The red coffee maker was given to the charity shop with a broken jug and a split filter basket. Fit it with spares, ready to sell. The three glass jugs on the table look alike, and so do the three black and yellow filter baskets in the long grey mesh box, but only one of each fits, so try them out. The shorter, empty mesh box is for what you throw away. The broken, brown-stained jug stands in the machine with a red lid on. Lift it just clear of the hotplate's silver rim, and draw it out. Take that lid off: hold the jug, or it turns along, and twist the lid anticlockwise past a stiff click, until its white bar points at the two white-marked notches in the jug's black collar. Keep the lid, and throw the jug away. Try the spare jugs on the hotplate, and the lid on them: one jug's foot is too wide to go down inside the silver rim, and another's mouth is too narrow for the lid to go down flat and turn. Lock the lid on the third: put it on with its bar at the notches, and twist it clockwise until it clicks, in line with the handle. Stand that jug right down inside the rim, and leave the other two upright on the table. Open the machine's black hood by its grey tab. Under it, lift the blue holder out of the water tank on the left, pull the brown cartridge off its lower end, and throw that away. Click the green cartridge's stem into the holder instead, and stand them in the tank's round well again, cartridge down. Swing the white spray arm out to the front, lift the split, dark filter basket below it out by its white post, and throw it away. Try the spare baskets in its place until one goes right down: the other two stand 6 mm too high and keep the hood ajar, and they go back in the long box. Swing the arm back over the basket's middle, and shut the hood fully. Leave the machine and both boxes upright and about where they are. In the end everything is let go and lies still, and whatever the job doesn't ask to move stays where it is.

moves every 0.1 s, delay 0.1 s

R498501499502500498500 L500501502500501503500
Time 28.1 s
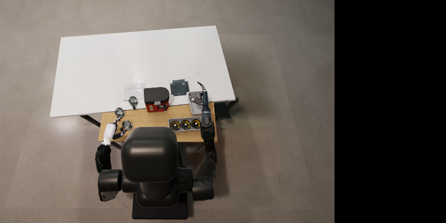C570 R539737372419466548558467575078e564770275 L430762323574542553474445579076e409782224

R496503497503499495500 L499501504501502506500
R493506494506498491494 L500503509501504511494
R492509493508497487494 L500505513501506515494
R490513493509497485494 L501504515502507518492
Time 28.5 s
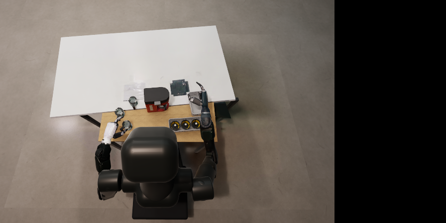C570 R537736371415469543553456572077e565770274 L431763325572547551482442579074e407781227

R491515493510497484500 L501504516503507519494
R491516493510497484495 L501505516503507519493
R491516494510497484500 L500506517502507518495
R491515494510497484494 L500506517502508519492e470485524
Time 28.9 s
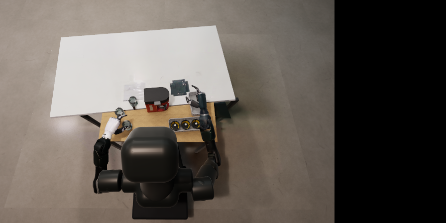C570 R533739368408482535538435566070e569770271 L433765330564562546504438578064e399779235

R490515494510497484495 L500506517502508519494e468482524
R491515494510497484494 L499506516503507519493
R491515495510497484500 L500506517503507519495
R491514495510497484495 L501506517503507519493e475481526
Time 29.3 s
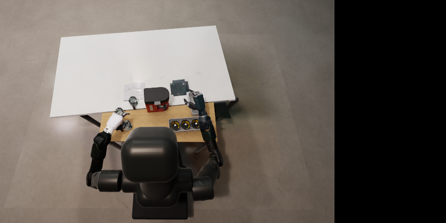C570 R529743366405499530518418555062e572768271 L434769335552575541527440575054e390774245

R490514495511497484500 L500506517503507519494e472477527
R490514496511497484495e515487506 L498506517502507519492
R490513497511497484500e517484509 L498506518502507519495
R490513496511496483494 L500506518503508519493
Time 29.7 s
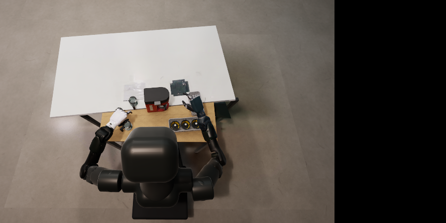C570 R525748364405515528498409541056e575766272 L435773341537585539549447569044e383768254

R490512496511496484500 L500507517503507519495e481474529
R490513497511496484495e512484510 L499507517503507519495e480471529
R490513497511497484500e513481512 L497507518503507520500
R491513498511497482494 L498506519503507518500
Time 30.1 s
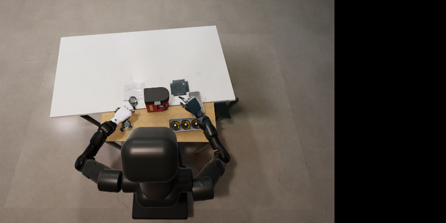C570 R521752362409531526475406526049e579761275 L437778346519590538568460561037e378761265

R491512498511497483495 L500507518503507518500e494478529
R490512498512497484494 L500508518503507519500e494476530
R490513498512497484500e507483513 L498507519504507519500
R490513498511497485495e507481515 L499506520504507518500
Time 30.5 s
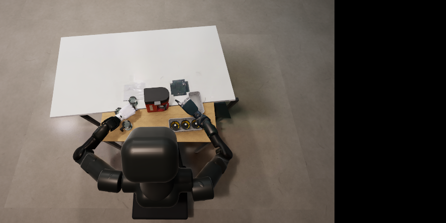C570 R517757361417547529453412509042e581757279 L438782352501592540582476552036e377754276

R490513498512496483500 L500508518503507518500e503480529
R490512499512496483500 L501509517503506517500e502478529
R490512499512497484500 L500507518503506517500
R490512499512497484500 L498503516503504513500
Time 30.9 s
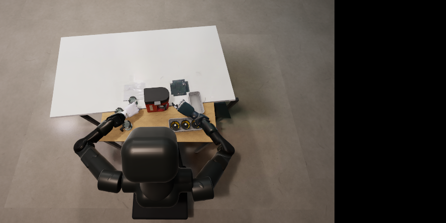C570 R512762360428560534434425493038e582752283 L438788357484589544590496543036e379748286

R489513499511497485500 L499502512502503509500
R489514499511497485500 L500501505501502504500e498484511
R489514499512497484500e498491511 L498500503e494481509
R488514499512496484500e497491511 L496497503
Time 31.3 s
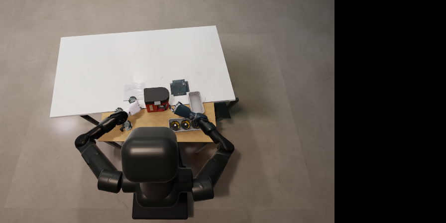C570 R508766359440568542420443479038e582750286 L439790360478586546592504539036e381745291

R488514499512496484500 L494495505
R489513500512497485500 L496497503
R488514499511496485500 L496498502e495484505
R486514499511496485500 L496498502e495482507
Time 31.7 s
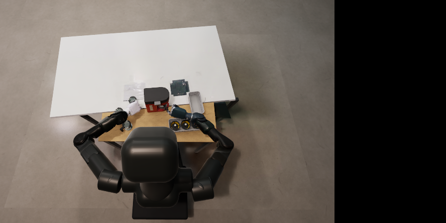C570 R505772359455573552411468467038e580747289 L439789360477586546592503539036e380742292

R487512500510497487500 L496497502
R490509499507498491500 L500498502
R491507499506498493500
R492507500505498493500 Le498488505
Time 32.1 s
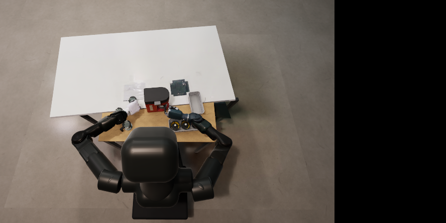C570 R501776359466573559408488462038e578746292 L438789361477585547592504539036e379738294

R492507500504498494500 Le498487506
R493506500505498494500 L498499500
R494505500504498496500
R495505500503499496500
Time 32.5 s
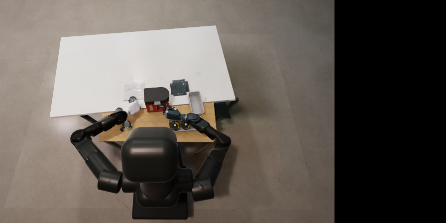C570 R499778359470572563409498459038e577746293 L438789361476585547592504539036e378736295

R495506500504499495500
R495505499502499497500
R496502499 Le499493503
R498501500 Le500494503
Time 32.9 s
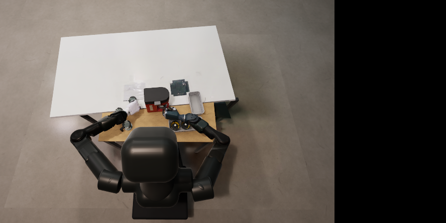C570 R497780359473571565409504458038e576746294 L438789361476585546592504540036e378735295

hold
hold
hold
hold
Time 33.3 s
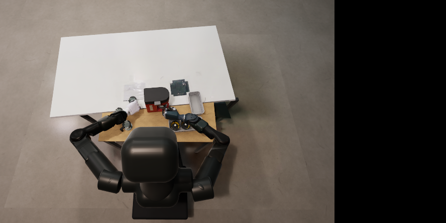C570 R497780359473571565409504458038e576746294 L438789361476585546592504540036e378734295

hold
hold
R498503503 L499504503
R496507506 L498509505
R494510509 L495514507
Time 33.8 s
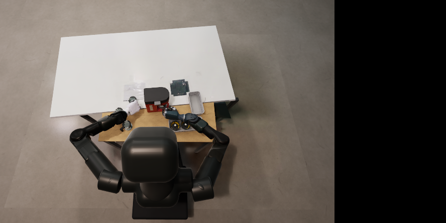C570 R497781360473571565409504459038e575746295 L437789362477585547592503539036e378734295

R493511509 L495516507
R495507506 L498512504
R496504503 L500508500
R498501501501499499466 L501504499500501501467
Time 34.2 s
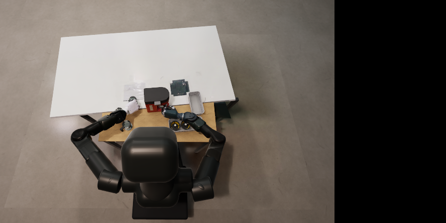C570 R495784363473571565409503459038e570748296 L435793364476585547591503541036e379735296

R499501500501499499466 L500503499500501501467e501497503
R500500499500500500491 L501503500499501501491e501496503
R500500500500500500491 L500503499499501501490
R500500500500500500491 L499502499499500501490
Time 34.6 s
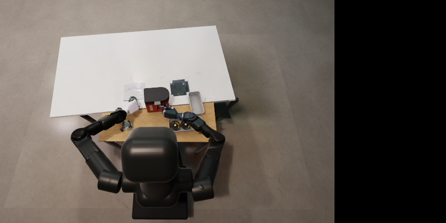C570 R495785363474571565409504459013e570748296 L435793364476585548592504540014e379735296

R500497500 L499496499
R500495499 L500491499
R501495500 L500489500
R499494499 L501488500
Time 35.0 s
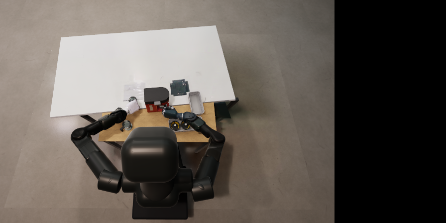C570 R495784363474571565409504459013e570748296 L436792364476585546592505539014e379734297

R500494500 L499488502
R500494499 L499487502
R500494499 L500487502
R500494499 L500487502
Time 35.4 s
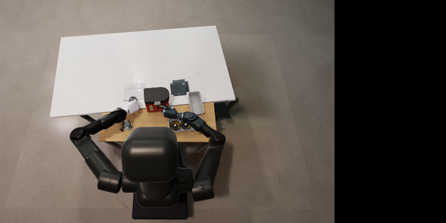C570 R495784363475571565409505459013e570747297 L436790363476586545592505539014e379732297

R500495499 L499489503
R500496499 L499492503e498490503
R500497499 L500494502e499492502
L500494503
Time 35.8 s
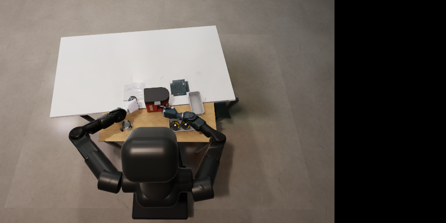C570 R495783363474571565409505459013e571747297 L436788363475586545592506539014e378731297

L500494503
L500495503
L500496502
L501497501
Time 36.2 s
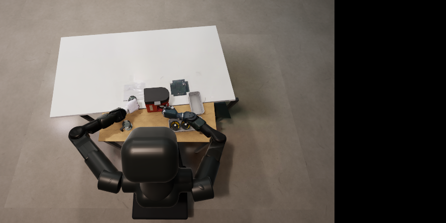C570 R495783363474571565409505458013e571746297 L436788363475585546592506539014e378730298

hold
hold
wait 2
L503501493501498499490
L505502486501497499490
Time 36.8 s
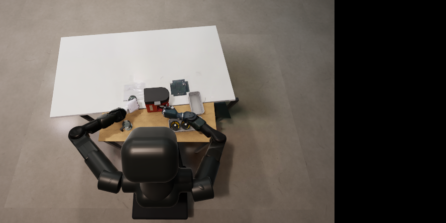C570 R495782363474571565409505458013e571746297 L436787364476585546592505540014e378730297

L510504474500495499490
L513506467500493500490
L514505470500495499490
L514506471500496499490
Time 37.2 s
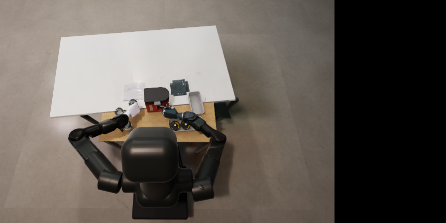C570 R495782363474571565409505458013e571746297 L439787355472585545588503548014e377733295

L513506473500495499490
L515506474500496499490e507531487
L513505477500497499490e508533485
L511508480499498498490
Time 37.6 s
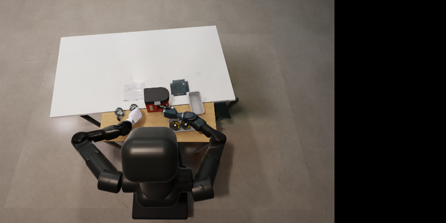C570 R495782363474571565409505458013e571746297 L443787346469584545584502555014e378740292

L508510484499498499490
L506507490e507522489
L506506491e508523488
L506506490499499499490
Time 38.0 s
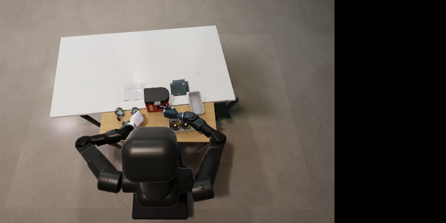C570 R495782363474571565409505458013e571746297 L445789341469584544582501557014e380748288

L504506492
L503506496
L502507498e505514491
L501506499e506514490
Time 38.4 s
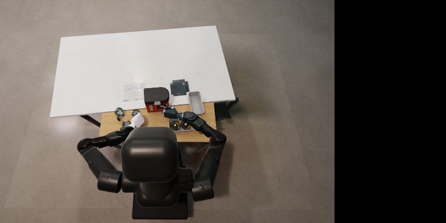C570 R495782363474571565409505458013e571746297 L446791339469585543582501557014e382752285

L501506498
L500504499
L501502500501500501521
L501501500501500501521
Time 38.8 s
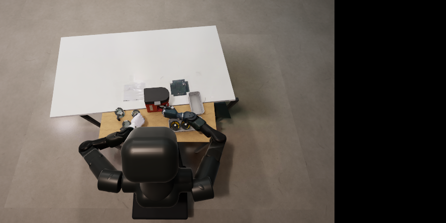C570 R495782363474571565409505458013e571746297 L446792339469585543582501558015e383755283

L501501500500500500512
hold
hold
L500502499
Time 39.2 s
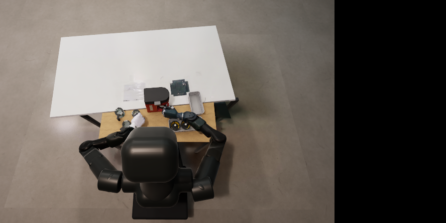C570 R495782363474571565409505458013e571746297 L446792339469584544582500558026e383755283

hold
hold
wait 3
R500500497
R501501494
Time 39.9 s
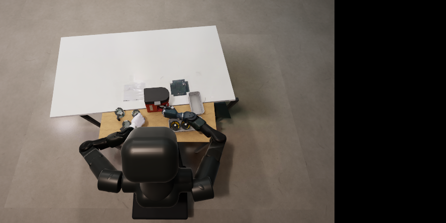C570 R495782363474571565409505458013e571746296 L447792339469585544582500558026e383756283

R501501492
R502503492
R502503492
R502503491
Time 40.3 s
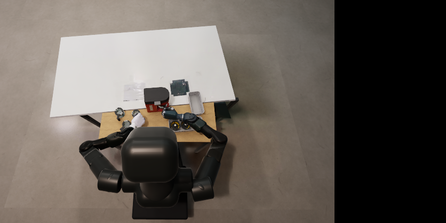C570 R495782360473571565409504458013e573746295 L447792339469585544582500558026e383756283

R503503491
R503503491
R503504491
R502504491
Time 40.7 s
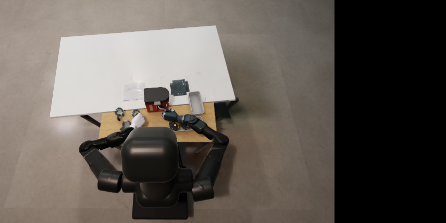C570 R495781357473571565409504458014e575747294 L447792339469585544582500558026e383756283

R502504491
R502503491
R502503491
R502503491
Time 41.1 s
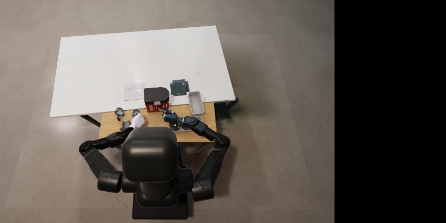C570 R495782354473571565409504458014e577747292 L447792339469585544582500558026e383756283

R502503491
R502503491
R502503491
R502504491
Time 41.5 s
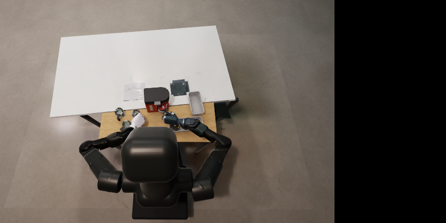C570 R496781351473571565409504458014e578747291 L447792339469585544582500558026e383756283

R503504491
R502503491
R502503491
R502503491
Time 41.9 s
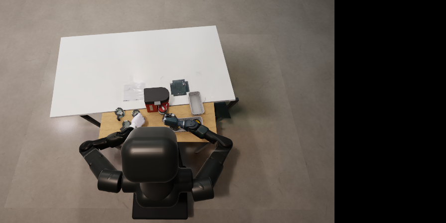C570 R496782348473571565409504458014e580747289 L447792339469585544582500558026e383756283

R502503491
R502503491
R502503494
R502503497
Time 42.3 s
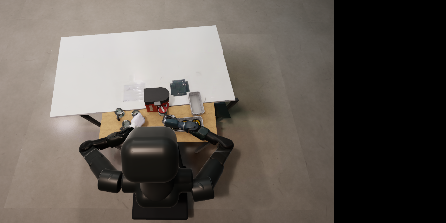C570 R496782345473571565409504458014e581748288 L447792339469585544582500558026e383756283

R501502499
R500502499
R500502499
R500502499
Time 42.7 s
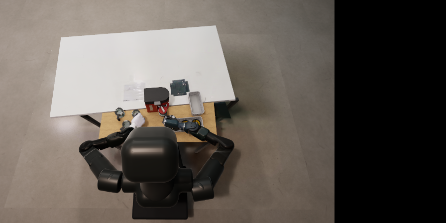C570 R497782345473571565409504458014e582748287 L447792339469585544582500558026e383756283

hold
hold
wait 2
R496499495500498500491 L501496498
R492497489500497501491 L503491496
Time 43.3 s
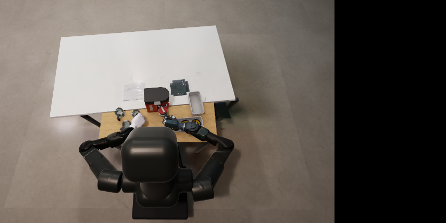C570 R496782345473571565409504458014e582748287 L446792339469585543582500558026e383756283

R484496480501495501491 L507485494497500498500
R479496473501494501491 L511480493495500495500
R483498478501495501491 L509482497497500496500
R482501478501494502491 L509485499495500494500
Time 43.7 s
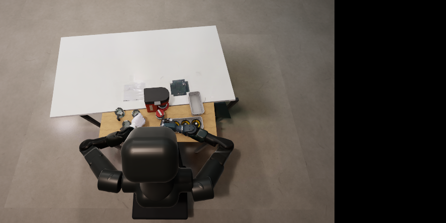C570 R491781338469570564412505452014e581749287 L448788336470587539581502558026e384754285

R480504475501493502491 L509486498491500491500e502496507
R479503476500494502491 L507485501493499492500e501496506
R479508476500494502491 L508487501491499491500
R480513476501494502491 L511488499487499489500
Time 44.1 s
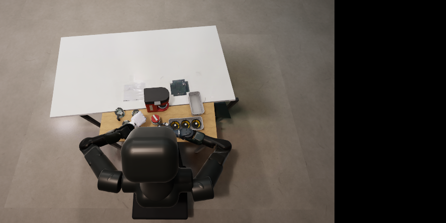C570 R485782329463569563416505446014e579752286 L452783335480594528581500558026e384753288

R484514481500496502491 L510486501486498487500
R490515489 L510486503487498487500
R496510495 L509489503487498487500
R498507498 L509491502486498487500
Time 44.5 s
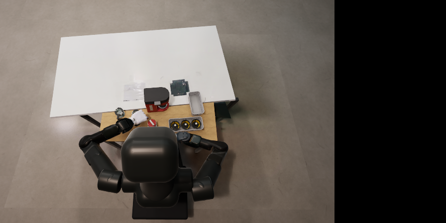C570 R480787324460568562418504442014e576756285 L457779333496600507581499559026e385750291

R499502500 L509493501486499488500
R498500499 L510494501486499488500
L511495501486499487500
L511496500486499487500
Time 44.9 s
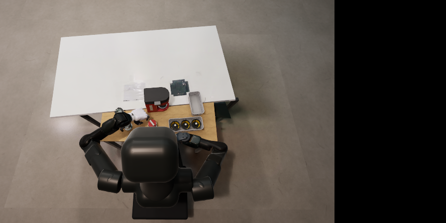C570 R480789324460568562418504443014e576757284 L460777332513598486580498561026e385750292

L511498500485499487500e503501503
L512500500485499487500e504502503
L510503500485499488500
L511503499486499488500
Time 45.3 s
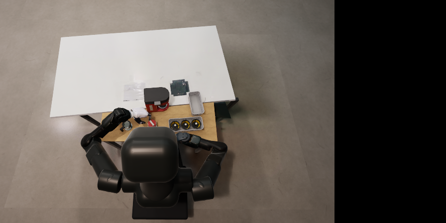C570 R480789323460568562418504443014e575757284 L465776332530589466578497562026e387751293

L508502500491499492500
L506503499493499494500
L507502498492499493500
L507504499491499492500
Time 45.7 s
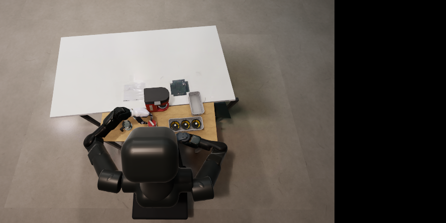C570 R480789323460568562418504443014e575757284 L467777331539580455577498563026e390753293

L505503499494500494500
L504502499495500495500
L505501499495500495500
L503501500497499497500
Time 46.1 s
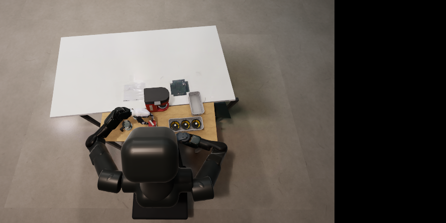C570 R480789323460568562418504442014e575757284 L469778331545573448577497564027e391755292

L502500499
hold
hold
hold
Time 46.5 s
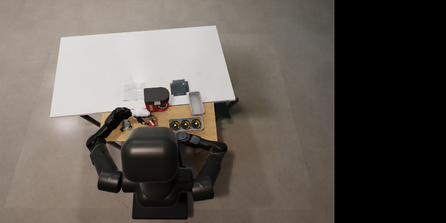C570 R480789323460568562418504442014e575757284 L470778331546571447577497564027e392756292

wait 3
L504502500499501499500
L508506501
L508511500
L506514497
L502511498
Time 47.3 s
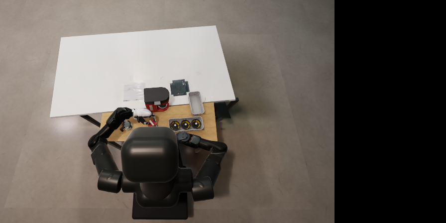C570 R480789323460568562418504442014e575757284 L472780331548570447577496564027e394758293

L500507498
L500503500
L500502500500501500471
L499502500500501500471
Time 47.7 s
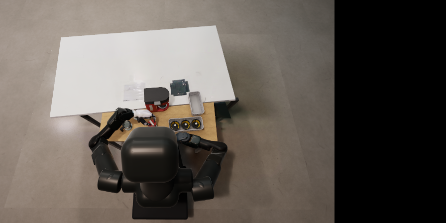C570 R480789323460568562418504442014e575757284 L473782331548570446577496564019e395759292

L499502500500500501492
L499502500500500501495
L499502500500500501495
L500501500500500501495
R499500499500503500491 L500501500500497501495
R498500499500506500491 L500501500500493500495
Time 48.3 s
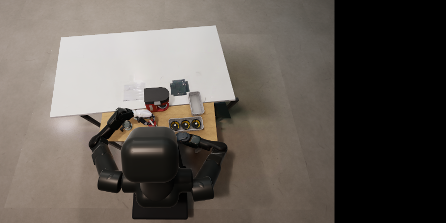C570 R480789324460568562418504443014e575757284 L473782331548570447577496564009e395759291

R495499496500510500491 L499501499500488500495
R494499495500512500491 L499502499500486500495
R492499494499513501491 L499502497500486499495
R491500493499513501491 L499502497500486499495
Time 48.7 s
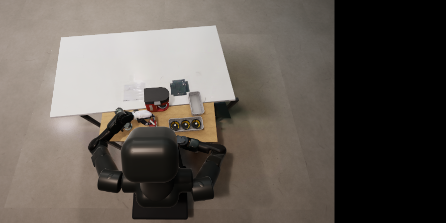C570 R479789323470567568410505456014e574761281 L474782332556570455566496575009e393762287

R491500493499513501491 L499502497499485500495
R491499494499513501491 L499501497499485500495
R491500494499513501491 L499501496499486500495
R491500495500513501491 L499501496499486500495
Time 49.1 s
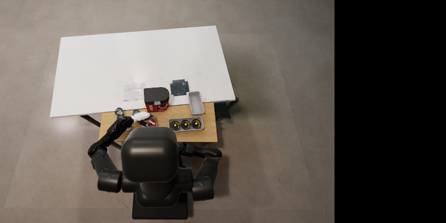C570 R476789322484567572404505474014e569767276 L473782332564570468548496587009e394766280

R493500497500512501491 L499502498500488500495e538538470
R495499499499510501491 L502503497498489497495
R497499499499506501491 L502502498498493497495
R497499498 L501501497498497498495e513509492
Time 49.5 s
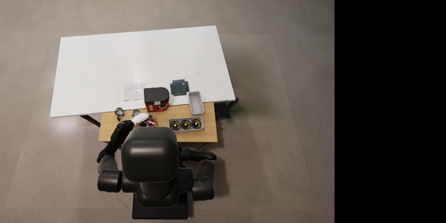C570 R474789321494567574401504488014e563772271 L474782332567571478535495594009e403776272

R499500499 L500501498e507505496
L500502498
L500502498
L500502498
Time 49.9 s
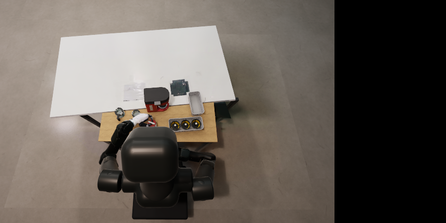C570 R474789321495568574401504489014e562773271 L473782332568570479533496594009e406778271

L500502498
L500502499
L500501499
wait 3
L500498499
L500496499
L500488501
L499481502e515503507
R501501502 L489479512502504498495
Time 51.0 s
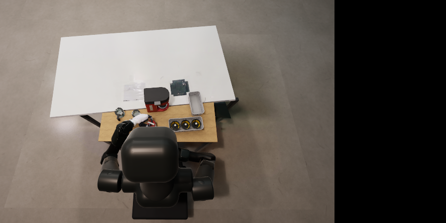C570 R473788320494568573401503488014e561773270 L472781331567571477534499594009e407778271

R502502502 L480480520503508498495
R502502502 L483486518503505499495
L481489520503503500495
L483490517502505499495e478481516
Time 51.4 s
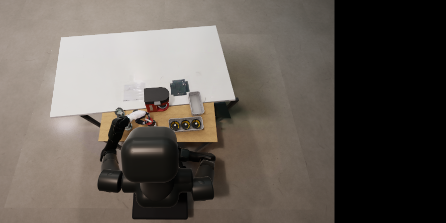C570 R474789321495568573401504490014e561773271 L468777335566570471541498591009e406775276

L482490518502504500495e475478517
L481490518503503501495
L489490513503502500495
L493491511503502499495
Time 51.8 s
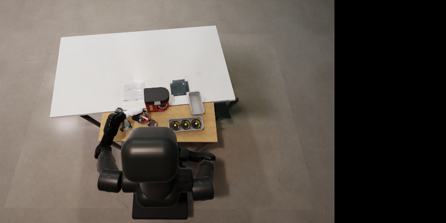C570 R474788321495568574401504490014e561773271 L462776339564569467547499588009e399770281

L493491509503502499495e485485509
L492492509502502500495e482483509
L491493510
L493491511503501499495
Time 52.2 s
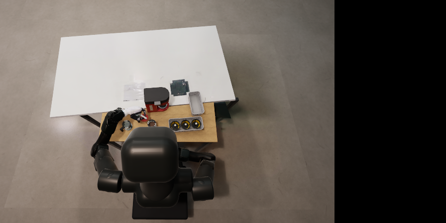C570 R474788321495568574401504490014e561773271 L459776340562570464550499586009e395766283

L494490510503502498495
L495491509e489486507
L497492507e489488505
L497493505
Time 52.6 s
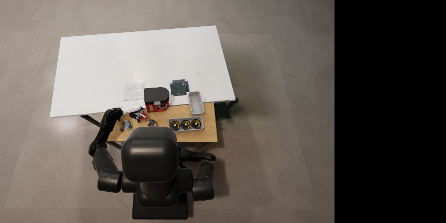C570 R474788321495568574401504490014e561773271 L458776342562569463552498585009e393763284

L499492505
L501492504
L501491504
L500494503
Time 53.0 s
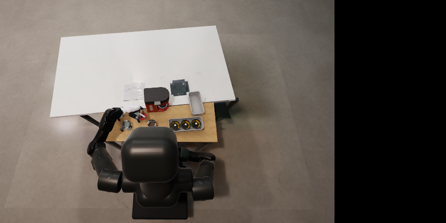C570 R474788321495568574401504490014e561773271 L457775343562570464552498585009e392762285

L500496502
L500498501
hold
hold
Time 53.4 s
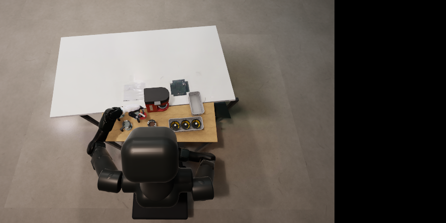C570 R474788321495568574401504490014e562773271 L457775343562570464552497585009e391762285

hold
R501495500 L497499502500497500495
R502490501 L494500503500494501495
R510481508500502500491 L487501506499489502495
R519475516501505499491e513484519 L482503507498485502495
R516480514502504499491e512484519 L486503505499489502495
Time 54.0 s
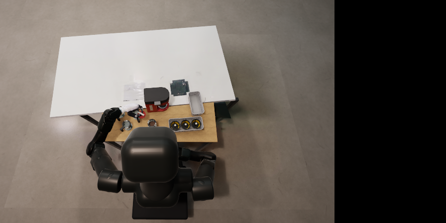C570 R476784321496568573400503491014e563772272 L455773346565570471543497590009e390762284

R517483515502503499491 L487504503499490502495
R523485518501504500491 L486503505499488502495
R529483522501506499491 L484503506499487502495
R531484525501507499491e520480513 L486504504499489501495
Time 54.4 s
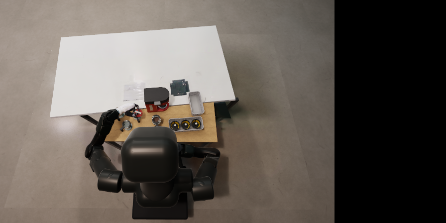C570 R483777327499568573400503496014e568766277 L450773348568571481528499596009e389763280

R531484525501507499491e519479513 L488506504499490501495
R532485525502507499491 L489507504499490502495e509512492
R521490517502505499491 L493505502499494501495e512513495
R521492516501505499491 L500505499
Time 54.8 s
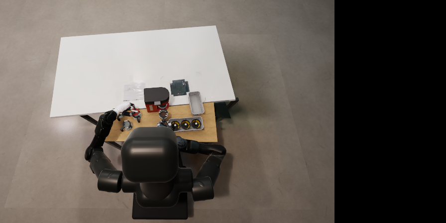C570 R493772335506567574400504505014e575760281 L443774351567573491515499599009e389764278

R526492519500506499491 L502507498499499499495
R532489525501508499491e517482505 L499507499
R523492518501505499491e512486505 L499505500e511509498
R523494518501505499491 L500504500e513510499
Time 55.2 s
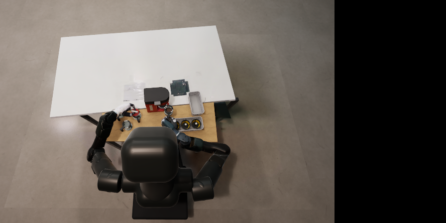C570 R501769341511568573401503511014e579756282 L443776351568573492514499599009e391767277

R527495521500506500491 L502503499
R533494526501508499491 L502503499
R523495518501506499491 L500503499
R523497517501505499491 L500504499
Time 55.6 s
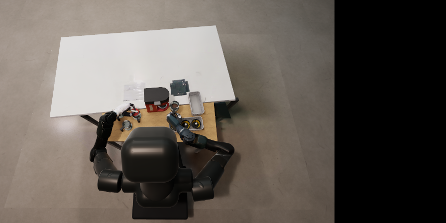C570 R511767348517567572402504519014e583752282 L444776351568573492513498599009e394769276

R527498520500506500491 L500503499e508506500
R534497526501508499491 Le509506500
R524497517501506499491 L502500500
R523499517501505499491
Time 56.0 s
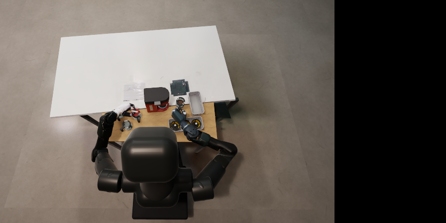C570 R520766355522567571404504526014e586749282 L444776351568573491513499599009e395770276

R527501520500506500491
R534501526500508500491
R523500517501506499491
R522502516501505499491
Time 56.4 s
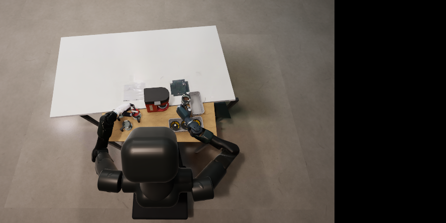C570 R529767362527567569406504533014e588747282 L444776351568573491513499599009e396770276

R526505519500506500491
R534506525500508500491 Le506503501
R532510523500508499491 Le506503501
R526513519501506499491
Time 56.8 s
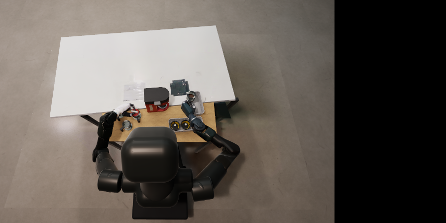C570 R538769369532567567408504540014e588747282 L444777351568573491513499599009e397771276

R520514515500505500491
R512516508500503500491
R505516504
R502515502
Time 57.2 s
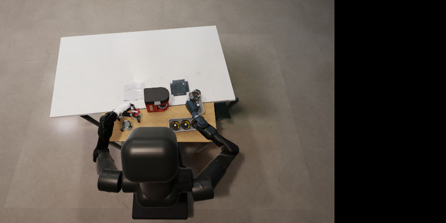C570 R545774374536567565411504545014e587748282 L444776351568573491513499599009e397771276

R502513501
R502510500
R502509500e495510495
R501509500e494511495
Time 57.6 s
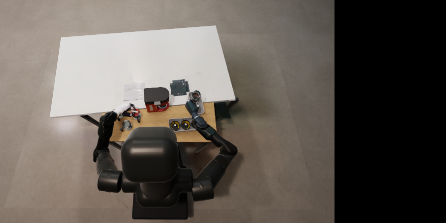C570 R545778374536567565411504545014e585750281 L444776351568573491513499599009e397771276

R501511499
R501510499
R501506500
R501504500
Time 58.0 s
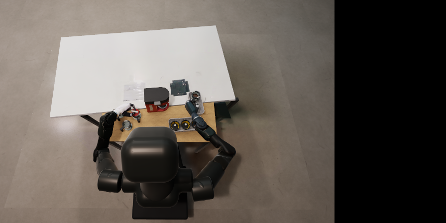C570 R545781374536567565411504545014e584753280 L444776351568573491513499599009e397771276

R501501500500501500522
R501501500500501500522
R501501501500500500514
R501502500
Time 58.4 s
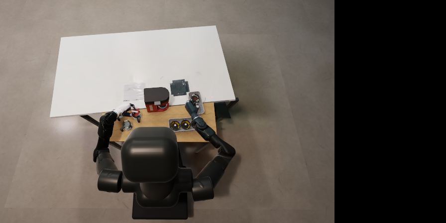C570 R545781374536567565411504545025e584753280 L444776351568573491513499599009e397771276

hold
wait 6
R500495500 L501502500
R500490500 L502505500
R496482496 L503506500500499499495
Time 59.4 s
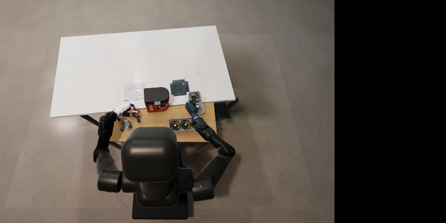C570 R545781374536567565411504545026e584753280 L444777351568573491513499599009e398771276

R493475492500499500500 L502506501
R484476485500495500500 L501506501
R478481479500494500500 L500506501
R480488480499495500500 L500505500
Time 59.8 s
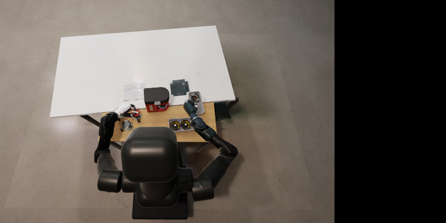C570 R540772370534566567409503542026e586750280 L444779351569572492513499599009e399772275

R478492479499494500500 L501505500
R475495478499493499500 L501505501
R472496477499493499500 L500505501
R471497477499493500500 L500505501
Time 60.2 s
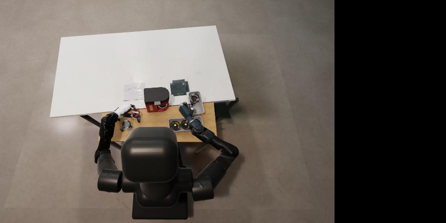C570 R531768363528566569406503535026e587750280 L444781351569572492512499599009e399773275

R469498477499492500500 L500504500e506504499
R468499478499492500500 L501504500e507504499
R467499479498492500500 L501503500
R465499479498492500500 L500502500
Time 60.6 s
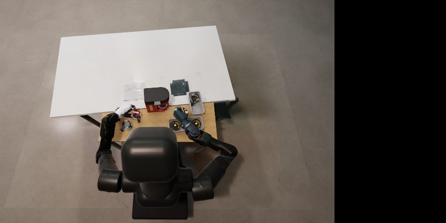C570 R520767355522567571404504526026e586751280 L444782351569572493512498599009e401774274

R466499480499492500500 L499502500
R465500481500491500500 L500502500
R464501482499491500500 L500502500
R465502483499491500500 L499502500
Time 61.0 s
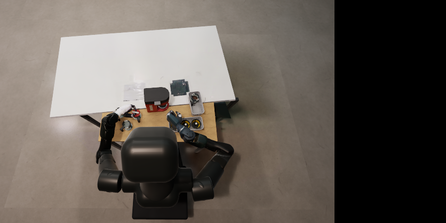C570 R508767348515568572401505516026e582753282 L444782351569572493512498599010e401774274

R464502483499491500500
R463504483499491500500e483500515
R463503484499491500500e482499516
R463503487500491500500
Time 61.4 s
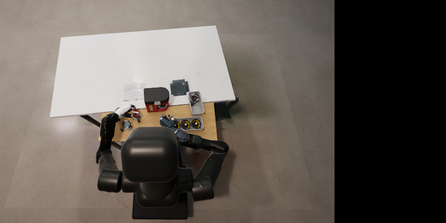C570 R495769342507569572400505504026e576755285 L444782351569572493512498599010e401774274

R463505488500491500500
R464508488499492500500
R463509488499491500500
R462510489499491500500e476499514
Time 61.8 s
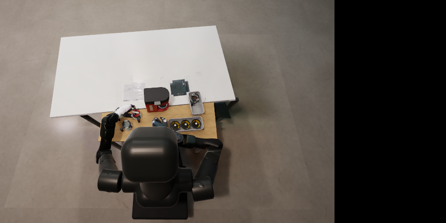C570 R482771338498569572400504494026e568757289 L444782351569572493512498599010e401774274

R463510490499491500500e476498514
R463510493500491500500
R463512494499491500500
R464513494499492499500
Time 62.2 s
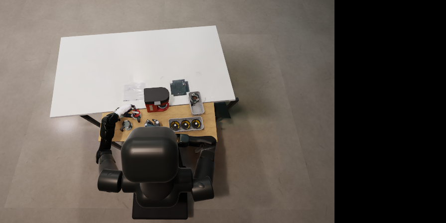C570 R468775336490570571402504482026e559757293 L444782351569572493512498599010e401774274

R468512495500493500500
R473511497500494500500
R480511498499495500500
R484508499499496500500
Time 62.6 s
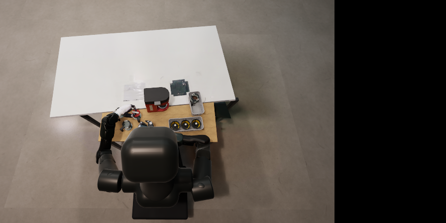C570 R457780335484570569404504474026e551759295 L444782351569572493512498599010e401774274

R487506499
R490505499500498500500
R491504498
R493505500500498500500
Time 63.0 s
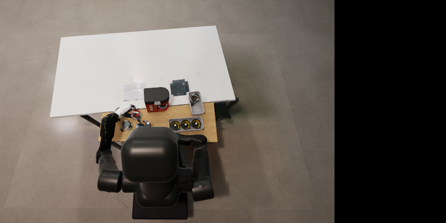C570 R453782335482571568404504471026e547759295 L444782351569572493512498599010e401774274

R493505500
R493505500500498499500
R492505499
R495503499
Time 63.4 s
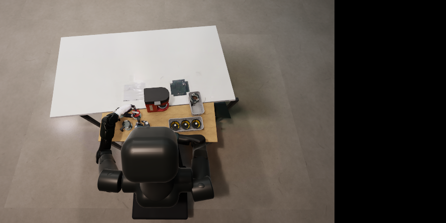C570 R451784336481571568405504469026e545760296 L444782351569572493512498599010e401774274

R497501499
hold
hold
hold
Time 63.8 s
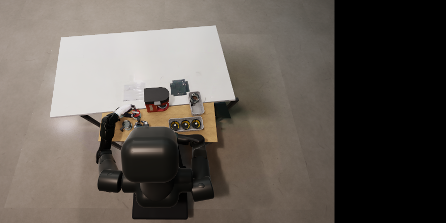C570 R449784335480571568405504468026e544760296 L444782351569572493512498599009e401774274

hold
R499503504499498500500
R498506508498497500500
R498509513
R497510513
R497506507
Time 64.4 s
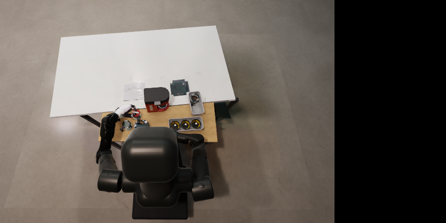C570 R449787338478571567406504465026e543759297 L444782351569572493512498599009e401774274

R498502503
R499501501
R500501501500500501472
R500500500500500501472
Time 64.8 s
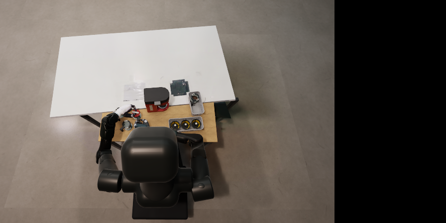C570 R448788340478571567406504465020e541759297 L444782351569572493512498599009e401774274

R500500500500501500491
R500500500499501500491
R499500500499500500491
R501500501500497500491 L500501499499504500495
R502499501500493500490 L500501499499508500495
R505500502500489500490 L501501499499513500495
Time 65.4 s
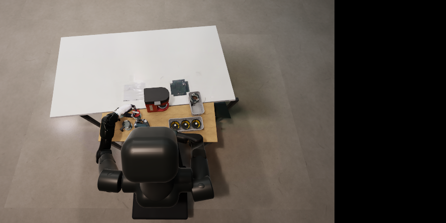C570 R448788340477571566407504463014e542759297 L445782351569572491515498599009e400773275

R506499504500487500490 L501501499499515500495
R507500505500487500490 L501501499499516501495
R507500506500487499490 L501501499499516501495e482479517
R506500506500487499490 L501501499499516501495e481476518
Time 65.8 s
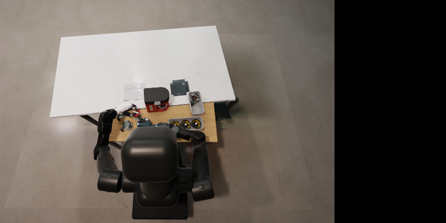C570 R450788341465571560415503447014e544755300 L444782351566571477535498594009e397769281

R505500506500487499490 L500501499499516502495
R505500507501487499490 L500500499500517502495
R505500507501487499490 L500500500500516501495
R503499506500489500490 L500500501500513501495e492477520
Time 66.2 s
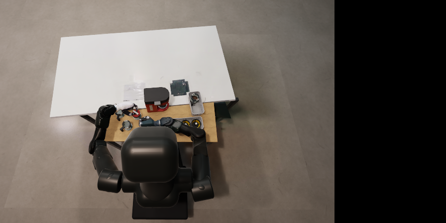C570 R452788343454572552427503431014e544751303 L444782350559572463555498583009e393761288

R502499506500492500490 L500500501499511501495e491476518
R500499504501496500490 L499501500500507502495
R499499502
hold
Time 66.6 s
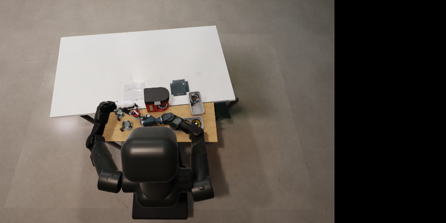C570 R453788344449571548434503425014e541749305 L444782350554572456564498577009e392755293

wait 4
L501500499500501501527
L501500499500501501527
L501500499500500500515
L501497500500500499505
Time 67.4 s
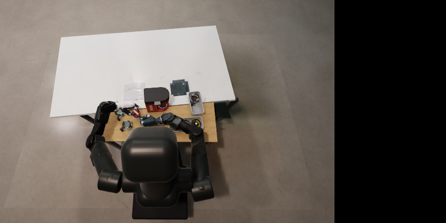C570 R453789344449571548434504425014e541749305 L444783350553572455565500576025e392755293

L501497500
L501498500
L501498500
L499494501
L498490502
R501496500 L498483503504498499500
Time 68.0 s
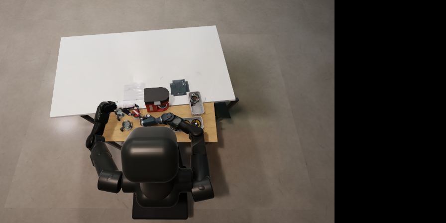C570 R453789344449571548434504425014e541748305 L444783349553572455565500576027e391754293

R502492499 L498478504507497499500e482488494
R509485493500504500490 L499479503512494499508e478492485
R518479491500508500490 L497485499514493500508
R529479486500511500490 L500489496514493499509
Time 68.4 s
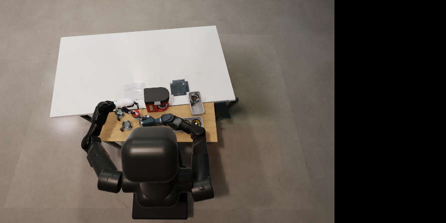C570 R453785342451572549432504426014e545747305 L445774351557575467561489578031e386752290

R535482485500514501490 L500492495513492499507
R530488487500511501490 L500494496510494499500
R533493489500511500490 L501492496510495499507
R537494491501515500490 L501490498513493499506
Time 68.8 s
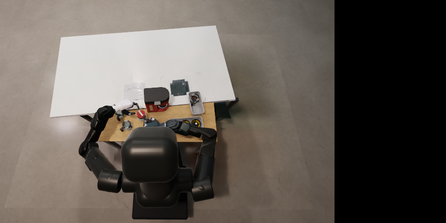C570 R463778337459571557421504439014e561747302 L446771350560579485554475580037e383756282

R530494493501512500490 L501492498510495498500
R531499495500512500490 L501493497510494498507
R537501499501515500490 L501490499514492499507
R528500499501511501490 L502492497510495498500e496504486
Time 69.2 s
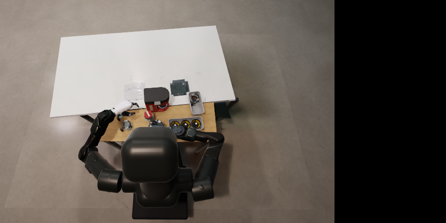C570 R474776334470570565411505454014e570748296 L446768350561579503546461579043e382759276

R529506502500512500490e517511479 L502494496509495498506e497504487
R534509506500515500490 L502492497512494499506
R526507504500512501490 L502492497509495499500
R525511508500510500490 L502492498510494498507
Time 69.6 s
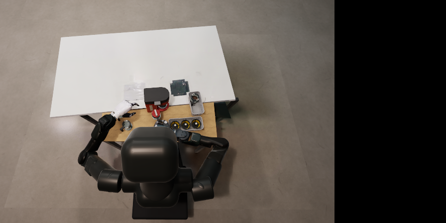C570 R485778336482569570405505470014e576751289 L447764349562576520540448576048e382762271

R523512513501510500490 L503489499514493498507
R518508512501508500490 L504493497509496498500
R512506510500505500490 L504493497510495498505
R507503509501503500490 L503488499515492498505
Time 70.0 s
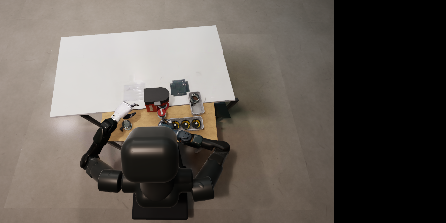C570 R492782339489570571402504481014e579754285 L448761349561571535534437570053e384766266

R504501507 L506487496516492496500
R502500503 L505488496515492496500
R501499501 L504488497515492497500
R501498501 L504489497514493497500
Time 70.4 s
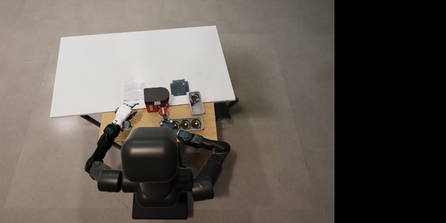C570 R494783341492570571402505484014e579754284 L449756349557559557525422557055e389772261

R501498501 L504492497510495497500
R501498501 L502493498508496498500
L502492499508495498500
L502492499509495498500
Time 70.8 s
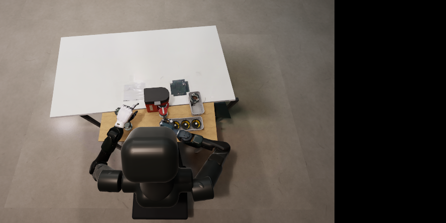C570 R494783341492569572401505484014e579754284 L451753348554549568520414546055e394776257

L502494499507497498500
L501496499505497498500
L501495500505497499500
L500497500503498499500
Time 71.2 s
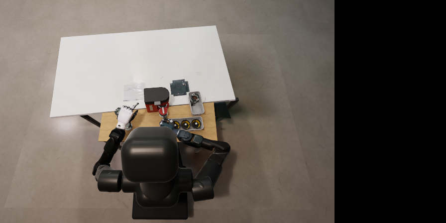C570 R494783341492569572401505484014e579754284 L451751348552541575516409539055e398778256

hold
hold
hold
L499498500
hold
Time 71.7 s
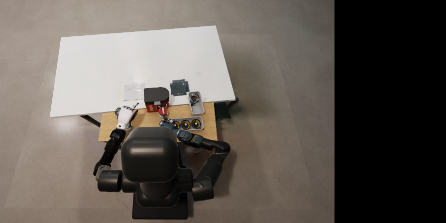C570 R494783341492569572401505484014e579754284 L451750348551540576515409537055e399779255

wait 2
R499499503
R499498506501500501490
R499498508502500501490
R499499507
R498500507
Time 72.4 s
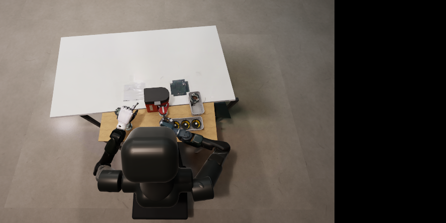C570 R494782343491568573401504484014e578754285 L451750348551540576515408537055e399779255

R498499508
R498499509
R498500509
R498500509e495503501
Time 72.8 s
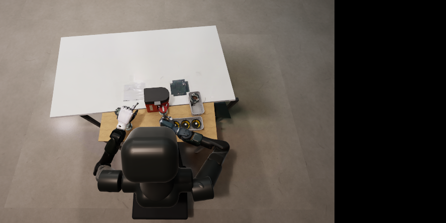C570 R493782345491567574401505483014e577754286 L451750348551540576515408537055e399779255

R498500509e495503500
R499501508
R499502507
R499502508
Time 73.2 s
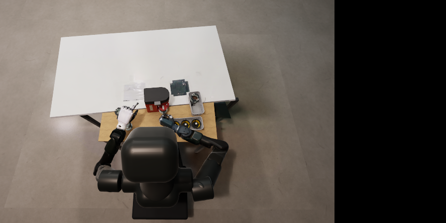C570 R493782348491567574401504484014e576754286 L451750348551540576515408537055e399779255

R499501509
R498500509
R498500509
R498500508
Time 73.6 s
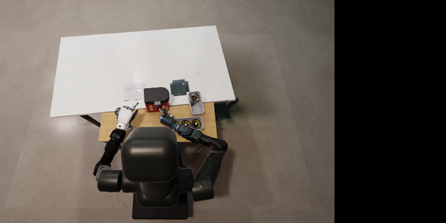C570 R493782351491567574401505484014e575754288 L451750348551540576515408537055e399779255

R498500508
R498500509
R498499509
R498499509
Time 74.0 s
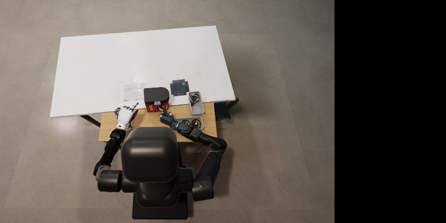C570 R493782354491567574401505484014e573754289 L451750348551540576515408537055e399779255

R498499509
R498499509
R498499509
R498499509
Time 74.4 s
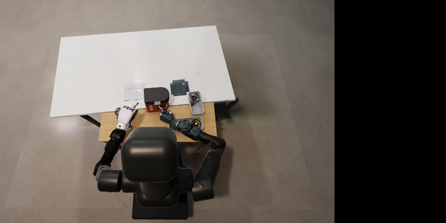C570 R493782357491567574401505484014e572753290 L451750348551540576515408537055e399779255

R498500509
R498499509
R498499509
R498499506e495503500
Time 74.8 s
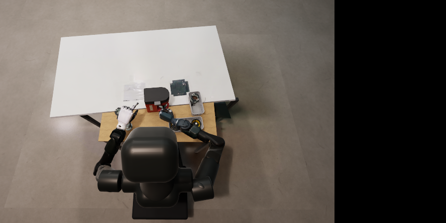C570 R492782360491567574401505484014e571753292 L451750348551540576515408537055e399779255

R499499504e497504499
hold
R500503500
R500503500
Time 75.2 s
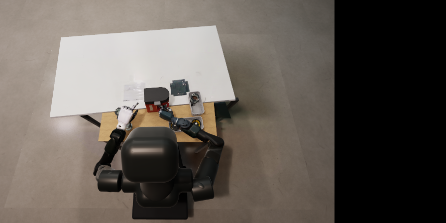C570 R492782361491567574401504484014e570753292 L451750348551540576515408537055e399779255

R500502500
hold
hold
hold
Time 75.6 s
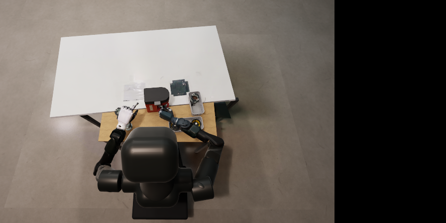C570 R492782361491567573401504484014e570754292 L451750348551540576515408537055e399779255

R500503500501500501490
R499505499
R499507498501500501490
R499508498502500501490
R500507498
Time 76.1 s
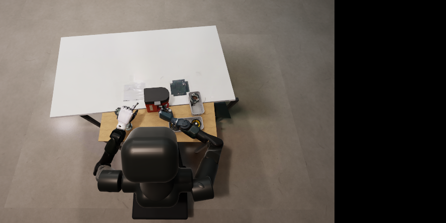C570 R492783361490566575401503484014e569755291 L451750348551540576515408537055e399779255

R499505497
R500504495
R500503494
R501503495e501506494
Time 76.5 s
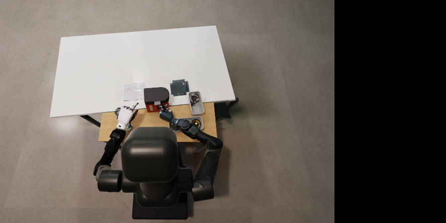C570 R492784361490565576401503484014e568756290 L451750348551540576515408537055e399779255

R500502496e501506494
R500502497499500500521
R499501497500500500521
R499500498500499500514
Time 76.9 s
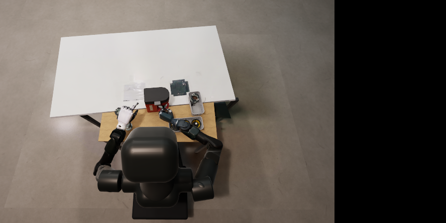C570 R492784360490565576401503484020e569757289 L451750348551540576515408537055e399779255

R501502498499500500505
R501502499
hold
hold
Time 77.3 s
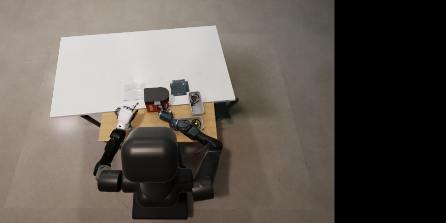C570 R491784360489564576401503483026e569757289 L451750348551540576515408537055e399779255

R501497495
R502493491
R504489485
R508488482
R511491480
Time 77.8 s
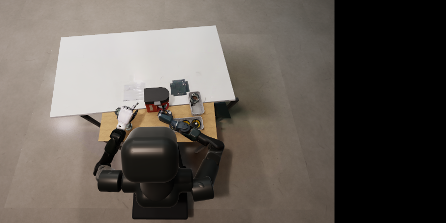C570 R491781355489564576401502483026e571757287 L451750348551540576515408537055e399779255

R513496482
R514500485
R512501488
R508501493
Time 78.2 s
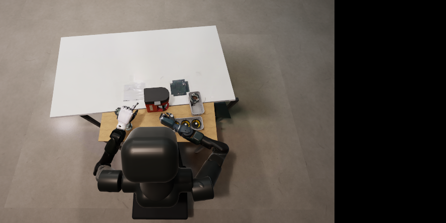C570 R495778349488565575401501483026e577756283 L451750348551540576515408537055e399779255

R506501495
R506501494
R506501493
R506501493
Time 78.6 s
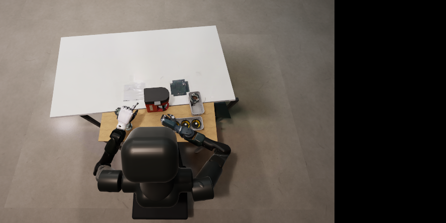C570 R497778346488565575401502483026e579756281 L451750348551540576515408537055e399779255

R506501494
R506501495
R504501497
R502501499
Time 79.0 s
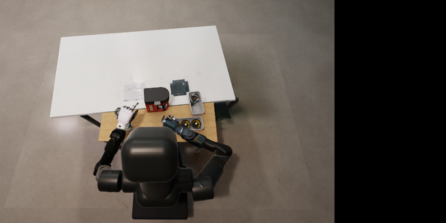C570 R498778344488565575401502483026e581756280 L451750348551540576515408537055e399779255

hold
hold
R503499500498501501500 L507500501
R504499499496501502500 L514501502
R507497499491503503500 L526502504
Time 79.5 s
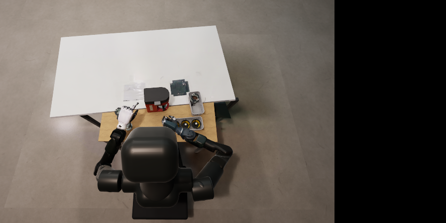C570 R498778344488566574401501483026e582755280 L452751348550540577515408537056e400779255

R509496499487504504500 L535502505
R507494501492503504500 L529500503
R508494501492503504500 L530500503
R509495499488504505500 L533502505
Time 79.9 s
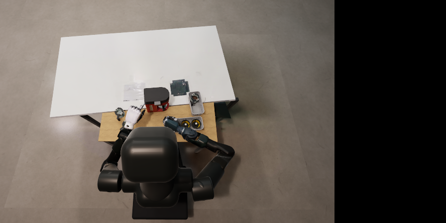C570 R501778343487576564401493488026e584754279 L463751349551539577515408537056e409782259

R509494500490504503500 L532502505
R509494501490504504500 L533501504
R509493500487504506500 L535502506e538507506
R508493501491503504500 L529502504e533505503
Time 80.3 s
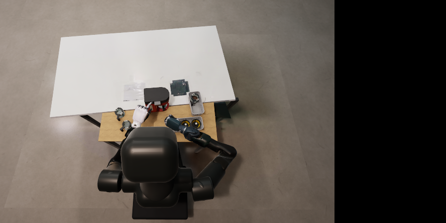C570 R504777342484585550401484495026e586752279 L475752351550539577515408537056e418784262

R509493501491504503506 L522501502
R510493499486505505506 L518501502
R511491500484505507506 L511501502
R512490502485505507500e511482505 L506500500
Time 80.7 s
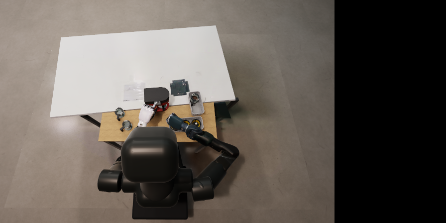C570 R507775341480592534403477505029e588749279 L483752352551539577515408537056e427786263

R513491502485505506505e511480506
R515490503485506505500
R514491502485506505505 Le506501498
R513491502485506506500 Le506501498
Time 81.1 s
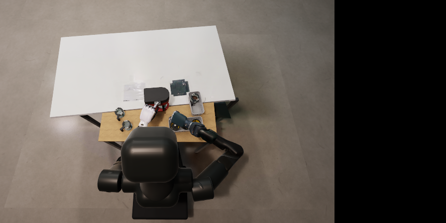C570 R511773341472595513406470518032e592743280 L484752351551539577515408537056e428786263

R513491501485505506505
R514492502484505506505e509481503 L501502500
R515492502484506506505e509480504
R515492504485506505505
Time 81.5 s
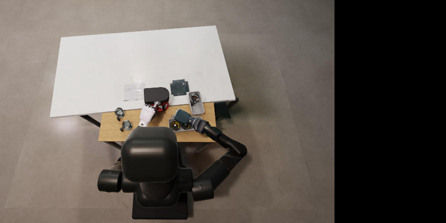C570 R515771340461592493412465532034e595739280 L484752352551539577514408537056e429786263

R514493502485506505505
R514493502484506505505
R514492501484506506505
R514492503485506506500
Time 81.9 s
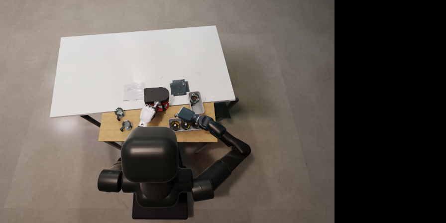C570 R520769339452584474418468547037e597734281 L484752352551539577515408537056e429786263

R513493502485506506500e505485502
R513493502484506506500e505485502
R514492502484505505500
R514493502484505505500
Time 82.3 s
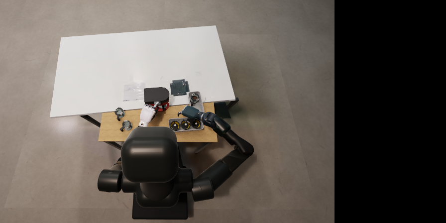C570 R524767338442571460425472560038e599729281 L484752352551539577515408537056e429786263

R513494501484506506500
R513494500484506506500
R514494500484505506500
R513494501484505506500
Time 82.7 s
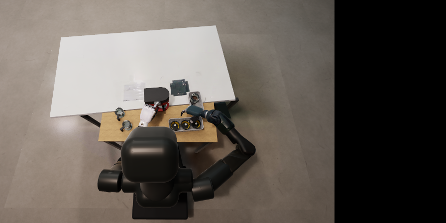C570 R528765337433553449432481571038e600727281 L484752352551539577515408537056e429786263

R512494501485506506500
R511495501486505505500
R509497501490504503500e499507497
R508497501491504503500e499509497
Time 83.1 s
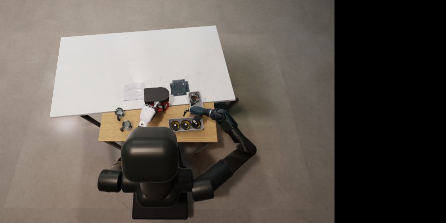C570 R533763336426537444437491577038e600726281 L484752352551539577515408537056e429786263

R506495501490504505500
R506499500489504505500
R505499500492503504500
R504499500493502503500
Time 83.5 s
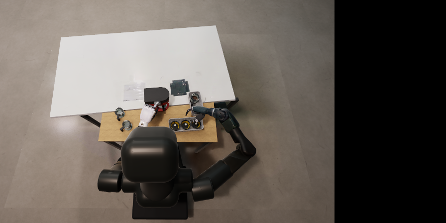C570 R535761336422526443441498581038e600728280 L484752352551539577515408537056e429786263

R502499500496502501500
hold
Re498505499
Re498505500
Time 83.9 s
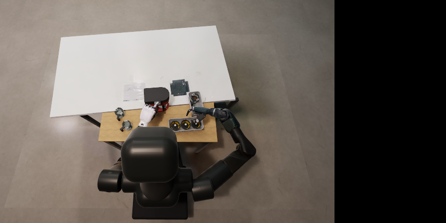C570 R536762336420522444443501582038e600728280 L484752352551539577515408537056e429786263

hold
hold
hold
hold
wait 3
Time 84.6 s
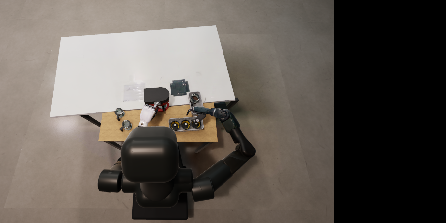C570 R536761336420521444443501582038e600729280 L484752352551539577515408537056e429786263

L500499504
L499499509
L499496514
L498492518
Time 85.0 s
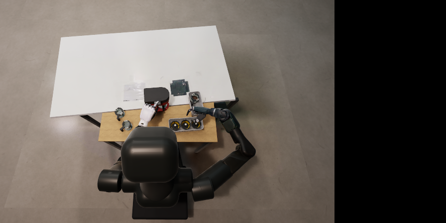C570 R536761336420521444443501582038e600729280 L484753354550540577515409538056e429785264

L499484517500500500500
L499477514499500501500
L499467515498500501500
L498457518498500500500
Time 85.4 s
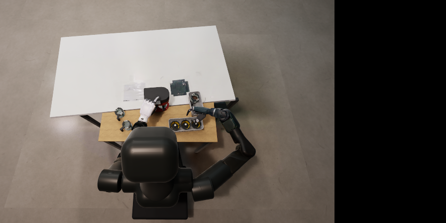C570 R536761336420521444443501582038e600729280 L484750360550544575518411542056e430783272

L496453525498500500500
L496454529498500501500
L496459534497500501500
L496463538497500501500e505469544
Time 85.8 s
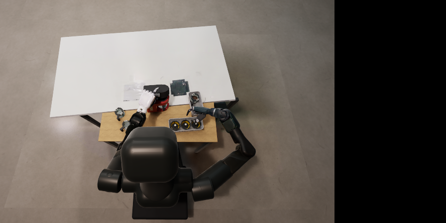C570 R536761336420521444443501582038e600729280 L483736369549551571519414548056e431776287

L495471539498499501500e505470538
L495477539498499501500
L497484528
L497488529498500501500
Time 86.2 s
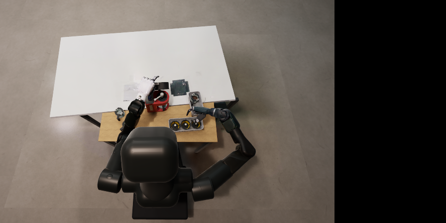C570 R536761336420521444443501582038e600729280 L482729383547556568521418553056e432765301

L496493533497500501500
L495494529498500501500
L496495524498500501500
L496497522
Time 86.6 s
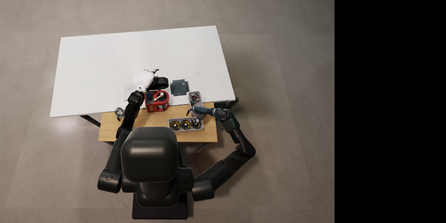C570 R536761336420521444443501582038e600729280 L482729394547560565523421557056e433758307

L497497515
L498495500
L499495491
L500495488
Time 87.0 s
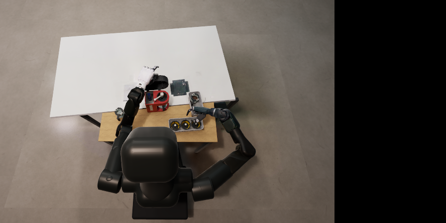C570 R536761336420521444443501582038e600729280 L482728398546561564523421557056e433755310

L499499492
L499499493
L499499493
L499499492
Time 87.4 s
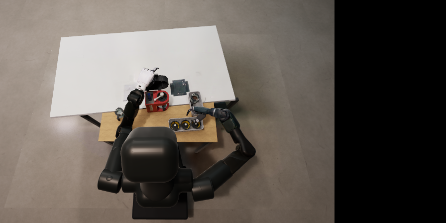C570 R536761336420521444443501582038e600729280 L481727394547560565523421557056e432757308

L499498492
L499498494
L499499497
hold
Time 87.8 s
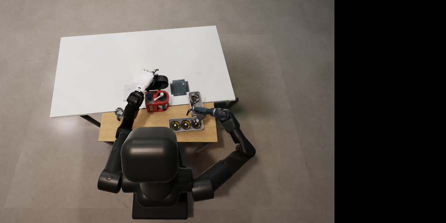C570 R536761336420521444443501582038e600729280 L481727392547560565523421557056e432758307

hold
hold
L499498500
hold
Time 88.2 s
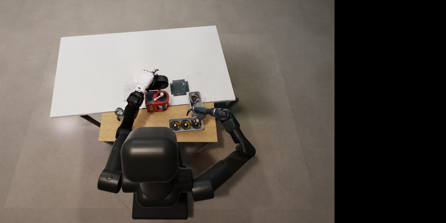C570 R536762336420521444443501582038e600729280 L481727392547560565523421557056e432759307

hold
hold
L498501497499501503500
L497503494498502505500
L494506488497505510495
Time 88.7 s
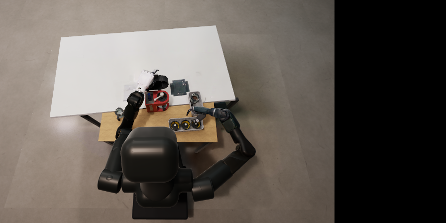C570 R536762336420521444443501582038e600729280 L481728391545562564524422558056e431758307

L492510484497507515495
L489512483497507518494
L489513483497508518495
L489513484497508518494
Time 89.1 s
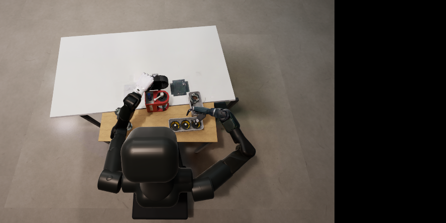C570 R536762336420521444443501582038e600729280 L478733385537574556544433559053e423757308

L489514485497508518495
L489515486497508519494
L489516486497508519500e468478504
L489516488497508518500e467475504
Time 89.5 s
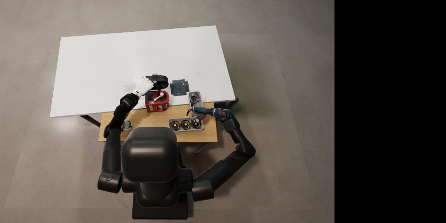C570 R536762336420521444443501582038e600729280 L474740378523584549566450556045e414752308

L487515491497506517500
L491510494498504512500
L495509495499504509500e484482503
L496509495498504508500e482480503
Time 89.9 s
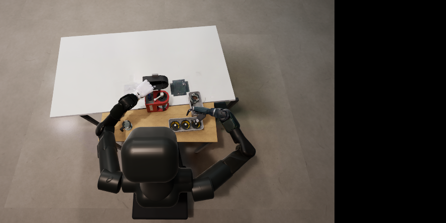C570 R536762336420521444443501582038e600729280 L471746374509589544579466552045e406746310

L493507497499503508500
L495503498500503506500
L497504498499503505500
L498506497498503505500e490483503
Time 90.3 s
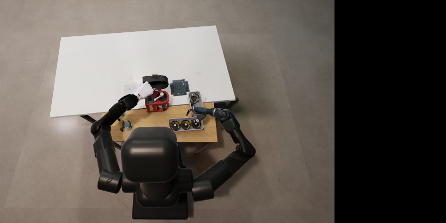C570 R536762336420521444443501582038e600729280 L469749373503590543584474548045e402740311

L497507498498502505500e488480503
L494504500500501505500
L497500501
hold
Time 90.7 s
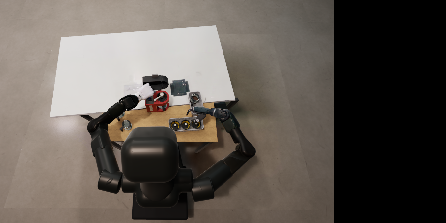C570 R536762336420521444443501582038e600729280 L468752372498591541586481547044e399736311

hold
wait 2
L499504501
L499508502
L498513503499500500500
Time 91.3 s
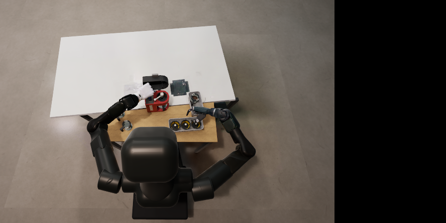C570 R536762336420521444443501582038e600729280 L468752372498591542586480546044e399735311

L498517503e495496499
L499516502e494494499
L496512502
L498504502
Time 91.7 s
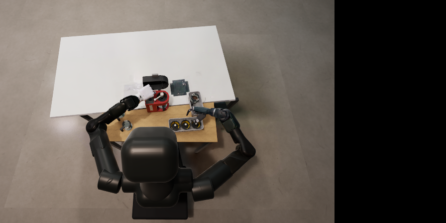C570 R536762336420521444443501582039e600729280 L468758373498591541587482546044e398735311

L499502502
L499501501500500499460
L499500501500500500460e497494501
L500500500500500500486e498494501
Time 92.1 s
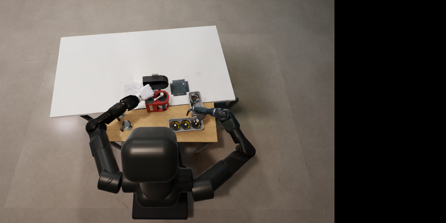C570 R536762336420521444443501582039e600729280 L468758373499591541587481546019e397735311

L499501500499500500486
L500500500499500500486
L500487500
L500474500
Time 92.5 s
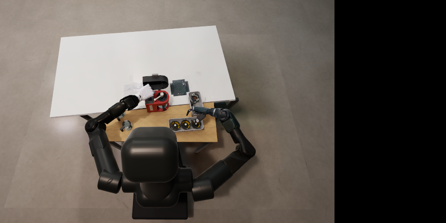C570 R536762336420521444443501582039e600729280 L467758373498592540587482546019e397733311

L500466501
L499462502
L500463501
L501463500
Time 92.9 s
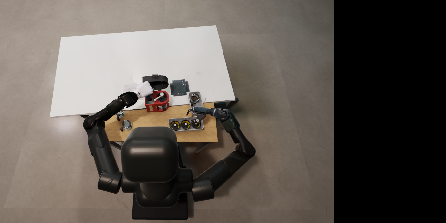C570 R536762336420521444443501582039e600729280 L467748373497592539586483547019e397727313

L501476500e497479503
L501488500e497487501
L500496500
hold
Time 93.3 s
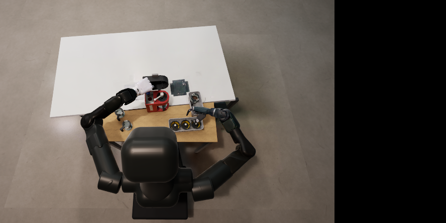C570 R536762336420521444443501582039e600729280 L467740374497592540587482546019e396721315

hold
hold
hold
hold
hold
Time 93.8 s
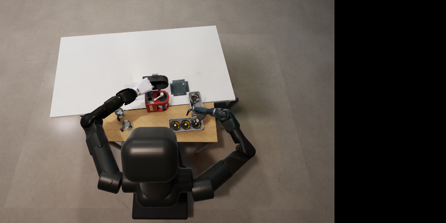C570 R536762336420521444443501582039e600729280 L467740374497592540587482546019e396720315

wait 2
R493502502499500502500 L503495496501502500490
R487503505498500503500 L506489493501503500490
R475505509496500505500 L512482487500505500490
R467506512495500507500 L517477482500507500490
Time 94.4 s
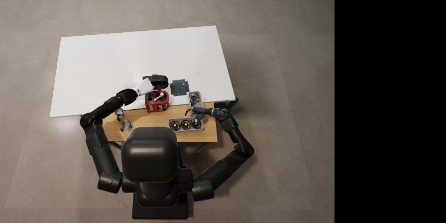C570 R533763337420519444443501582039e598731281 L469738371499592540588482544019e396719315

R469504509496499507500 L516478485501507500490
R468505509495499507505 L518485483502508500490
R465506511495500507505e472522515 L521491478501509501490e504489503
R465506511495500507500e471522515 L521494476500510501490e504489503
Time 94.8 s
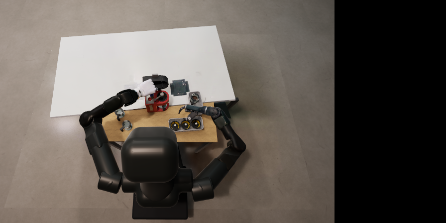C570 R522765341418508443443501582040e590737287 L474731365503591540592481535019e397715316

R464505510495499508500 L522501477501510501490
R465506511495500507500 L524509476501510500490
R468504509496500507500 L524512477500509500490
R475502506497499505500 L521519480500508500490
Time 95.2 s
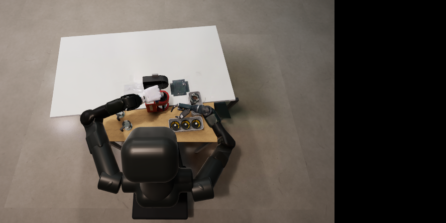C570 R510768345418498443442502582040e580743292 L482731355508591540596481523019e399714317

R482502505498500504500 L520524481500508500490
R486500505498500503500 L519526481499508500490
R492500503 L515525484499506500490
R497499502 L511522488500505500490e504511500
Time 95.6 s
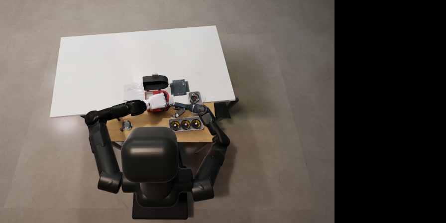C570 R503769347418492443442502582040e574746295 L489739348512591539597481513019e402720318

Re496505499 L510519490500504500490e503507500
Re497506498 L507516493
L506512495500502500490
L505509496
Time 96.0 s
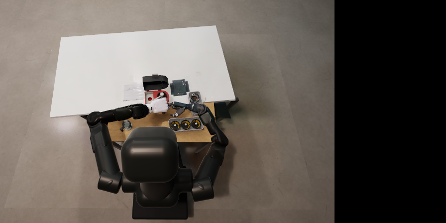C570 R503768347419492442442500581040e573747295 L492745345514591539598481509019e403723318

L504508497500502501490
L504508496
L504508496
L504509496500502500490
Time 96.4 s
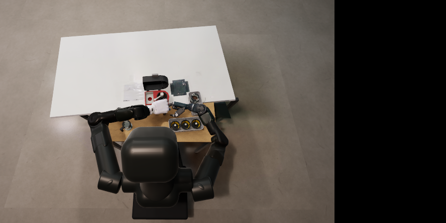C570 R503768347419492442442501581040e573747295 L493748344514591539598481508019e403725317

L504508497
L503506498e500499501
L502503499e500497501
hold
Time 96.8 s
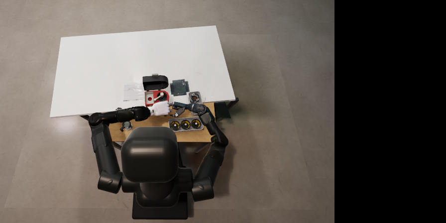C570 R503768347419492442442501581040e573747295 L494750342515591538598481506019e404726317

hold
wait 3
R496500498
R493500496
R489499493
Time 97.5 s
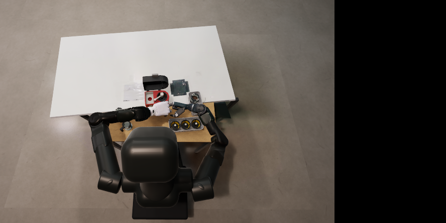C570 R502769347419492443442502582040e573747295 L494751342515591538598482506019e404725317

R486498491
R487499491
R489499492
R494500496
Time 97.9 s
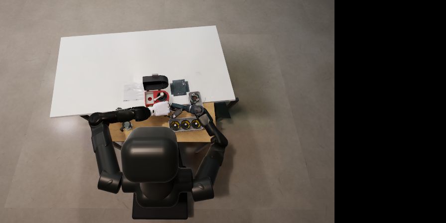C570 R498768344418491443442501582040e573748294 L494751342515591538598481506019e404725317

R497500497
R499500499501500500460
R499500499501500500460
R499500500500500500482
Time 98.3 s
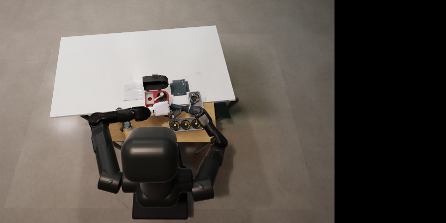C570 R497768344419491443442501582023e572749294 L494751342515591538598481506019e404725317

R500500500500500500482
R499500499500500500482
R499503500
R500507500
R500512500
R500516500
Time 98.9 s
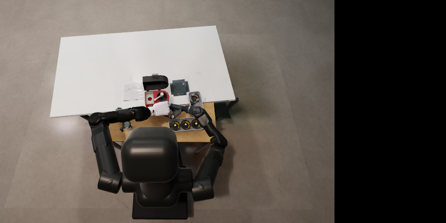C570 R497768344419491442442500582023e572749294 L494751342515591538598482506019e404725317

R500517500
R501515499
R499508499
R499507500
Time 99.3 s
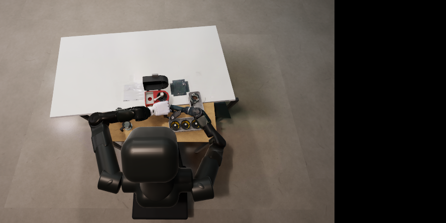C570 R497774344418491443443501582023e571751293 L494750343515591538598481506019e404725317

R500507500
R500508500
R500508500
R499505500
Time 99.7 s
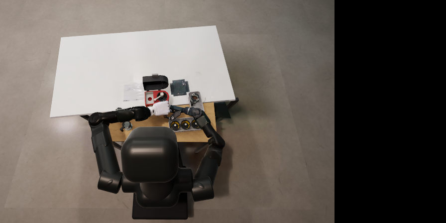C570 R497776344418492443443501582023e570752293 L494750343515591538598481506019e404725317

hold
hold
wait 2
R505499502501500497490 L495504496
R511498504503501495490 L488507494499499500490
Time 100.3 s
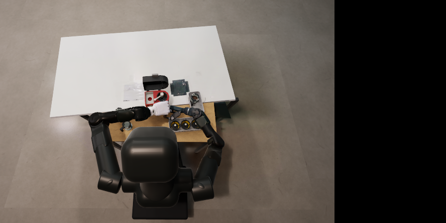C570 R497777344418492443443501582023e569752293 L495750342515591538598481506019e403726317

R519498508504503492490 L479512490497498500490
R527496512506504489490 L469517489496496501490
R524495511505504490490 L473515490496497501490
R524495511505504490490 L473515489496497501490
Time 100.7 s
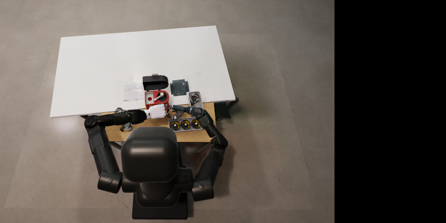C570 R503778346417504445445504583023e574749293 L487754338514592536598482507019e397728313

R526497511506504489490 L471516487496496500490
R526497512506504489490 L470517488496496500490
R527496512506504489490 L469518488496496501490
R527497512506504488490 L467518486496496501490
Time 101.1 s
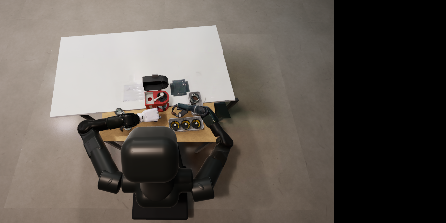C570 R512777349416519449450506586023e580744292 L477760333513594532598483511019e388730306

R526497512506504489490 L469517487496496501490
R526497512506504489490 L468517488496496501490
R528498512507505489490 L468518486496497501490
R526498512506504490490 L469517487496497502490
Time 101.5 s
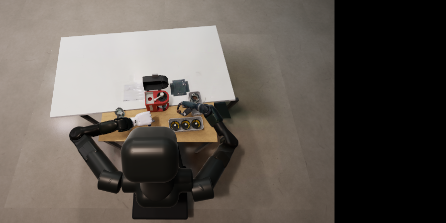C570 R522777353418536456455507589023e584739292 L466765328512595527597483516019e378731297

R530499513506505488490 L470519487496496502490
R534500515507506485490 L471520487496496501490
R524498510506504490490 L480515490497498501490
R523498510506503490490 L487511494
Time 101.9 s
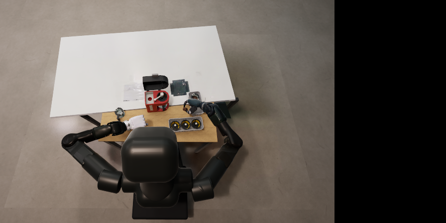C570 R533777357423553464461507592023e588734291 L456772323510597523597485521019e371731288

R529501513507504487490 L493509498
R523499511505504490490 L494507499
R524499511505504490490 L496504499
R529502513507505487490 L497502500
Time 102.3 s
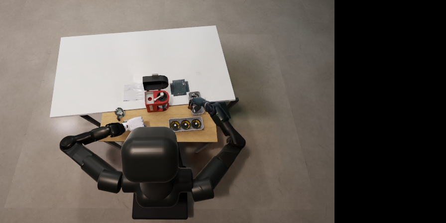C570 R542778361431566471466506594023e590731291 L455774322510597523597485521019e369731285

R523501510506504491490e504499497 L498502501e499494502
R520502508505503492490 L498502501e499493503
R519505508505503492490 L497501502
R520507507504504492490 L498499502
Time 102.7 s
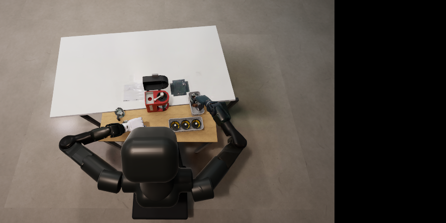C570 R550778365440577480471502596023e591730290 L454775321510597522597486520019e369730285

R515509505503503494490
R511510504502502496490
R508511503501502497490
R506509502
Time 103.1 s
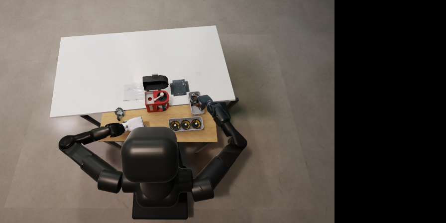C570 R556781367446583485474501597023e591730290 L454774322510597523597486521019e369729285

R503506501501500499490
R502506501
R501507501
R500508500e496510499
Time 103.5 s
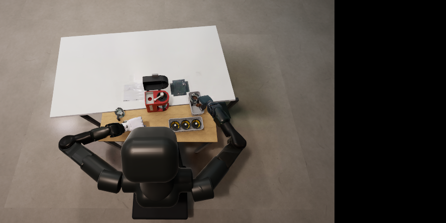C570 R557784367447584486475500597023e591732290 L454774322510597523597486521019e369729285

R500506500e496510498
R498504499 Le500495503
R499503500 Le500494503
R500501500500501500515
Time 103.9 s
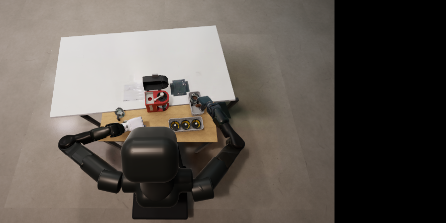C570 R557786367447584486474500597023e590734289 L454774322510597523597485521019e369728286

R500500500500501500515
R500499500500500500512
R501499501500500500505
hold
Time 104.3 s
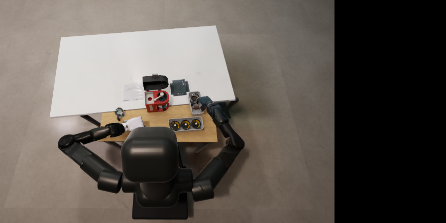C570 R557786367448584486475500597029e590734289 L454774322509597523597486521019e369728286

hold
hold
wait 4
R500494500 L499502498504499500490
R500487500 L498504496509499500490
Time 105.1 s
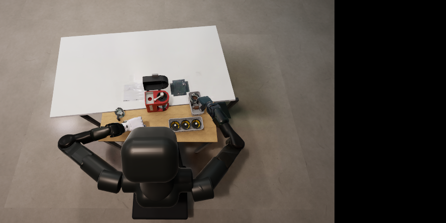C570 R557786367448584486475501597029e590734289 L454774323509597524597485521019e368728286

R494476502500499500500 L498507491510500500490
R489465505501498501500 L498509490510501500490
R490470505502498501500 L498507491506501500490
R485473507503497501509 L499507493
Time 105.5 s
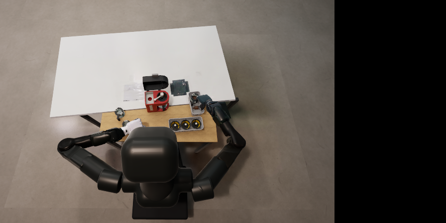C570 R554779368448584484472501596029e590731291 L453776322509592539597482519019e367731282

R478474507502496501509 L500506497
R472472507501494501506 L500506499
R479479505502496501500e491499509 L501504499
R477481505502495501510e489501509 L500506500
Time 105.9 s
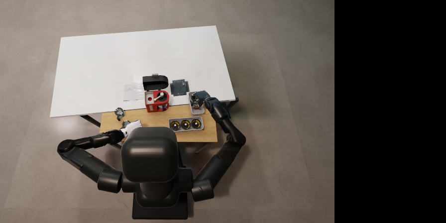C570 R548769370449584483468499595035e588727294 L452778320509591539597482519019e367732280

R472481504501494502510 L500507500
R467479505501493501507 L500509500
R476483505502495501500 L501507499
R475483504502494501511 L501507499e502509496
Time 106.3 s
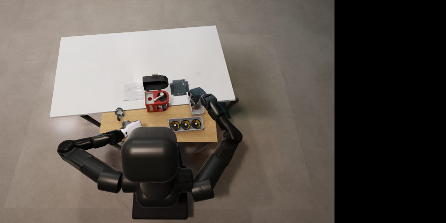C570 R539762372448584481462497592042e584726298 L452779321509591540597482519019e367733279

R471482503502493500511 L500509499
R465481503502492500506 L500511499
R474484503502495501500 L500509498
R474486501502494500511e484500510 L501505498
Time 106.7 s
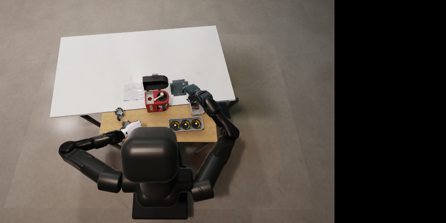C570 R529756373450584479455495589050e579724303 L452781321509591540596482520019e367735278

R469486500501493499511e481500511 L501505497
R461485500502491501506 L501505497
R472488501502494501500 L501505497
R474490500502494500506 L501501497
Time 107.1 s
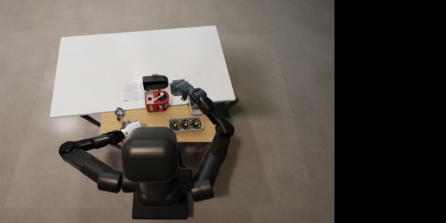C570 R518752373453585476447494584057e573723307 L452781322509591541596481520019e367735278

R469491499502492499506 L501496497
R461489497503490498500 L501491497
R472492498502494499500 L500493498
R472498497502494499500 L500488502497500500490
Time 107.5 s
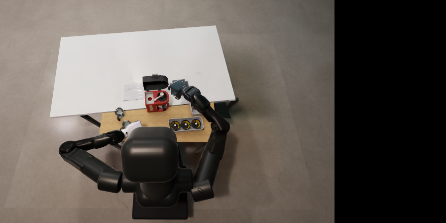C570 R507748373456586474439492579060e567721310 L452780321509592539596482520019e367734279

R468503495503492498500 L500482504493500500490
R468504494502492498500 L500479507494500501490
R477510494501493499500e484511502 L499479509494501501490
R487514497502495500500e491514499 L499480509492501500490
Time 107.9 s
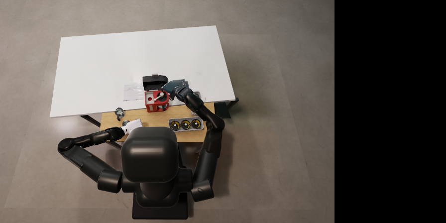C570 R497749372461588472432492573060e561722312 L453775320510595528596484521019e367730282

R501514491500496501500 L498486510496500501490
R514512487499495500500 L498492507
R519506482500493500500 L499497502
R522503478500493500500
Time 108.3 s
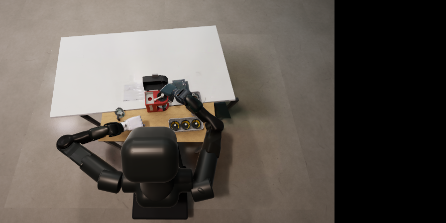C570 R497753369463588471426492567060e562725311 L453771322510597523597485521019e368726285

R516503474499493500500
R512502472499493500500
R503502471499492500500
R497502473500492500500
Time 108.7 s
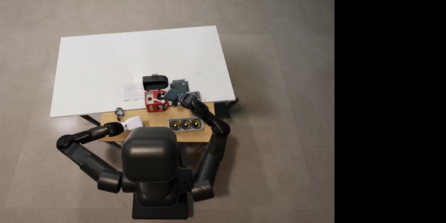C570 R501753359466588467420491559061e570727307 L453771322509597523597486521019e368726286

R497502482500495500500
R494501485499496500500
R492501486499496500500
R492500489499496500500
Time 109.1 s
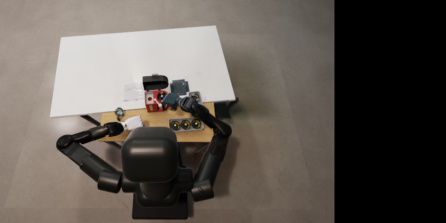C570 R499753353469589465416491553061e572728306 L453771322509597523597486521019e368726286

R497496494
R499492497
R499490498
R499492499 Le499494501
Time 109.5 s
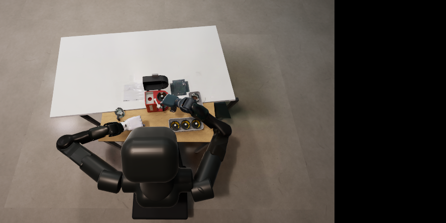C570 R498753351470588463414493551061e572727306 L453771322509597523597486521019e368726286

R499493500 Le499494502
R500492500
R501491501
R502491501
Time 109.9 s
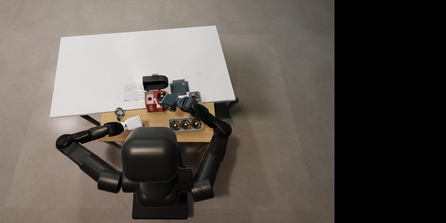C570 R498750351471588463414492550061e572726307 L452771322508597523597487521019e368725286

R502494501
R501497500
hold
hold
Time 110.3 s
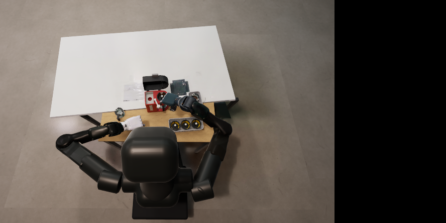C570 R498749351471588463414492550061e572725307 L453771323509597523597486521019e368725286

hold
R499498504500501499496
R498498508501501498500
R494498519503502495488
R491500526505503492488
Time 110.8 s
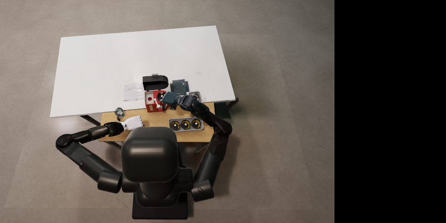C570 R498747353471589465415493552058e570723308 L453771323509597523597486521019e368725286

R486503531506503490482
R484504529505502490487
R487504520503501493495
R489504516503501494495
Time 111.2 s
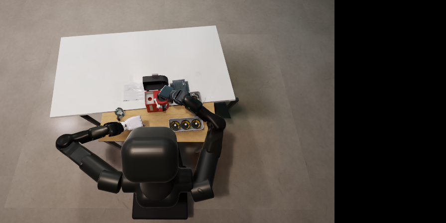C570 R495749365481594472417500556038e561719313 L453771323509597523597486521019e368725286

R491507516503501494495e482491507
R491507514502501495500
R492505511502500496500
R494504510503500497500
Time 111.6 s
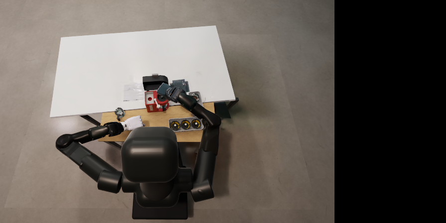C570 R493751370487596474419505559034e555717315 L453771323509597523597486521019e368725286

R495504507
R496504505501500498500
R496504506
R495504506501500498500
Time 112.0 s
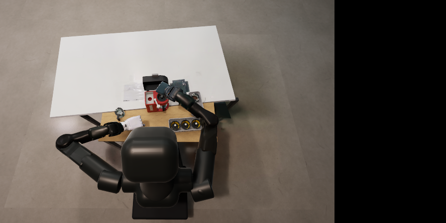C570 R492752373490597476420506559034e552716316 L453771323509597523597486521019e368725286

R496504506502500498500
R496503504
R497502502
R498501501
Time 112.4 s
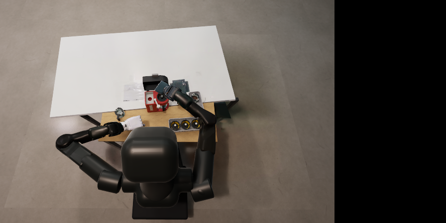C570 R491753375491597477420507560034e550716317 L453771323509597523597486521019e368725286

hold
hold
hold
hold
hold
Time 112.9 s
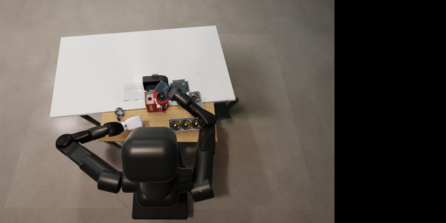C570 R491753375491597478420507560034e550716317 L453771323509597523597486521019e368725286

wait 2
R500505500
R500511500
R500515499
R500519498
R500514498
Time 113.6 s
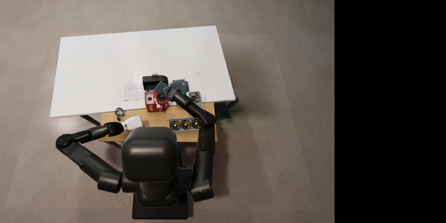C570 R490756376492597479420506559034e549718317 L453771323509597523597486521019e368725286

R500508498
R501503499499501500469
R501501500499501500469
R501501500499501500493
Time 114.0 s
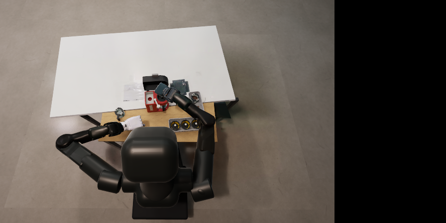C570 R490759375492597478420507559012e549719316 L453771323509597523597486521019e368725286

R500501500500500500493
R500501500500500500493
R500489499
R501478499
R501470500
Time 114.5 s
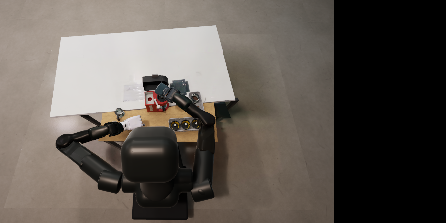C570 R490758375492597477420508559012e549719317 L453771323509597523597486521019e368725286

R500465502
R499475502
R499487501
R500495500
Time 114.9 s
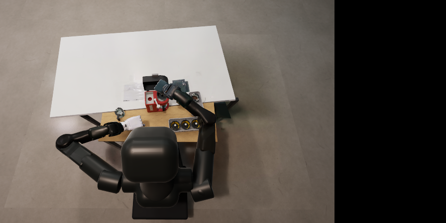C570 R490749375492597478420507560011e549713317 L453771323509597523597486521019e368725286

R500498500
R501498500
hold
hold
hold
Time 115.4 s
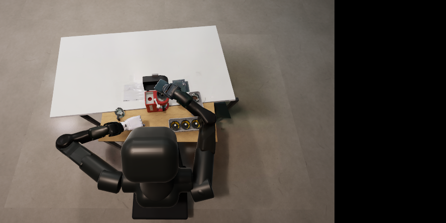C570 R491748375492597478420507560011e549713317 L453771323509597523597486521019e368724286

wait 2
R506498499500501500493 L501493503500499500490
R514496498500503500493 L502486507500498500490
R526495497500505500493 L503476514502497500490
R536497496500507500493 L505468518503496500490
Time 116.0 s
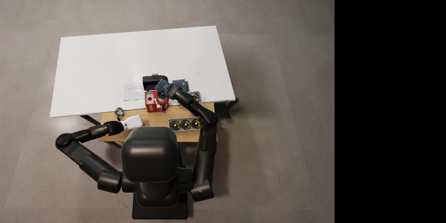C570 R493747374492597478421507561011e552713317 L453768324508597522596486524019e368723287

R535498497500507500493 L505470517503497500490
R536502497500507500493 L506470519503497501490
R537505496500507500493 L506470522502496501490
R538507496500507500493e530498489 L508467524503496500490
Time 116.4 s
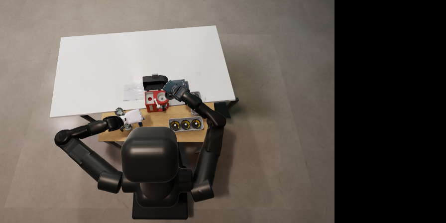C570 R505746372490597479426507567011e562713314 L454757330506597524595487529019e370717292

R539509496500508500493e530499487 L508469526504495500490
R541511496500508499493 L508470527504494501490
R539512496500507499493 L509472526503495500490
R538516496500507499493 L511473528503495500490e518495520
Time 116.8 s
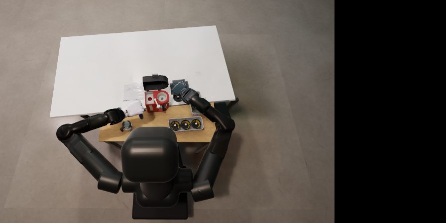C570 R519749370488597479432507573011e573713309 L456747340503596528592487536019e374712298

R537518496500507500493 L510476531503493501490e520496521
R536518496500507500493 L512478530502494500490
R536520496500507500493 L512483532502494500490
R535521496501507500493 L512487534503493500490
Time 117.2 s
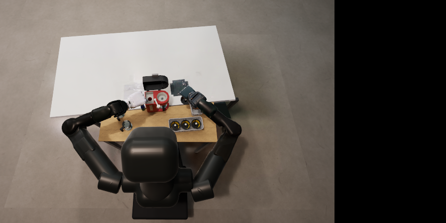C570 R532755367487597480438508578011e581716303 L459738352500595530589487544019e381710305

R534522496500507499493 L512491533503493501490
R533524496500506499493 L511499531502493501490
R532526496500506500493e514520482 L511506531502493501490
R532526495500506499493e512521482 L510509528502494501490
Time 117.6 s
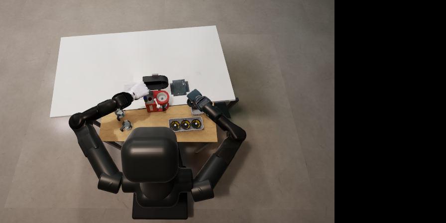C570 R543763366485597482444507583011e587720298 L463736365496594534584485552019e389709312

R526530494499505500493 L509515520501496501490
R521530496499504500493 L507517514501497500490e513518506
R518526497499504499493 L506517510e510519504
R512516498 L504515504
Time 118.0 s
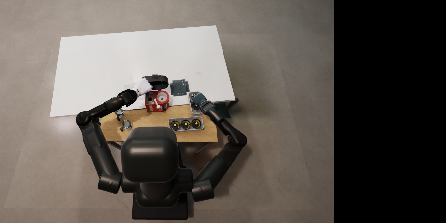C570 R552772364484597482449507586011e590727292 L465740373493593536581484557019e394713315

R507514499 L502513501
R504514501 L502512500
R503514501e497514496 L502512500
R502513499e497514496 L501511500
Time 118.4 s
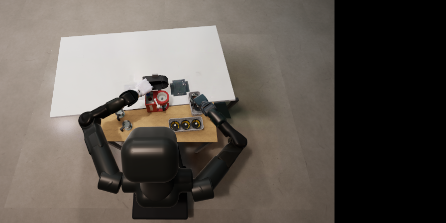C570 R555777364484597483451507587011e591729291 L466745374493593535580484557019e395716315

R499512499 L501509500
R500511499 L501508500
R500510500 L502508500
R500510501 L502508500e503511500
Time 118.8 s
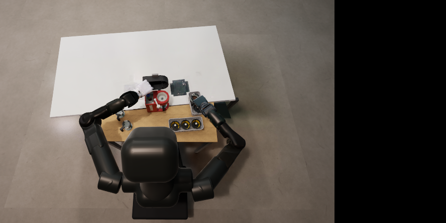C570 R555781364484597482451508587011e590732290 L466748374493593535581484557019e395718315

R500507501 L501506500e503511500
R500504501 L501504499
R499503501 L501502500
R499502501501500500521
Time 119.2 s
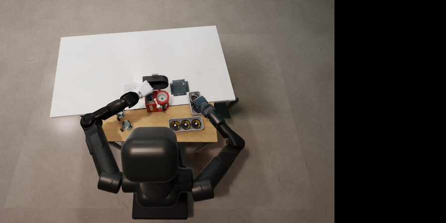C570 R555782364484597482451508587011e590733290 L466749374493593535580484557019e396721314

R499502501501500500521
R500502500501500500512
hold
hold
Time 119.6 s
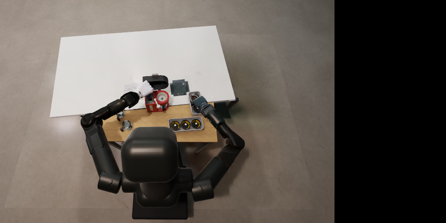C570 R555783364484597483451507587023e590734290 L466749374493593535581484557019e396721315

hold
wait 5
L501502499501499501490
L502504499502499502490
L504506498502500502490
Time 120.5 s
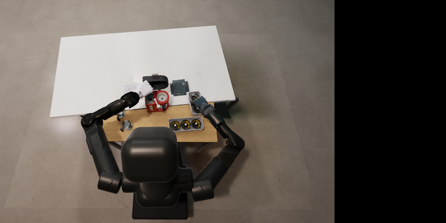C570 R555783364484597483451507587023e590734289 L466750374492593536580485558019e396722315

L505507498502500502490
L503508498
L502508498
L501507499
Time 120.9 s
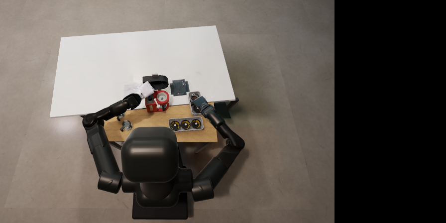C570 R555783364484597483451507587023e590734289 L467752374489592539581485557019e398723315

L501510498e502513497
L500500500500500500490
L500500500
hold
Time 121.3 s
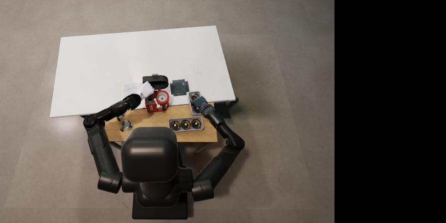C570 R555783364484597483451507587023e590734289 L467752375490591540580484557019e398725315

hold
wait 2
L501498497
L502494495499501500490
L501495496
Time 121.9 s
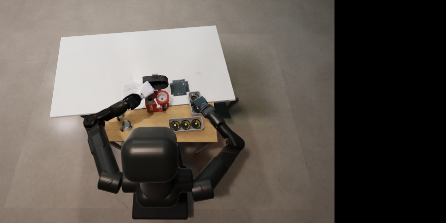C570 R555783364484597483451507587023e590734289 L467752374489591539580485557019e398725315

L501496499
L501498499
L501498499
L501498499
L500498499
hold
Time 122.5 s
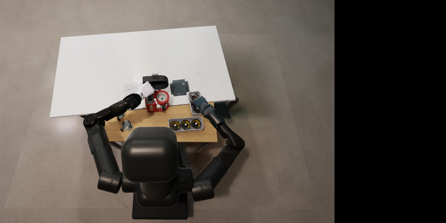C570 R555783364484597483451507587023e590734289 L467751374489592539581485557019e398724315

hold
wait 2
L500502500499500499490
L499503500
L499505500499500499490
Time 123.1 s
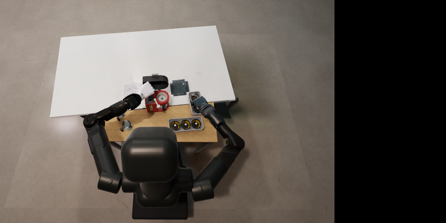C570 R555783364484597483451507587023e590734289 L468751373490592538581485557019e398724315

L499505501
L499507501
L499508501
L500509501
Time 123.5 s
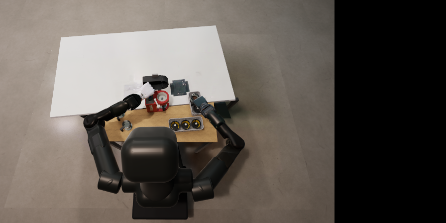C570 R555783364484597483451507587023e590734289 L468753373491592538581485556019e398725315

L499509501
L499509501
L499509501e501512497
L499507502e502511497
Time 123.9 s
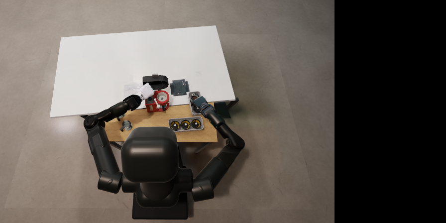C570 R555783364484597483451507587023e590734289 L467755373491592538581485556019e398727314

L500508501
L499509501
L499507501
L500504501
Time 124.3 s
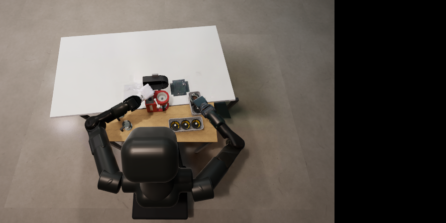C570 R555783364484597483451507587023e590734289 L467758373491592538581485557019e398730313

L500503501
L500502501
L500502501
hold
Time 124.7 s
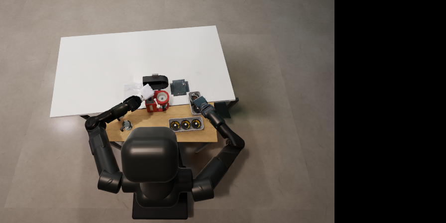C570 R555783364484597483451507587023e590734289 L467758373491592538581485557019e398730313

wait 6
L499501500500499500526
L499501500500499500526
L500501500500500500516
L501498500
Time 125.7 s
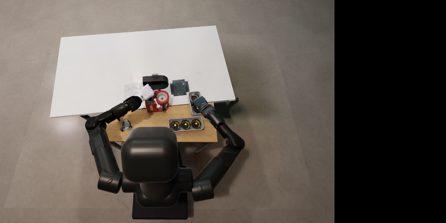C570 R555783364484597483451507587023e590734289 L467759373491592538581485557034e398731313

L501498500
L501498500
hold
R500495500 L501494499
R500491500 L500489498
R496482497499499500500 L493482493500500500509
R492476494499498501500 L486477489501500499509
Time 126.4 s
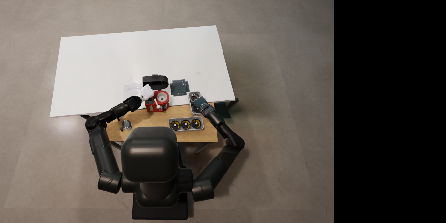C570 R555782363484597482450508586023e590734289 L467757372491592537581485557036e397730313

R485476491500496502500 L474482487501499500519
R480483485499494502500 L466490484500499500517
R480488483498494502500 L466496484500499500509
R478493482498493502500e499506498 L464502483500499501515
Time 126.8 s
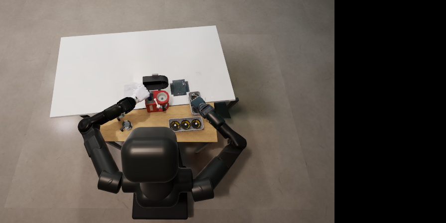C570 R548775359483596480445508583023e591731290 L459751367492592538581484556054e389727309

R477496481499493502500e497510497 L465505481500500501514
R474499479498492503500 L463506480500500500507
R481503484498495502500 L474505487e481504479
R481503484498495501500 L475508487499499501507e483505478
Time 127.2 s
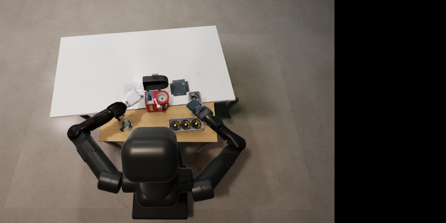C570 R540773353482596477438507578023e591733289 L447752361492592539581483557067e378726299

R476506479497493502500 L472510484499500501507
R472506477497492502500 L469512482
R473510477497492502505 L473510486
R471512476497491503505e490518498 L481508489
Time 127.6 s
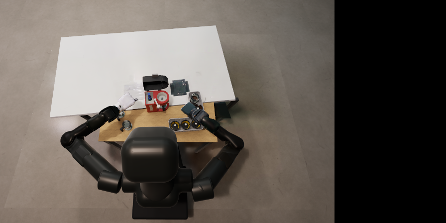C570 R531774346482595473432507573024e589736289 L437755356492592538581484557071e372727291

R474512478497492503500e489519498 L487506491
R477513479497493502500 L492503495
R481511484498495501500 L497501497
R484510487498495501500
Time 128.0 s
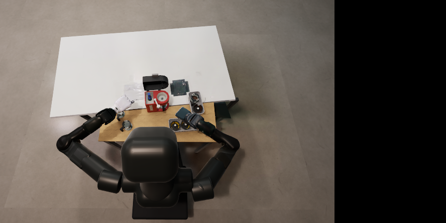C570 R522779339482593469425507566025e586741289 L433757354491592538581484557071e368726286

R487509488498496501500
R490507491499497501500
R492505493
R494505494499498500500
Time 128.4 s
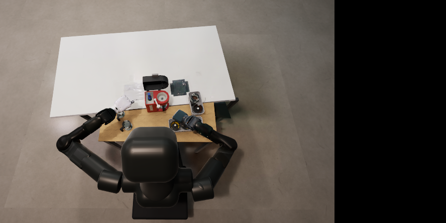C570 R518781336482592466423508563025e584744289 L433757353491592538581484557071e368726286

R494505495
R494505495500498501500
R494505495500498501500e496509497
R495505494499498500500
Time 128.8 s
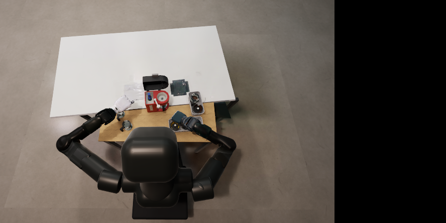C570 R516783334482592466421507561025e583745288 L433757353491592538581484557071e368726286

R495503495
R498501498
hold
hold
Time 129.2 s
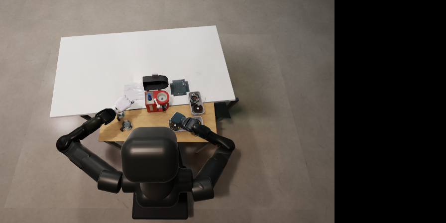C570 R515784333482592465420507560025e582747288 L433757353491592538581484557071e368726286

hold
R499505499
R498510498
R498514498
R499517498
R500513498
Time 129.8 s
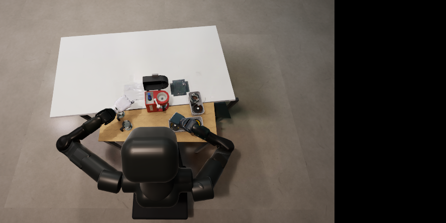C570 R514787333482592466420507560025e581749287 L433757353491592538581484557071e368726286

R500508498
R500503500499500500473
R500501500500500500473
R500500500500500500493
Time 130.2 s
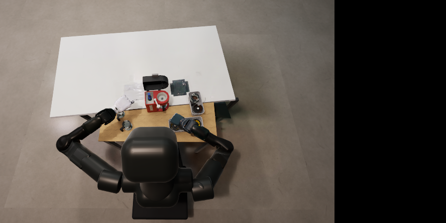C570 R514790333482592465420508560011e581750286 L433757353491592538581484557071e368726286

R499500500500500500493
R500501500500500500493
R500485500
R500469500
R499459501
R501454505
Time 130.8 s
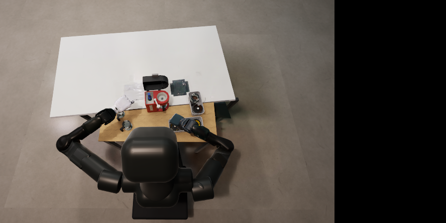C570 R514785331483591463420509559012e581748288 L433757353491592538581484557071e368726286

R501470504
R501486504
R501496502
R502499500
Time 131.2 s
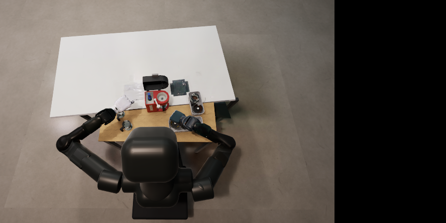C570 R513775333483592465420507559012e582743291 L433757353491592538581484557071e368726286

hold
hold
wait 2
R498494504
R495487508500502500493
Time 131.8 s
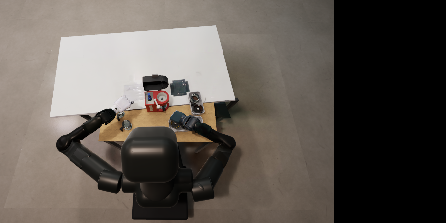C570 R514775332483592464420508559012e581742292 L433757353491592538581484557071e368726286

R490473519501505500493
R485463527501506501493
R479457534502507501493
R476456538502509501493e473464534
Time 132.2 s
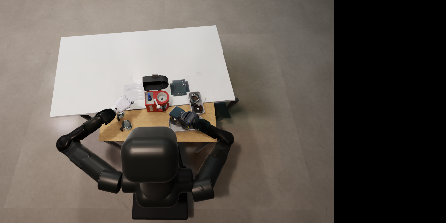C570 R512766338481591464425510565012e577737298 L433757353491592538581484557072e368726286

R473459541502509501493e469462533
R474461544503509500493
R474470540502509500493
R475478534502508500493
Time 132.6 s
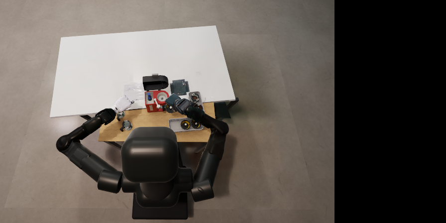C570 R504753354475591468435508576012e567726309 L433757353491592538581484557072e368726286

R477484530501507500493
R478491531501507500493
R478496533501508500493e466485511
R479499527501507500493e470488509
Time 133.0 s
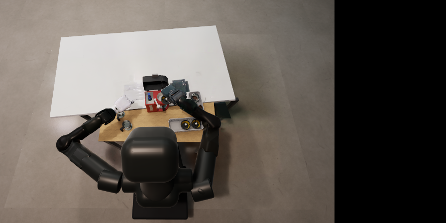C570 R498748366471591471445509583012e555720315 L433757353491592538581484557072e368726286

R483506520501505500493
R486512516501503500493
R490514511
R494514505
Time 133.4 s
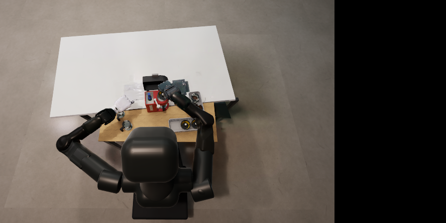C570 R493751373469591474451508587012e547719317 L433757353491592538581484557072e368726286

R497513502
R499514501
R500511501
R499509501
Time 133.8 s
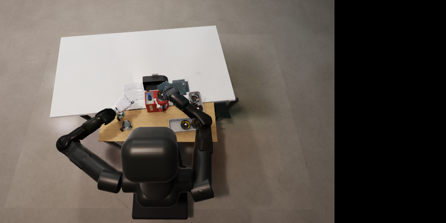C570 R492755374469591474451508587012e545721317 L433757353491592538581484557072e368726286

R499509501e495513497
R499509501e495514497
R497509498
R499507499
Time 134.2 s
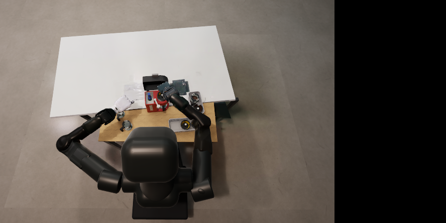C570 R492758375469592475450507587012e544724316 L433757353491592538581484557072e368726286

R499506500
R499504501
R500503500
R500503500
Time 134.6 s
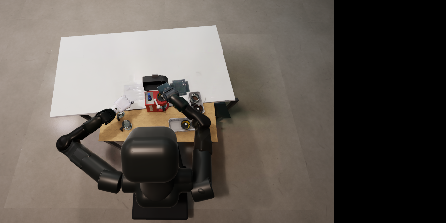C570 R491758375469592475451507587012e544725316 L433757353491592538581484557072e368726286

R500503500
R500503500
R499502500
R499502500
R500502500
hold
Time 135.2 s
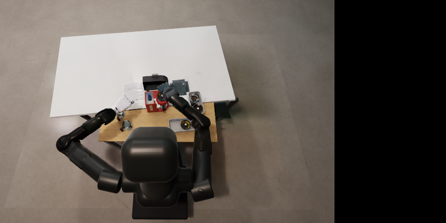C570 R491758375469592475450507587012e544725316 L433757353491592538581484557072e368726286

hold
R500496500
R500490500
R501477498
R503465496
R508459487502496501493
R515459478502493501493
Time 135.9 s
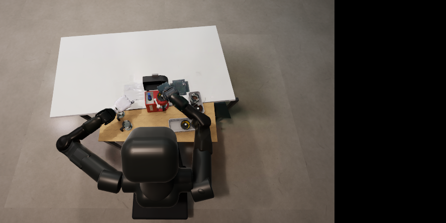C570 R492753372471592473449510586012e545723316 L433757353491592538581484557072e368726286

R521474471502491501493
R524488471502492500493
R524496470501492500493
R523506471501493500493
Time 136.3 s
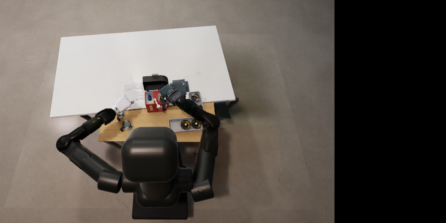C570 R497745361474592471439507579012e556720314 L433757353491592538581484557072e368726286

R522512471501493500493e537503486
R521517470500492500493e537503484
R517509483501496499493
R515513485501497500493
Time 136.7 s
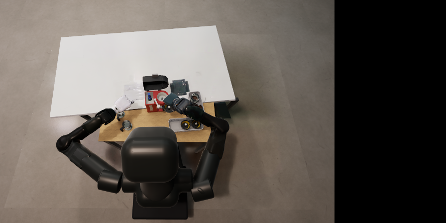C570 R504750350477592468431508572012e568723309 L433757353491592538581484557072e368726286

R514519481501495500493
R516525476500493500493
R513517485500496499493e518505488
R512519486500497499493e516506488
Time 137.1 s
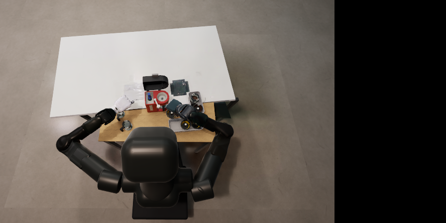C570 R508757343479592467426507567012e575728304 L433757353491592538581484557072e368726286

R511523484501496500493
R513529481500495500493
R511522486
R509522489500498500493
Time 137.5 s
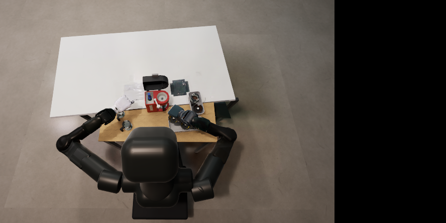C570 R511766337481592466422508562012e580732299 L433757353491592538581484557072e368726286

R507526490501497500493
R508528488
R507530490499499500493e504524482
R505526495e500524484
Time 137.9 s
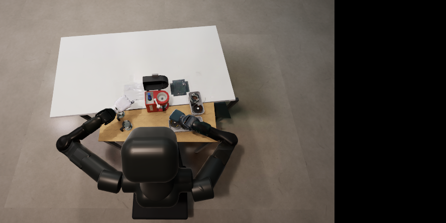C570 R513776334483593466420507559012e583738294 L433757353491592538581484557072e368726286

R502523496
R499513497
R499509500
R499508501
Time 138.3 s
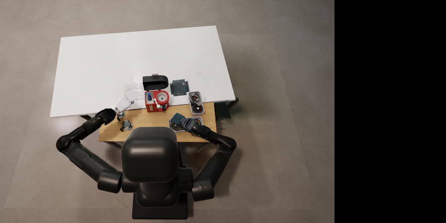C570 R515785332483592465420508560012e583745289 L433757353491592538581484557072e368726286

R500509502e496513493
R500508500e495514493
R498507500
R499506500
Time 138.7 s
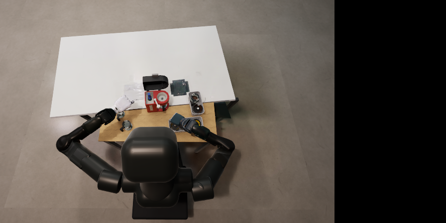C570 R514788332483592466420507559012e582748287 L433757353491592538581484557072e368726286

R500505501
R500503502
R500502502
R500501502
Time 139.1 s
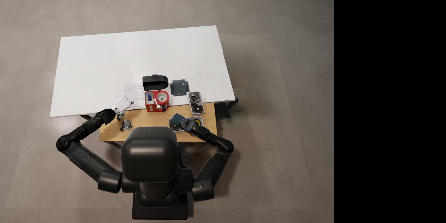C570 R514790333482592466420507559012e581750286 L433757353491592538581484557072e368726286

R501501501501500499519e497505497
R501501501500500499519e498505497
R500501500500500500511
R500498501500500500505
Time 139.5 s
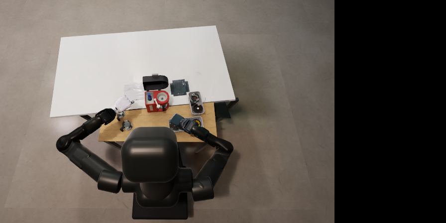C570 R514791333483592466420507559021e581751285 L433757353491592538581484557072e368726286

R500498501
R500498501
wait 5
R500495500
R500491500
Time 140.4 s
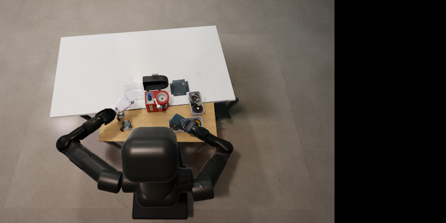C570 R515791333483592466420508559022e581751286 L433757353491592538581484557072e368726286

R502482500501499500500
R505475501
R518476505505497498500
R528482507507495497500
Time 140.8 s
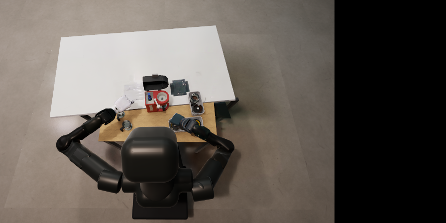C570 R515785332484593466419507557022e582748286 L433757353491592538581484557072e368726286

R524491504504496497500
R522498503503497497505
R520503502504497497505
R521505502504497497500
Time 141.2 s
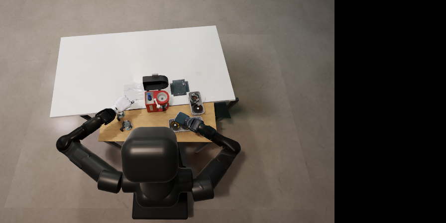C570 R523781334490595471415507552024e588743285 L433757353491592538581484557072e368726286

R519505501503498497500
R517504502502499498500
R512504501
R510504501501499498500
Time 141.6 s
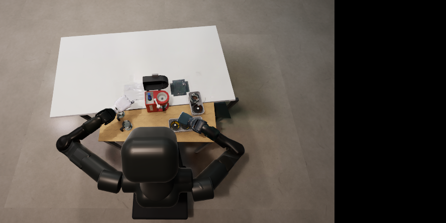C570 R528782334493596475413506550024e592741282 L433757353491592538581484557072e368726286

R509504501
R509504502502499499500
R510505501502499499500
R509505500
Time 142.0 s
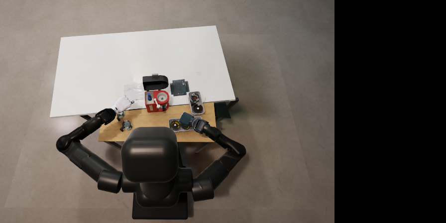C570 R530783335494597477413506548024e594741280 L433757353491592538581484557072e368726286

R507504500e505492500
R504502500e504493501
R504501500
R502499502
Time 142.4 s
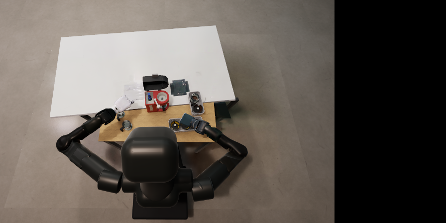C570 R532785334495597476412508547024e595739279 L433757353491592538581484557072e368726286

hold
hold
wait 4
R500505500
R500510500
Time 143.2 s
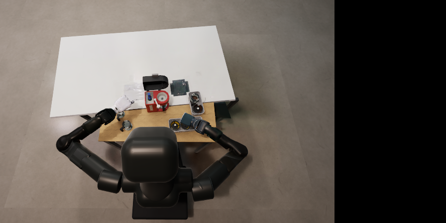C570 R532785335495597477412507548024e595739279 L433757353491592538581484557072e368726286

R500514499
R500517498
R499513498
R498508497e499498503
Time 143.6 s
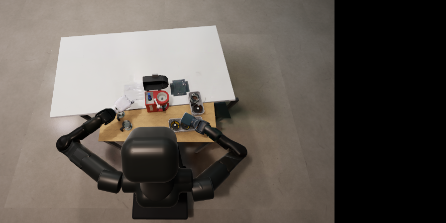C570 R533788336495597478413506549024e595740279 L433757353491592538581484557072e368726286

R498503498500499499474e500496503
R500502499500499498474
R500499501501499499492
R500499500501499500492
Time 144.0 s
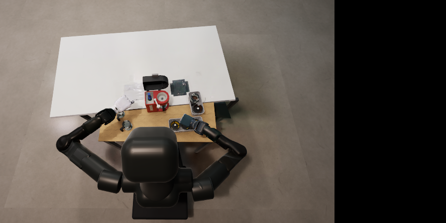C570 R532790334495597476412508548012e594740279 L433757353491592538581484557072e368726286

R500500500500500500492
R501485500
R500469500
R499458502
R500456504
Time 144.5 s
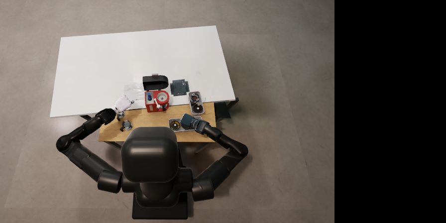C570 R533784334495597475413508548012e595737280 L433757353491592538581484557072e368726286

R501472503
R501487503
R500497500
hold
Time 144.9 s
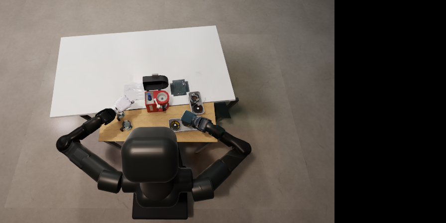C570 R533774335496597477413507548012e597732282 L433757353491592538581484557072e368726286

hold
hold
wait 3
R496494504
R492487508
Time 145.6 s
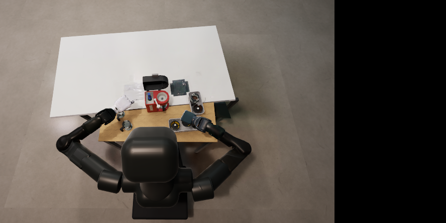C570 R533775335496597476413508548012e596732283 L433757353491592538581484557072e368726286

R482474518501502500492
R473464525502503500492
R464458533503503501492
R459457536503503501492
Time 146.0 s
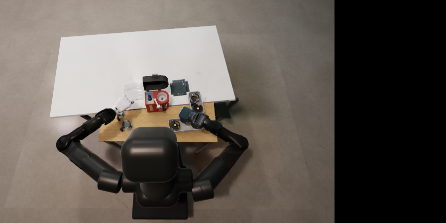C570 R527766340496597475415510552012e591729291 L433757353491592538581484557072e368726286

R461464533502503501492
R463470529502502502492
R467476526502502501492e470476526
R477485517e481478518
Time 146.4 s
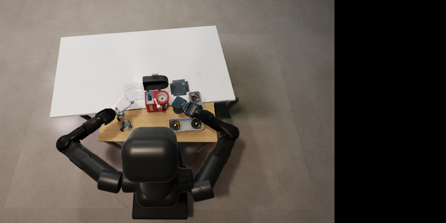C570 R516755352494597476418509557012e579723303 L433757353491592538581484557072e368726286

R478486519502501500492
R475487523501502500492
R469488525500503500492
R475489516
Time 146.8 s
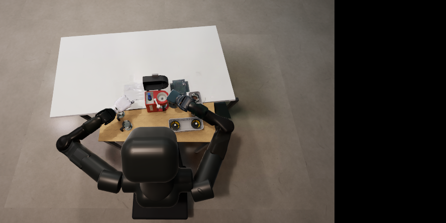C570 R508750360493597477420508560012e571717309 L433757353491592538581484557072e368726286

R475494516501501500492e475488512
R473498522501502500492e469488513
R470498527501503500492
R469504522501502500492
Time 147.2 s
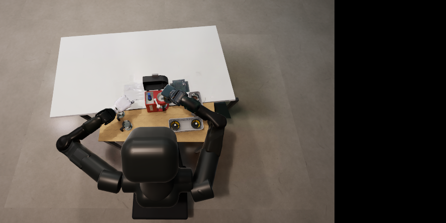C570 R500749368492597477423508563012e560714314 L433757353491592538581484557072e368726286

R473511517
R479512512500500499492
R488514506
R493513503
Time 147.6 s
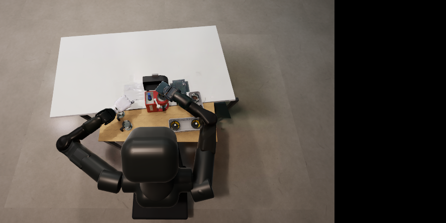C570 R492753374491597477425509565012e550714317 L433757353491592538581484557072e368726286

R496514502
R498512501
R499510500
R499509501
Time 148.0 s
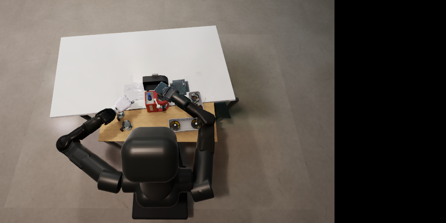C570 R491756375492597478425508565012e548716317 L433757353491592538581484557072e368726286

R499509501
R499509500
R498508500
R498507501
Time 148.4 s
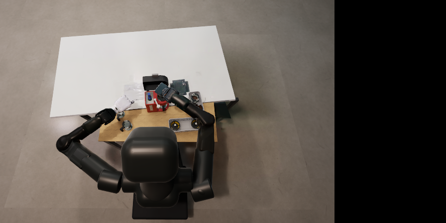C570 R491759375492597478425508565012e548718317 L433757353491592538581484557072e368726286

R499504501
R499502501
hold
hold
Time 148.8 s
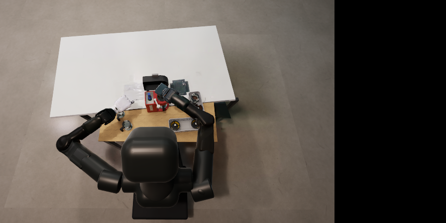C570 R491760375491597477425509565012e548719317 L433757353491592538581484557072e368726286

R498502501
R497504501
R498504500
R499504501
R499502501
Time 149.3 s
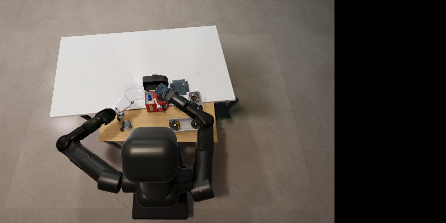C570 R490761375492597478425508565012e547719317 L433757353491592538581484557072e368726286

hold
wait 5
R500501501501500500517
R500501500501500500517
R500501500500500500509
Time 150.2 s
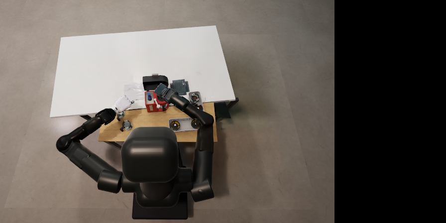C570 R490761375492597478424508565016e547719317 L433757353491592538581484557072e368726286

hold
hold
hold
R500493500
R500486500
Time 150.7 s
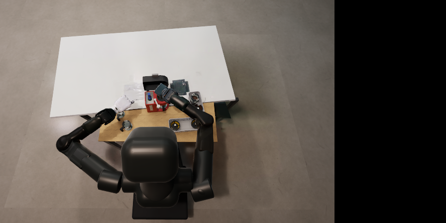C570 R490761375492597478424508565020e547719317 L433757353491592538581484557072e368726286

R501477494501498501510
R500468490502496503510
R502471480502492505523
R503477473502490505521
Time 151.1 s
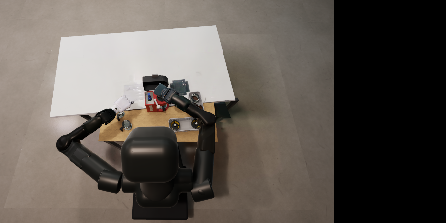C570 R489754371491597478421506561031e550717317 L433757353491592538581484557072e368726286

R505486478501492504511
R506493475501492504518
R504494469501489505517
R504496473501491504509
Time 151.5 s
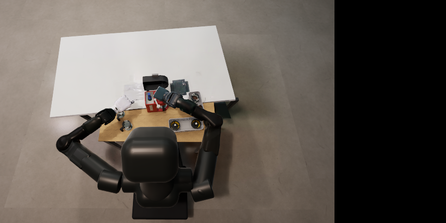C570 R488748361488597479413500550054e559716315 L433757353491592538581484557073e368726286

R505502475501491505506
R503507470502489506506
R506514477500493504500
R510519489
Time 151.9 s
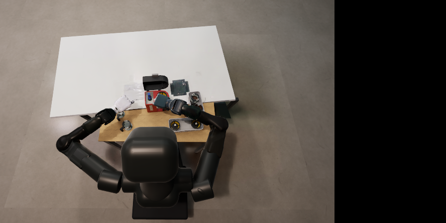C570 R488749350484596479407492536060e566720311 L433757353491592538581484557073e368726286

R518513501500504500500
R524508505500506500500
R527503512500508500500
R527501517500509499500
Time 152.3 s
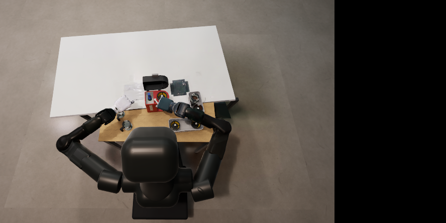C570 R494753349482596479408492539060e571723308 L433757353491592538581484557073e368726286

R522500522501509500500
R518500527501510500500
R511500529500510500500
R505499529500509500500
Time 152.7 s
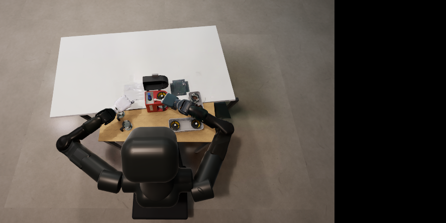C570 R501754357480596481413492550060e573723307 L433757353491592538581484557073e368726286

R500498519501505500500
R495497515501503500500
R494498515501504500500
R495497512501503500500
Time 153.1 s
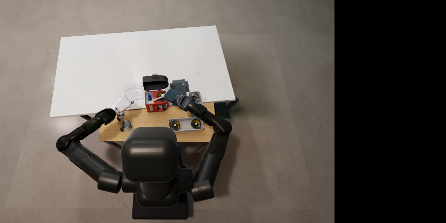C570 R502754364479596482418493556060e571722308 L433757353491592538581484557073e368726286

R497491505
R498485501
R500482500
R501481499
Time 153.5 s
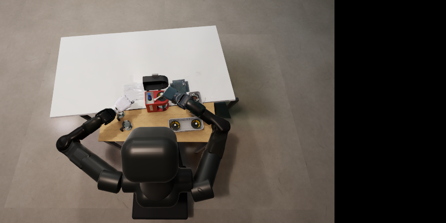C570 R501752366479596483419493558061e569721310 L433757353491592538581484557073e368726286

R500486500
R501493501
R502498500
R502499500
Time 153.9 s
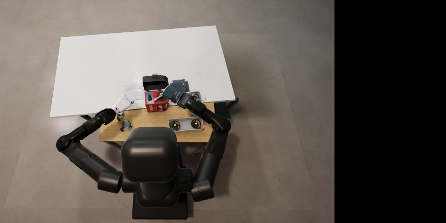C570 R501748366479596484419492557061e569719310 L433757353491592538581484557073e368726286

R502499500
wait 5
R497490505500502502500
R495481509499503503500
R488467520499506506506
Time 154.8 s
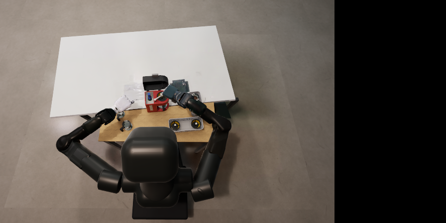C570 R501746366477596483420491559061e568717311 L433757353491592538581484557073e368726286

R483458529499508509506
R477458536499510511509
R474464539499511512508
R473480537498511512508
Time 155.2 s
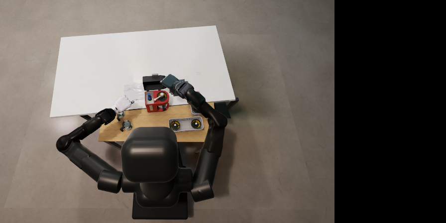C570 R497733378464592485430484569067e560711315 L433757353491592538581484557073e368726286

R473493533498510511506
R477501526498508509500
R481510520498506507500
R484516518498505506500
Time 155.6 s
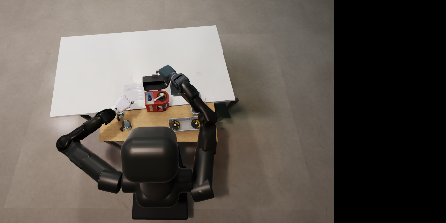C570 R490730391449586489443476579071e548710318 L433757353491592538581484557073e368726286

R489520509498502504500
R493520502
R497512495
R500507490
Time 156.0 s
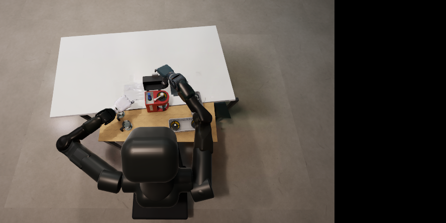C570 R487735394445583490447475581072e543712318 L433757353491592538581484557073e368726286

R502498478500497499500
R507492470500497498500
R508493465500496498500
R508496463500496499500
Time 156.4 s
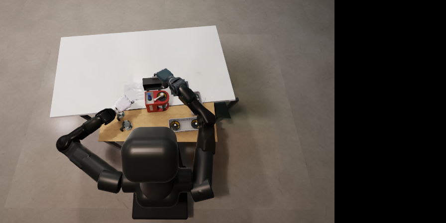C570 R486733385446583487444475579072e549715317 L433757353491592538581484557073e368726286

R507500472e516516493
R507505472499497500500e514521492
R506509468498497500500
R505510472499497499500
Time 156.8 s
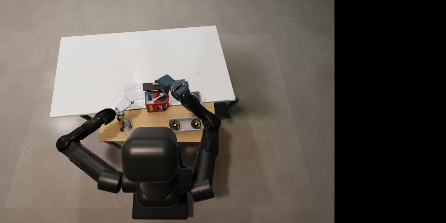C570 R488732373446583485441476577072e556719315 L433757353491592538581484557073e368726286

R506514474500497499500
R507518471499497499500e510527489
R506518475e506528490
R504524477498498500500
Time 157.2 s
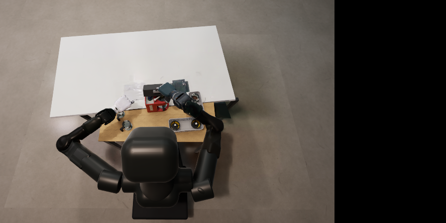C570 R491736362449584482437477575072e561726311 L433757353491592538581484557073e368726286

R502529475499497500500
R503525479499497499500
R503527482498498499500
R504527486499498499500e500530485
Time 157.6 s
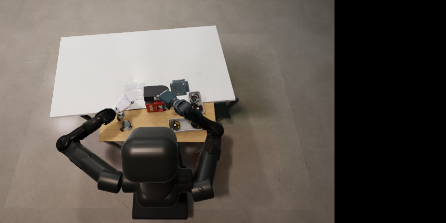C570 R491744354449584479435478572072e564734307 L433757353491592538581484557073e368726286

R503520490e496527488
R500518491
R499517493
R499512495
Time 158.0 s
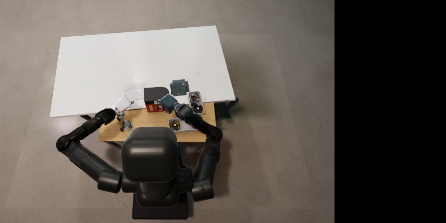C570 R493751350450584478434480572072e564741303 L433757353491592538581484557073e368726286

R499509496500498500500
R499498494e494508497
R500491491e494505500
R498487490
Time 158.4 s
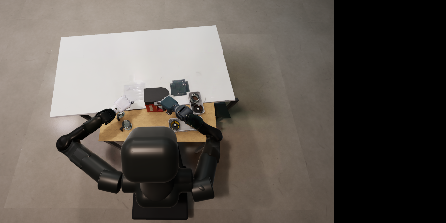C570 R493752349451584477433480571072e564744302 L433757353491592538581484557073e368726286

R499485492
R500491496
R499495499
hold
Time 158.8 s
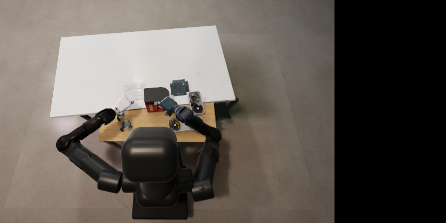C570 R492748345451584477432480571072e563743303 L433757353491592538581484557073e368726286

hold
R508501500
R516502500
R528504500
R537507499
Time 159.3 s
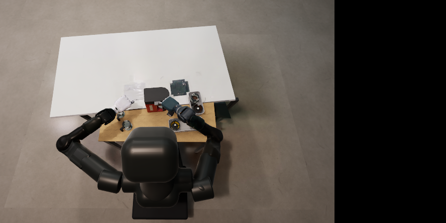C570 R496748345451584477432480570072e566743301 L433757353491592538581484557073e368726286

R536507500
R537507500
R539507499
R542507499
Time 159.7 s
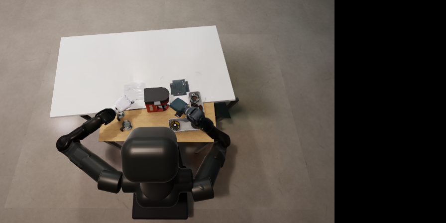C570 R509749344451584476432479570072e577743295 L433757353491592538581484557073e368726286

R543508499e535491476
R543509499e535488475
R544509500499503498500
R529507500499502498500
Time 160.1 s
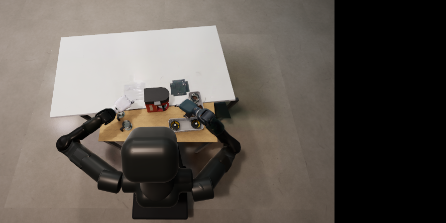C570 R523751343450584477431479570072e588741286 L433757353491592538581484557073e368726286

R525505500
R523505499
R525506500
R522505500
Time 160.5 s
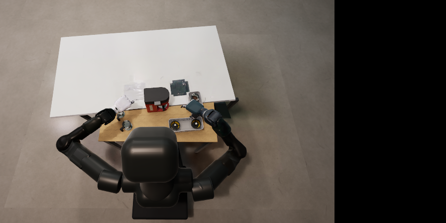C570 R532752343451584477431480570072e594739281 L433757353491592538581484557073e368726286

R517504500
R512503500
R510503500
R509502500
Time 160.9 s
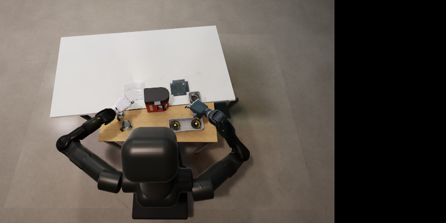C570 R537753343452584477432480570072e597738277 L433757353491592538581484557073e368726286

R509502500
R509502500
R509502500
R507502500
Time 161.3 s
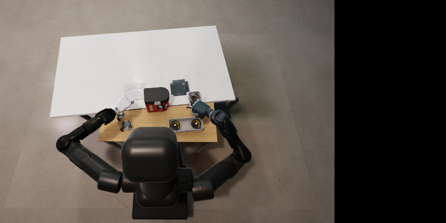C570 R541753343452584477432480570072e598738276 L433757353491592538581484557073e368726286

R504502500
hold
Re503496499
Re503496499
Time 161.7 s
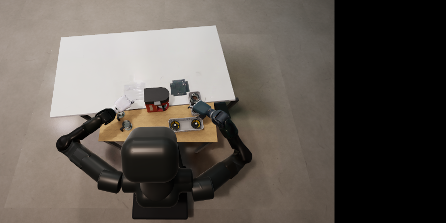C570 R542754343451584477432480571072e599737275 L433757353491592538581484557073e368726286

hold
hold
hold
hold
hold
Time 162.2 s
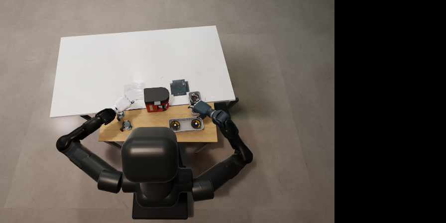C570 R542754343451584477432480571072e600737275 L433757353491592538581484557073e368726286

hold
hold
hold
hold
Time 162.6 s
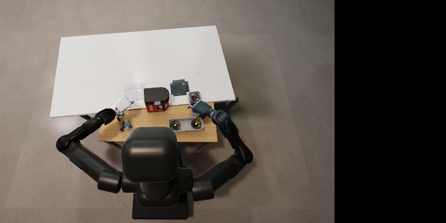C570 R542754343451584477432480571072e600737274 L433757353491592538581484557073e368726286

hold
hold
hold
hold
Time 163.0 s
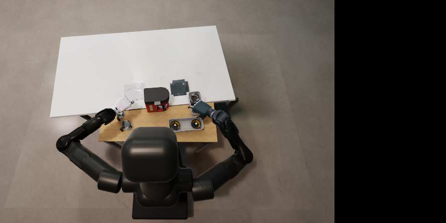C570 R542754343451584477432480571072e600737274 L433757353491592538581484557073e368726286

hold
hold
hold
hold
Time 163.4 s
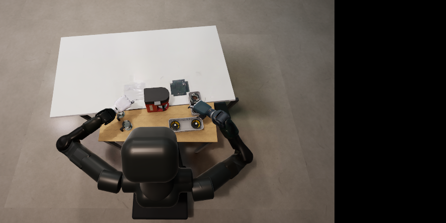C570 R542754343451584477432480571072e600737274 L433757353491592538581484557073e368726286

done
